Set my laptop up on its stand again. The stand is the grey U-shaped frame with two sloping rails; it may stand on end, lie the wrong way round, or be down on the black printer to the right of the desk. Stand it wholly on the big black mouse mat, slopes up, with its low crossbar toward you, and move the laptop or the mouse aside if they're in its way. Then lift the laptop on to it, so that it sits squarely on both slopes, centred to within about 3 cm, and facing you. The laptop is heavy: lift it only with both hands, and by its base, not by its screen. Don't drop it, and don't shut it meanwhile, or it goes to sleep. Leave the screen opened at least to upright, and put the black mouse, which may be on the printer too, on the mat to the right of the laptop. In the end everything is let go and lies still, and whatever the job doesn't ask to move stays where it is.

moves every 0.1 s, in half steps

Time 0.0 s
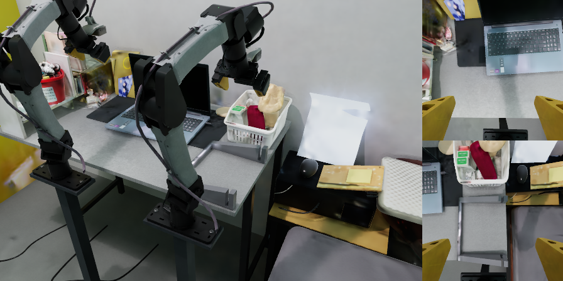C532 R523598474521588542590500456094 L399597535520588544590501457094

R487516517501500504492 L499524512496500493489
R474534534501498511492 L498550524492502483489
R462544548502498515487 L499568533490504475479
R460544549504500516491 L506572533488508470484
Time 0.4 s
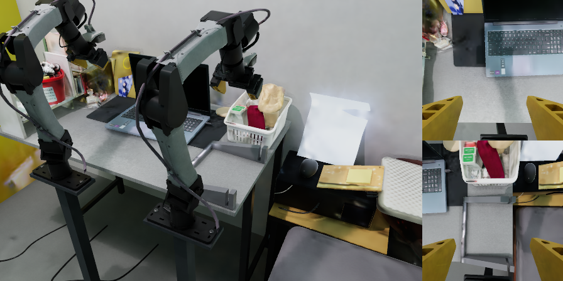C532 R519604479516589543591504458080 L396606539524588541591494459072

R466536542504502516500 L514558526491512473493
R464538542504502518487 L515556527491512471481
R460542549504502518487 L515558529492512467481
R452550555502500521494 L512566532491510464491
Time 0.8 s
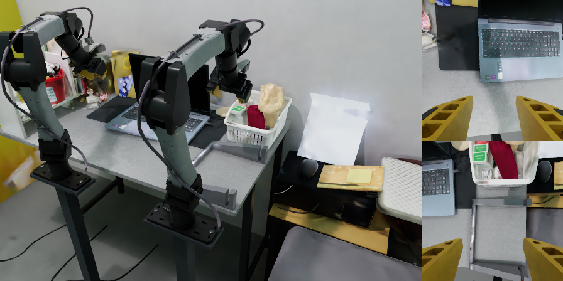C532 R514610486510589544591510459066 L396618544536587535589480459050

R462538541501502519500 L513548520493510471500
R462538541503502519487 L515546521493510471482
R458540547505502518487 L513548528496510468482
R450550555505500520493 L509564534493510465492
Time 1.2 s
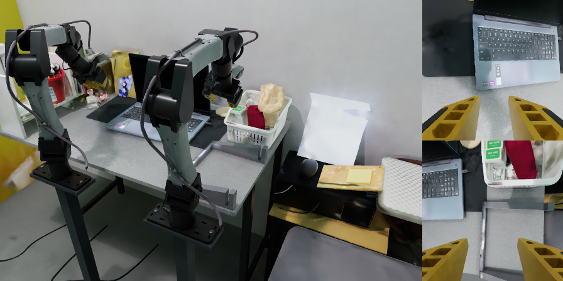C532 R509617494503589546590517460054 L396629549547583529585466460032

R460540539501500519500 L511548522493510471500
R461540537501500519488 L513544522498510470500
R459540545503500519488 L512544530500508469500
R450550553502498521494 L508562531495508465500
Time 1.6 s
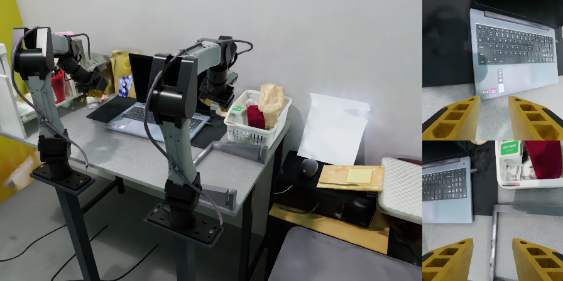C532 R503625501497588547589524461042 L396640554557578524580455460032

R458542538499500518500 L509548519493506471500
R459542536499500518500 L509544521496506470500
R459542545503500519500 L511544530501506467500
R453554551502498521500 L507560535497506464500
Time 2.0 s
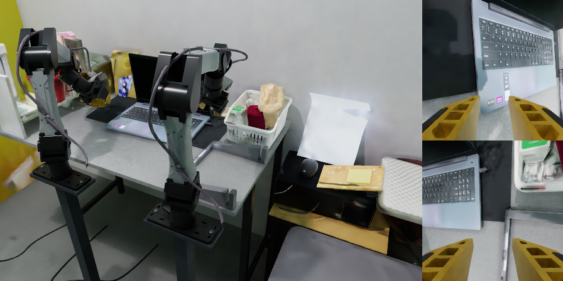C532 R498632508490587548587531463042 L396651557566572519573443463032

R460546533499500518500 L508542525498506470500
R460546533499500518500 L508528525502504471500
R460546541501498519500 L507518535507504473500
R455560550501498521500 L504526538505504472500
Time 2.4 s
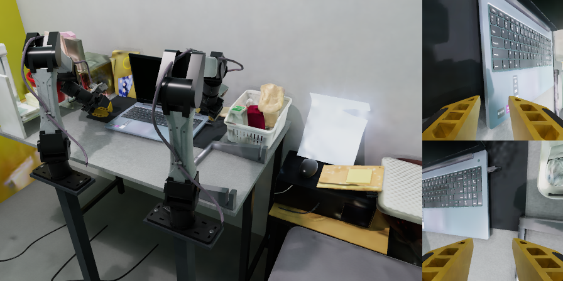C532 R493640515484585549585537464042 L396661559574566513566432467032

R463550529497498518500 L503512534508502477500
R465550528497498520500 L502492530513502483500
R470546535501498519500 L503474528516502488500
R469554537501496519500 L501474525515502490500
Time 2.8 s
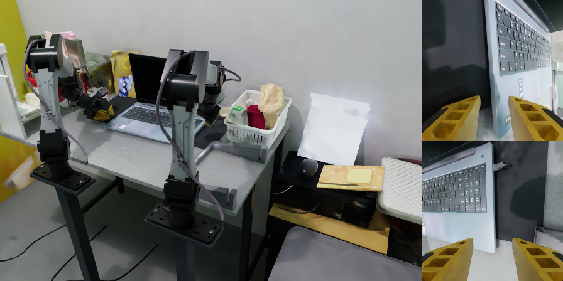C532 R490648522477584550583544464042 L396664560577562513562429467032

R468552526497496518500 L499478525513500491500
R473532515498498514500 L500480523512500493500
R477524515501498511500 L499484518510500494500
R482522514501498511500 L501490511505500495500
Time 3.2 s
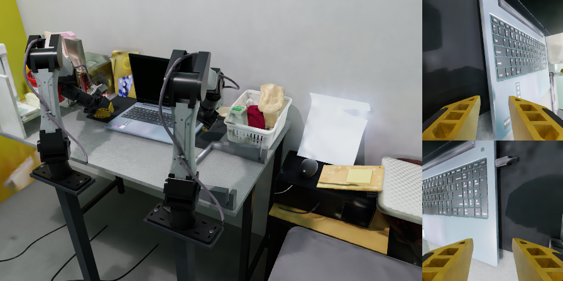C532 R488654525473582550581548465042 L396662562579559515560429464032

R482528512499496510500 L500496506
R483528510497496510500
R485524510500498508500
R485518510500498508500
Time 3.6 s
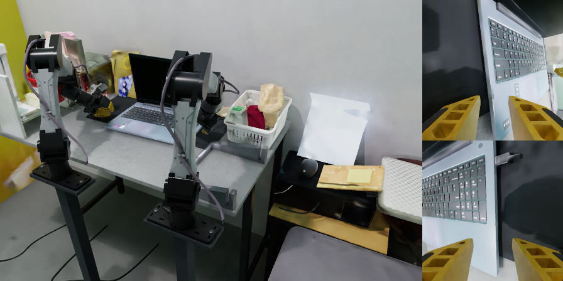C532 R487658526471582549580549465042 L397661563580558516559428463032

R485518508500498508500
R485520508500498508500
R486516506500498508500
R485512502498498506500
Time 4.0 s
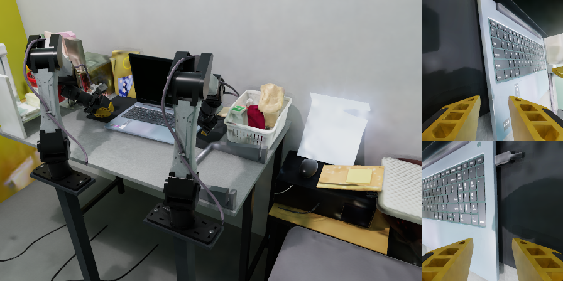C532 R487660528469581550579551465042 L396661563580558516559429463032

R487508501498498506500
R487506503
R487506503
R489504503
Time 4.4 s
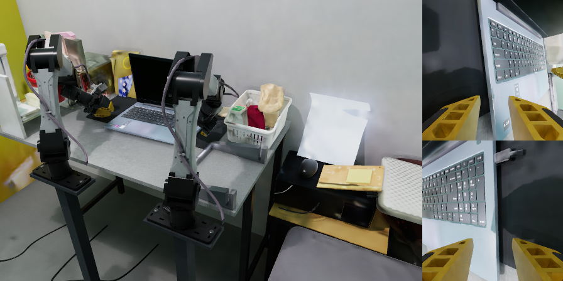C532 R486660527469581549578551465042 L396661563580558516559429463032

R489502501
R493500502
R498498501
R499500502
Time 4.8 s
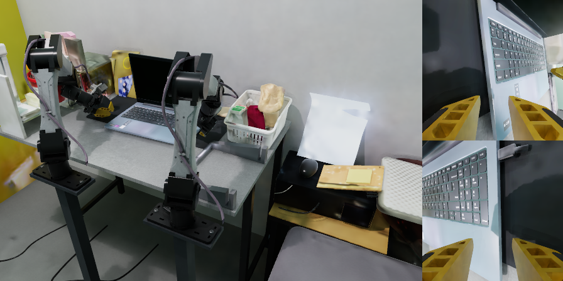C532 R485660528467581549578553466042 L396661563580558516559429463032

hold
hold
hold
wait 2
R496512514 L509508505
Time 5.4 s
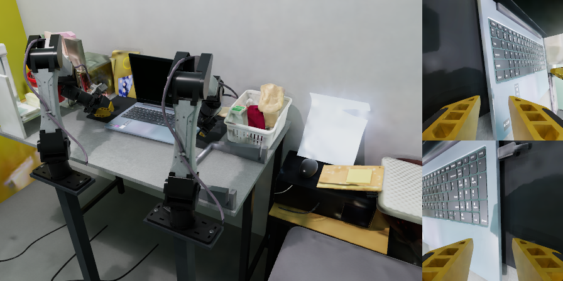C532 R485661528467581549578553466042 L396661563580558516559429463032

R491526526500498500500 L518518509499500504500
R482528528 L528522505495500503500
R480516528 L535526499491502502500
R489492524 L536522489489502501500
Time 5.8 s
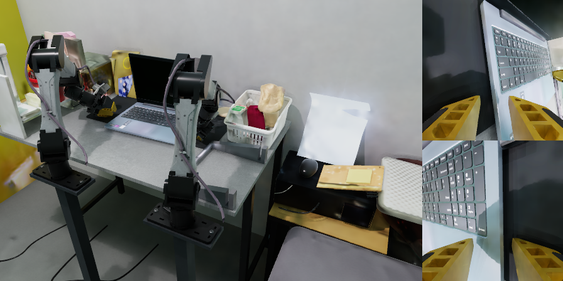C532 R482667530465581547578553466042 L399664567579559518561431461032

R497490518 L531520484489502501500
R502490515 L526514480489500501500
R500490516 L525514476489500501500
R493486519504500499500 L524512471490502499500
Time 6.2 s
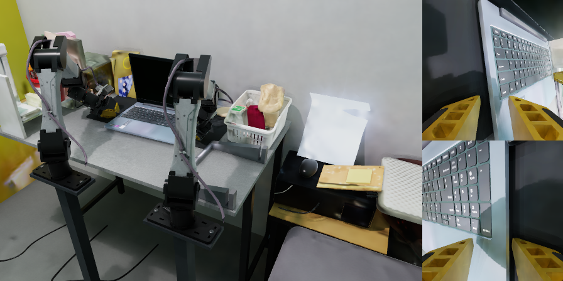C532 R481667530465581547577553466042 L401665567579559518561430462032

R488484520506498502500 L525506469488502497500
R476478520509494506500 L530502465489504493500
R466474520510490509500 L538500461486506490500
R451468520511486513500 L543498456485508488500
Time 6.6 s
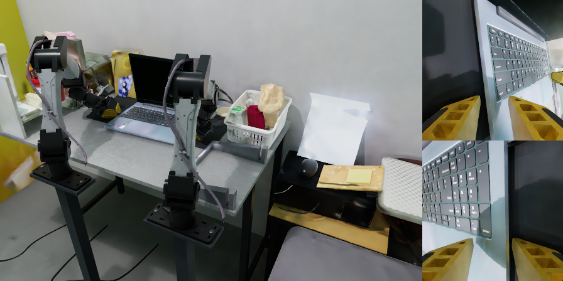C532 R481667530465581547577553465042 L403665566580558517559429462032

R438462522514482518500 L546496454483508485500
R426458521515478523500 L546492454484508483500
R413452522517474528500 L546490454484508481500
R401446521518470532500 L551486450481510478500
R391442520520468534500 L556484445480510476500
R387440521519466536500 L558484445480510474500
R381436519521464539500 L563482443479512471500
R376434520520462541500 L566480439477512471500
R371432519521460543500 L569478438477512469500
R371430519521460543500 L569478438477512469500
R371432519522460541500 L569478438477512469500
R371432519522460541500 L569478438477512469500
R371432519521460543500 L569478438477512469500
R371432519521460543500 L567478437477512469500
R371432519521460543500 L569478438477512469500
R371432519522460541500 L569478438477512469500
R371432519522460541500 L569478438477512469500
R372432519521460543500 L569478438477512469500
R371432519521460543500 L569478438477512469500
R371432519522460541500 L569478438477512469500
R371432519522460541500 L569478438477512469500
R371432519521460543500 L569478438477512469500
R500500500500500500500 L500500500500500500500
hold
R494496500 L505500497
R494496500 L508500494
R498496499 L504500495
R503496497 L499500498
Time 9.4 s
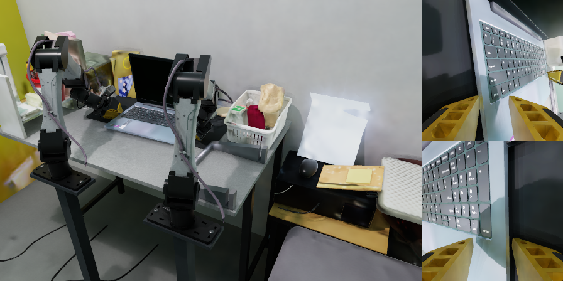C532 R481667531465581547577553465042 L404664565581557515557427462033

R502494501504498499500 L495506486498500501500
R503490503507500496500 L492512475498498506500
R501490502507500496500 L495512474
R499490502505500497500 L499512473495500505500
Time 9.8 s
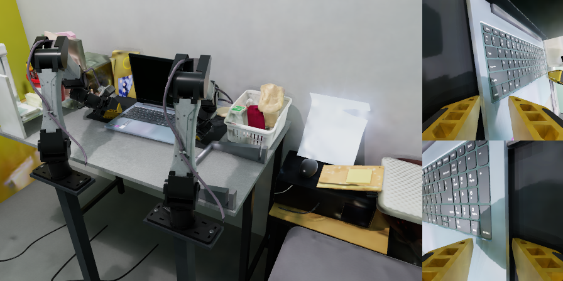C532 R481667531465581548577553465042 L404664566581556516557428461032

R495490503 L502512471493500504500
R493490504 L504512470493500504500
R486488505506496500500 L509510467491500502500
R480486505508494502500 L514510464489502501500
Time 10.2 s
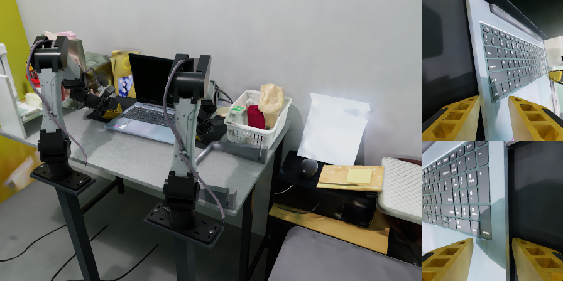C532 R481667531465581548577553465042 L404664565581556516557428461032

R467482506509492506500 L519508462486502496500
R459478507510488509500 L521506460485502494500
R459476507509488511500 L523504461485504494500
R450474507509486513500 L526504457485504494500
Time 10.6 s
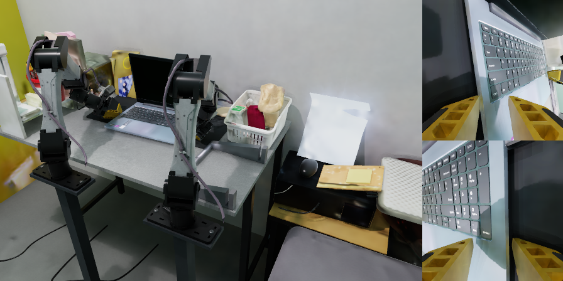C532 R481667531466581548577554465042 L404664565582555516557428461032

R446472508511484513500 L528502458486504492500
R440470508512482516500 L533500455484506489500
R435468509512482518500 L535500454484506489500
R431466508513480520500 L538498452483506487500
R425462509513478520500 L541498449481506486500
R423462508513478522500 L541496449481508485500
R423462508513478522500 L541496449481508485500
R425462509513478522500 L541496449483508485500
R425462509513478522500 L541496449481506485500
R425462509513478520500 L541496449481506485500
R425462509513478522500 L541496449481508485500
R423462508513478522500 L541496449481508485500
R425462509513478522500 L541496449481508485500
R425462509513478522500 L541496449481506485500
R423462508513478522500 L543496449481506485500
R423462508513478520500 L541496449481508485500
R415456508514474525500 L551490443481508480500
R402450509515472529500 L562484438478510475500
R381438503517466538500 L577470430476512467500
R361426499516460546500 L591454425474514458500
R363426500517460544500 L591456423474514460500
R365426501517460544500 L591456423474516460500
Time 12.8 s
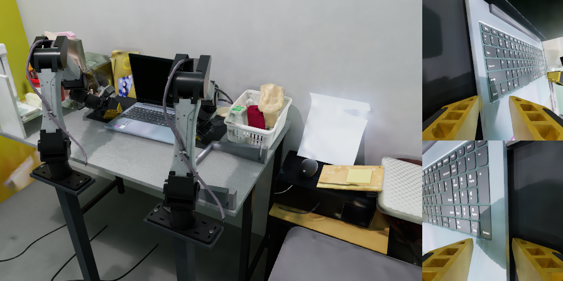C532 R481667531466581548577554465042 L404664565582555518557427462033

R365426501517460544500 L591456423476516460500
R365426501517460544500 L593456424476518460500
R363426500517460544500 L594456422476518460500
R363426500517460544500 L596456422476518460500
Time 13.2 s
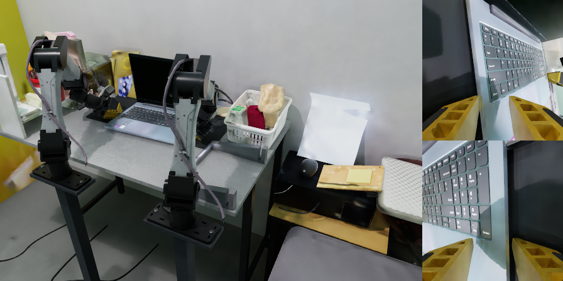C532 R481667531466581548577554465042 L404664565582555518557427462033

R363426500517460544500 L596456422476518460500
R363426500517460544500 L596456421476518460500
R363426500517460544500 L596456421476520460500
R363426500517460544500 L596456421476520460500
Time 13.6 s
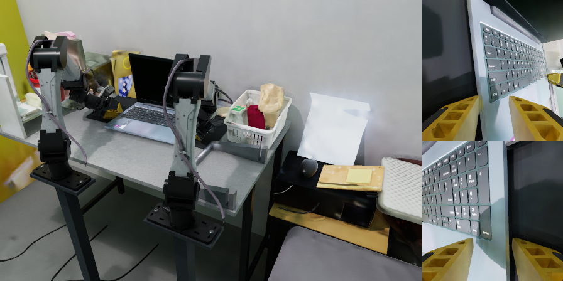C532 R481667531466581548577554465042 L404664565581555519558427463033

R363426500517460544500 L598456421476522460500
R363426500517460544500 L598456421476522460500
R363426500517460544500 L598456421476522460500
R500500500500500500500 L500500500500500500500
hold
R494496500 L507498496
R492496500 L508498492
R484492500503496505500 L516494488495504495500
R475486499502494509500 L521492483492504490500
R469482500503492511500 L528488481493506488500
R461478500504488516500 L533484478492508483500
R453474498505488518500 L538482473491508481500
R449470498505486520500 L543480470489508478500
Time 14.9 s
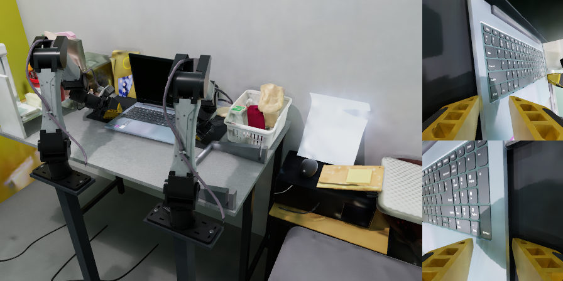C532 R481667531466581548577554465042 L404664565581555519558427463033

R447468498505484520500 L546478469490510476500
R441464496506484522500 L548476468488510476500
R437462495506482524500 L549474466488510474500
R437460495506482524500 L549474466488510474500
R433458494507482527500 L551472466488510474500
R429454493507480529500 L551470466489510472500
R429454493507480529500 L551470466489510472500
R429454493507480529500 L551470466489510472500
R429454493507480529500 L551470466489510472500
R429454493507480529500 L551472466489510472500
R429454493507480529500 L551472466489510472500
R431454494507480529500 L551470466489510472500
R429454493507480529500 L551470466489510472500
R429454493507480529500 L551472466489510472500
R429454493507480529500 L551472466489510472500
R429456493507480529500 L551470466489510472500
R429454493507480529500 L551470466489510472500
R429454493507480529500 L551472466489510472500
R426448497509480529500 L553464465489510470500
R422440497510478532500 L553458465490512468500
R417432500511476534500 L555452465491512464500
R413424501515474535500 L557446466492512462500
R410418502517474536500 L559442466492512461500
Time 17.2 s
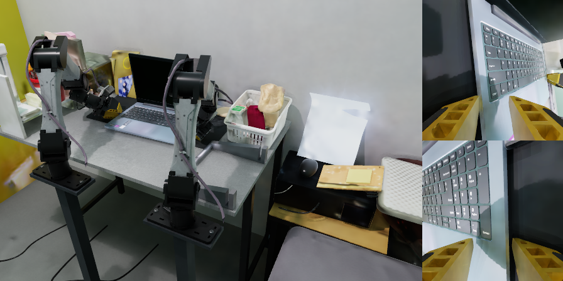C532 R481667531466581548576554465042 L404664565581555518558427464033

R408412504517472538500 L561436467493512459500
R407414498517472538500 L558436462493512459500
R405414493517472538500 L553436456495512459500
R402414486517472536500 L551438450495512459500
R400416479517472536500 L548440445494510461500
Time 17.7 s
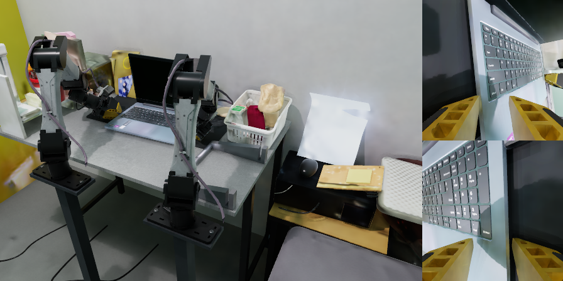C532 R481666530465580548576554465042 L404663564582554518557425465033

R399416475517472536500 L547442442495510464500
R399420475517474536500 L545444440495510465500
R400422479515474535500 L547446442497512466500
R401426477514472533500 L545448442496512468500
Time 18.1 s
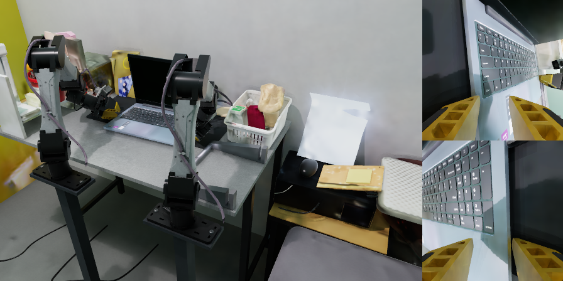C532 R480665528464579550575556465042 L405661560586549516551421467033

R399428477514472533500 L541456443497510472500
R399428475514472533500 L518472464504506485500
R404432480514472531500 L514478473505504491500
R407434485512472530500 L510482480504504495500
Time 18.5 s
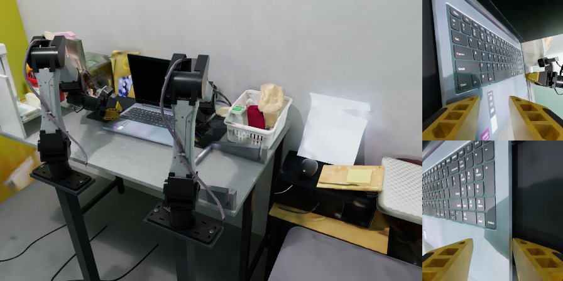C532 R478664526463578550575557466042 L408659556590542513544416467033

R410434488512474530500 L509482482503502497500
R410436488512474530500 L509482484505502497500
R410434488512474530500 L509482484505502497500
R410434488512472530500 L508482486505502497500
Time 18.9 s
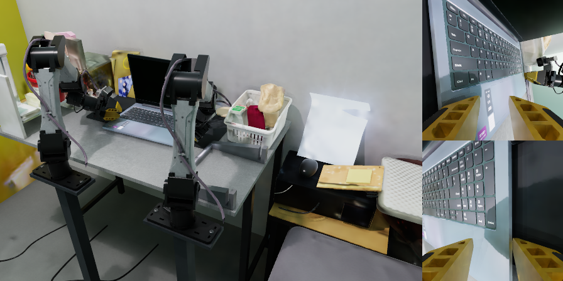C532 R478664526463578550574557465042 L408658554590541513543416468033

R410434488512472530500 L506486491
R410434488513472528500 L505492495
R410436488513472528500 L503498497
R410434488513472528500
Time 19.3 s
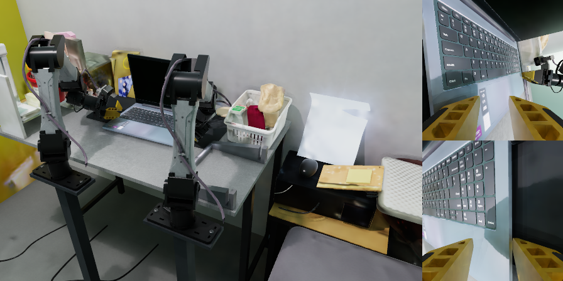C532 R478664526463578550574557465042 L409656554591540513542416467033

R410434488513472528500
R410436488512472530500
R418440488512474526500 L487502501492502508500
R424446490510476524500 L477504502484502514500
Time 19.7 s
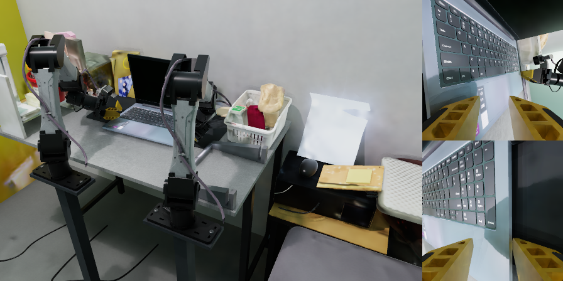C532 R478664526463578550574557465042 L409656552591541510542414470033

R439454489509482519500 L461508512479502523500
R453464489507486512500 L450518524479504532500
R475476485503492505500 L440532521474502534500
R498488483499500496500 L435542518471502538500
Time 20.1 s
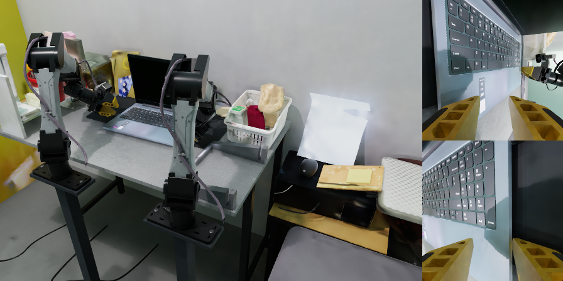C532 R478664526463578550574557465042 L404654553586551502550416480033

R505476466496498499500 L439552512472502536500
R513466452495496503500 L444560509475504532500
R516460465 L455554504481502524500
R511464474499492510500 L465558501487500517500
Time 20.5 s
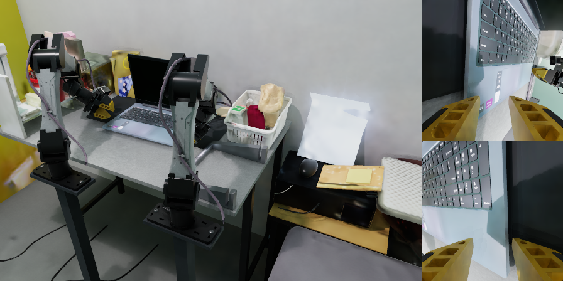C532 R478663520460581544573557463042 L399658554579561495560421487033

R507478473491490518500 L473556499491500512500
R505480483491488518500 L478554498489500509500
R504476499497488520494 L481548495488500507500
R501484498495486519494 L481538495490498508500
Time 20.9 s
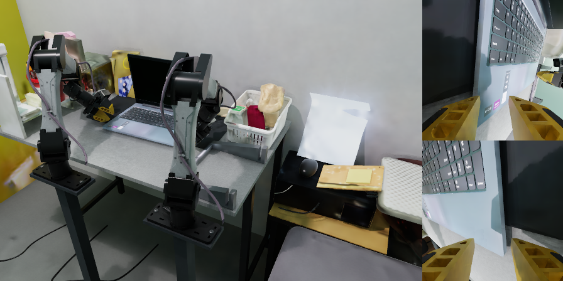C532 R477662514450580533569560459038 L398662554578562494561422487033

R500490492492488521500 L482532497492498506500
R504488499498490514500 L483530495490498506500
R506486502500490515500 L483528493490498506500
R504486499498490516500 L483528493490498506500
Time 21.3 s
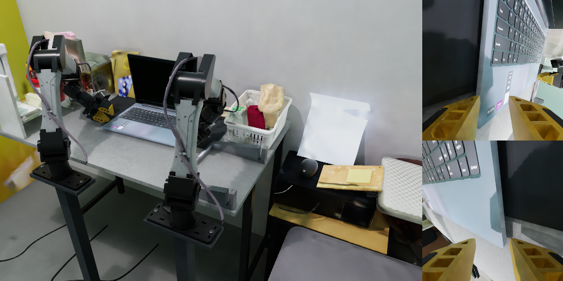C532 R475663512441577524565563457037 L398663554577563494562423488033

R505490497495490517500 L487524494491498504500
R506492500498492514500 L493518496493500502500
R509488506506494510500 L496508499
R510486509509498505500 L497502503
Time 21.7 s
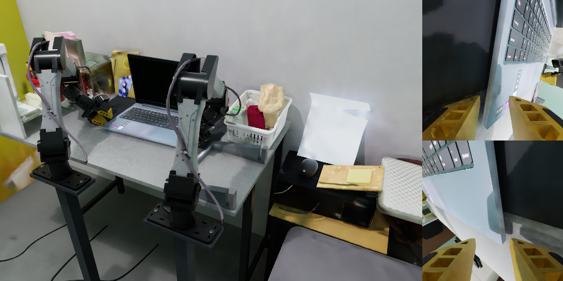C532 R475664511435574519562565456037 L396666553576564492563423491033

R512484509508498502500 L498498506
R512486508 L499496504
R512486508506500502500 L501496504
R512488508506500502500 L500496506
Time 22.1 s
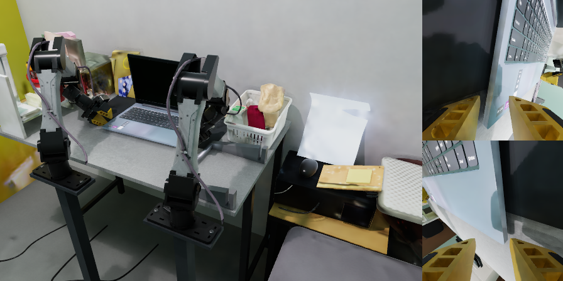C532 R475663511435573519562566458037 L396666553576564492563423491033

R509492505 L500496506
R505494504 L499496504
R501496502 L500498500
hold
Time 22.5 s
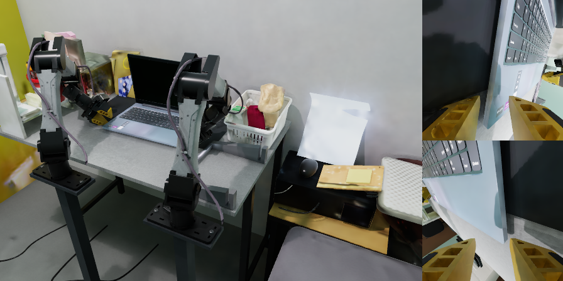C532 R476662512434573520562567459037 L396666554576564492563423490033

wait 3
R500508506499502498500 L501502498500498500500
R499516510 L501502496499496502500
R497524510 L504504495
R494528507 L506504491
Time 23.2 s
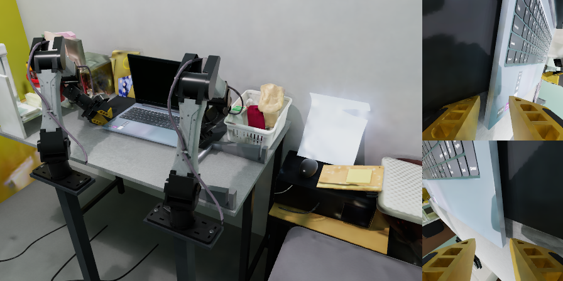C532 R476664513434572521562567459037 L396666554576564493564424490033

R493522504 L508504488
R492516500 L508502486
R490514497 L510502486
R488514497 L512502485
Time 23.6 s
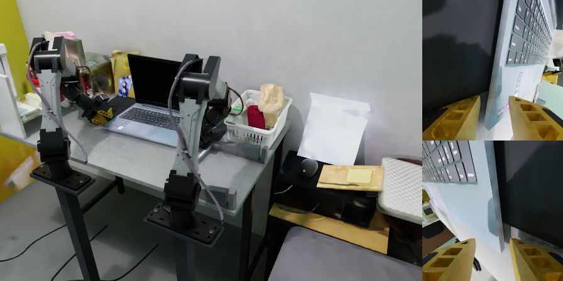C532 R476664514435572522561568460037 L396666554576564493564424490033

R486512498 L513502483
R484514498494502498500 L513502483
R478510498496500501500 L518500480494498498500
R472506496495498503500 L523498477493498496500
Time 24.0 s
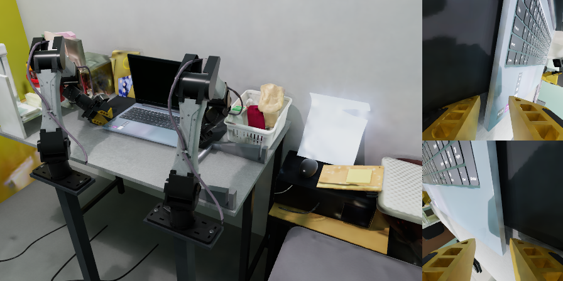C532 R476664515435572523561568459037 L396666554577564495563423491032

R464500496498496508500 L530494473489500493500
R459494499499496512500 L535492470488500492500
R455488498500496516500 L539490469488500491500
R451486497499494518500 L538486469486500490500
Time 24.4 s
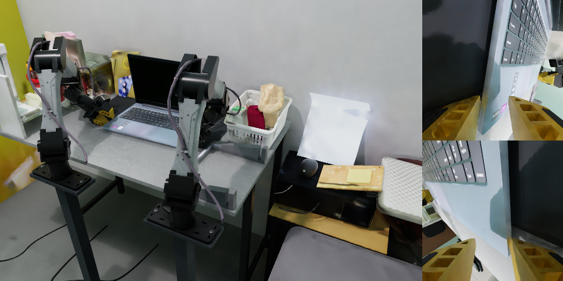C532 R474664515433571522560569460037 L398666553578562494562422492032

R445482497501494521500 L538486467486500490500
R440478498502492523500 L542484466485500488500
R437474497501492525500 L545482465483500485500
R432470498503492528500 L548480461481500485500
R428466499504490530500 L550478460482500483500
R424464498504490532500 L553476458480500482500
R420460497503490534500 L555474457478500482500
R422460497503490534500 L553474456478500482500
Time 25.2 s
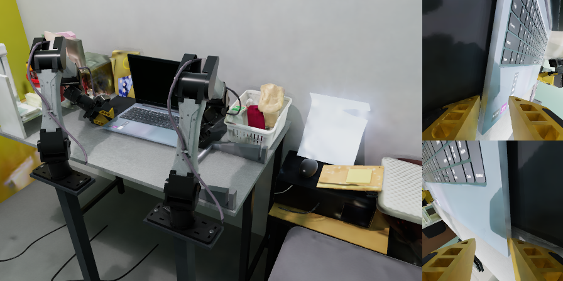C532 R474664515434571522560569459037 L398666553578562494562422492033

R422460497505488535500 L553474456480500482500
R422460497505488535500 L553476456480500482500
R422460497505488535500 L553476456478500482500
R422460497505488535500 L553474456478500482500
R422460497505488535500 L553474456478500482500
R422460497505488535500 L553474456480500482500
R422460497505488535500 L553474456480500482500
R422460497505488535500 L553476456478500482500
R422462497505488535500 L553476456478500482500
R417456494504488538500 L557468459479498478500
R413450491502488540500 L561462461480496476500
R410446488501488544500 L562456461478496473500
R407442485500488546500 L564448462479494469500
R407442483500488546500 L561450459479494471500
R404442478500488546500 L558450454479494471500
R402442471500488546500 L554452446479494471500
R400444464500488546500 L552452439481496472500
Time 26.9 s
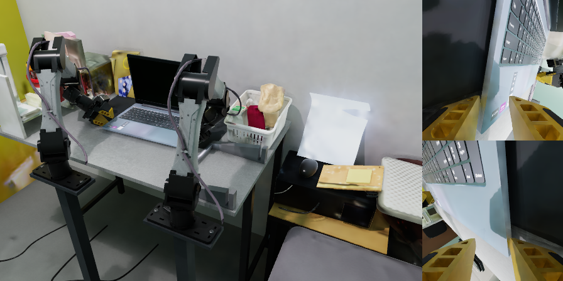C532 R474664514433571523559569459037 L398665552579561494560421494033

R396444455501488544500 L549454435480496474500
R394444448501488544500 L546458432482498476500
R392446441499486543500 L542460429484498477500
R390446439499486543500 L539464426483500479500
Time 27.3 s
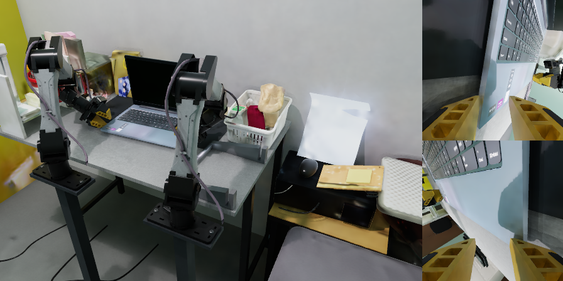C532 R467661509426564522554575461037 L397664546581558493558419498033

R408462442497488532500 L535466426484500481500
R454476450498496516500 L527470439492500485500
R475480468500500506500 L526474449491500487500
R481486470 L521480454492500490500
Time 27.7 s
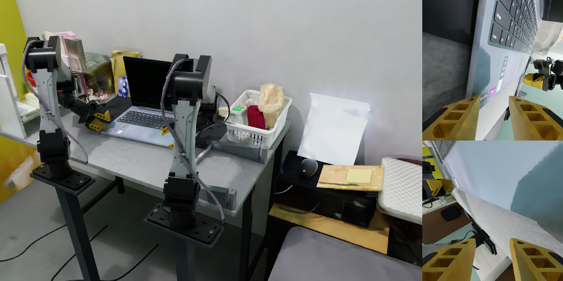C532 R460658503420557519547579462037 L399662538584553490554416504033

R481490472 L510486472
R482492468 L504486470
R483492472 L504488472
R480492474 L501488473
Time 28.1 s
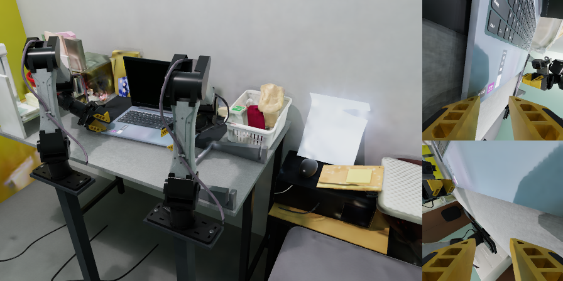C532 R460658501420557519547579461037 L399661536585552489552415504033

R480492474 L499490473
R479492471 L498490470
R481492472 L499490473
R481492478 L500490477
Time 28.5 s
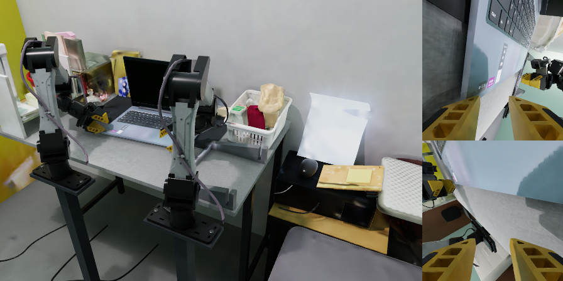C532 R459657499420557519547579461037 L399661533586551490551414504033

R484494483 L501490482
R483494485 L502490484
R485494486 L502490486
R485494486 L502492486
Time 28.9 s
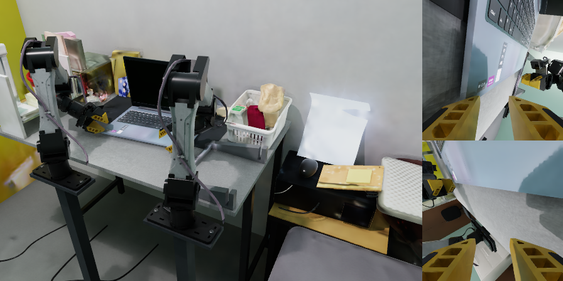C532 R458657498420557519547579462037 L399661533586550490551414504033

R489494489 L502492486
R494496492 L501492490
R497500497 L502496494
L501500496
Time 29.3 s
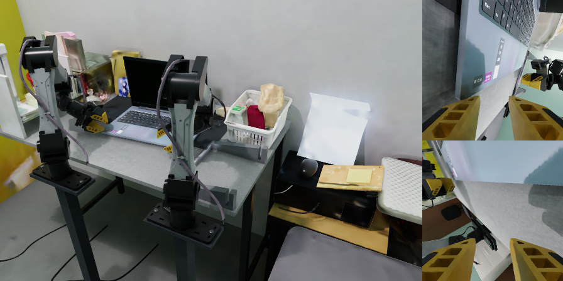C532 R457656497420556519547580462037 L399660532585551490552415503033

hold
hold
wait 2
R516494511502500492500 L498488522509502505509
R532488521505498483500 L494474546519504507509
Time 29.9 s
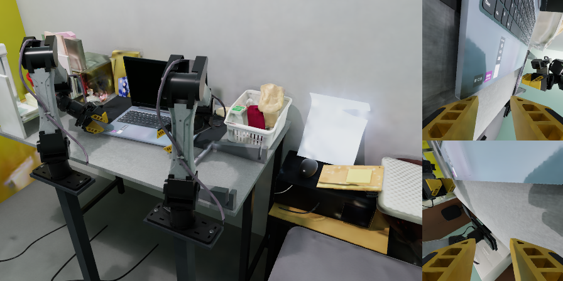C532 R457656496420557517547579460037 L398660532585552490552415502039

R552480539512498470500 L495464573530506510520
R567476558521496460500 L498460591538508512516
R564486548518498465500 L503468571530508510508
R574500549516498463500 L514478570531508508515
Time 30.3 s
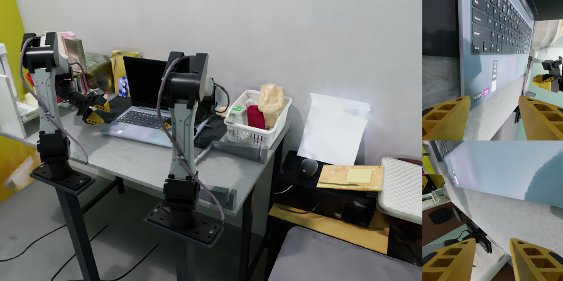C532 R462652502427566519558574466037 L398655543582557496557419486061

R584510550515498459500 L519486576533508509515
R589536553515498461500 L529488585535510508523
R586562548511500466500 L535490586533510507517
R570568533505500474500 L529496568524508504508
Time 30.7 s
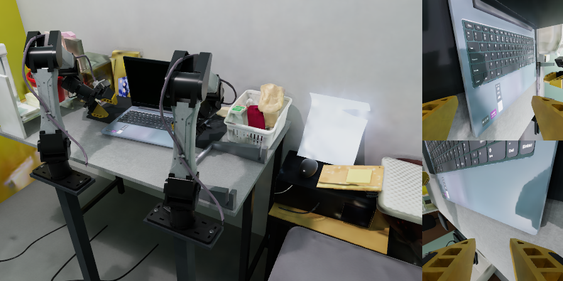C532 R472656508437574525568567472037 L401653555579561504559427465087

R561568527503500480500 L531506569522508502507
R557566526505502483500 L535516576525510501507
R549556519502502486500 L532516565518508501500
R536542506497502489500 L534516565519512499500
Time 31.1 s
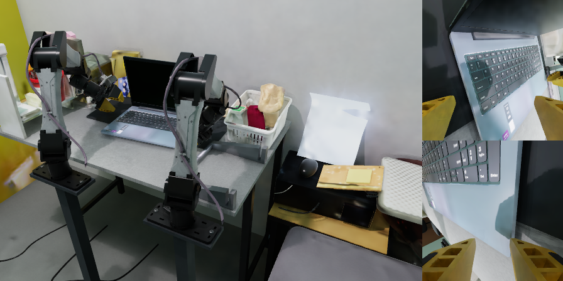C532 R477663512441576527572565473037 L405654564578562509558434452094

R527530501496500493500 L535514576524514496500
R522524502498500493500 L531514569522514496500
R522524502498500493500 L531514560519518493500
R522522502497502495500 L530512558519518491500
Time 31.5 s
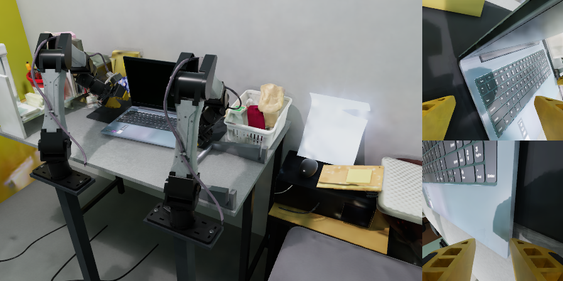C532 R477663512442577527572564474037 L408655574578561512555440442094

R523522500497502495500 L530510556520520489500
R520518501497502495500 L530510543516518488500
R512510503 L529508537512518487500
R505502504 L526506532510516486500
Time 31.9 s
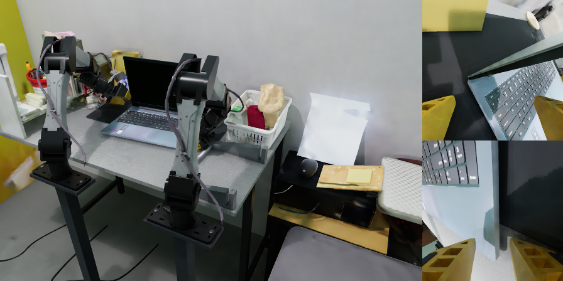C532 R480666511444578526573562472037 L410656581581558510549443434094

R503498505 L526506528510516486500
R503496505 L524508525509514488500
R503496505 L524508525509514488500
R501496504 L525508523508514488500
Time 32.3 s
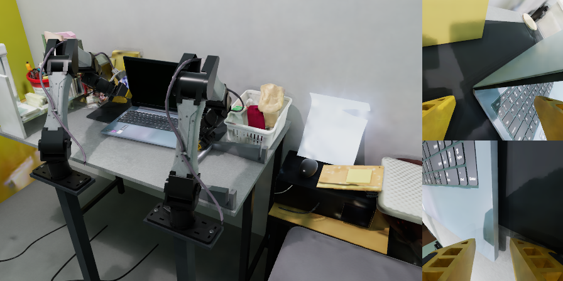C532 R480666511444578526574562472037 L411657584583556508544445429094

R501498504 L525510521508512488500
L522510516505510489500
L520510512503506490500
L516510509500504492500
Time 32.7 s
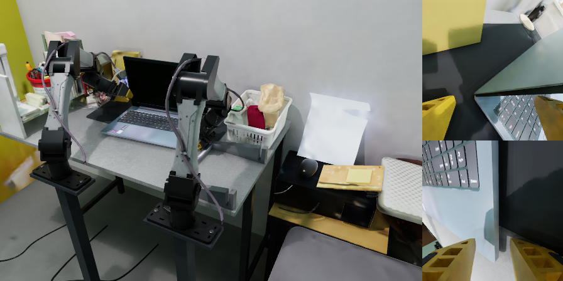C532 R480666512444578527574562473037 L412656586584554507541446426094

L515510506498504493500
L515512506498504493500
L514510508500504494500
L512512503500502494500
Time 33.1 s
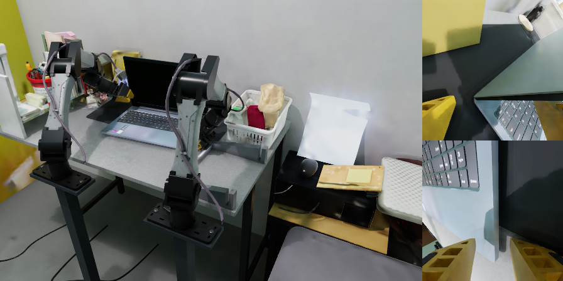C532 R480666512444578527574562473037 L413657586585553506539445426094

L508506502
L505500504
hold
hold
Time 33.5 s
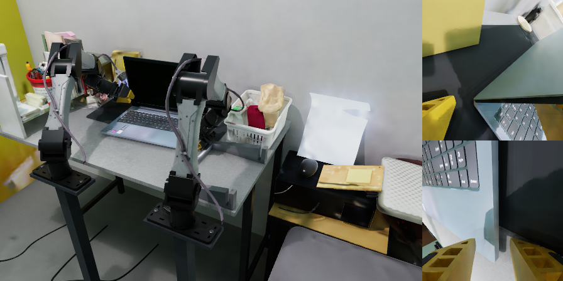C532 R480666512444578527574562473037 L413658586586551506538445426094

hold
hold
hold
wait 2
R494500500 L511504497495500495500
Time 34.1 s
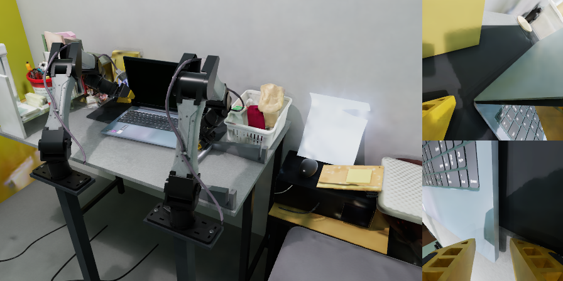C532 R480666512444578527574562473037 L414658586586551506538445425094

R489502503 L522506496493500488500
R484504504 L533508492490500483500
R479506501 L536512489489500480500
R482506497 L536514483483500479500
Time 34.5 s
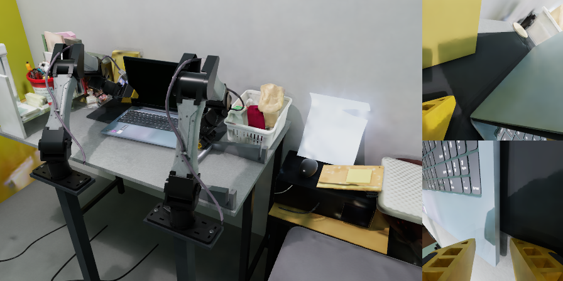C532 R480666513445578529574562473037 L419658588589544506533443425094

R481506495 L535518478481500478500
R483506493 L524516482484498483500
R486506492 L511510482484498489500
R481504493496496501500 L504512476481498495500
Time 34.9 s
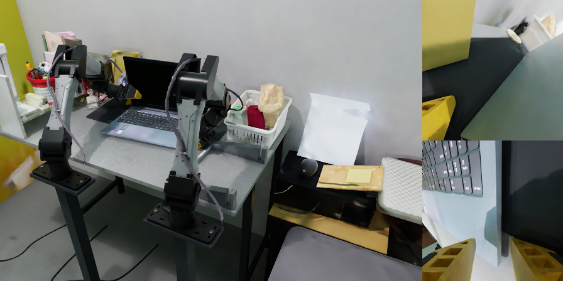C532 R480666514444578529573562473037 L422658587593537505528439426094

R475504493497496503500 L504514470480500497500
R471502492496494505500 L508518463476502498500
R469500492497496510500 L513522460473502499500
R465496491496494514500 L516528455471502498500
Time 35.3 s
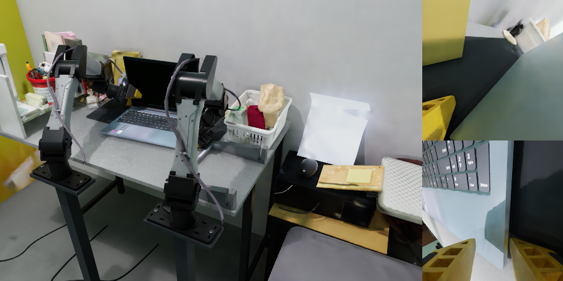C532 R478666514443578528573563474037 L423657585594533502525434429094

R461494489496494515500 L520532449467502499500
R456492488497492518500 L521536446462502502500
R447490488496490522500 L525540440458504503500
R443490480496490522500 L522540434455504504500
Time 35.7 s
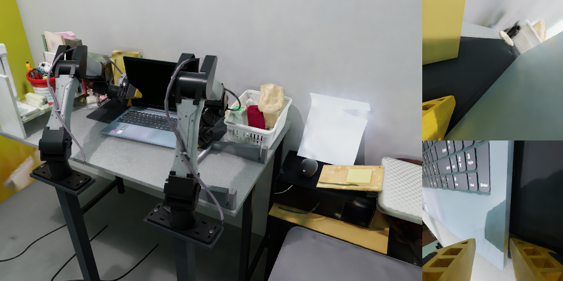C532 R478666514443578528573563474037 L424657584595532501523433429094

R438488475496490524500 L521542425453504504500
R433488465496490524500 L516542417453502504500
R430488454496490524500 L512540412453502504500
R425488447495490526500 L508538409449502505500
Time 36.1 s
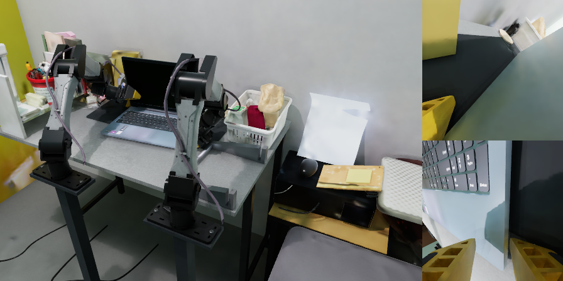C532 R478666513444578529574563474037 L422657582595532502523435428095

R425488442493490525500 L512538412449502505500
R422486444491488526500 L515540413451502505500
R424486446491488526500 L516540417451502505500
R423486448491486526500 L518540420451502505500
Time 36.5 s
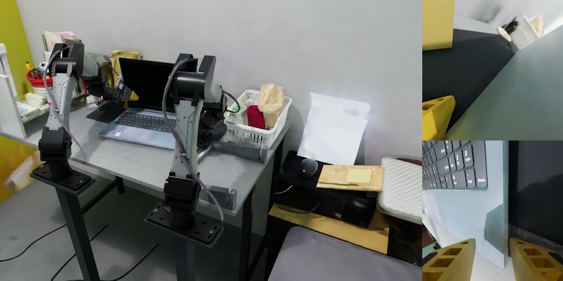C532 R477666510445578530574562474037 L421657579595532501523435428095

R421486447490484528500 L516540417450502507500
R420486445488484528500 L515540415450502507500
R420486445490482528500 L516540417448502507500
R421486449490482528500 L519538422448502507500
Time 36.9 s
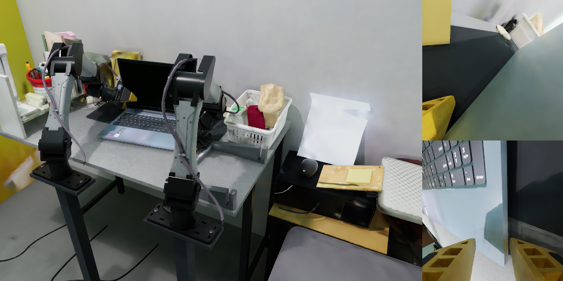C532 R476666509445578529574562473037 L420657577595532501523435428095

R421484454493484527500 L520538427448502507500
R423484456493484527500 L522538427449502505500
R423486456493484527500 L521538429449502505500
R424486459493484527500 L521538429449502505500
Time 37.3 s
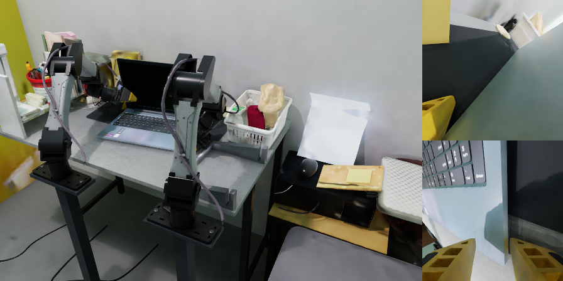C532 R476666508445578528574562473037 L420657577595532501523435428095

R425486457493484527500 L521538429449502505500
R424484459493484527500 L523538430449502505500
R424486459493484527500 L523538432448502507500
R422480460495480528500 L523532430451502503500
R421474462495476528500 L523526430452502501500
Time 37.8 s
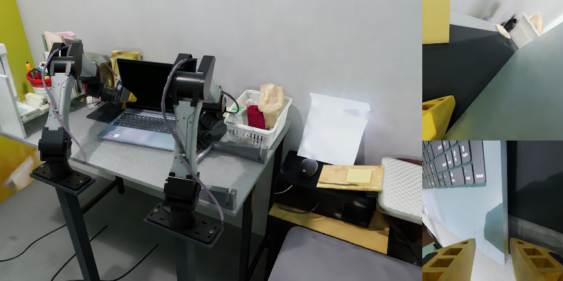C532 R476666508444578528574562473037 L420657577595532501523435427095

R418470459496472530500 L521520423454502500500
R417466463500470529500 L520516420455502498500
R416464465504470530500 L515512415457502497500
R412460464506472531500 L513506412460502495500
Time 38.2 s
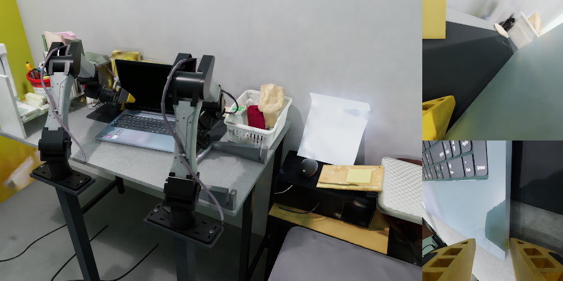C532 R475666504443579522575561476037 L418657574595531501523435428095

R409460454504472530500 L511510406459504497500
R403460445502472532500 L510512401459504499500
R398460435501472534500 L511514399460506502500
R396460432501472535500 L509516399460506502500
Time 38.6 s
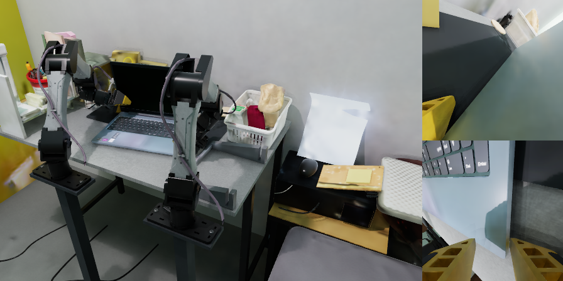C532 R473666499444581517578559478037 L415657568595531501522434428095

R394460432500472537500 L509516397460508504500
R394462432498472537500 L508518396460508504500
R394460432500474539500 L506520394461508506500
R500500500500500500500 L500500500500500500500
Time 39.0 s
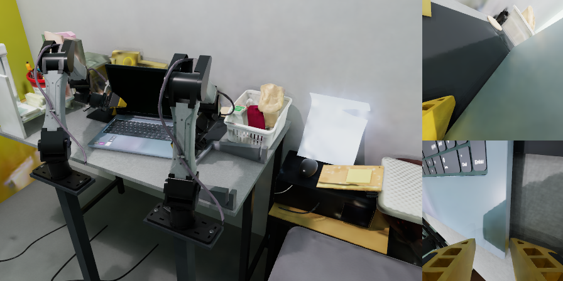C532 R472666495444582513579557479037 L412657562595530500521433429095

R500500500500500500500 L500500500
R500498506 L503502497
R496496501 L502502492
R496496501 L502502494
R496496501 L502502494
R496490493495490509500 L499508496496496499500
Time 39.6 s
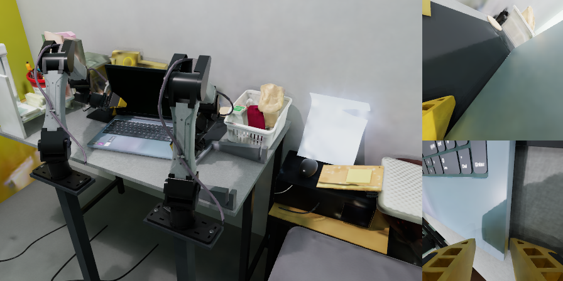C532 R471667495444582512579557479037 L413657563595530500522433429094

R495486486491480516500 L497512495496492499500
R496486491498480516500 L498510491494494498500
R499492498505486512500 L496510484487496503500
R491488502508492508500 L499510481486498505500
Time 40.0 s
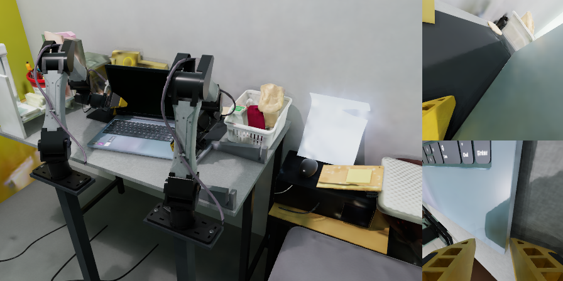C532 R471666493439579505578560482037 L413657564596527503521434428094

R487486503506494510500 L502510478485498502500
R477480502506496514500 L506510469481500503500
R468472502507494521500 L511510461474502503500
R460464502506496524500 L517512453468504504500
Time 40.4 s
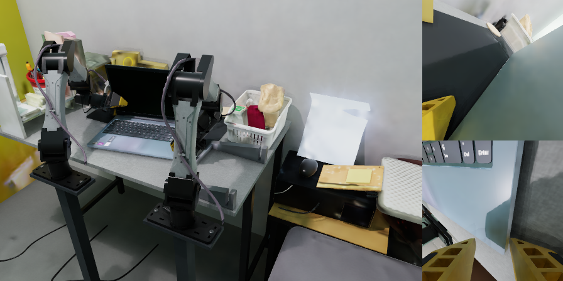C532 R471666493439579504578560483037 L414656563597525503520432430094

R452458499506496531500 L519514445462504504500
R445454497505496535500 L521516437457506505500
R438450493506496537500 L523518430451506505500
R435450488507496535500 L520520427453508506500
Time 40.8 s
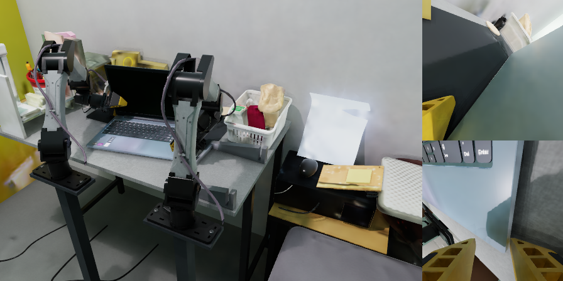C532 R471665493439579503577561482037 L413656562597526502520430431095

R432452484509496536500 L520520427455508506500
R426450474507496535500 L518520426459510507500
R420450466506496537500 L517520424461512508500
R415450460506496537500 L515520421462516508500
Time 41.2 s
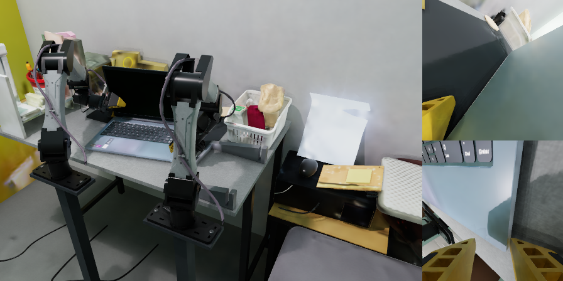C532 R470665489439579504577561481037 L412656559596528499520428433095

R412452457506496537500 L514522419463516506500
R408454456505496536500 L515524421465518507500
R406454456503494536500 L515524421467518508500
R500500500500500500500 L500500500500500500500
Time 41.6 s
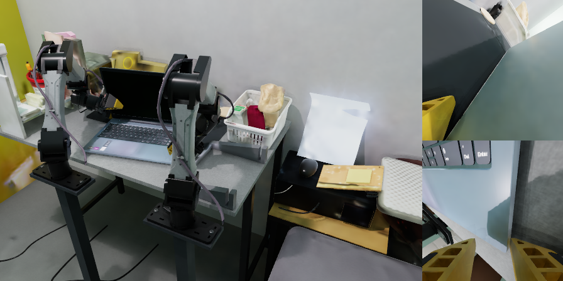C532 R469665487440580505578559480037 L411656555596529495518428433095

R500500500 L500500500500500500500
R498500506
R494496498
R494496498 L503500497
R494496498
R492494498502496494509 L499504498503490503500
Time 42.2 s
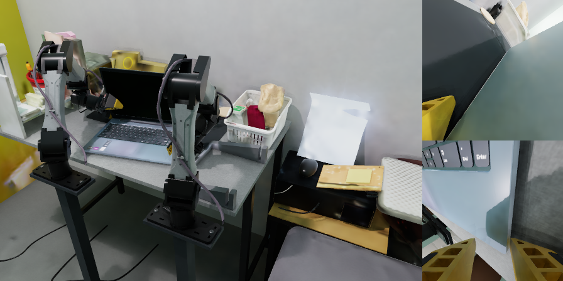C532 R469665487441580504578559479039 L411656555596528496518429432094

R488494497502492486509 L494508500509482505500
R489494495502492478511 L489508493506474508500
R493492496502492471507 L485508488498470508500
R495490496502494476500 L483504485488474507500
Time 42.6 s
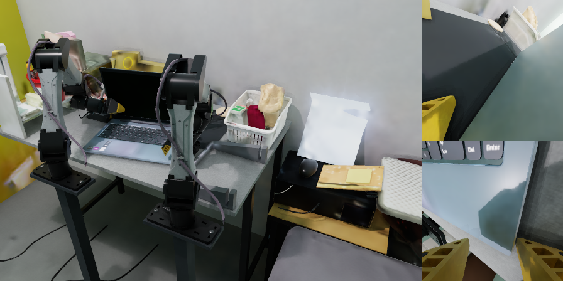C532 R467666486448585501584552483051 L412658557595529511527441424094

R499490498503496482500 L486502484478480504500
R492486498502498492500 L488502484478486504500
R486482498502498499500 L491504481481490503500
R476476498504498507500 L497506474479494502500
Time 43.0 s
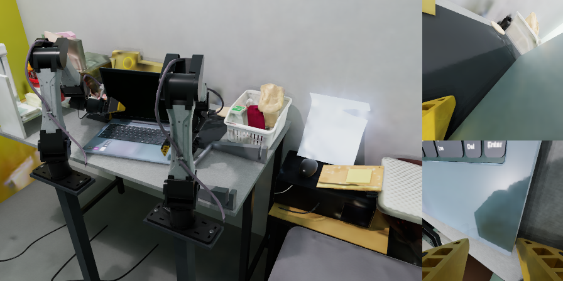C532 R467666486451587500586548483051 L412657556595529513529436429094

R464470496505496514500 L500506469477496500500
R452464495504496522500 L504506462472496496500
R440456492503494528500 L509504453466496495500
R431452487504494532500 L510504447462498494500
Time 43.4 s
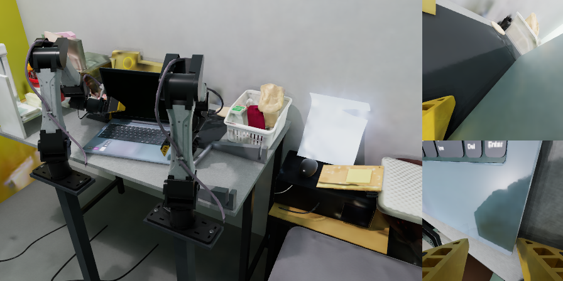C532 R467666486451587499586548483052 L412657556595529513530435430095

R422448483503494536500 L512504441458500493500
R419450478505496536500 L509506438462500494500
R416450473506496537500 L511508439466502495500
R413450468506496539500 L511510439468504495500
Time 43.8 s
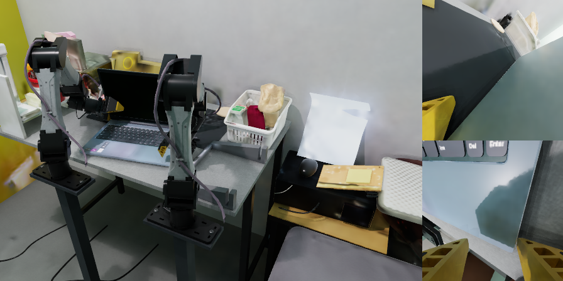C532 R465665483452588498586547481053 L411657553595530512530433432095

R413452468504496538500 L509510438468506497500
R413454470506498539500 L509512438471506498500
R411454469506498539500 L510514441474508497500
R408454467505496541500 L512514441474508497500
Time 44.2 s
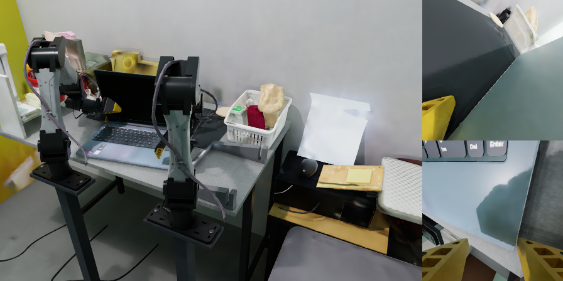C532 R463665479453588499586546479053 L409657550594532509530432433095

R408454465503496542500 L512514441474508497500
R414454474503494542500 L513514445474506497500
R416454475503494542500 L512514447474506497500
R417454477505494541500 L512514447472506496500
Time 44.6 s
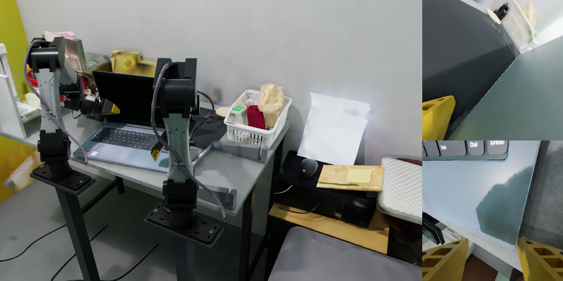C532 R461665476453588499586546477053 L408657548594532506528432432095

R414454474505494543500 L513514445471506498500
R500500500500500500500 L500500500500500500500
R500500500 L500500500
hold
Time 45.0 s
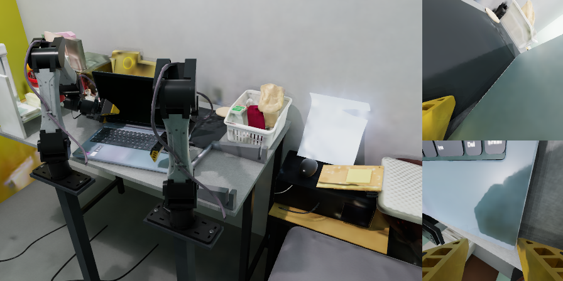C532 R460665475454589499586545476053 L408657548594532506527433431095

R496498501
R498498501
R505472504 L497500497
R514446508 L495502496
R527434530506498502488 L490502497500498500500
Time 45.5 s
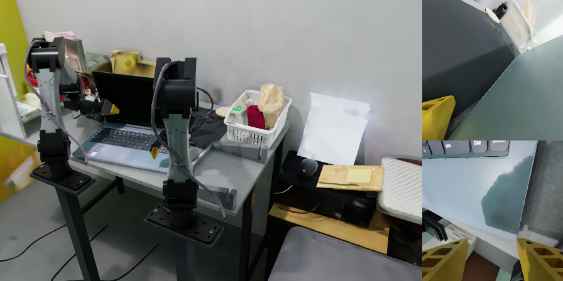C532 R461661476453588496586545475050 L408657548595532506527432431095

R542436553510500501489 L484504498
R535456545510498501495 L484504498
R535474545506498500488 L484504498
R539480548502498501488 L484504498
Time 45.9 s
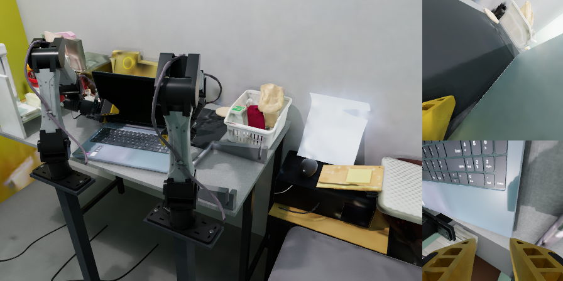C532 R467653484453588500585546475033 L408657547595531505526433431095

R544480558502500501494 L482504497499496504500
R547480563504500499489 L482506497
R547484565504500499489 L482506497
R545486562502500499494 L482506497
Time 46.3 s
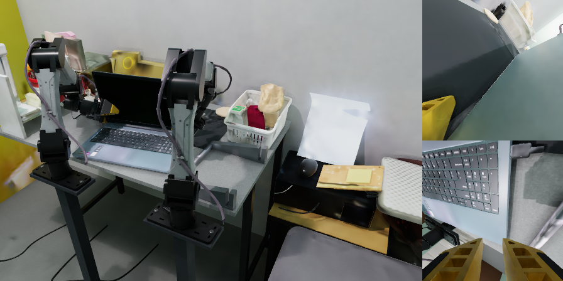C532 R474650496453588502585546473020 L408657547595531505526433431095

R547490563502500499489 L482506497
R547492565502500499490 L482506497
R547494565502500499495 L482506497
R544496566502500499495 L484506498
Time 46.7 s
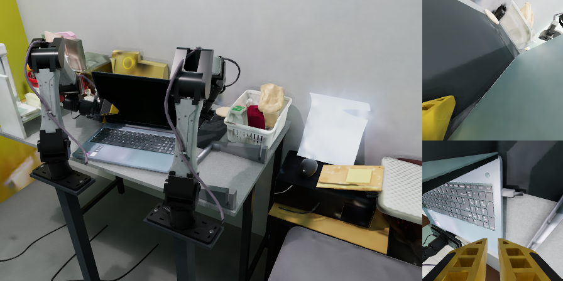C532 R481649508453588503584546472007 L407657548595531507527432431094

R542498567502500499495 L486506496
R540500567 L498506493
R531508569502502499500 L500506492
R522514572502504501500 L500506492
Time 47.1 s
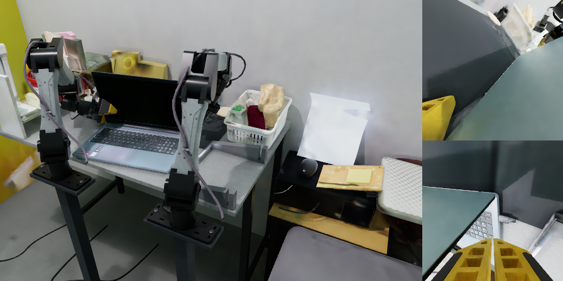C532 R486649521453588506584547472000 L406657548595531508528432432094

R515516566 L500506494
R496532559498504506500 L501504496
R479546554498506508500 L501504496
R477538533496504507500 L501502496
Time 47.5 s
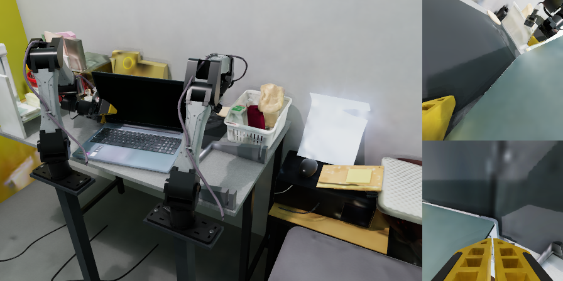C532 R487654531451587507583548470000 L406657548595532508528432432094

R474546520497502510500
R474548512499502510500
R478554504497502512500
R468556489484496512500
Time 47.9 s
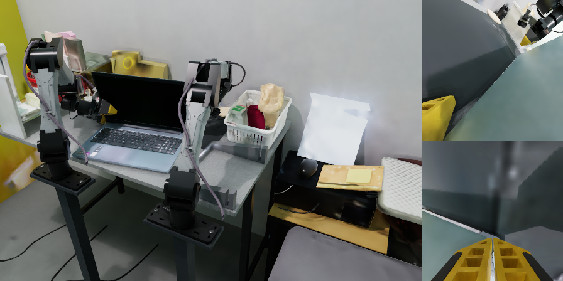C532 R485660535448585510580552471000 L406657548594532508528433432094

R461548489481490509500
R460534495483488508500
R466516503490488506500
R472506503495488503500
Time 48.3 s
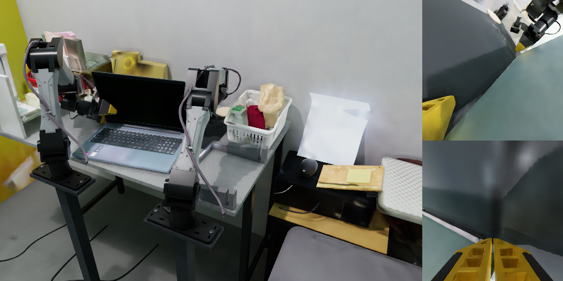C532 R480666535445584499579552469000 L406657547594532508528433432094

R477508500497490503500
R476510496495488503500
R475512493493488504500
R474512495495488503500
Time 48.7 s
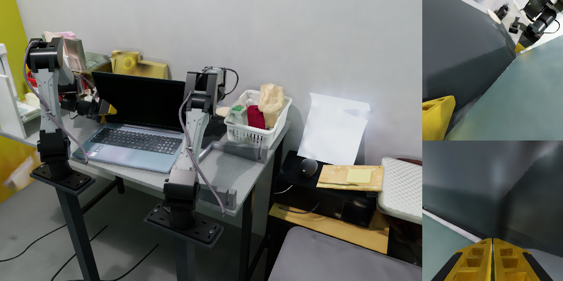C532 R478667535444583495580552470000 L406657547594532508528433432094

R480510497498490501500
R485506496499492502500
R491504495499494502500
R491506495
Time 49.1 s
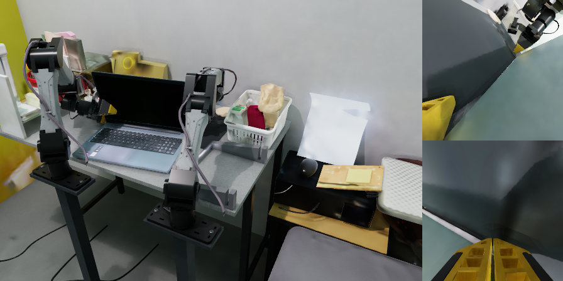C532 R477667535444583494580552471000 L406657547594532508528433432094

R491506495
R491506495
R493504496
R495502496
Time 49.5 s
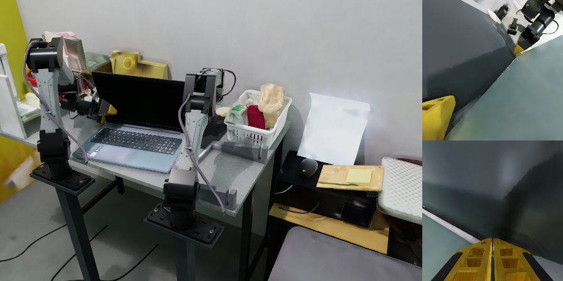C532 R476668534444582493580553472000 L406657547594532508528433432094

hold
hold
hold
hold
R494500490496500501500 L499496496
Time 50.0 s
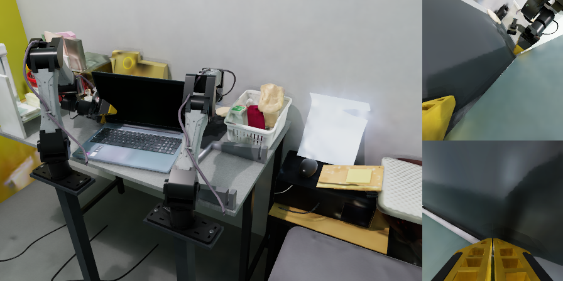C532 R476668534444582492580553473000 L406657547594532507528433432094

R489498480493500502500 L498492491
R485498473489500503500 L500494492496500499500
R482494468486500505500 L501494490494500498500
R480486468484500504500 L501494488490498497500
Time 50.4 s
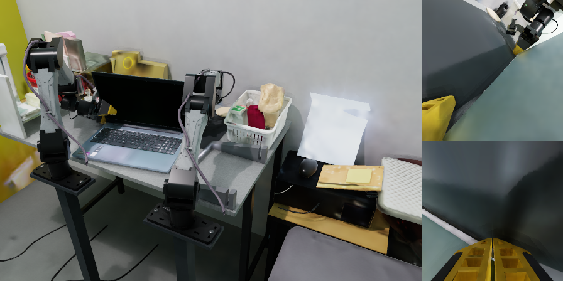C532 R475669533443582490580553472000 L406657547594533507528434431095

R475486462482500505500 L504494486488498499500
R473484455479502507500 L502494484488500499500
R471484448479502507500 L503494482486500498500
R470486444479504507500 L503496482488502497500
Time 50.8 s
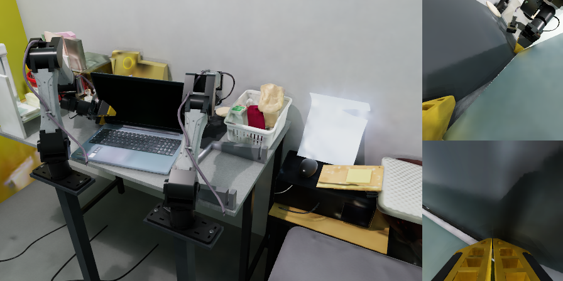C532 R474669530442580488579553470000 L405658545593536504529432433095

R472482445484506506500 L503492488493502494500
R472480443486508505500 L503494488495504495500
R473480441484510504500 L505494491498504493500
R473480441484512504500 L504494495498504491500
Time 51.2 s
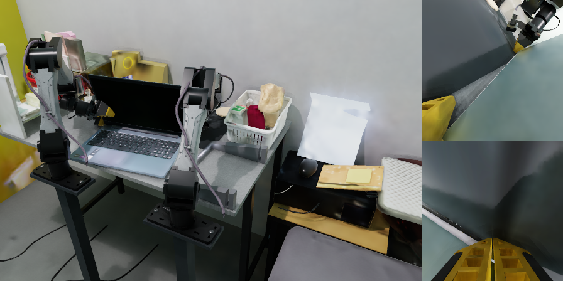C532 R473669525441580489579553469000 L405658541593537500527431433095

R473480441484512504500 L505494497500504492500
R474480437484512504500 L505494497500504492500
R472482436482514505500 L505494497498504491500
R472482434482514505500 L504492499498504491500
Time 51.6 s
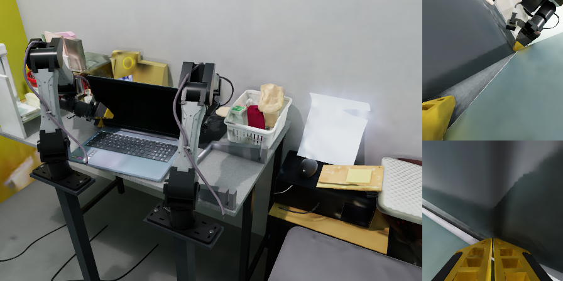C532 R472669520441580491578553466000 L405658539593537495524431432095

R472482436484514506500 L506492500498504491500
R473480439486514506500 L506492502498502491500
R472480436484514506500 L506492502496502491500
R472484434481514507500 L508492502496502491500
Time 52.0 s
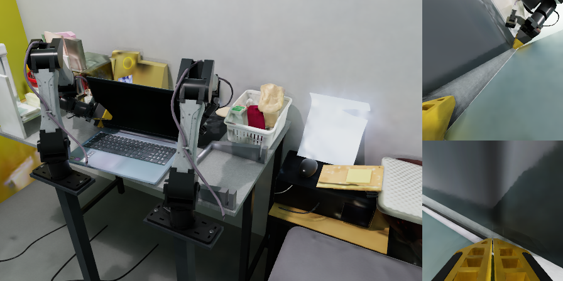C532 R471669517441581494576553464000 L405658537592537491520431430095

R500500500500500500505 L500500500500500500500
R500500500500500500505 L500500500500500500500
R499502504500500500505
R499506498500500500505 L501498502
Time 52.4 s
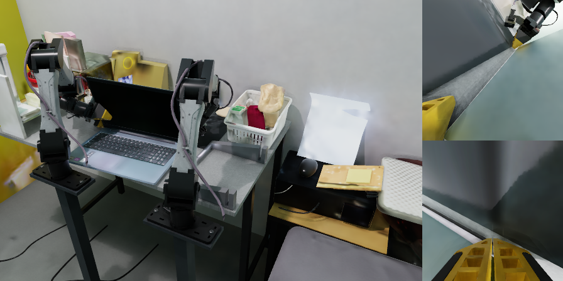C532 R471668517441580494576553463000 L404658536592537490520431430095

R499504496498500499505 L501498502
R499504496498500499505 L501498502
R501504498500500500505 L501498502
R503502490501502496500 L481490507499496502500
R505498481502504492500 L461482512501494504500
R498494468495504495500 L438472506506490514495
R494488461488504497500 L418462503512484524495
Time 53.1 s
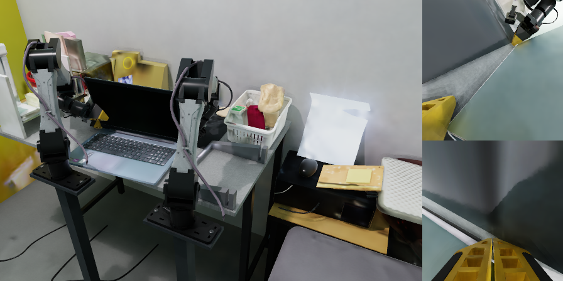C532 R471670516441580496576554464000 L399658535590541489524431432092

R489486458484504500500 L419448486516480525484
R485486450479504501500 L438444469519484522487
R483486448477504500500 L462460471517490515494
R500500500500500500500 L500500500500500500500
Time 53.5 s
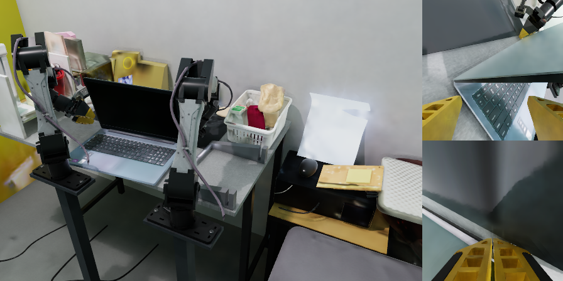C532 R471669516441581495576554464000 L390652529585553497538437432078

R500500500 L500500500500500500500
L500498506
R499498496 L499490510509498498500
R499498498 L502486515511496497500
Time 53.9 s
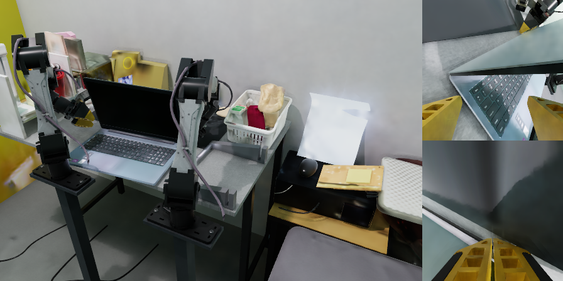C532 R471669516441581495576554464000 L389654527584554493538434435078

R499498498 L502484517512496495500
L503482519514496495500
L502482521514496494500
L501482521514496494500
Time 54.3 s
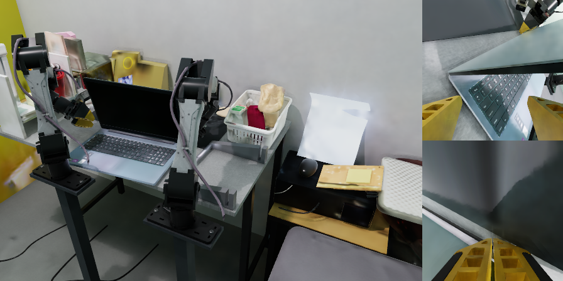C532 R471669516441581495576554464000 L390654527584554494538434435078

L501484519514496495500
L500488516511498497500
L498492514509498498500
L497496512
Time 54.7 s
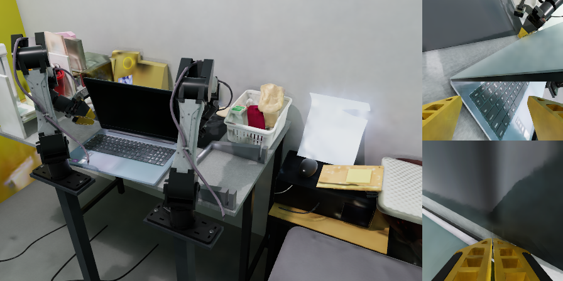C532 R471669516441581495576554464000 L390652528585553497537436433078

L496498507
L497500503
hold
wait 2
R517484498502500499500 L485500477497500495500
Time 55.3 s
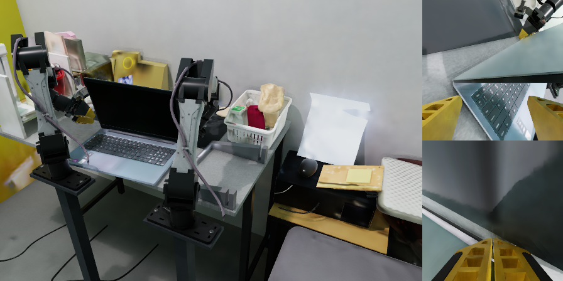C532 R471669516441581495576554464000 L390651529585552498537436432078

R535470499505500497500 L473496455496500491500
R553448496515502492506 L474498429496504491500
R567432491525502486506 L487506411499512496500
R562434494527502485506 L499508421500516500500
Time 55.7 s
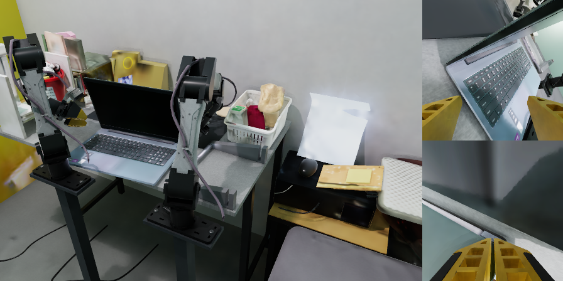C532 R475664514442581498577554466002 L385650521588548500536434434078

R564434493524504482515 L520506420507522506494
R564442486514506481514 L538506415508524510494
R563448480510508480507 L545508413508524510500
R573448474509512475518 L553510419507526512500
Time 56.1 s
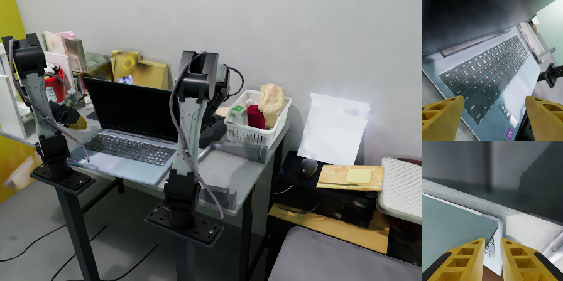C532 R481655511446584504579552467021 L389649511585552498534442426072

R580446466510514472518 L564514424507528512500
R586446457508516469509 L571512422506528514500
R569462469507514475500 L549510443497518510500
R570470465505514474516 L550510445494516509493
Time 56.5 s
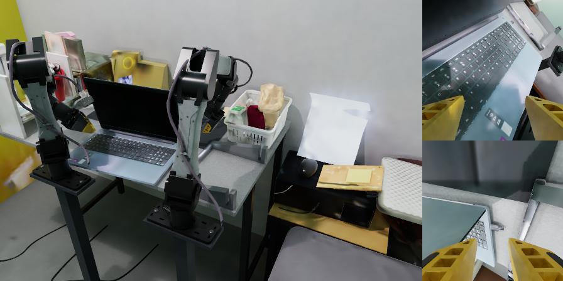C532 R490648506456589510582545464038 L399650503580559492526453416070

R573474454503516474516 L558514445495516509493
R584468442504520470508 L572510435497518510500
R569470459505516474500 L551506452492508506500
R570472457505516472515 L545508456486504505500
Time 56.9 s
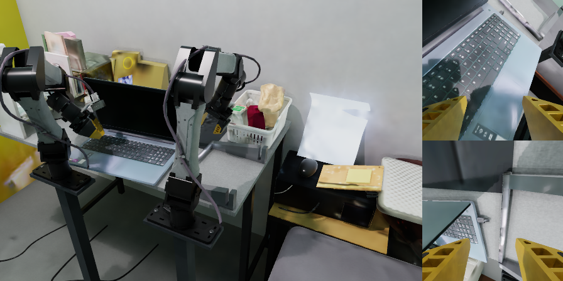C532 R498643499465593514583538458053 L407650497575565488518462409066

R574478450504516472515 L546512454486506505500
R586476436502520469507 L553510448490508506500
R568478454503516474500 L536508458484502504500
R566480454503516474513 L539510455483502508494
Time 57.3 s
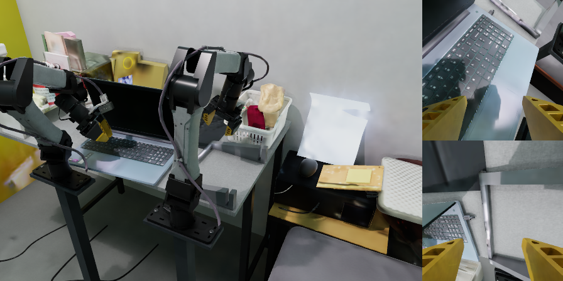C532 R506640492475595517582530452067 L415650493572567486511468406064

R571482445501516473513 L551516452487508511494
R585480432500520469507 L559516444490512514500
R568480450501514473500 L533520455483502516500
R566482449501514473500 L529528456482498522500
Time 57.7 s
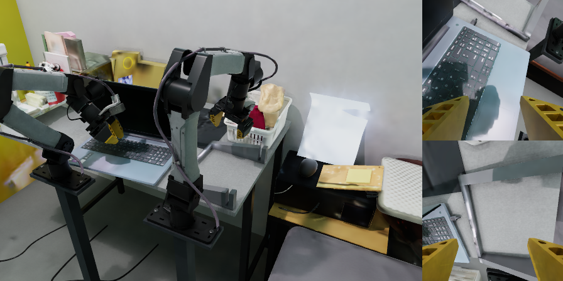C532 R514638485485597519581523446076 L425648487571568481499473404060

R570484442500516471500 L541532455491504525500
R582480429500520469500 L553530448497508526500
R566480449502516471500 L526532466493498525500
R568482450502514471500 L526534474496496528500
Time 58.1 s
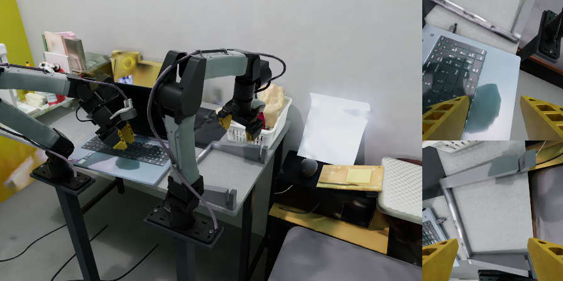C532 R522635476495598520578516440076 L434649479565572475490475404060

R570484442500516471500 L542530474503500526500
R582480429500520469500 L559522466510508524500
R564482447499516473500 L540516484507500519500
R563482445499516473500 L543512487512498516500
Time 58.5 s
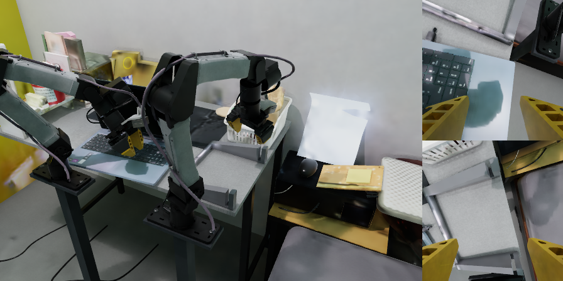C532 R530633469506597522574510434076 L442651473557577472484477404060

R568484440499516473500 L553514481514502516500
R578480426498520468500 L570512471518508517500
R561480444497514472500 L547512488515502514500
R558480441497514474500 L547514488516502511500
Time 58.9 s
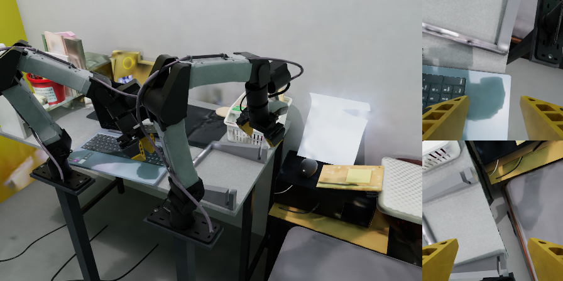C532 R538631461517596522570504429076 L451651468551581472477482404060

R565482435497518472500 L557514480518504511500
R575478421498522468500 L573514468520510512500
R554482438496516476500 L548514482516504511500
R546484446495514480500 L550514485518504509500
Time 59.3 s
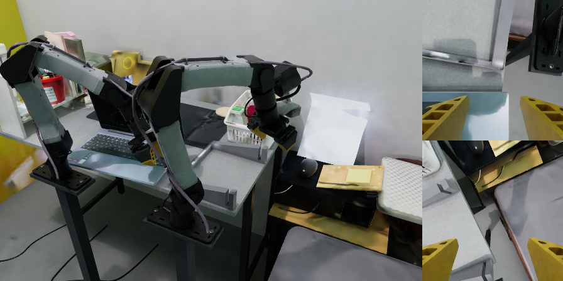C532 R546629454528593522564498423076 L461651462546585473469487406060

R547484449495514480500 L558514478520506510500
R554482440496516476500 L569516467522512512500
R538486452495514480500 L567520466521512514500
R524488465494510486500 L564520470522512512500
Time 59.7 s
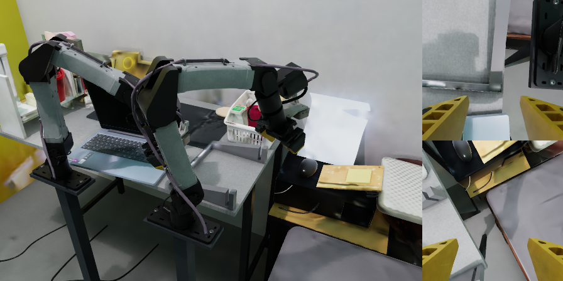C532 R551628449535591520560495420076 L473651456541588476462492408060

R515492475494506490500 L557520474522510510500
R516492478494506490500 L545520479520510510500
R516492478496508491500 L527520491517506507500
R516492478496508491500 L521522493515504506500
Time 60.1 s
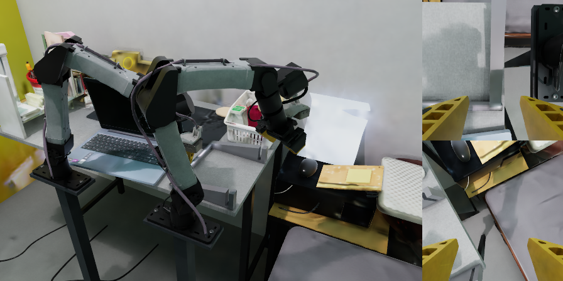C532 R552628448536591519559493420076 L480651452538590478457496410060

R511492482496506493500 L519522493514504508500
R505494489497504495500 L520522489514506508500
R504496495 L517524492514504508500
R503500497 L514522494512504508500
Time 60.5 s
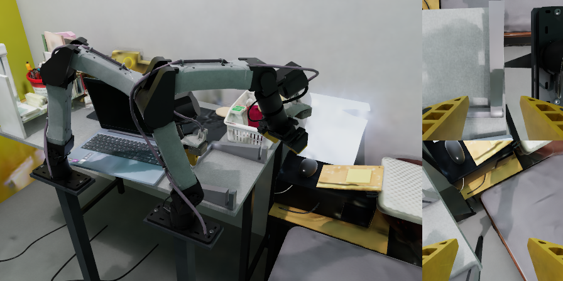C532 R553627446539590517558490419076 L484651450536591479454498411060

L514522494513504506500
L512522493513504506500
L510524492512504508500
L507524496511502507500
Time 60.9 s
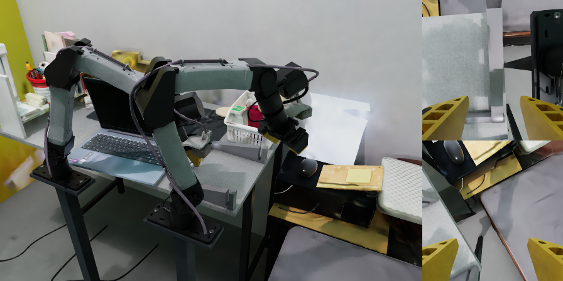C532 R553627446539590517557490419076 L486651449535592480452499412060

L504524499511500507500
L499522502511500507500
L498522501509500506500
L498522501509500505500
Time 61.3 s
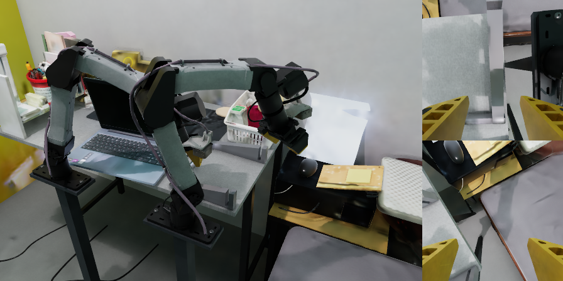C532 R553627446539590517557490419076 L487652449535592481451500413060

L498524501509498506500
L498520501507498506500
L499512502505498504500
hold
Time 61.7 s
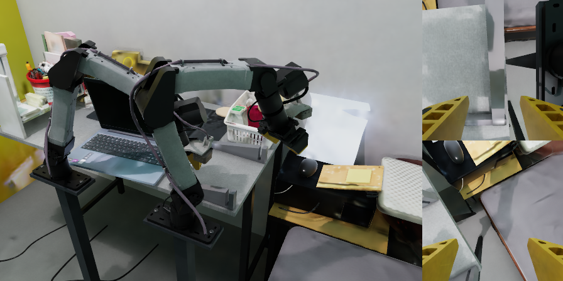C532 R553627446539590517557490419076 L486654449532593484451502413060

hold
hold
hold
hold
L502526492499498502500
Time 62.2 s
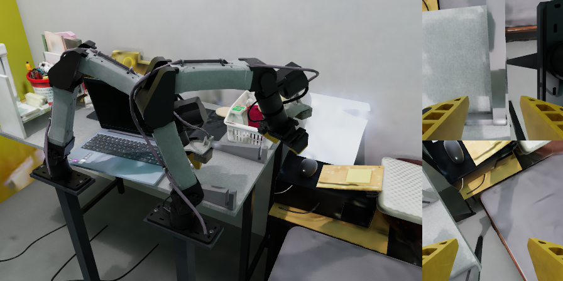C532 R553627446539590517557490419076 L486654449533593485452503413060

L508546488498498506500
L505548489498498506500
L502550492498496506500
L505540491497496503500
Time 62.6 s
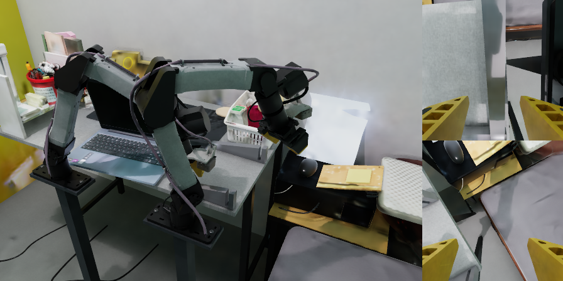C532 R553627446539590517557490419076 L488660447531594484452501412060

L500544492498496506500
L496548493498496508500
L497538495
L497530497
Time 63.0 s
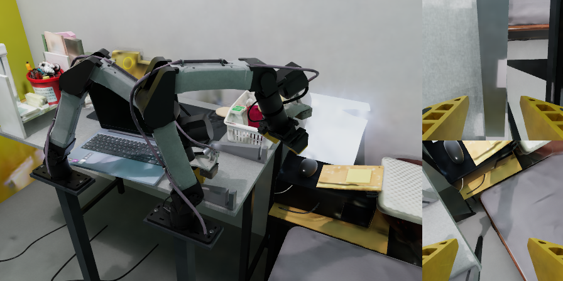C532 R553627446539590517557490419076 L490665446530594484454500411060

L495528496
L493532496
L493534496
L492536498
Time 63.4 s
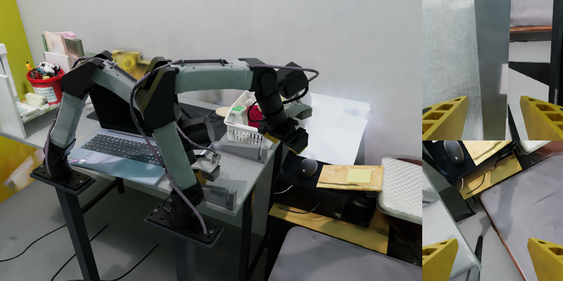C532 R553627446539590517557490419076 L491667445531594484454500411060

L489532501
L487524501
L487520501
L487518503501500504460
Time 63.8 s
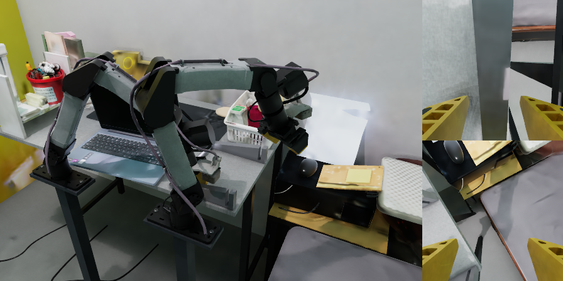C532 R553627446539590517557490419076 L491669445530594484454500411049

L487518503501500504460
L487518503501500504462
L487518503501500504478
L487518503501500504479
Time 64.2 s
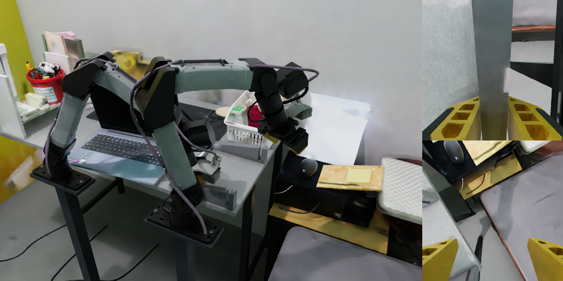C532 R553627446539590517557490419076 L491669445530594484454500411022

L487518503501500504479
L487518503
L487518503
L487518503
L487518503
L487518503
L487518503
L487518503
L487518503
L487490503
L487462503
R508510515500498500500 L489432501
R517522529499494502500 L496404499
R518530534499494504500 L505398497496498493490
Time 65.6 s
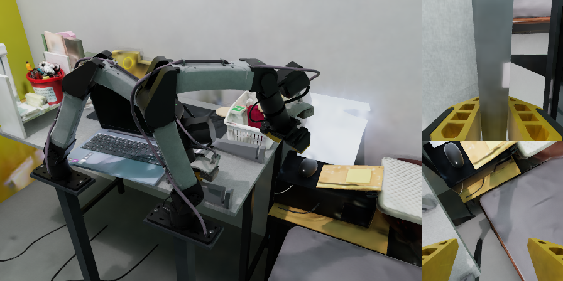C532 R556628447541589518557490419076 L487665446522596486453498412022

R520548547497490510500 L518380496498494483490
R524554558497490510500 L528362497502490478490
R514544547497492510500 L534370499501492473490
R515544550499492510500 L546364513505488466490
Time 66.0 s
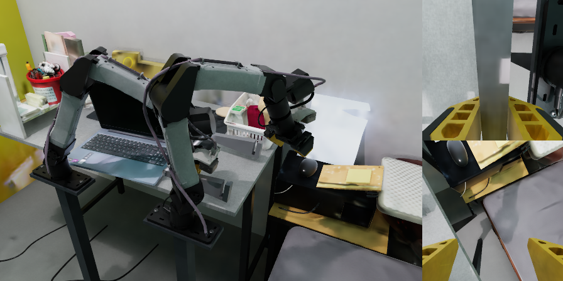C532 R559635454537591519562491422076 L487657444521597486456497410022

R525544559500492506500 L547362532511482466490
R529550568500490508500 L547362540513478466490
R531550571500488508500 L553364558513474466490
R536540574501488504500 L556370575513470466490
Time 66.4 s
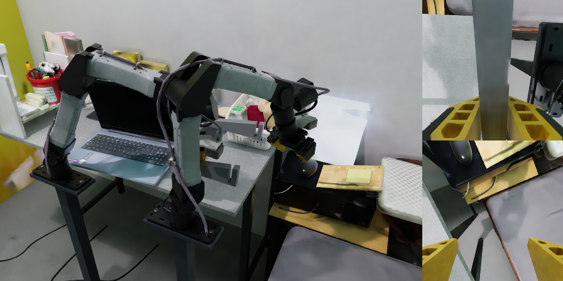C532 R563644461532593519566492425076 L492646447528596492464502407022

R541536579503488503500 L557378588513468468490
R538540581503488503500 L557396603514464471490
R536542580503488505500 L554414608513464476490
R534544582503486505500 L550432607512464480490
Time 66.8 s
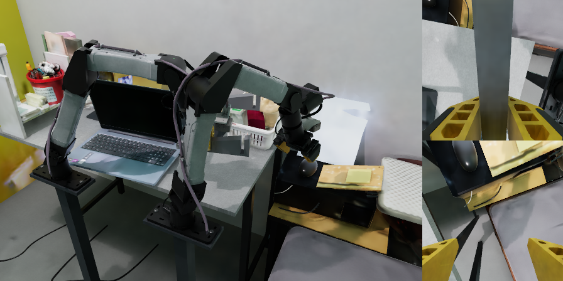C532 R570652471530593520569493428076 L500635459537593500480508402022

R524528565503490503500 L536452580510474486490
R522530564505488504500 L530458581510474486490
R526532571505488504500 L532454588510474486490
R533544584505486504500 L537448601509470484490
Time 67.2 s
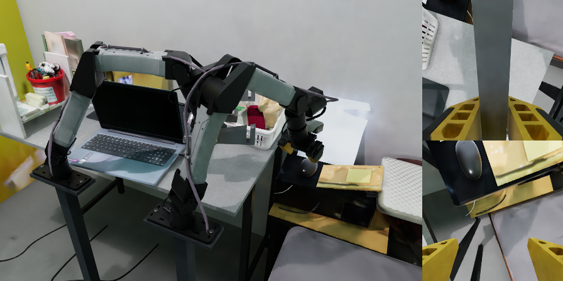C532 R575658478528594521572494431076 L504634469538592505493508401022

R517536567503488505500 L528452586510474486490
R515538566503486505500 L521456591510472486490
R524536573503486503500 L520458593510470486490
R529546583503484503500 L524456602508468486490
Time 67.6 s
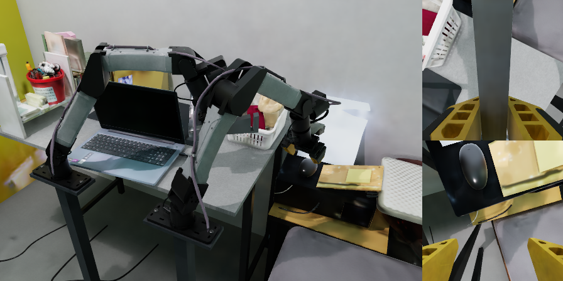C532 R579664486525594523574496433076 L508633479539591510506508400022

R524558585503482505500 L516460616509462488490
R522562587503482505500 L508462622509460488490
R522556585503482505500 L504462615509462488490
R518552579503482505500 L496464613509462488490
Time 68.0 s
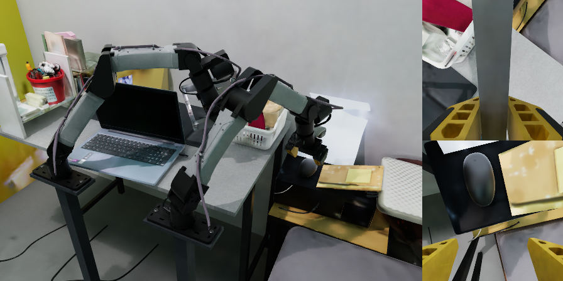C532 R585673496523594524578497438076 L509634495538591516524507403022

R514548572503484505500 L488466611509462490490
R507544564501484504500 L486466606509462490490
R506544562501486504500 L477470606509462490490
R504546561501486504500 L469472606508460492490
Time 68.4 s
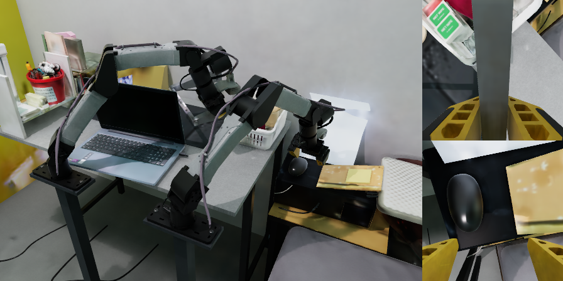C532 R589679503521594526581498441076 L507634508536591521542505409022

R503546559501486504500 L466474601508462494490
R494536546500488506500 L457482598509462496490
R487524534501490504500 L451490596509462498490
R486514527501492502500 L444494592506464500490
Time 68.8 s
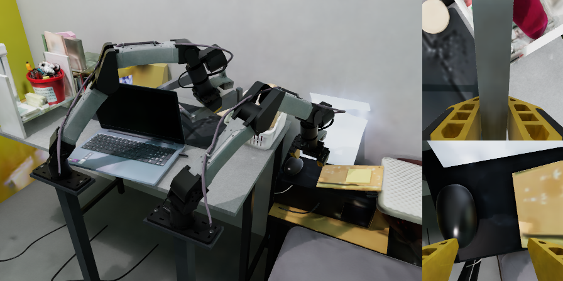C532 R590683507519595526582499443076 L501637520531592525557503418022

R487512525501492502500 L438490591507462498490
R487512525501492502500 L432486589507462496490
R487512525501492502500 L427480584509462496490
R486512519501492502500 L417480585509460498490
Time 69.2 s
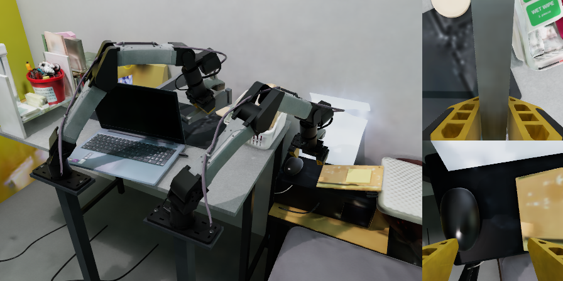C532 R589683509519594527583499445076 L494644529525593526569501428022

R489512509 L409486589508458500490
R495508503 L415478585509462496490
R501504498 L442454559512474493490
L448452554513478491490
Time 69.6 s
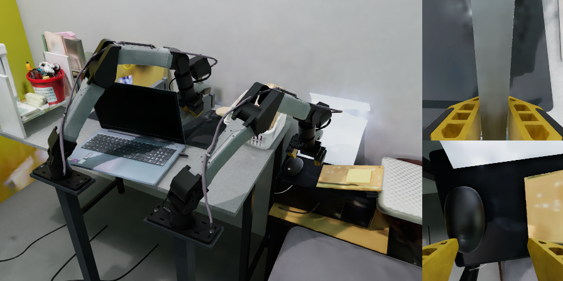C532 R588684510517595528584500446076 L483652539517595526581502442022

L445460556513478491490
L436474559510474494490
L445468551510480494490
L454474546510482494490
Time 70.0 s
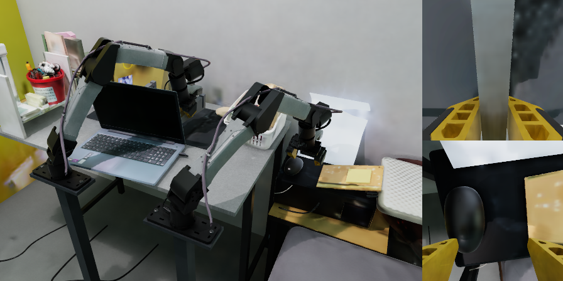C532 R588684510517595528585500447076 L475656545514596526587501451022

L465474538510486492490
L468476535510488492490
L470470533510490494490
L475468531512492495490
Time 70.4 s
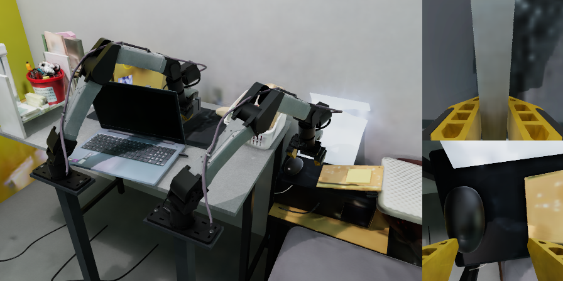C532 R588684510517595528585500447076 L472661547513596526589500455022

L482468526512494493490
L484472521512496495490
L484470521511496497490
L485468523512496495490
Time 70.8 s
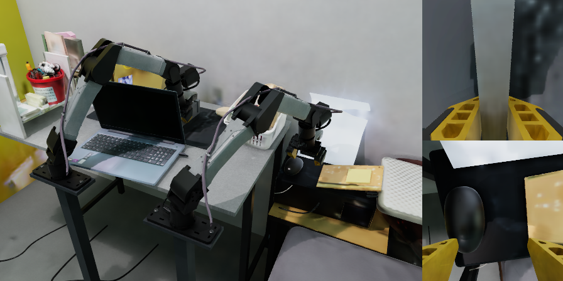C532 R588684510517595528585500447076 L472664547513596526589500455022

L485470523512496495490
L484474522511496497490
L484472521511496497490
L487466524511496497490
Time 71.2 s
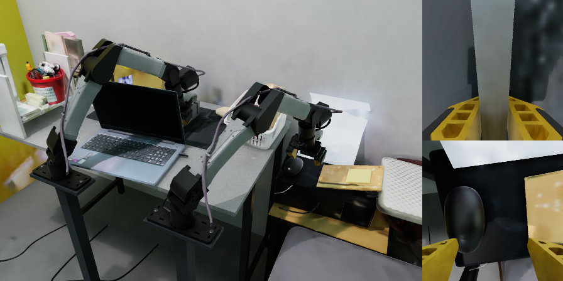C532 R588684510517595528585500447076 L471666547514595527590500456022

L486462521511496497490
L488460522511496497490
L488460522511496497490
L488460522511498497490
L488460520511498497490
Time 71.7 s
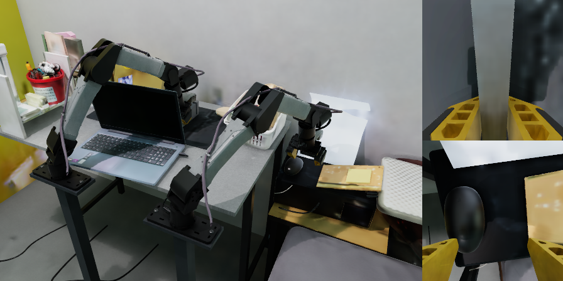C532 R588684510517595528585500447076 L470665548514595527590499457022

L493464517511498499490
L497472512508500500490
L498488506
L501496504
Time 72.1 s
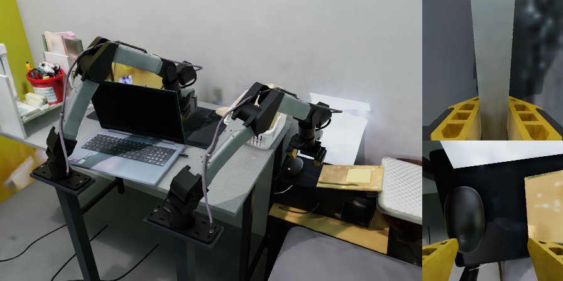C532 R588684510517595528585500447076 L470661550514594531591500458022

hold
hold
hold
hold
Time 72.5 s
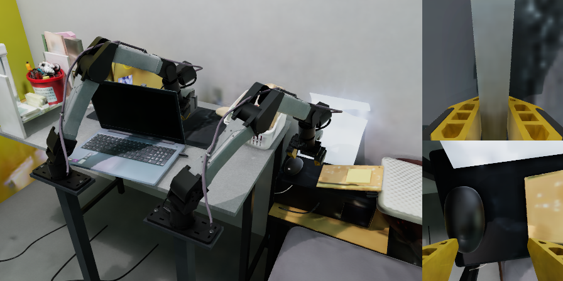C532 R588684510517595528585500447076 L469661550514594531590501457022

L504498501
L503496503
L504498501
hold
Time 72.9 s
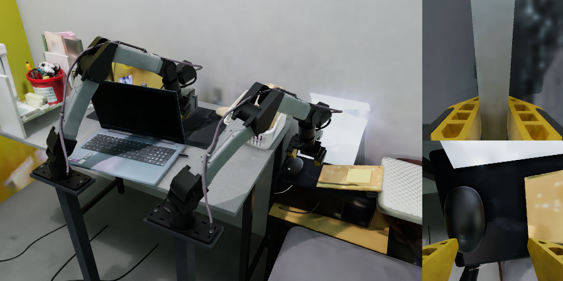C532 R588684510517595528585500447076 L470661550514594531590501457022

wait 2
L502514501
L502524501
L502528501
L498536499
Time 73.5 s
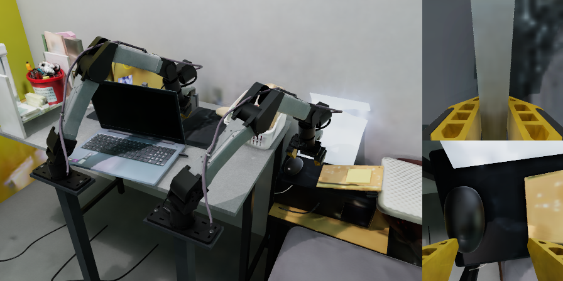C532 R588684510517595528585500447076 L471660551516593533590500457022

L495544495
L491550494495498505490
L488558491494498507490
L485564488492498508490
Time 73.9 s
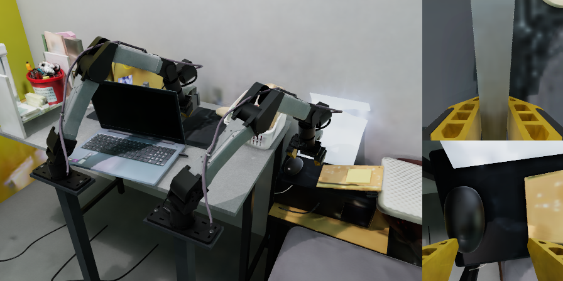C532 R588684510517595528585500447076 L472660552518592535590498457022

L483568485491498510490
L483566485491498510490
L483564485491498510490
L483560485491498510535
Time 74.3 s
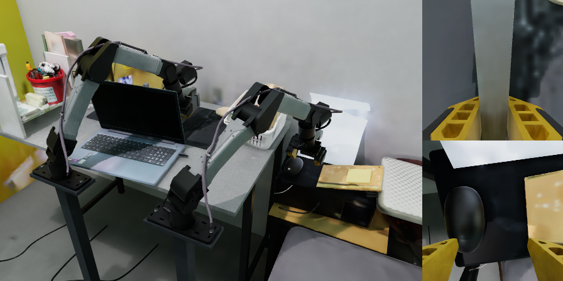C532 R588684510517595528585500447076 L472661552518592535590499457026

L483558485491498510535
L484558483490500508526
L487558480488500507500
L491548481488500505500
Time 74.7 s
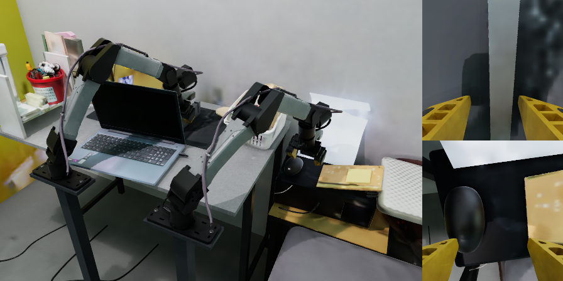C532 R588684510517595528585500447076 L470666552514593535591502458056

L499526487491500502500
L505506491495500496500
L508498494495500495500
L505498495
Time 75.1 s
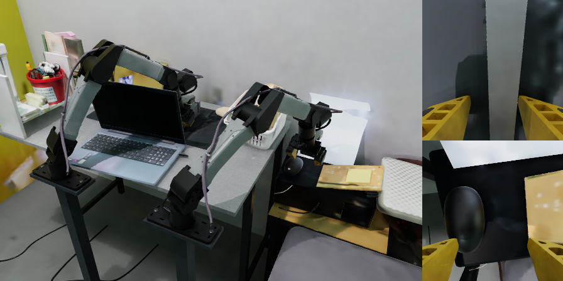C532 R588684510517595528585500447076 L470668551513594532590502457056

L505496497
L502496499
L502496501
L499496502
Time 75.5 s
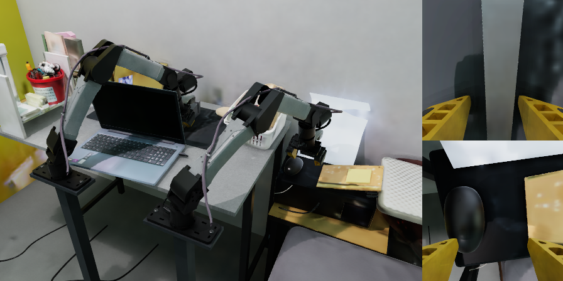C532 R588684510517595528585500447076 L470669550514594531591500458056

L499496502
L499496502
L499496502
L499496502
L499496502
L499496502
L499496502
L499496502
L499496502
hold
L499496502
L499496502
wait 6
R489504503506492508500
R478508506513484514500
R463512513519474520500
R456518509524468525500
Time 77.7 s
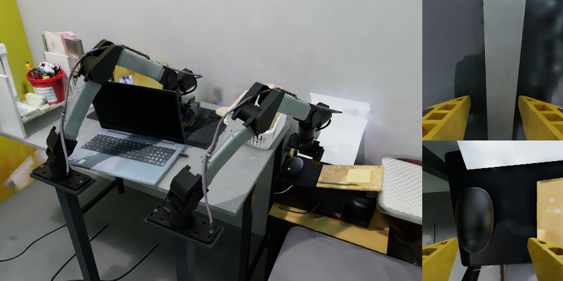C532 R585684512510593534588508453076 L470669550514594531591500458056

R454528508524468525500
R453536512526468526500
R460550516519476522500
R467560514510484517500
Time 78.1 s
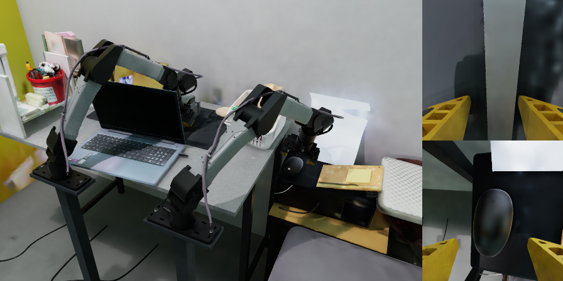C532 R580686515497589545592520466076 L470669550514594531591500458056

R476562510505490514500
R484546512504494507500
R492526514505494504500
R494520515503496503500
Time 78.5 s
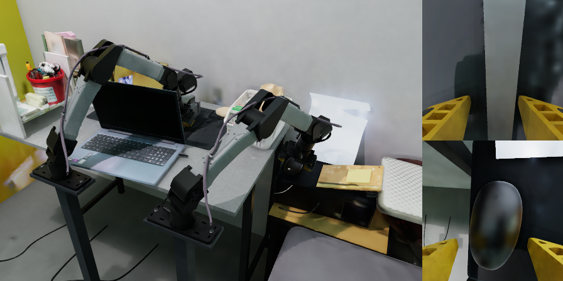C532 R579692515494589545592523468076 L470669550514594531591500458056

R492524514503496505500
R492528514503496505500
R488530515503496505500
R487528517
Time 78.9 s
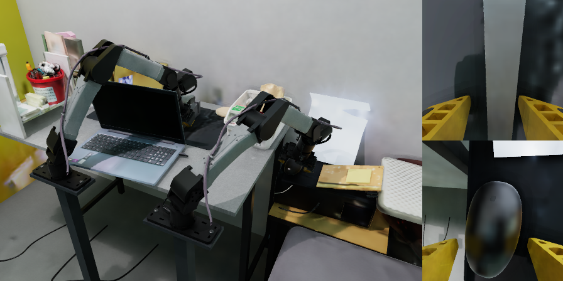C532 R579695516494589545592523468076 L470669550514594531591500458056

R488522515
R488516515
R491512512503498505495
R491512512503498503495
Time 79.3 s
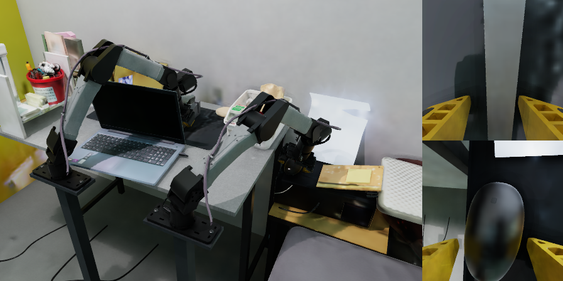C532 R579695516494589545592523468074 L470668550514594531591500458056

R489514511503498505491
R487514509501498504491
R488514507501498504491
R490508506501498504491
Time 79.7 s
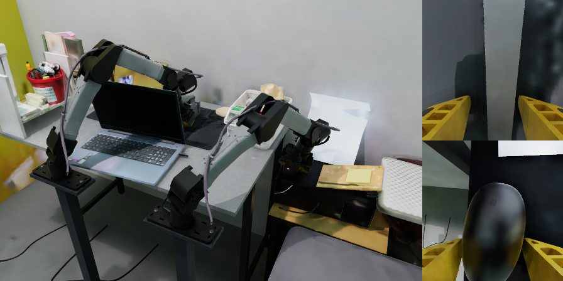C532 R579697517492588546592524469063 L470668551514594531591500458056

R495504503501500502491
R498504501499500502495
R496504499499500502495
R498502499499500502495
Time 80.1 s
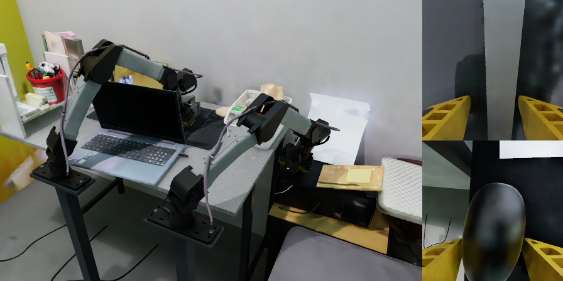C532 R579697518492588547592524470062 L470668551514594531591500458056

R496504499499500502506
R496502499
R496502499
R496502499
R498502499
R498502499
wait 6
R505478489 L496472491
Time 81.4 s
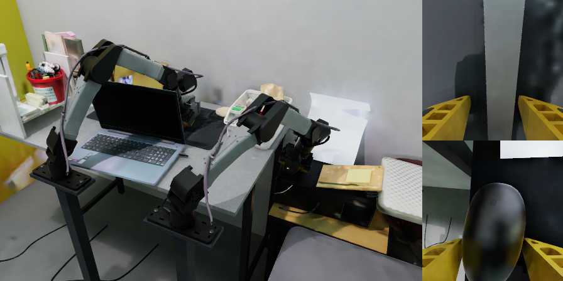C532 R578697518491588547592525470062 L470668550514594531591500458056

R513454476 L492442483
R519418460 L490410476
R529386446502500492500 L494392478506500493500
R538352428506500487500 L481390480505498489500
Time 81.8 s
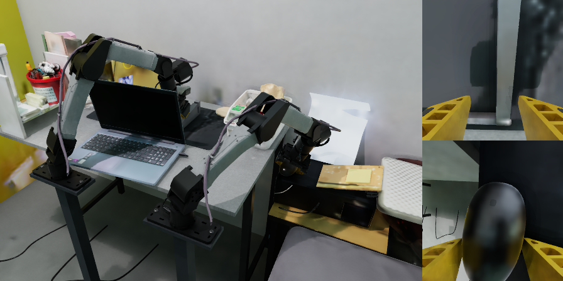C532 R574694512483589541589532468063 L465655547513594530591501458056

R548358447510500480500 L487428486505498491500
R546344444513500476500 L474438482501498490500
R526350449512498480500 L445444475495494488500
R513350444508498486500 L418434467492492485500
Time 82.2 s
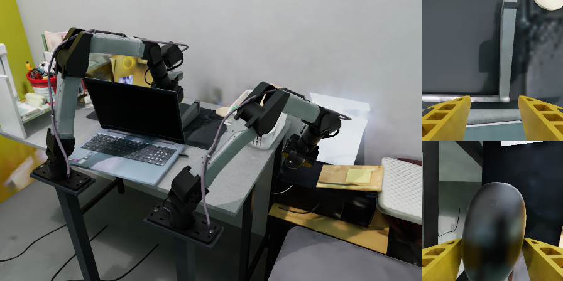C532 R576678504485589543590530468063 L459640544519592534592496461056

R510340455509500484500 L406424466493492479505
R504332464509502482500 L408426465492494477505
R489322472509502482500 L407436460489496478500
R497358481509502482500 L446474469487502486500
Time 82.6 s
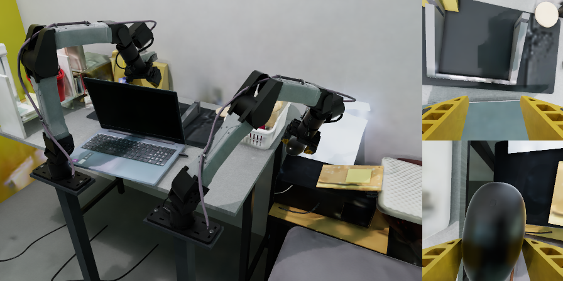C532 R573660499485589543589531467063 L441622541528588538594484469060

R490356485509504482500 L449476467488504484500
R469354492507506483500 L437474464486502484500
R452334495507510483500 L414456460489500480500
R468356502508508477500 L450464472495504482500
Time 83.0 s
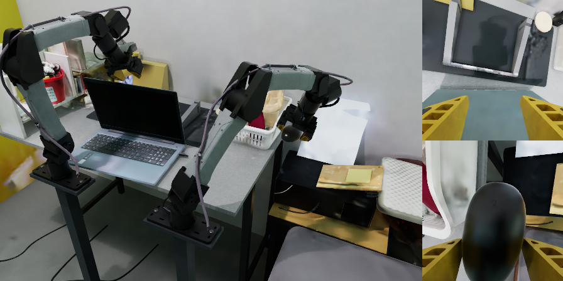C532 R567645498486589543589531465063 L427612537534586539593475475060

R470382504508506479500 L466476472494508484500
R471416498504508485500 L469490475487508486500
R464428496501508488500 L455484475488504484500
R471434492501508488500 L474482482494506486500
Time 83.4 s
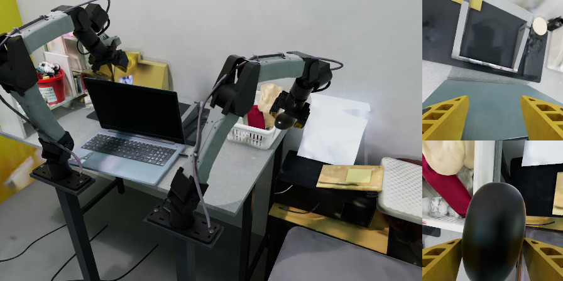C532 R561637501489589545589529464063 L417607534538584538592468479060

R457428497502508486500 L482474483498510485500
R444428501502508486500 L479472484496510484500
R436428505502508486500 L475466487498506485500
R432428513502508486500 L478460488500508484500
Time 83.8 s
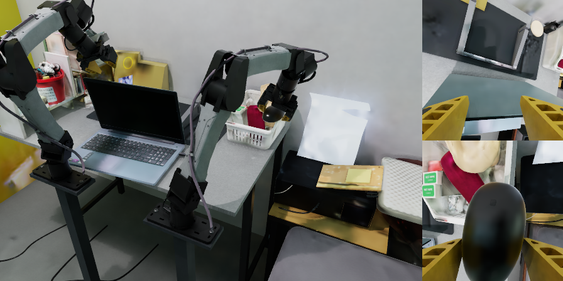C532 R551631504488589543588529464063 L410603531541583538591463482060

R434436513504512486500 L480462488503508482500
R432444513504512486500 L480466490501508482500
R455450504504512486500 L493474494502510486500
R455454504504512486500 L508484500501512490500
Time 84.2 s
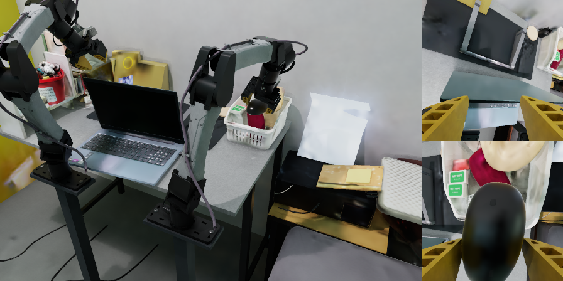C532 R538628509489590543588529462063 L404598529545580540589458483060

R452458508504514486500 L518492503500514492500
R437460512504514486500 L515498504500510494500
R454458508506512487500 L515500506498508493500
R457460507506512487500 L513500506498508493500
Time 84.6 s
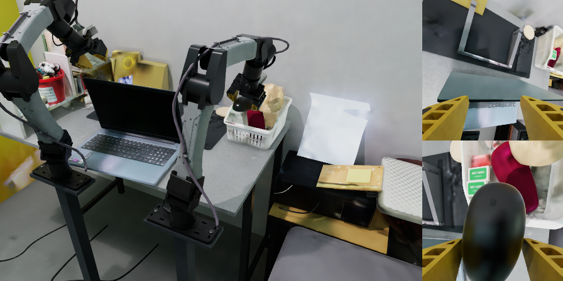C532 R527628514490590542588528461063 L405597528547579539588457481060

R454464510506514487500 L511500505497506495500
R442470513506514487500 L507502506
R459466507506512487500 L505504504
R463468506508514488500 L501502502
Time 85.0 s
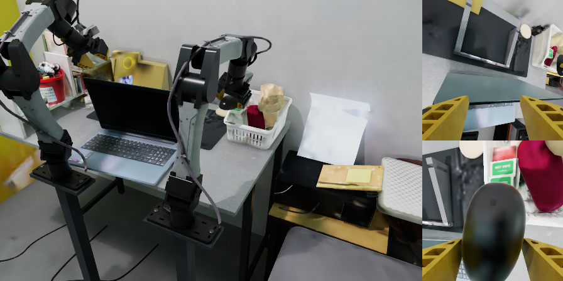C532 R516629518490591540587527459063 L406597529549579537587455479060

R460474510508514486500
R448478515508514486500
R461474508508512488500
R467478508509514488500
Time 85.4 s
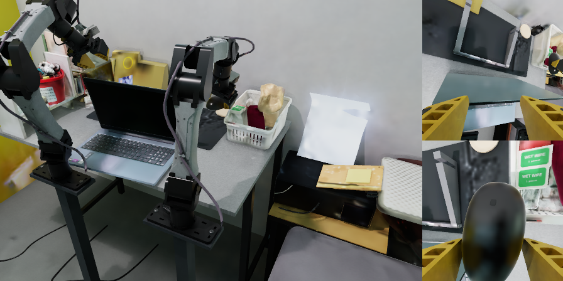C532 R505631522491591540587527458063 L406597529550579537587455479060

R468488510510516486500
R459496514508516486500
R471488507508514488500
R482500505509516488500
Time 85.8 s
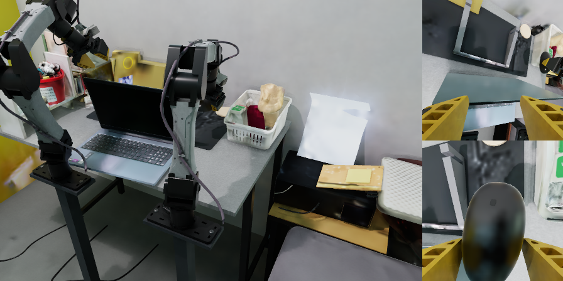C532 R495635526493591540586526456063 L406597529550579537587455479060

R488522505509518488500
R485534502506518487500
R489542495506516487500
R502552492506518485500
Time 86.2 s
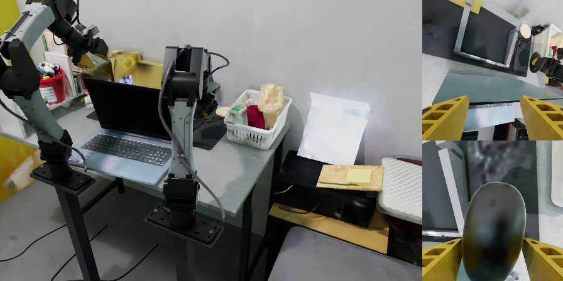C532 R489645528496591542584525453063 L406597529550579537587455479060

R516540486504516485500
R525542484504516485500
R527542491506512485500
R526546486504512485500
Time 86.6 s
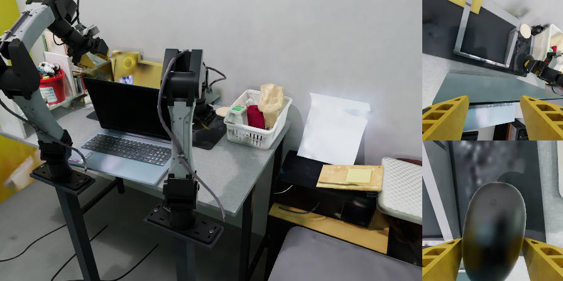C532 R489655526500590543583524449063 L406597529550579537587455479060

R525544490502510486500
R526536497503508488500
R525526501503506488500
R525516499503506488500
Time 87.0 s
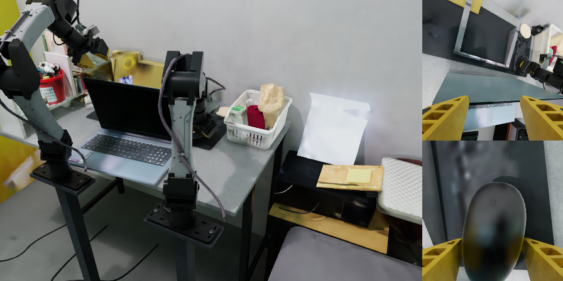C532 R489663526501591542582523448062 L406597529550579537587455479060

R525510499505506489500
R525506499505506489500
R526506497503506488500
R526502497503506488500
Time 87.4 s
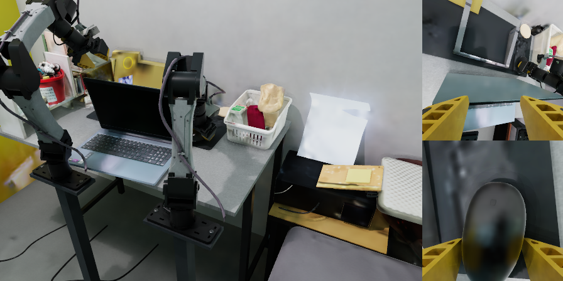C532 R489666527501591542582523448062 L406597529550579537587455479060

R526502497505506489500
R525502499505506489500
R526504497503506488500
R526500497503506488500
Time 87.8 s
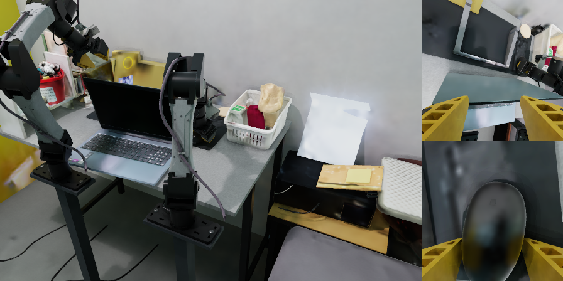C532 R489668527501591542582523448062 L406597529550579537587455479060

R526496497503506488500
R526494495503506488515
R526494495503506488515
R526494495503506488509
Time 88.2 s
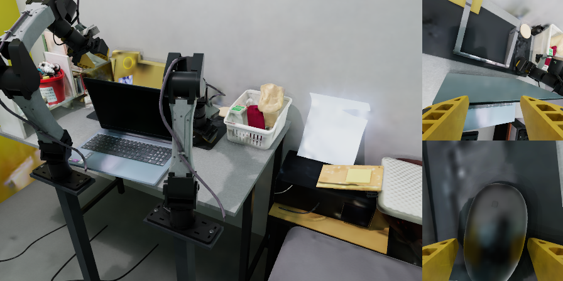C532 R489667528502590543582523448076 L406597529550579537587455479060

R527496491501506488500
R521496491501506490500
R517496490500504492500
R513496491
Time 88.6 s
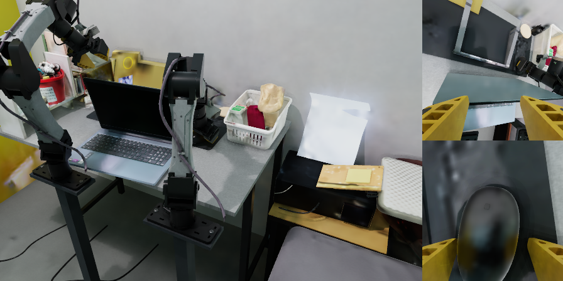C532 R491668527506590544582520447076 L406597529549579537587455479060

R508494494
R505494497
R504494499
R502494499
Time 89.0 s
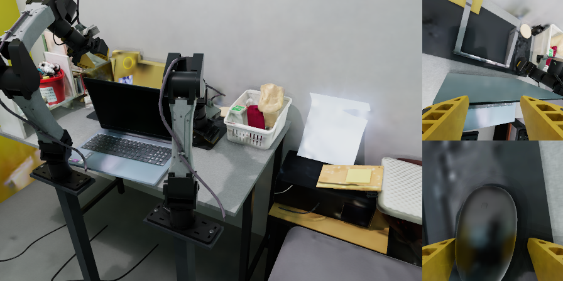C532 R491668526507590543582519446076 L406597529549579537587455479060

R502494501
R502494501
R501494502
R501494502
R501494502
R501494502
R499494502
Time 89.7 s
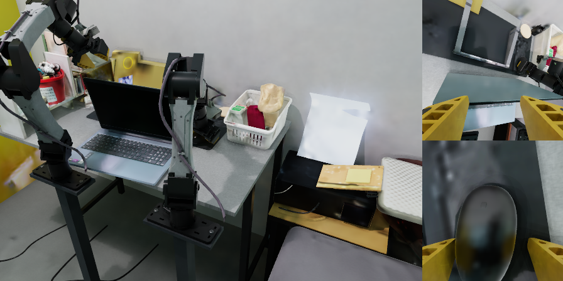C532 R492668526507590543582519446076 L406597529549579537587455479061

R499494504
R497494503
R497494503
R497496503
R497496503
R497498503
R497498503
R497498503
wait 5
R500470494
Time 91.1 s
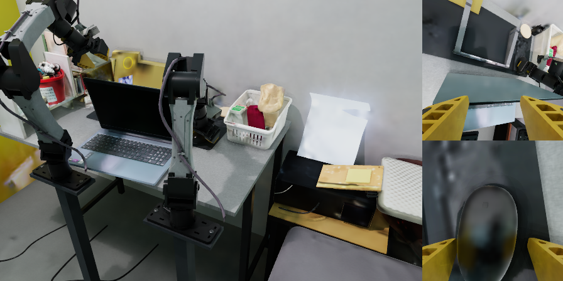C532 R492667525507590543582519446076 L406597529549579537587455479061

R502442486
R511402474504496499500
R521376470510490501500
R537376456511482499500
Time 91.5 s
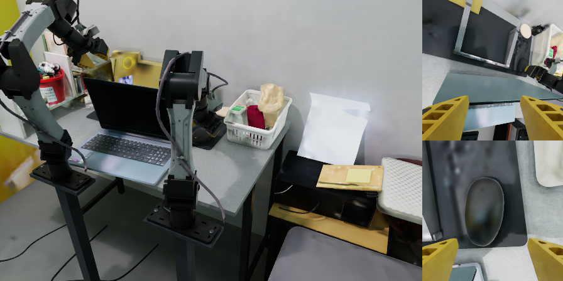C532 R493654517505591541583519448076 L406597529549579537587455479061

R546390446511474499500
R533424439508470492500
R515448436508466486500
R499480450503472488500
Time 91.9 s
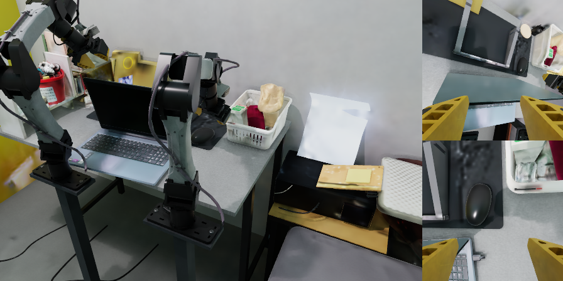C532 R499638508505588548590518459076 L406597529549579537587455479061

R488504439498472483495
R480514430498472479495
R481514435498476479500
R473506441501474473500
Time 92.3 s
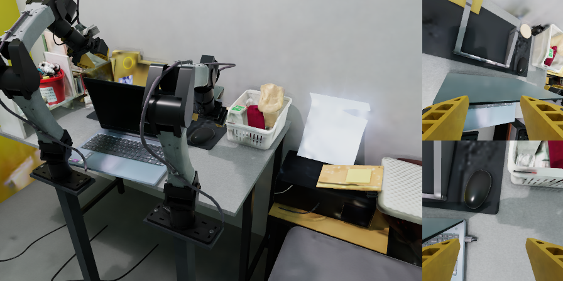C532 R496636497506586551595511471072 L406597529549579537587455479061

R461514438500470469500
R468520450497476472500
R468518452498476470495
R462522448497476466495
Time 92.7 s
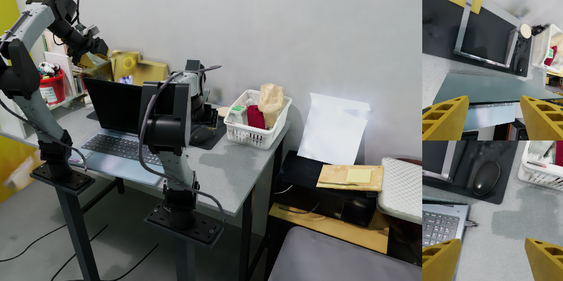C532 R489636488508583555599499487069 L406597529549579537587455479061

R468524456497480472500
R468522458498480468500
R460528456497480464500
R469528462496484470500
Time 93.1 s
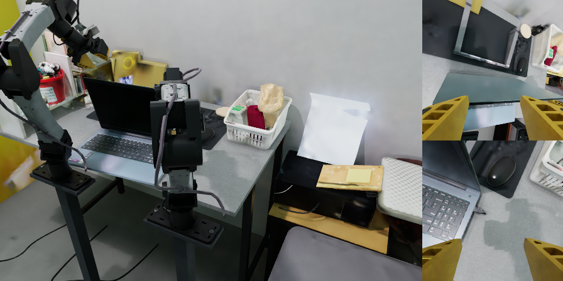C532 R480637481510580559599485503068 L406597529549579537587455479061

R470526465498486468500
R462526463499484465500
R470526467500490471500
R472524472504492470495
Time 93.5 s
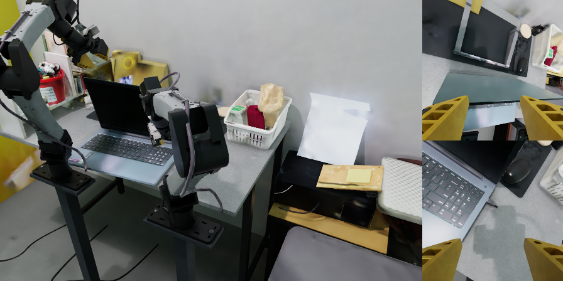C532 R471639475512578561594471518067 L406597529549579537587455479061

R465524470505490466495
R473524476504494472500
R472524480506494469500
R463526475509490465500
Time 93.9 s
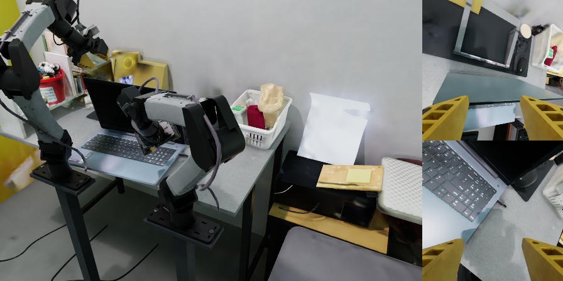C532 R462642470514575564586459530064 L406597529549579537587455479061

R472526480508494471500
R472524482512494470500
R462524481513490466500
R469522485512492472500
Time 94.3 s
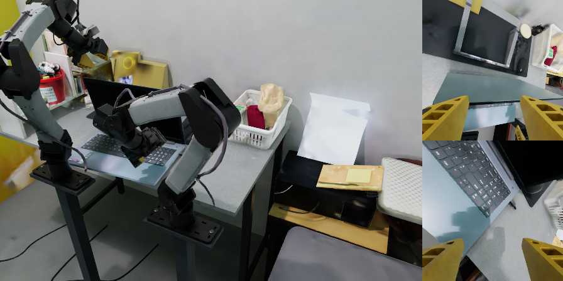C532 R454646466517572567574446540064 L406597529549579537587455479061

R464518488516490473500
R452516487518484472500
R459514491515488475500
R452510495518486478500
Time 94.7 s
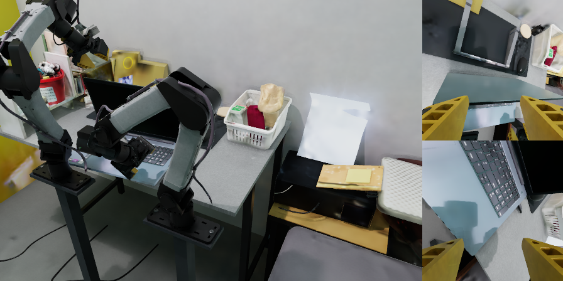C532 R447651462521568570560435546064 L406597529549579537587455479061

R437510495521482477500
R425522494521476470500
R424530496521474470500
R448516502520484481500
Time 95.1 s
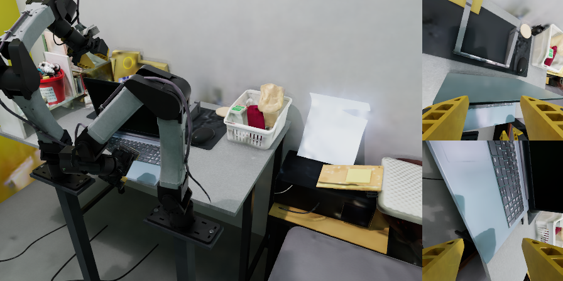C532 R437657459521562576543425549064 L406597529549579537587455479061

R453514504518484480500
R453516506518482480500
R451522505518480478500
R464516505516482479500
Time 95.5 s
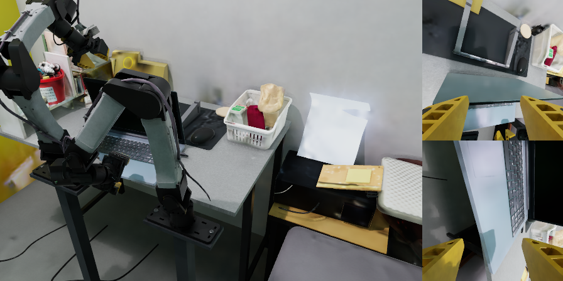C532 R431661459520557580532419549064 L406597529549579537587455479061

R467512506515484481500
R469508506515486483500
R472510505512488485500
R474510503512488485500
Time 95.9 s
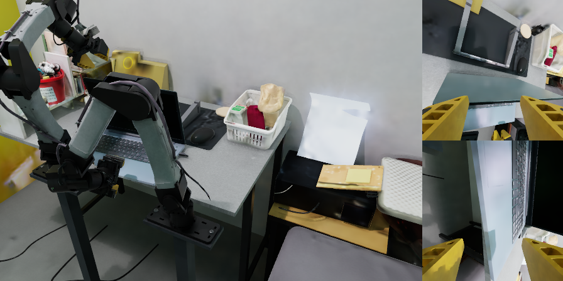C532 R428663460519554582524416549064 L406597529549579537587455479061

R474508503512488487500
R476510504512488487500
R476510504511490489500
R481508503511490489500
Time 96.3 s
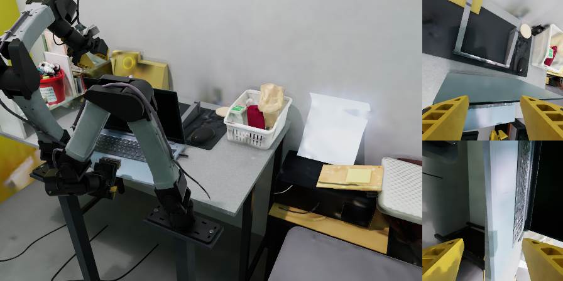C532 R426665460518552583519415549064 L406597529549579537587455479061

R483504502511492491500
R487500501510494492500
R489500501510494494500
R491500502509496496500
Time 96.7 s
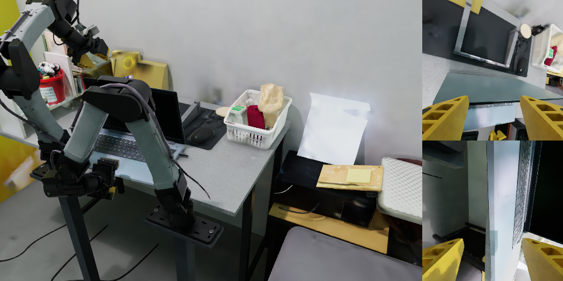C532 R425665460518551584517414548064 L406597529549579537587455479061

R493500502510496494500
R493500502507496496500
R496498501506498500500
R496498501
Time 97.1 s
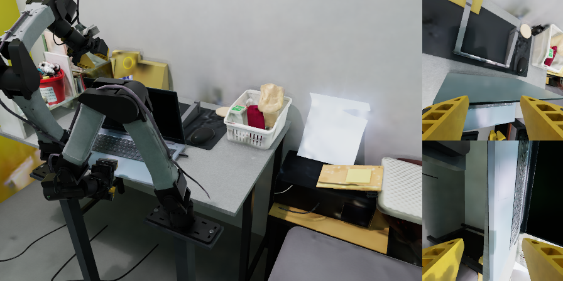C532 R424665460517548586514412546064 L406597529549579537587455479061

hold
hold
hold
hold
R504510518
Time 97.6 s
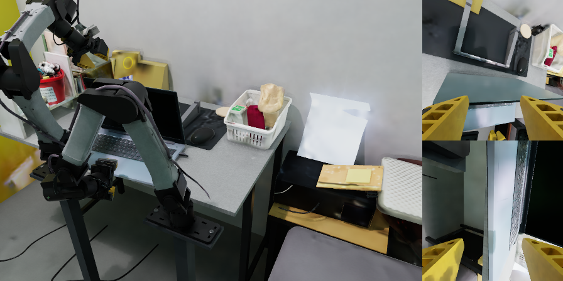C532 R423665460516547587516412545064 L406597529549579537587455479061

R506516531499504502500
R519516530500502494500
R535520532500504485500
R536520528498502483500
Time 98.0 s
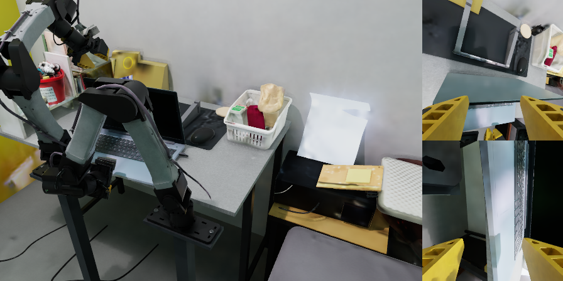C532 R421667464514547587522413544064 L406597529549579537587455479061

R536520528498502483500
R535518524498500483500
R531516517498500485500
R531514515496500484500
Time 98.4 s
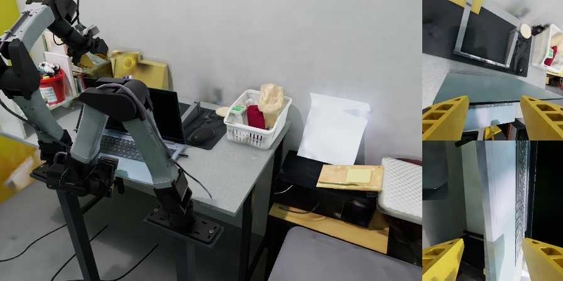C532 R421668467514547587521412543064 L406597529549579537587455479061

R531516517496502484500
R532518519497502487500
R531518517497502487500
R532516511496500484500
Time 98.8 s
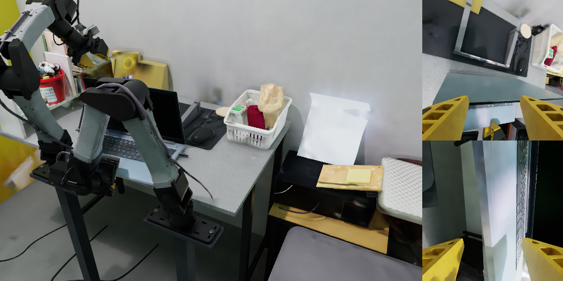C532 R422669470515546587521412543064 L406597529549579537587455479061

R531512506495500486500
R530510504497500489495
R528510504497502489495
R526508505496502491490
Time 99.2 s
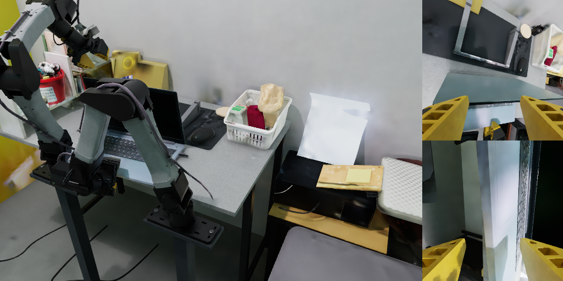C532 R423670470515546587519412543057 L406597529549579537587455479061

R524508504496502491490
R520506501496502491490
R511504499497500495490
R506502500498500499490
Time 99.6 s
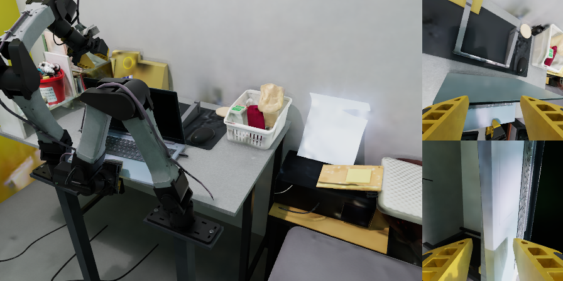C532 R425670470517546587517412544042 L406597529549579537587455479061

R504502499498500499490
R504502499498500499490
R504502499498500499490
R504502499498500499490
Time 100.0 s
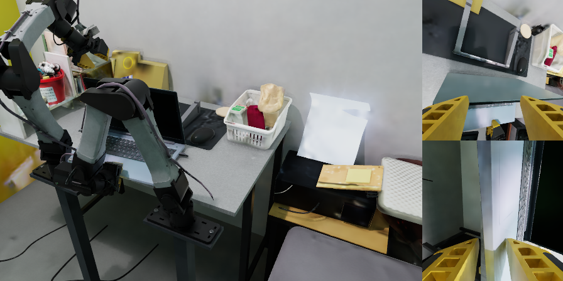C532 R425670471517546587516411544028 L406597529549579537587455479061

R502502499498500499490
R502504499498500501490
R502504499498500501495
R502504499498500501495
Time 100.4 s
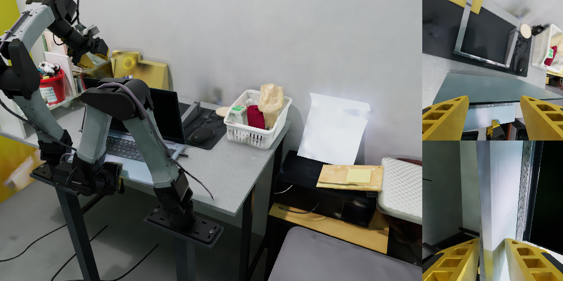C532 R425670471517546587516411543027 L406597529549579537587455479061

R502504499498500501495
R502504499498502501505
R502504499
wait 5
R500482500
R501460502495502503500
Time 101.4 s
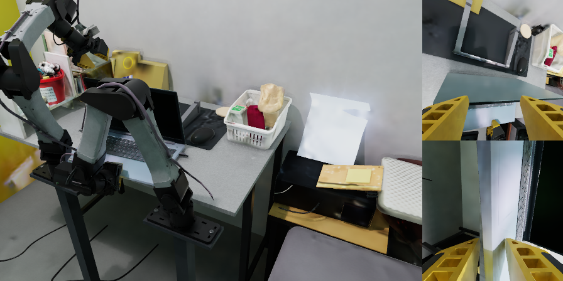C532 R426670470518547586515412545027 L406597529549579537587455479061

R502440507486502506500
R494422515483502516500
R490412522478502521500
R489410526475502522500
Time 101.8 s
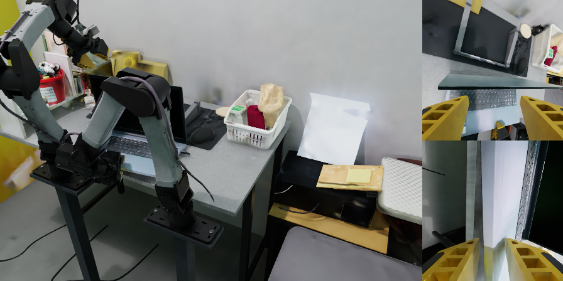C532 R428662471517560578516420558026 L406597529549579537587455479061

R491410533473504524500 L483510479497496497500
R492412537473504524500 L466518458491492495500
R493414542473506524500 L458536441488492492500
R494418546470506525500 L461544438489496489500
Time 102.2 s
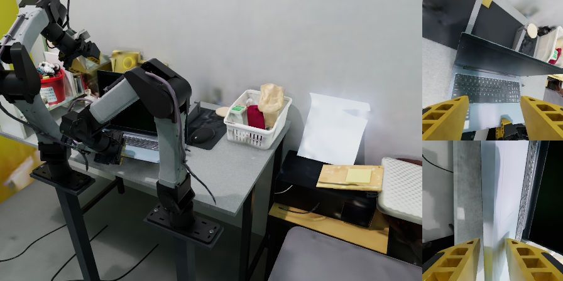C532 R429651473513576564520435573026 L399600523547580536588453490061

R491438539482506522500 L481536457492502490500
R492448537486506519500 L485544471493504488500
R492452537487506517500 L484558475492504485500
R493450542485506519500 L477574471488502484500
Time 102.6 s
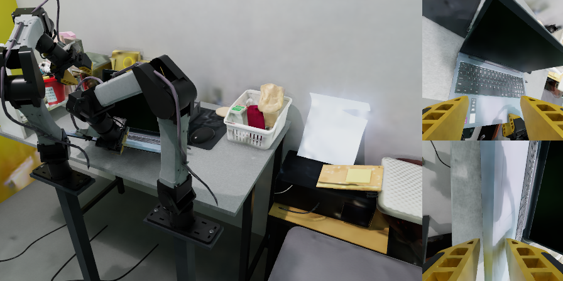C532 R430645476510583554523445580027 L392609519549581533586449499061

R492460535491506518500 L479576478488504484500
R490472530498508514500 L481576486488506482500
R489480526501508513500 L481578493488506482500
R487482524503508511500 L490556497492506485500
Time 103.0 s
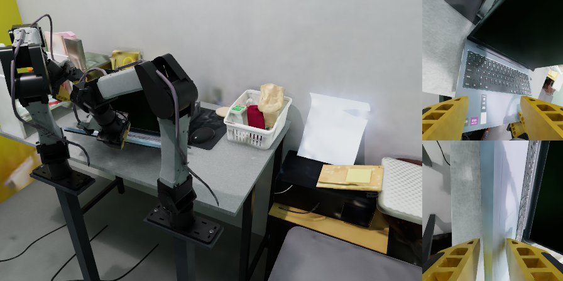C532 R430643477508586550524449583027 L387621516553580526582443508061

R487484524503508511500 L491556502494506486500
R487484524503508511500 L488562505492504483500
R487484524503508511500 L482580505485502479500
R487484524503508511500 L491560504490502485500
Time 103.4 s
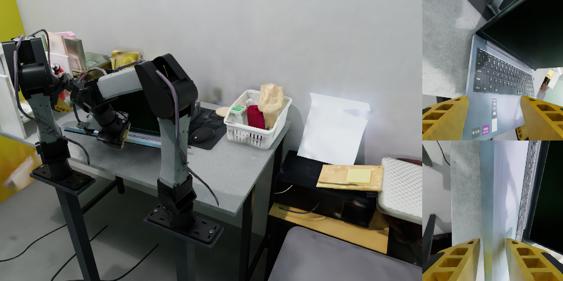C532 R430643477508586550524449583027 L383632517558579520578439514061

R487484524503508511500 L499556502492502485500
R487484524503508511500 L504552501492502483500
R487484524503508511500 L502558499488500482500
R487484524503508511500 L505550497490500483500
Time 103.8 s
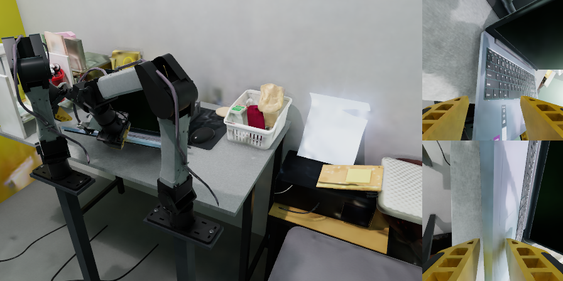C532 R430643477508586550524449583027 L381640518562577516574436519061

R487484524503508511500 L509540496494500486500
R487484524503508511500 L514534495495500486500
R487484524503508511500 L514528494495500486500
R487484524503508511500 L514524494497500489500
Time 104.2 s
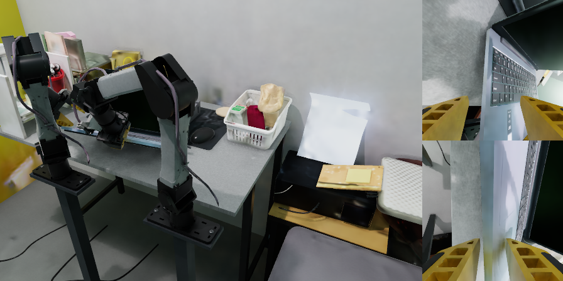C532 R430643477508586550524449583027 L381645518565575513572434522061

R487484524503508511500 L514524495497500489500
R487484524503508511500 L514522495497500489500
R487484524503508511500 L514522494495500488500
R487484524503508511500 L514520494497500489500
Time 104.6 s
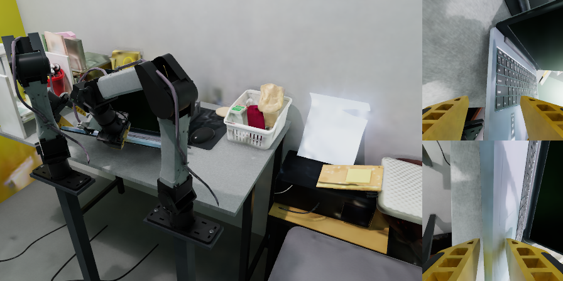C532 R430643477508586550524449583027 L381648518566574511571433524061

R487484524503508511500 L514514495499500489500
R487484524503508511500 L514510495500500492500
R487484524503508511500 L514506495500500492500
R487484524503508511500 L514506495500500492500
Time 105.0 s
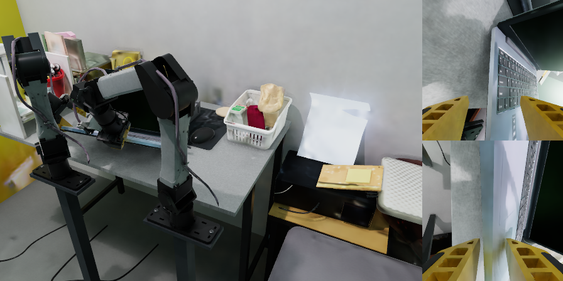C532 R430643477508586550524449583027 L381649518567574511570433524061

R487484524503508511500 L514504495500500492500
R487484524503508511500 L514504495500500492500
R487484524503508511500 L509504496502500494500
R487484524504508509500 L507502498
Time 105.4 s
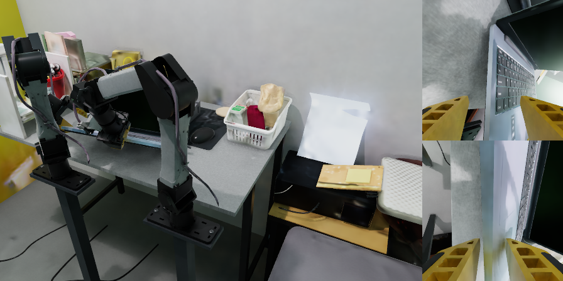C532 R430643477508586550524449583027 L383649517569572511568431525061

R487484524504508509500 L504500499
R487484524503508511500
R487484524503508511500
R487484524503508511500
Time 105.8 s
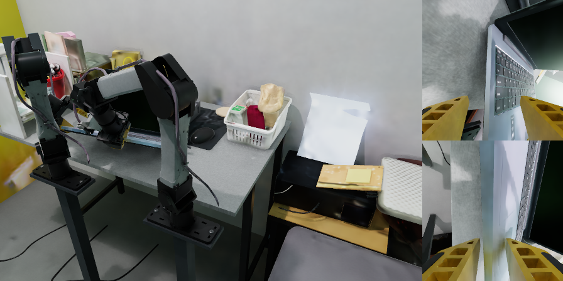C532 R430643477508586550524449583027 L383649517569571512568430524061

R487484524503508511500 L514514494504500499500
R487484524504508509500 L524524488509498498500
R487484524504508509500 L526518486507496498500
R487484524503508511500 L526512495504496499500
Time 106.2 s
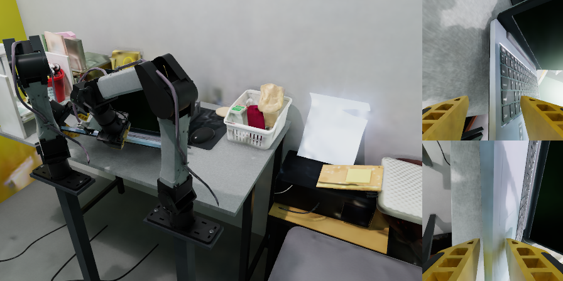C532 R430643477508586550524449583027 L386654516569571515567429521061

R487484524503508511500 L524510502
R487484524503508511500 L524510502
R487484524503508511500 L520508501499496498500
R487484524503508511500 L514502502
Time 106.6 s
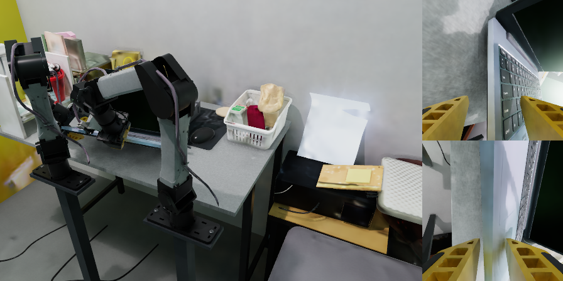C532 R430643477508586550524449583027 L389657516569570516567429521061

R487484524504508509500 L512502501
R487484524504508509500 L514504504
R487484524503508511500 L516506502
R487484524503508511500 L516504502
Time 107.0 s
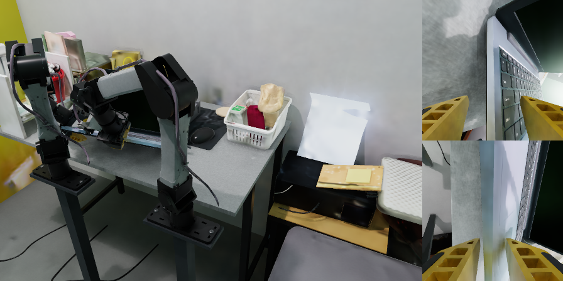C532 R430643477508586550524449583027 L391659517570570516567429520061

R487484524503508511500 L510500501
R487484524504508509500 L506496502
R487484524504508509500 L504496501498498499492
R487484524503508511500 L503496503500498500492
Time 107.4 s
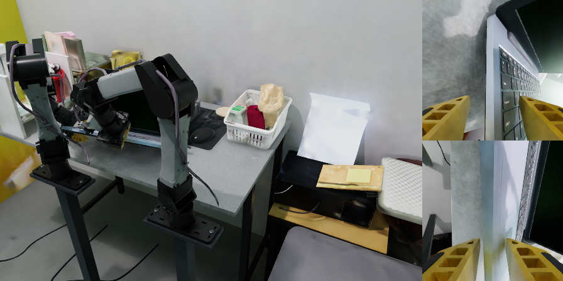C532 R430643477508586550524449583027 L391659517570570516567429521055

R487484524503508511500 L501496502500498500484
R487484524504508509500 L502496501499498502484
R487484524504508509500 L502496501499498502484
R487484524503508511500 L498500499499500504484
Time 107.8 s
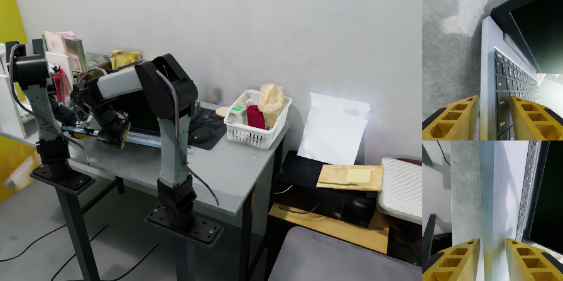C532 R430643477508586550524449583027 L392658517570569517566428522035

R487484524503508511500 L497504497497500503484
R487484524504508509500 L497504497499502504492
R487484524504508509500 L497504497501502504492
R487484524504508509500 L497504497501502504492
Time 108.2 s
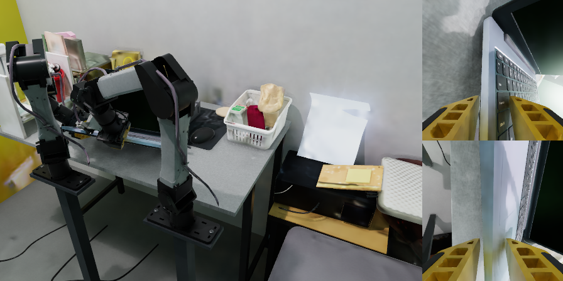C532 R430643477508586550524449583027 L392658517570569517565428523034

R487484524503508511500 L497504497
R487484524504508509500 L497504497
R487484524504508509500 L497504497
R487484524504508509500 L497504497
R487484524504508509500 L497504497
R487484524504508509500 L497504497
R487484524504508509500 L497504497
R488486520504508509521 L497502497
R491490516502506507521 L497500497
R489492509503504505521 L497496497
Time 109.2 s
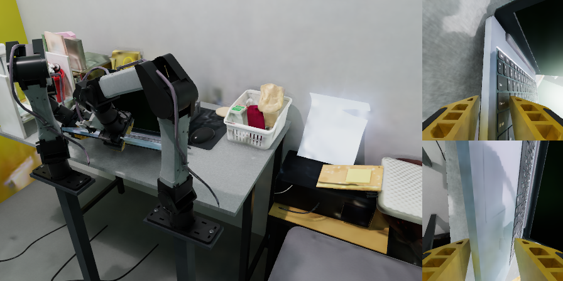C532 R431643478509586550526450582049 L392658517570569517565428523034

R485496500503500505510 L496494499
R485470486503500505505 L496492501503504505490
R483446471 L496490501503504505490
R486422469505508514500 L495490503503504505490
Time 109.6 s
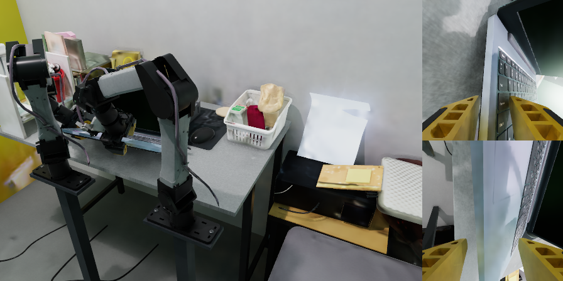C532 R434642474514588545524453585056 L392658517570569517565428524034

R477402479511516530500 L495490503503504505490
R491414494510528540500 L495490503503504505490
R500436500504536545500 L495490503503504505490
R509454505498540547500 L495490503503504505490
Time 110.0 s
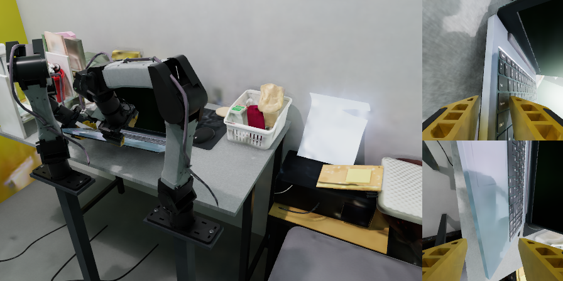C532 R436633472508589546540455580056 L392658517570569517565428524034

R516462509496542546500 L497490503503504505490
R518468509496542546500 L496492505505504504490
R521476508494542546500 L496494505505504504490
R523488506494542546500 L496496505505504504490
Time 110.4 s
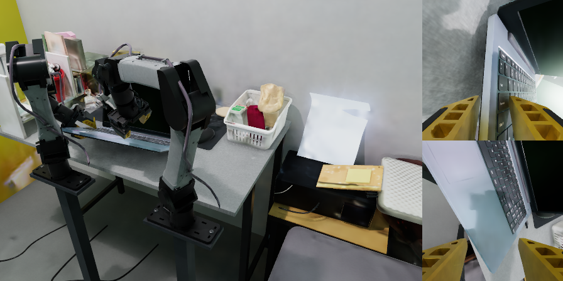C532 R443630475500591542565468569056 L392657517570569517565428524033

R521494506492540545500 L496498505505504504490
R521496508492538544505 L495498505505504504490
R520498510492538544505 L495500503505502504490
R520500510492538544500 L495500503
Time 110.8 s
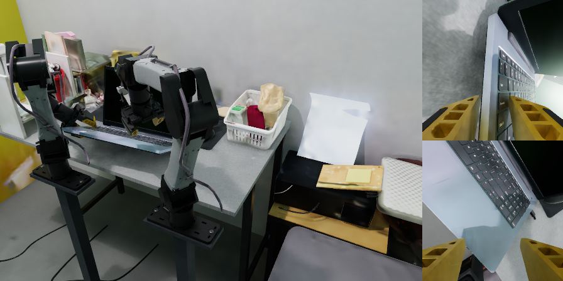C532 R450631476492592540584484552060 L392657517570569517565428522033

R520502510492538544500 L496502501
R518504511494538546500 L496504501
R516506511494536546500 L496504501
R516508511492536544500 L496504501
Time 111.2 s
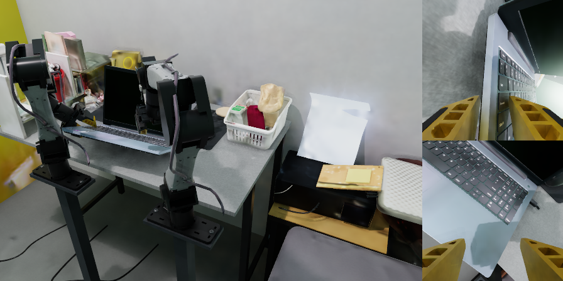C532 R458634478485591539595502532060 L392656517570569518566427521033

R515508512492536544500 L496504501
R514510516494536544500 L496504501
R514512516494536544500 L496504501
R512512516494536544500 L496504501
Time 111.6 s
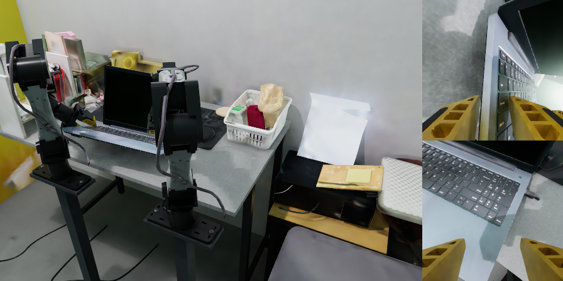C532 R464638481477589539597521510060 L392656517570569518566427521033

R512512516494536544500 L498504499
R510512517496536545500
R509514519496536546500
R507516519494536546500
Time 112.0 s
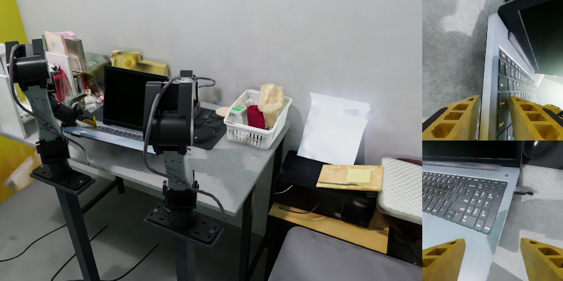C532 R470643483469585543591539489060 L392656517570569518566427521033

R505518520492536545500
R502522521492536545500
R500524523492538545500
R498524522490538545500
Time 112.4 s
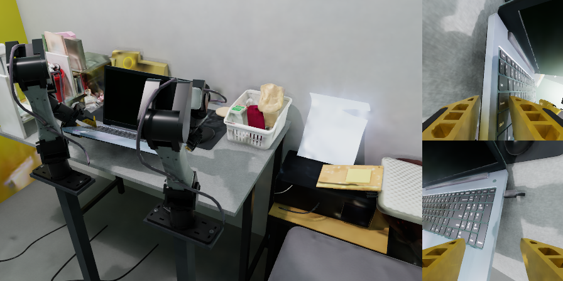C532 R473648486463579548578555470060 L392656517570569518566427521033

R494522521489538547500
R491512516491526535500
R488510515491524533500
R488508520494522529500
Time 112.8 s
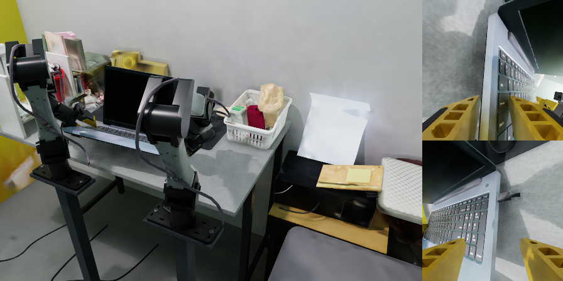C532 R474652488459575552563564457060 L392656517570569518566427521033

R491510518494522529500
R490508514493518525500
R490504514496516524500
R491504516496516524500
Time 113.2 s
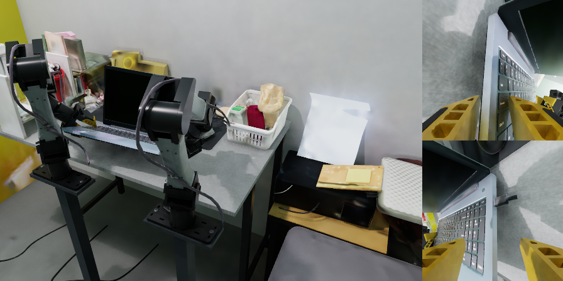C532 R474654490457572555552569450060 L392656517570569518566427521033

R491506516496516524500
R489508516494518523500
R489504511495512519500
R489500509496508515500
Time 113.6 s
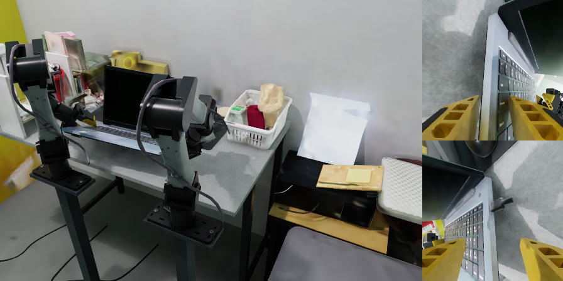C532 R473656491457570556542571444060 L392656517570569517566427521033

R490494508499502510500
R491492510500500508500
R492492508500500506500
R492492508
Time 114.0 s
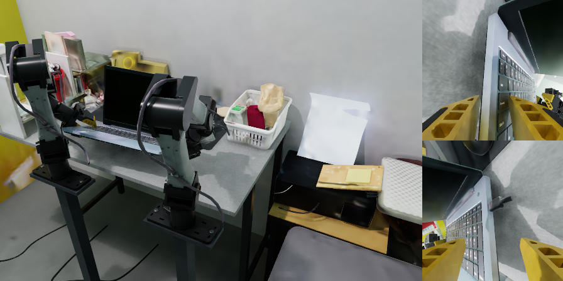C532 R473657491456570556540571443060 L392656517570569517566428521033

R494492509
R495492509
R496492507
R498492508
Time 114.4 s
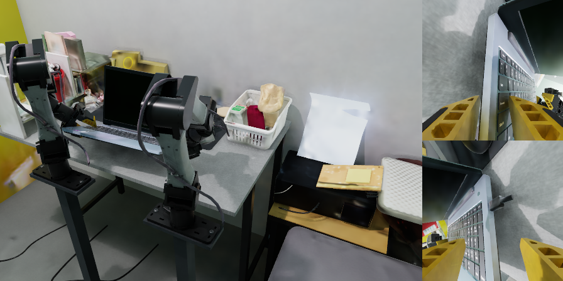C532 R473657491455569556538572442060 L392656517570569517566428521033

R500490508
R500492508
R500492506
R501494504
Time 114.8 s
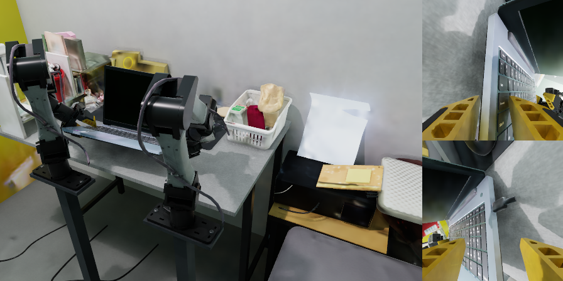C532 R473656492455569557539572443060 L392656517570569517566428521033

hold
hold
hold
hold
R489514511504500501500
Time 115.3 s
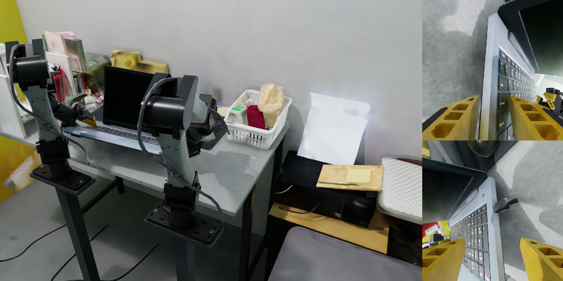C532 R473655493455568558539573444060 L392656517570569517566428521033

R480522519508500502500
R479530509
R481546493495502505500
R486548492495504505500
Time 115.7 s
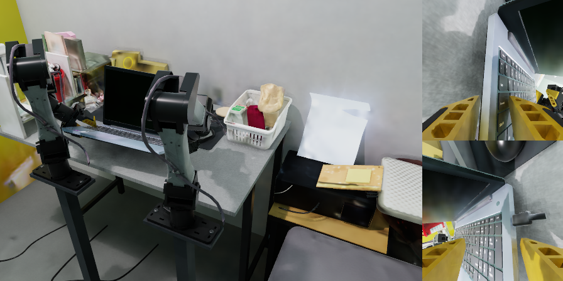C532 R471656499454563563539578451060 L392656517570569518566428521033

R484546491493504504500
R476544487492500506500
R500500500500500500500
R500500500
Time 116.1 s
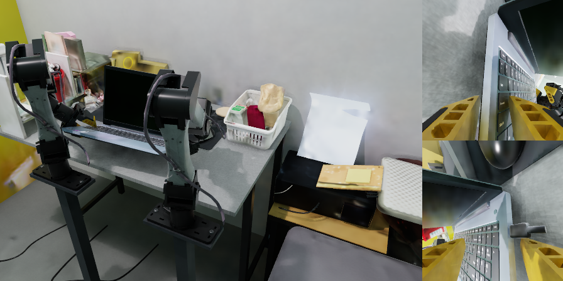C532 R471658500456562565538578451060 L392656517570569518566428521033

R499496498
R501494502
R500496500
R502496501
R500498494500498500492
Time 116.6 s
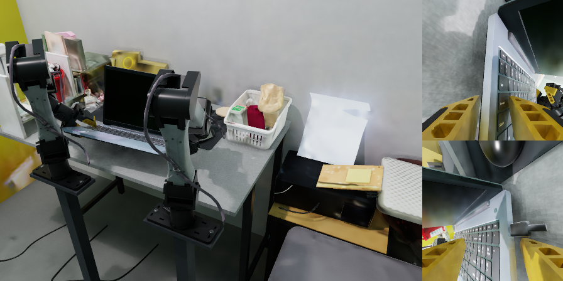C532 R471658500456562564538578450059 L392656517570569518566428521033

R497500489497496503492
R497498489499494504484
R495496486501492504484
R494494486500490506486
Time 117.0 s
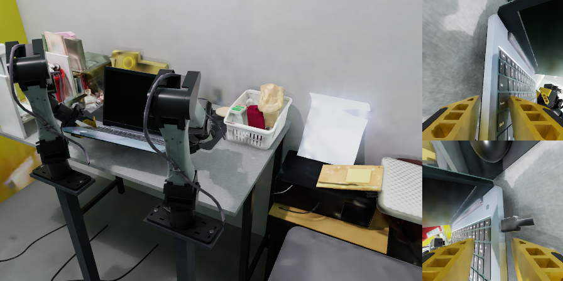C532 R471660498455565561538576447038 L392657517570569517566428523033

R489490487502488507493
R487490486502486509513
R489492487502488509515
R494494490503490505508
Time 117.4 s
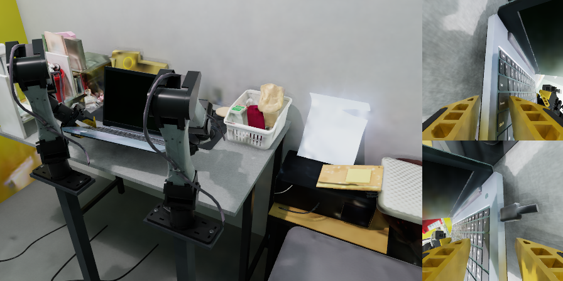C532 R468659496448563558537577448048 L392657517570569517566428523033

R497500497501494502505
R496506501502496501505
R497508503
R496512505
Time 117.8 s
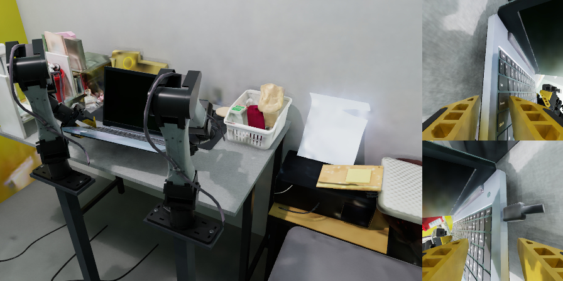C532 R468659496447562558537578450053 L392657517570569517566428523033

R495514505
R493514502
R491516504
R491518504
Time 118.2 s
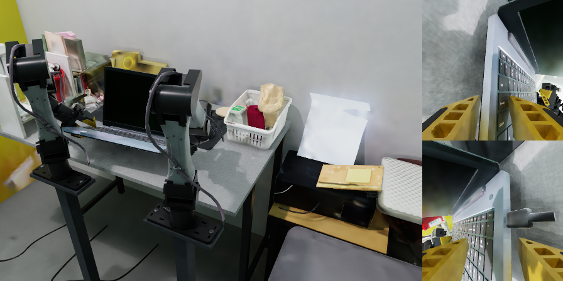C532 R466660498446561558538579452053 L392657517570569517566428523033

R493518502
R498516499494502498500
R502514499494504498500
R502510499
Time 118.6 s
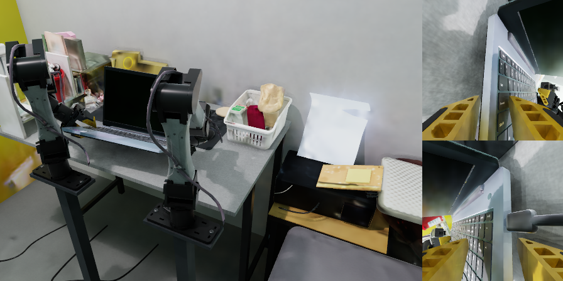C532 R465661498446562557537579451053 L392657517570569517566428523033

R502508499
R504508499
R504508499
R504508499
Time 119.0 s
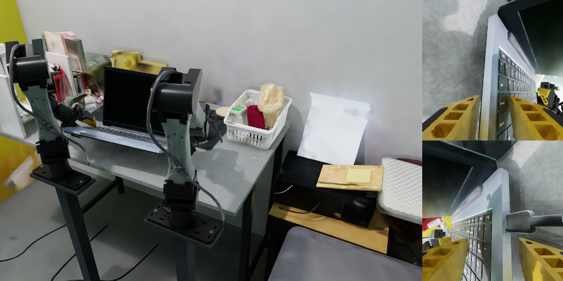C532 R466661498446562557537578450053 L392657517570569517566428523033

R502506499
R501504498
hold
hold
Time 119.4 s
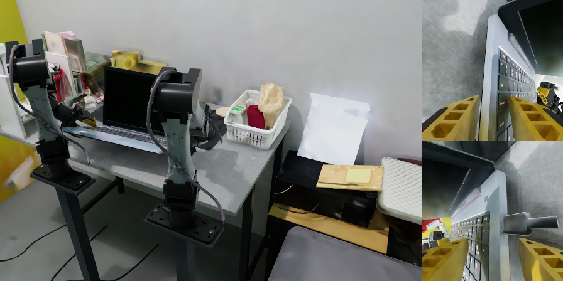C532 R466662498447563557538578449053 L392657517570569517566428522033

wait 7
R499502498500498500492
R499502498500498500492
R499502498500498500484
R499502498500498500484
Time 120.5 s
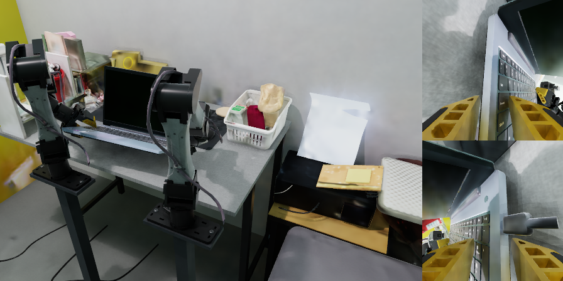C532 R466662498448563557538577449037 L392657517570569518566428522033

R499502498500498500484
R498498499502498501484
R498498499502498501492
R498498499502498501492
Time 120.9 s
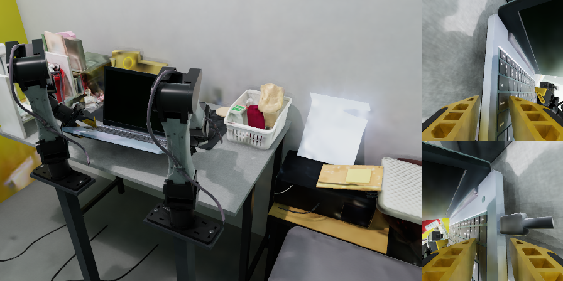C532 R466662498448564557538577448035 L392657517570569518566428522033

R498498499502498501492
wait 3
R499482504509498498490 L501486502507500498490
R498468508518498496490 L502474507514502495490
R499452512525498492490 L506460510522502494490
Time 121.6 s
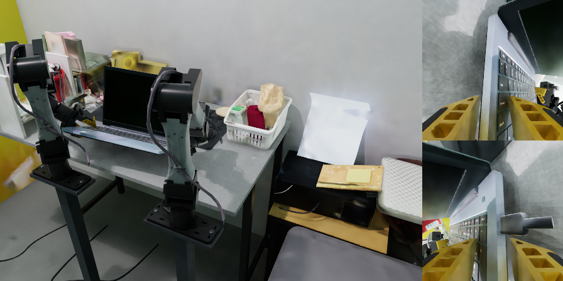C532 R466662498447563557537577449035 L392656517570569518566428522033

R500438516532500490490 L508448515532502490490
R504422524539500486490 L512438524539504486490
R509408536546500482490 L515430529542504482490
R513394545556498478490 L519422536548504478490
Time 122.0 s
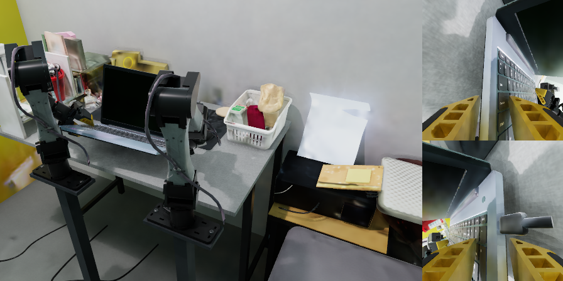C532 R465661495448562559535579449035 L391653515569569521567428518033

R515382552561498475490 L520414541552504475490
R516378556563498474490 L522410548555506474490
R518376557563498474490 L522408549555506474490
R518376563564498472490 L524406558557506474490
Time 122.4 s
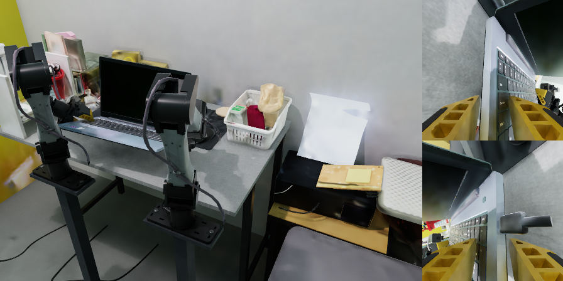C532 R466655498451557566539582458034 L392649517572564529564424510033

R519372567566498472490 L525402567559508473490
R522372581566498470490 L531404583559510473490
R525374592566500470490 L534406596559510473490
R525384604562498471490 L535416609551510472490
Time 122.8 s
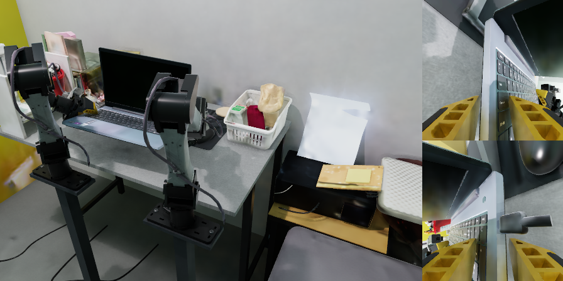C532 R468650505456549575541585468034 L394645526575554537560420495033

R525396615555496472490 L534430611542510474490
R522402601551496472490 L530438595532508475490
R522402601551496472490 L530436595531508477490
R523402606552496471490 L530436602531510477490
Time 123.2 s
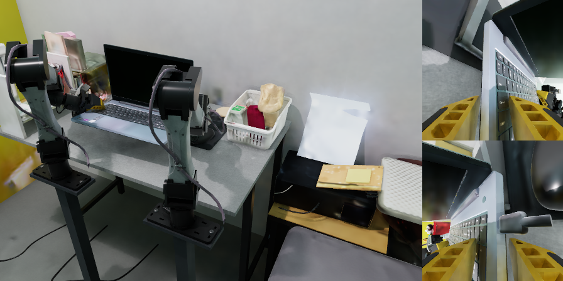C532 R471651516460546579544586472034 L398647538578548541557419488033

R522400603549494472490 L528434597527510476490
R520402601549496472490 L529434599527512478490
R522402603549496472490 L532432604529512479490
R521400599549496472490 L531432600529512479490
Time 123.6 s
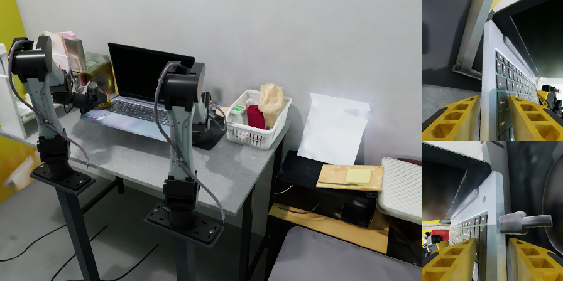C532 R474652527463544582546585476034 L401649550580544541554418483033

R520400601549496472490 L529430599527512478490
R520402603549496472490 L530430603529512479490
R519402596547496471490 L529430597526512480490
R519400596547496471490 L531430598526512480490
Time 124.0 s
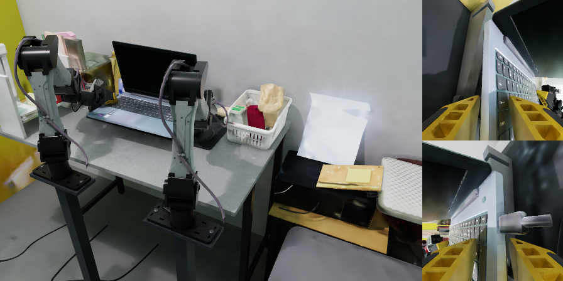C532 R477653538465541584548585479034 L404651562582539542551417478033

R521400599547496471490 L532428604526514480490
R520400595547496471490 L531428600526512480490
R518398588545496471490 L529426591526512480490
R516396579545496473490 L527422582526512482490
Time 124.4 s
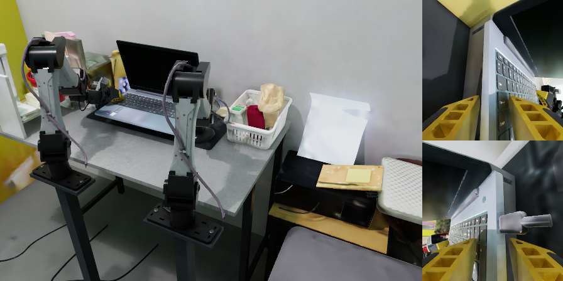C532 R480654548468538587551584482034 L407654574584535542548416474033

R514396576545496473490 L524420579525512484490
R512396570542496474490 L524418571523512484490
R509394556540494474490 L520416555523512484490
R509392550540494474490 L519414551523512484490
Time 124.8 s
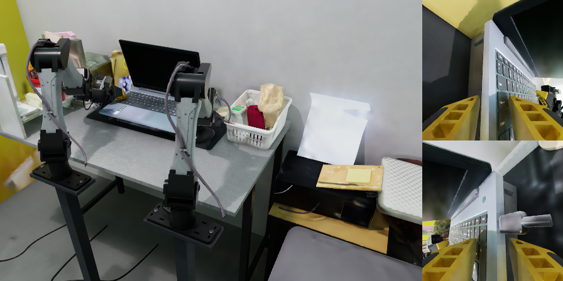C532 R481655554469536588552584483034 L408655580585533542547416471033

R507392550540494474490 L518414548523512485490
R507392550540494474490 L517414550523512485490
R508392548540494474490 L518412548523512485490
R508392548540494474490 L518412546523512485490
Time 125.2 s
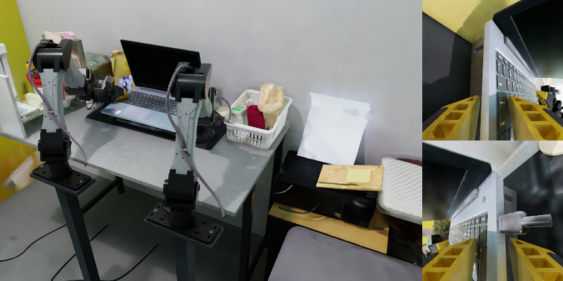C532 R482656556470536588552584483034 L409656583585532542546416471033

R508390548540494474490 L516410546523512485490
R506388547540494474490 L517410544523512484490
R505388541540494474490 L514408539523512485490
R505388536540494476490 L514408533523512485490
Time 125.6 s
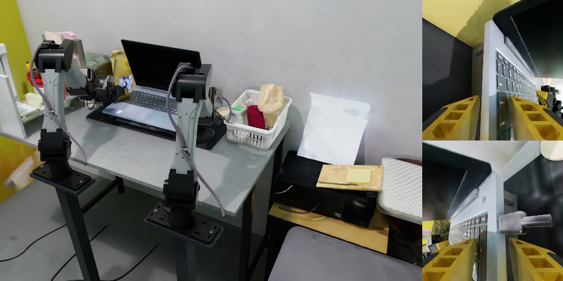C532 R482656558471535589552584484034 L410656585585531542545416470033

R503388534538494475490 L512406530523510485490
R503390534538492475490 L513408528520510487490
R503390534538492475490 L513410528520510487490
R504390532538494475490 L511410528520512487490
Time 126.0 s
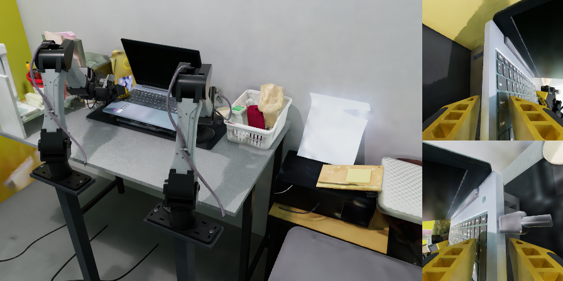C532 R483654559471533590553583486034 L410654587586529542544416468033

R503398528535494476490 L510416524518510488490
R499416518529492479490 L508434515513510489490
R496440507519492482490 L508458502508508492490
R494456498514494485490 L506472493505508495490
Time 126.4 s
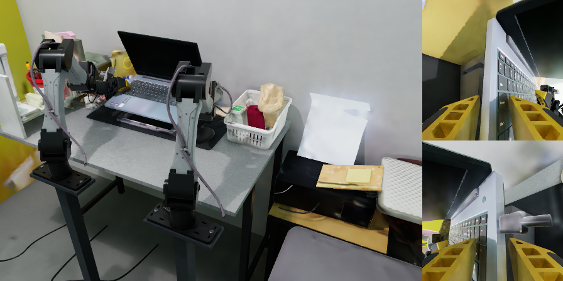C532 R484646563472526593557582494034 L411647590587524542541416463033

R493466496510494486490 L504478493505506497490
R493474496509494490490 L504480493507506498490
R493482496506494493490 L504484495506504500490
R493486496504494493490 L504486495506504500490
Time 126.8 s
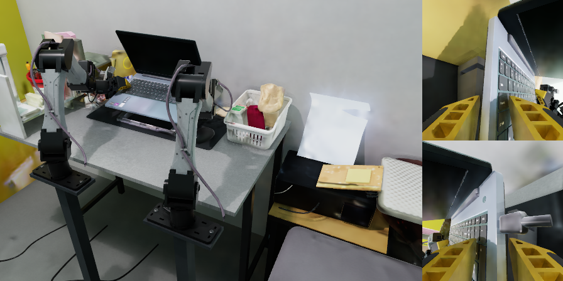C532 R484644563472525593559580496034 L411647590588523542539416464033

R493488496504496495490 L502488494506504502490
R494490498504496495490 L502488494506504502490
R494494498 L501490496508502502490
R496498499 L503494497506502502490
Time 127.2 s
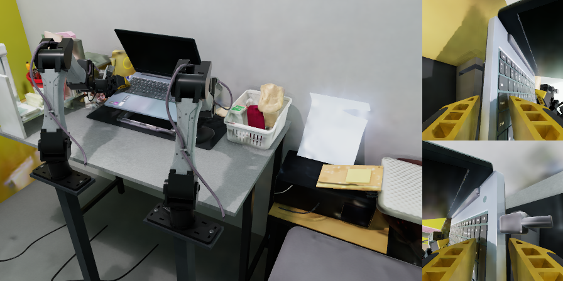C532 R483642563472524593560580498034 L411645590588522542539416463033

R496502499 L503498497506502502490
R498504499 L503502497
R498504499 L503502497
R499510498 L504508495501502502490
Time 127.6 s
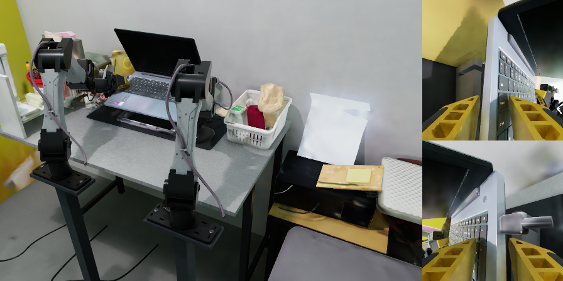C532 R483642563471524593560580498034 L411645590588522542539416462033

R499516498498500499490 L505514495
R501520498 L505518495499502504490
R501526496496500501490 L506524493
R501532496493500502490 L506528493496502505490
R503534497493500502490 L508530494495502505490
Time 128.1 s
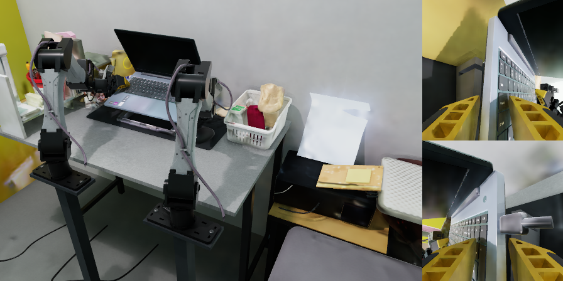C532 R483643562471524593560580498034 L411645590588523541539416463033

R503538497491500502490 L508534494495502505490
R503540497491500502490 L509536496495502505490
R505544497491500502490 L509538496495502505490
R505548497491500504490 L509542496495500505490
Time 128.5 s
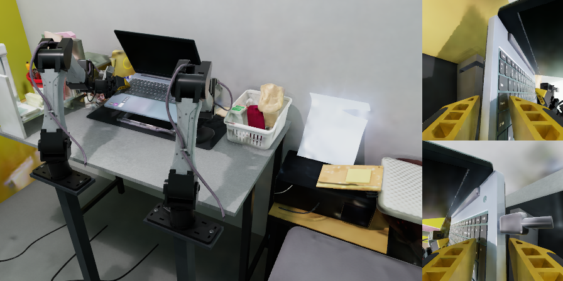C532 R483643562471524593561580498034 L411646589588523540539416463033

R505554497491500504490 L509546496495500505490
R505558497488500505490 L511550497492500506490
R505564497488500505490 L511556497492500506490
R505568497486500505490 L511562497490500506490
R505572495486500506490 L512564495490500508490
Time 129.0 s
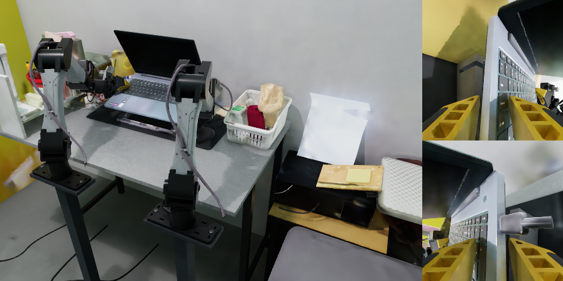C532 R483643562471524593561580498034 L411646589589523540539416463033

R505578495486500506490 L512570495490500508490
R507584496484500506490 L512576495490500508490
R505584495484502506490 L511576497488500507490
R505588495483502508490 L512582495486500506490
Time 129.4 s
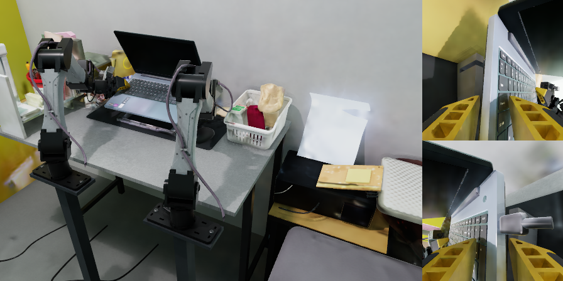C532 R483644562470524593560580499034 L411646589589524540540416462033

R507594496481502507490 L514588495486498506490
R507594496481502507490 L514590495486498506490
R506596493481502507490 L514594495484498506490
R506598493481502507490 L512596493482498505490
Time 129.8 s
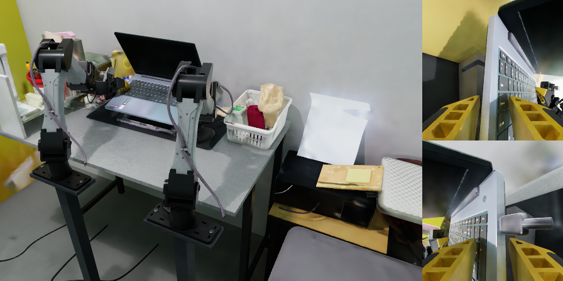C532 R483646562470523592560580499034 L411648589589524540540417461033

R506598493479502507490 L512596493482498505490
R506598491479502507490 L513598491482498505490
R506598491481504507490 L513598491482498505490
R506596491481504507490 L513596491482498505490
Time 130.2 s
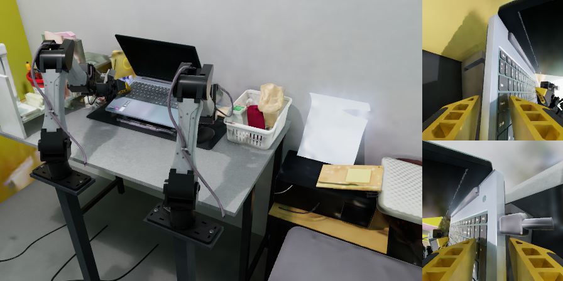C532 R483649562470524592560580499034 L411650589589524540540417461033

R506598491481504507490 L511598491482498505490
R506600491481504507490 L511600491480498505490
R506598491481504507490 L511598489482498505490
R506598491481504507490 L511598489482498505490
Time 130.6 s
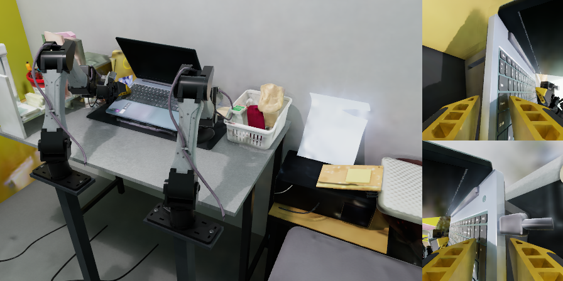C532 R483651562470524592560580499034 L411653590589525539540417461033

R506596491482504505490 L511598489482498505490
R507596489482504505490 L511598489482498505490
R507596489482504505490 L512600487480496505490
R507598489482504505490 L512600487482498505490
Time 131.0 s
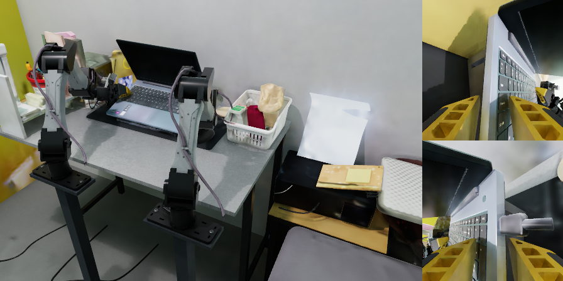C532 R483654562470524592560580499034 L411655590589524539540417461033

R507596489482504505490 L512598487480496505490
R505598489480504505490 L510602486480496505490
R505604489479504507490 L511606484480496505490
R506606487479504507490 L511606484479496507490
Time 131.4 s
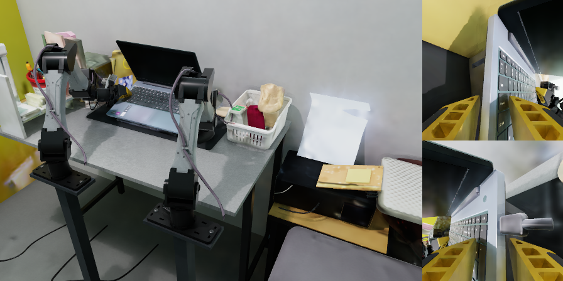C532 R483654563470523592560580500034 L411656590589524539540417461033

R500500500500500500490 L500500500500500500490
R500500500
R500504500 L500504500
R500508500 L502506501
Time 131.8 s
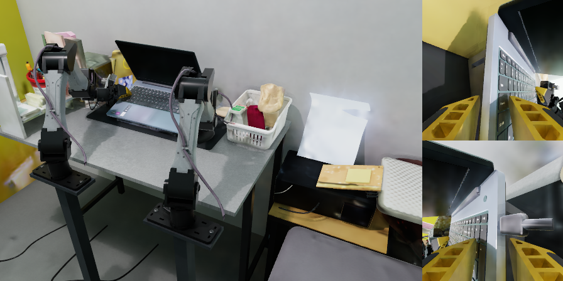C532 R483653563469522593561579502034 L411656590589523539539417460033

R502510501 L502508501
R502512501 L502508501
R502516501493502504490 L503514503495498503490
R503522503490502506490 L503518503491500504490
R503524505490502508490 L505520505490498506490
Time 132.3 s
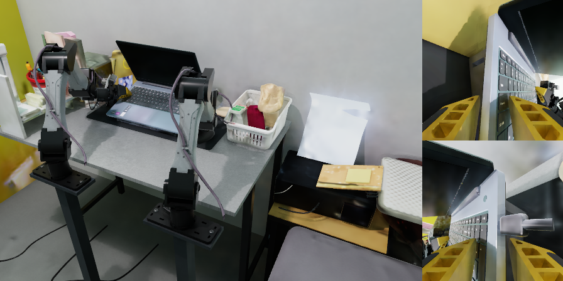C532 R483654562469523592561580500034 L411656590589525538540417462033

R504524507490502508490 L504520507490498506490
R506526510488502507490 L506522508488498505490
R508526510488502507490 L506524510488498505490
R507528512490502508490 L508526510488498505490
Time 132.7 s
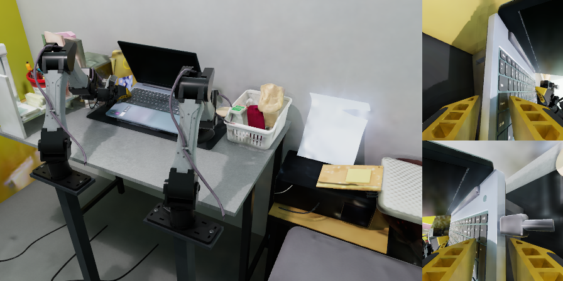C532 R483656563468527591559581497034 L411657590588528537542416465033

R509532511488502507490 L508530508488498505490
R509534511488502507490 L508534508486498505490
R510540509490504506490 L509542506486498505490
R510544509493504504490 L509548505489498503490
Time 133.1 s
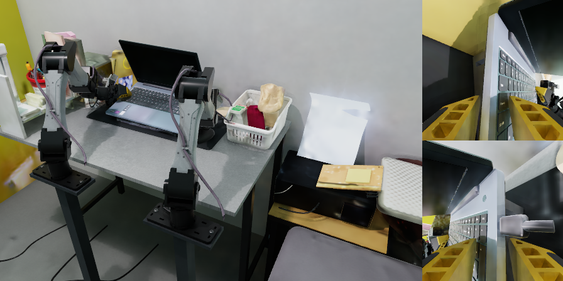C532 R483656563467529590558582495034 L411657591588530537543416465033

R511546507493504504490 L509550505489498503490
R511552507493504504490 L508558502487498503490
R511558507493504504490 L508564502487498503490
R511560507493504504490 L508566502487498503490
R509566506491504504490 L508572500487496503490
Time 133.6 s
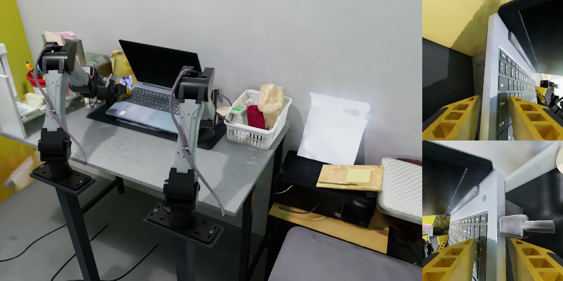C532 R483656563467528590558582496034 L411656591588529537542417464033

R509570506491504504490 L508578500485496502490
R509574505491504504490 L507580498484496504490
R509580505488504505490 L507584498484496504490
R509586505486504506490 L507586496486498505490
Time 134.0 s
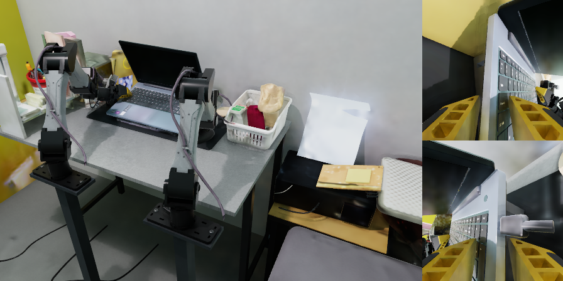C532 R483656564467526591559581498034 L411658592589528537542416465033

R510586503486504506490 L507586496486498505490
R510588503486504506490 L507588496486498505490
R508592502486504506490 L507592496486498505490
R508594500484504506490 L508594494486498506490
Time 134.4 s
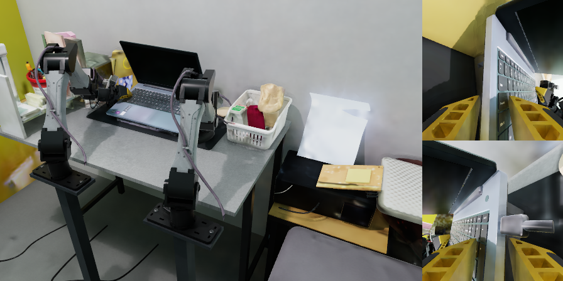C532 R483657564467524591559581500034 L411658592589528537541416464033

R508594500481506507490 L506594493484498506490
R508594500481506507490 L506592493484496506490
R508594500481506507490 L508592494484498506490
R508594500481506507490 L506594493484498506490
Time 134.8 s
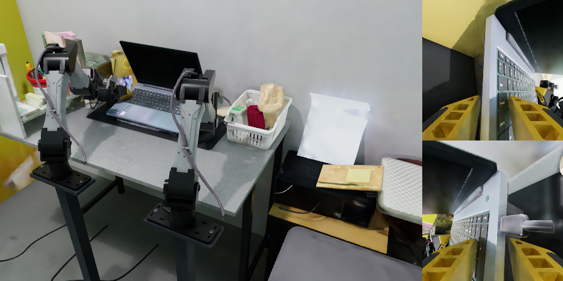C532 R483657564467524591559581500034 L411658592589528537541416463033

R500500500500500500490 L500500500500500500490
hold
R500504500
R500506500 L500504500
R500504500500500500514 L500504500500500500514
R500504500500500500513 L500504500500500500513
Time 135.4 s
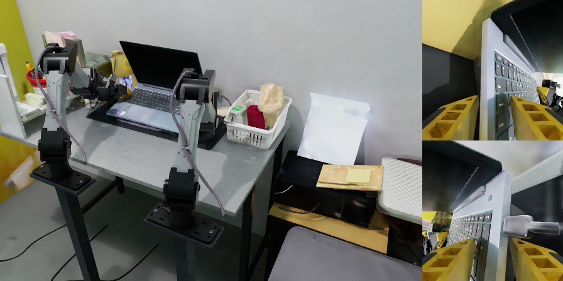C532 R483656564466523591564577504042 L411657593588527538543420458041

R502506501496502507508 L501508496492498498508
R508512502489508518500 L503524488481498495500
R508510502490510522500 L503524488479498492500
R508510502490510522500 L503522488479498492500
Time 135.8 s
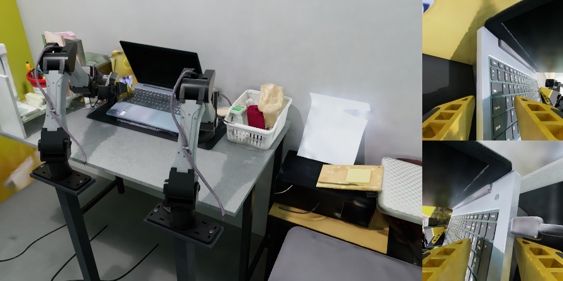C532 R482656564465523591566575507047 L411656594588527539543421456046

R508510502490510522509 L503522488481498495509
R508510502490508520509 L503522488483500495509
R508514500489508516500 L501524490486500496500
R508518500490508514500 L500528492488498499500
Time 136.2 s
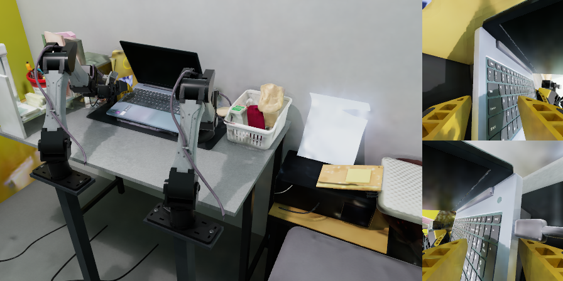C532 R482655564465521591562578505055 L411654593589526538541419459054

R509518498491506510500 L500528492488498499500
R507520498492504506500 L500528492490500499500
R516512486488512505500 L482524489492490500500
R526506474486522506500 L466518487494480500500
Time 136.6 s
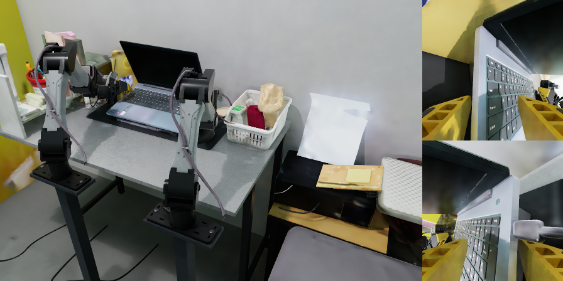C532 R483654565467522592559581501055 L411655592589525538541418460054

R535498462483530508500 L450514484491472502500
R538496452481532507500 L438502491491464502500
R530480450484528506500 L428480499496460505500
R521466448486522505500 L426472497495460505500
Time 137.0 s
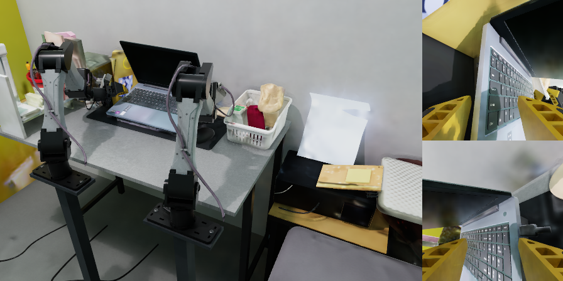C532 R487642561479522595556583493056 L406654589585525547544416467055

R513476445482516505500 L440448492496470505500
R503502445476510504500 L449420490501480504500
R506508433469506500500 L464406486508484510500
R511500420465504492500 L476410481512484516500
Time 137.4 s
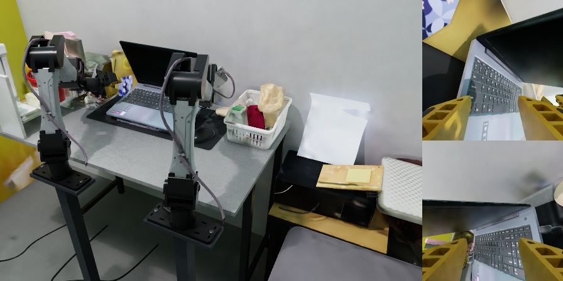C532 R488625553483525595555583488056 L402639586582526552545416470055

R524504413464502486500 L493428481518482526500
R533514416466500478500 L504450485522480533500
R537546440470502481500 L504484495517482529500
R542558443468500481500 L507500498516482531495
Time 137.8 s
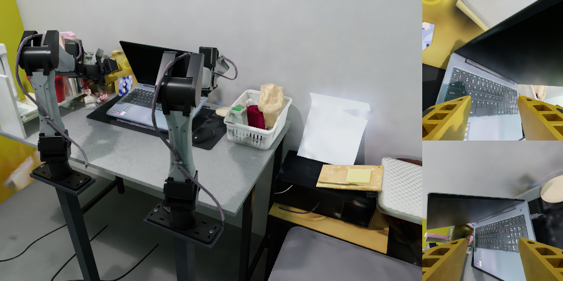C532 R490616541485535592560577480056 L406626582578527557554425462054

R544560437464498480500 L504506499516480533495
R546546436466498478500 L507502498518480534500
R548524436471496476500 L513488497524478540500
R547518434469494475500 L518486496528476543500
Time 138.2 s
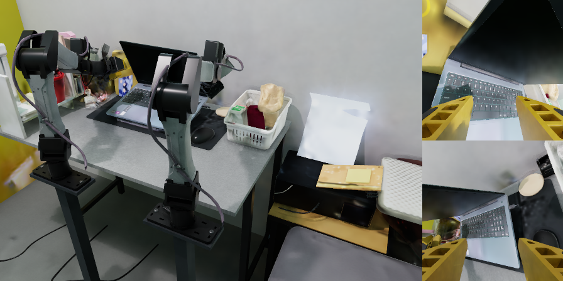C532 R496615530490550586567567469056 L412621579572530562564437456050

R537530454476496481500 L504500501520478534500
R524542480483496487500 L501502504521476537500
R514558494483496495500 L503504503522472541500
R514570494480498499500 L518496496529474547500
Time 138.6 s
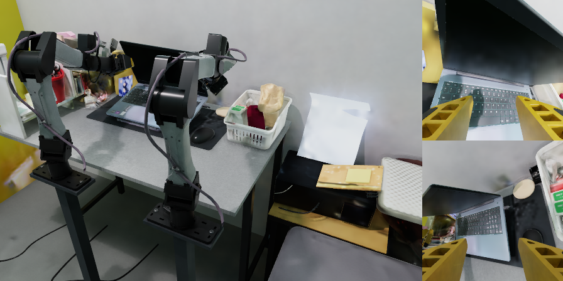C532 R498611526492551586572562470056 L419616577566531569574453451050

R514568495481500501500 L518486496532474548500
R514568495481500501500 L494498507522474539500
R509564496483500502500 L487508509519472536500
R505558497485498502500 L487510511517472536500
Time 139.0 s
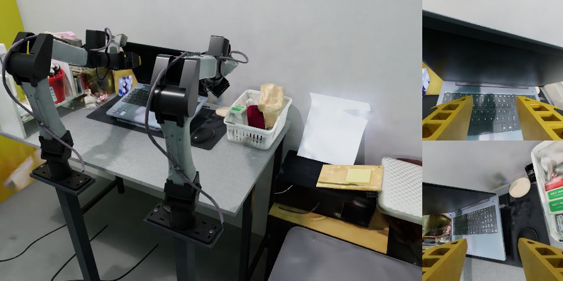C532 R500614526492554584573560468056 L426612575559531575581472448050

R501544496489498503500 L492504506518474534500
R499530496491500502500 L485504508515476529500
R497516497 L478504511514476526500
R497508497 L478506511512478524500
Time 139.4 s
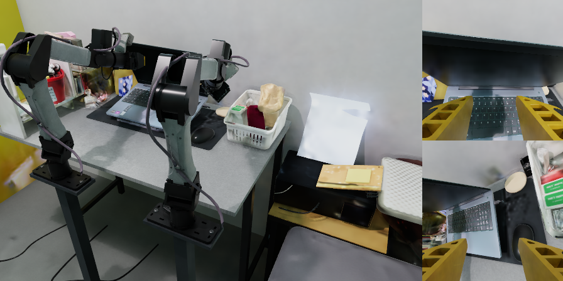C532 R500618526492557581572560465056 L429610574553530579585484449050

R498504499 L481504509511480522500
L483502508511480522500
L483502508511482520500
L483498508511482520500
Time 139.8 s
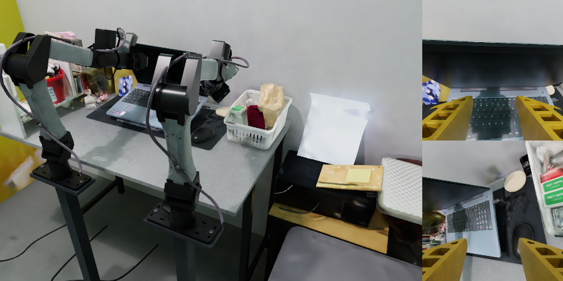C532 R500619526492558581572560465056 L431609573550530581586492450050

L478500511510482517500
L476502512506482514500
L474502514505484512500
L474502514504484509500
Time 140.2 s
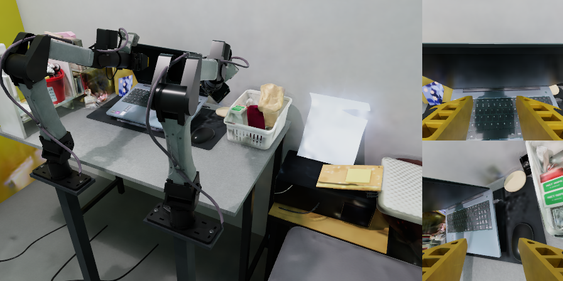C532 R500619526492558581572559465056 L432609573548530583587495451050

L474502514504486509500
L476500512504486507500
L478500511504488507500
L483500508503490505500
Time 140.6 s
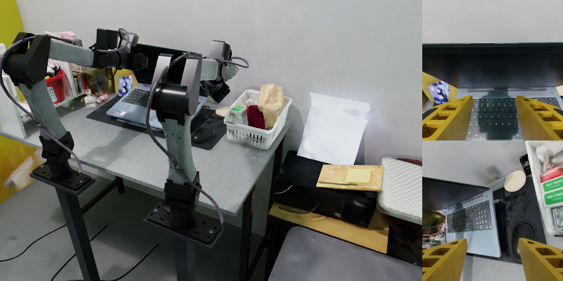C532 R500619526492558581572559465056 L430609574543530585589499455050

L488500505501494502500
L493500504
L496500501
hold
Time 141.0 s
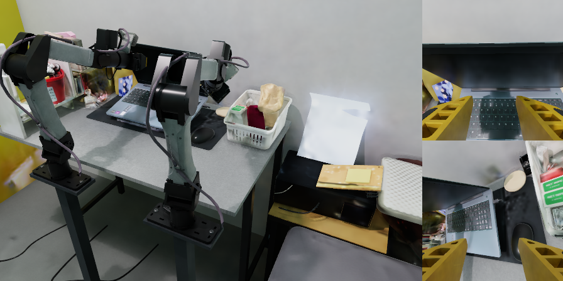C532 R500619526492558581572559465056 L429609574541530586590500457050

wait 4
L511492520
L522480541
L530472558
L534478565
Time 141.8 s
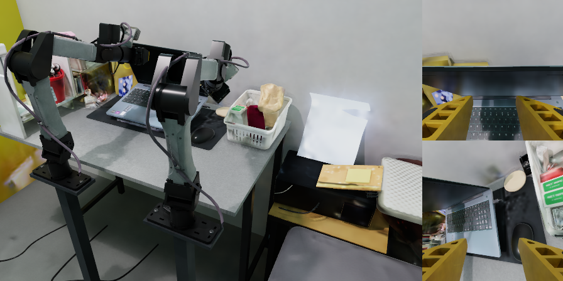C532 R500619526492558581572559465056 L431604580542529586590500457050

L537486570
L539488577
L540490581
L543488586
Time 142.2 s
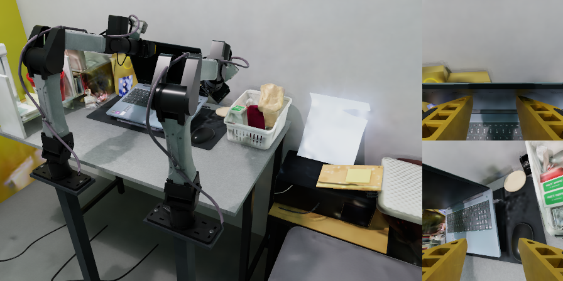C532 R500619526492558581572559465056 L437601591542530586590500456050

L531498562
L528504557
L528506557
L529508562
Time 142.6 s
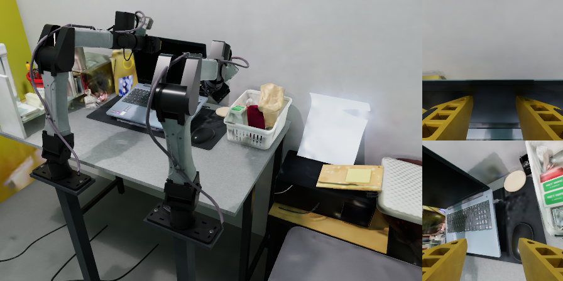C532 R500619526492558581572559465056 L441600599542530586590500456050

L522510548
L518512540
L519514538
L519514538
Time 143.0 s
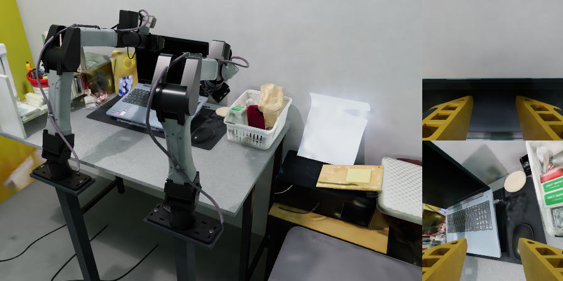C532 R500619526492558581572560465056 L443600603542530586590500456050

L516514533
L514514531
L514516533
L516516533
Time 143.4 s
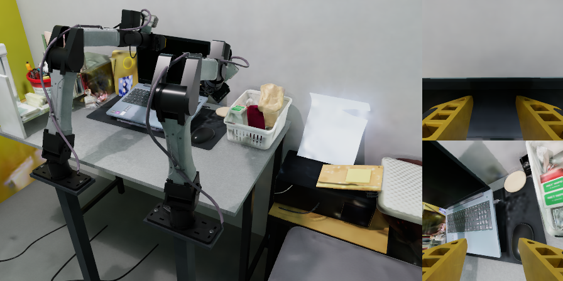C532 R500619526492558581572560465056 L444600606542530586590500456050

L514516531
L510514524
L509514519
L508514517
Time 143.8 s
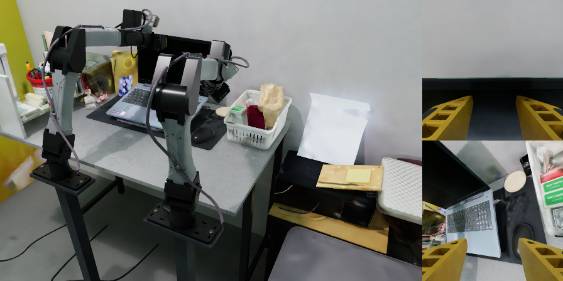C532 R500619526492558581572560465056 L445600608542530586590500456050

L508516517
L508516517
L506516516
L505516512
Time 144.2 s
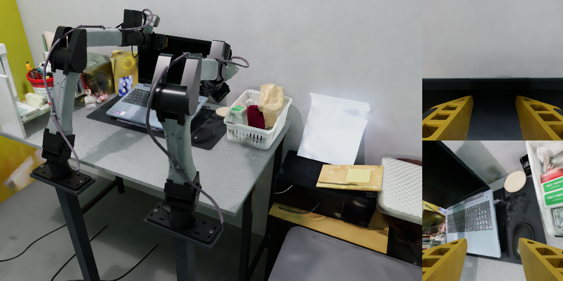C532 R500619526492558581572560465056 L445600609542530586590500456050

L504516507
L502514507
L501514504
L499514502
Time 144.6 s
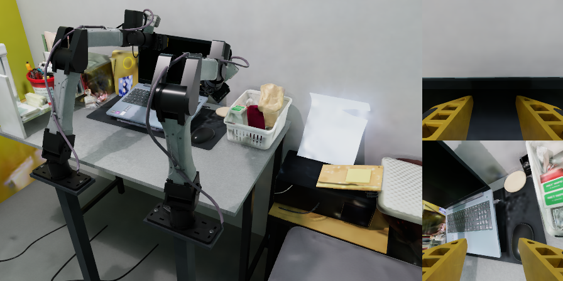C532 R500619526492558581572560465056 L446601610542529586590500456050

L500512500
L500510500
L500508500
L500508500
L500508500
L500508500
L501506498
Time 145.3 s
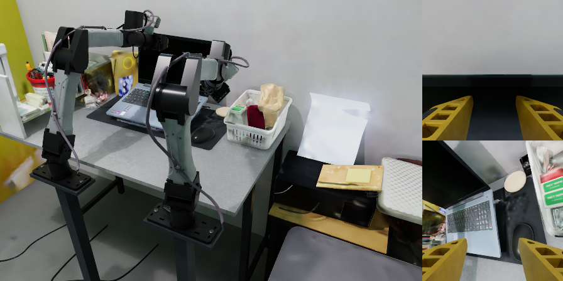C532 R500619526492558581572560465056 L446602610542530586590500457050

L501504498
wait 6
L488504474
L477504448
L464488426498502501500
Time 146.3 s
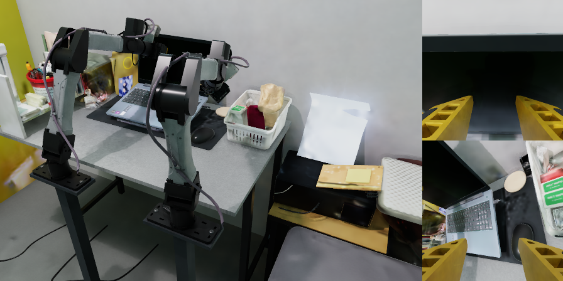C532 R500619526492558581572560465056 L443613606540538584590500457050

L459434414507502496500
L458400412514502494500
L453402413507502496500
L450420416498502501500
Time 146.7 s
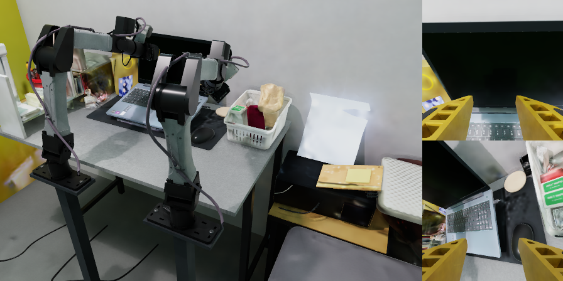C532 R500619526492558581572560465056 L437608593539541583590500457050

L449434420493504504500
L452434425493504504500
L453434435493504504500
L459432445495504503500
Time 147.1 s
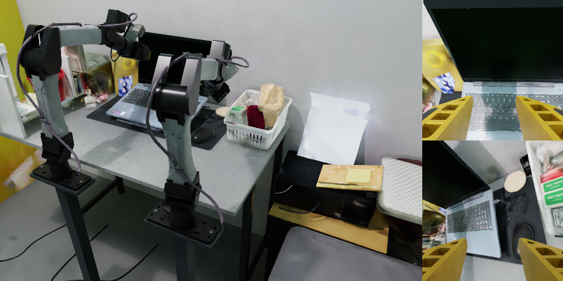C532 R500619526492558581572560465056 L430608581535555576591500459050

L468426458502506501500
L479414471509506496500
L482408474512506495500
L486412475512506495500
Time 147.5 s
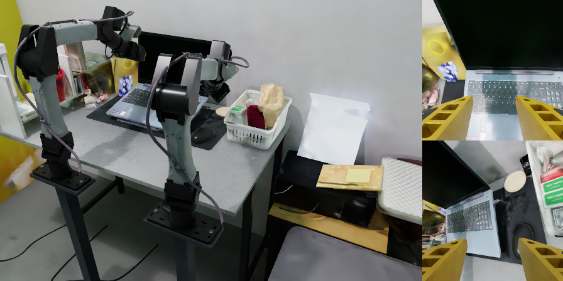C532 R500619526492558581572560465056 L426607576532562572591500459050

L486416475512506495500
L485418477512506495500
L485420479512506495500
L485420479512506493500
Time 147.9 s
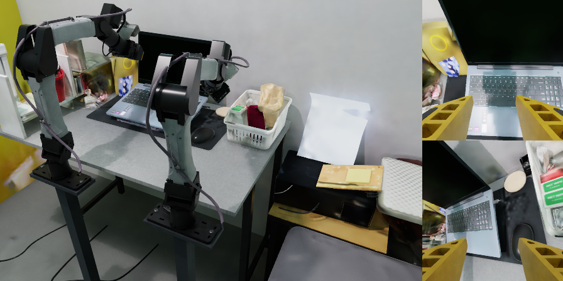C532 R500619526492558581572560465056 L424606574531565570591500459050

L487422480512506493500
L490422483514506494500
L493424488517506492500
L495426488517506492500
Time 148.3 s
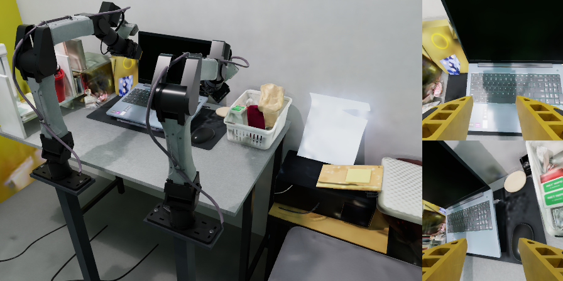C532 R500619526492558581572560465056 L424605573531566569591500459050

L494428490517506492500
L494430490517506492500
L494430490517506492500
L498438491514506494500
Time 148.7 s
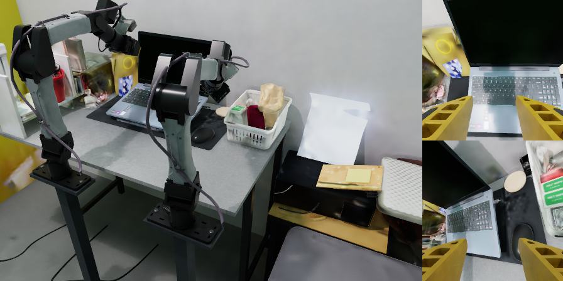C532 R500619526492558581572560465056 L423599572533561572591500458050

L500462494507504496500
L501492498
L500510500
L501510502
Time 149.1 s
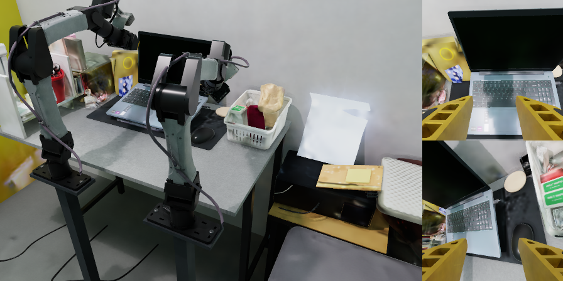C532 R500619526492558581572560465056 L423595571535559573590500456050

L501510502
L501510502
L501508502
L501508502
L501508502
L501508502
L501506502
L499506502
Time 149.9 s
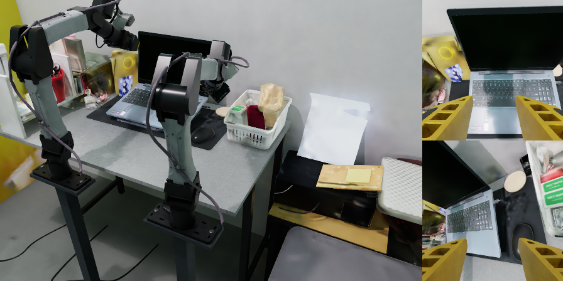C532 R500619526492558581572560465056 L423596571535559572590500456050

hold
hold
hold
hold
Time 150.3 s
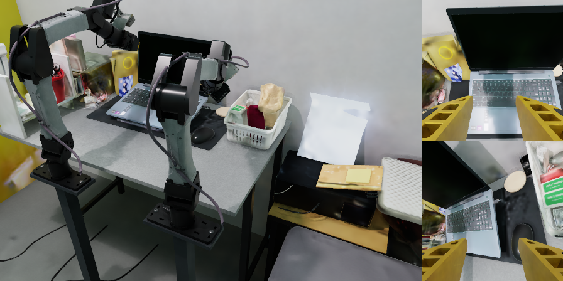C532 R500619526492558581572560465056 L423596571535560572590500456050

hold
hold
hold
hold
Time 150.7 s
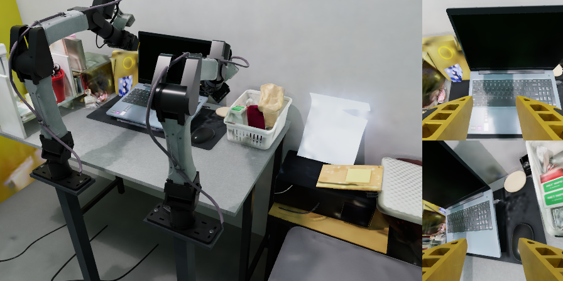C532 R500619526492558581572560465056 L423596571535560572590500456050

hold
hold
hold
hold
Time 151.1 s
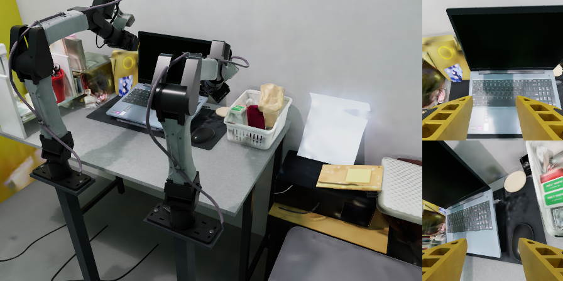C532 R500619526492558581572560465056 L423596571535560572590500456050

done
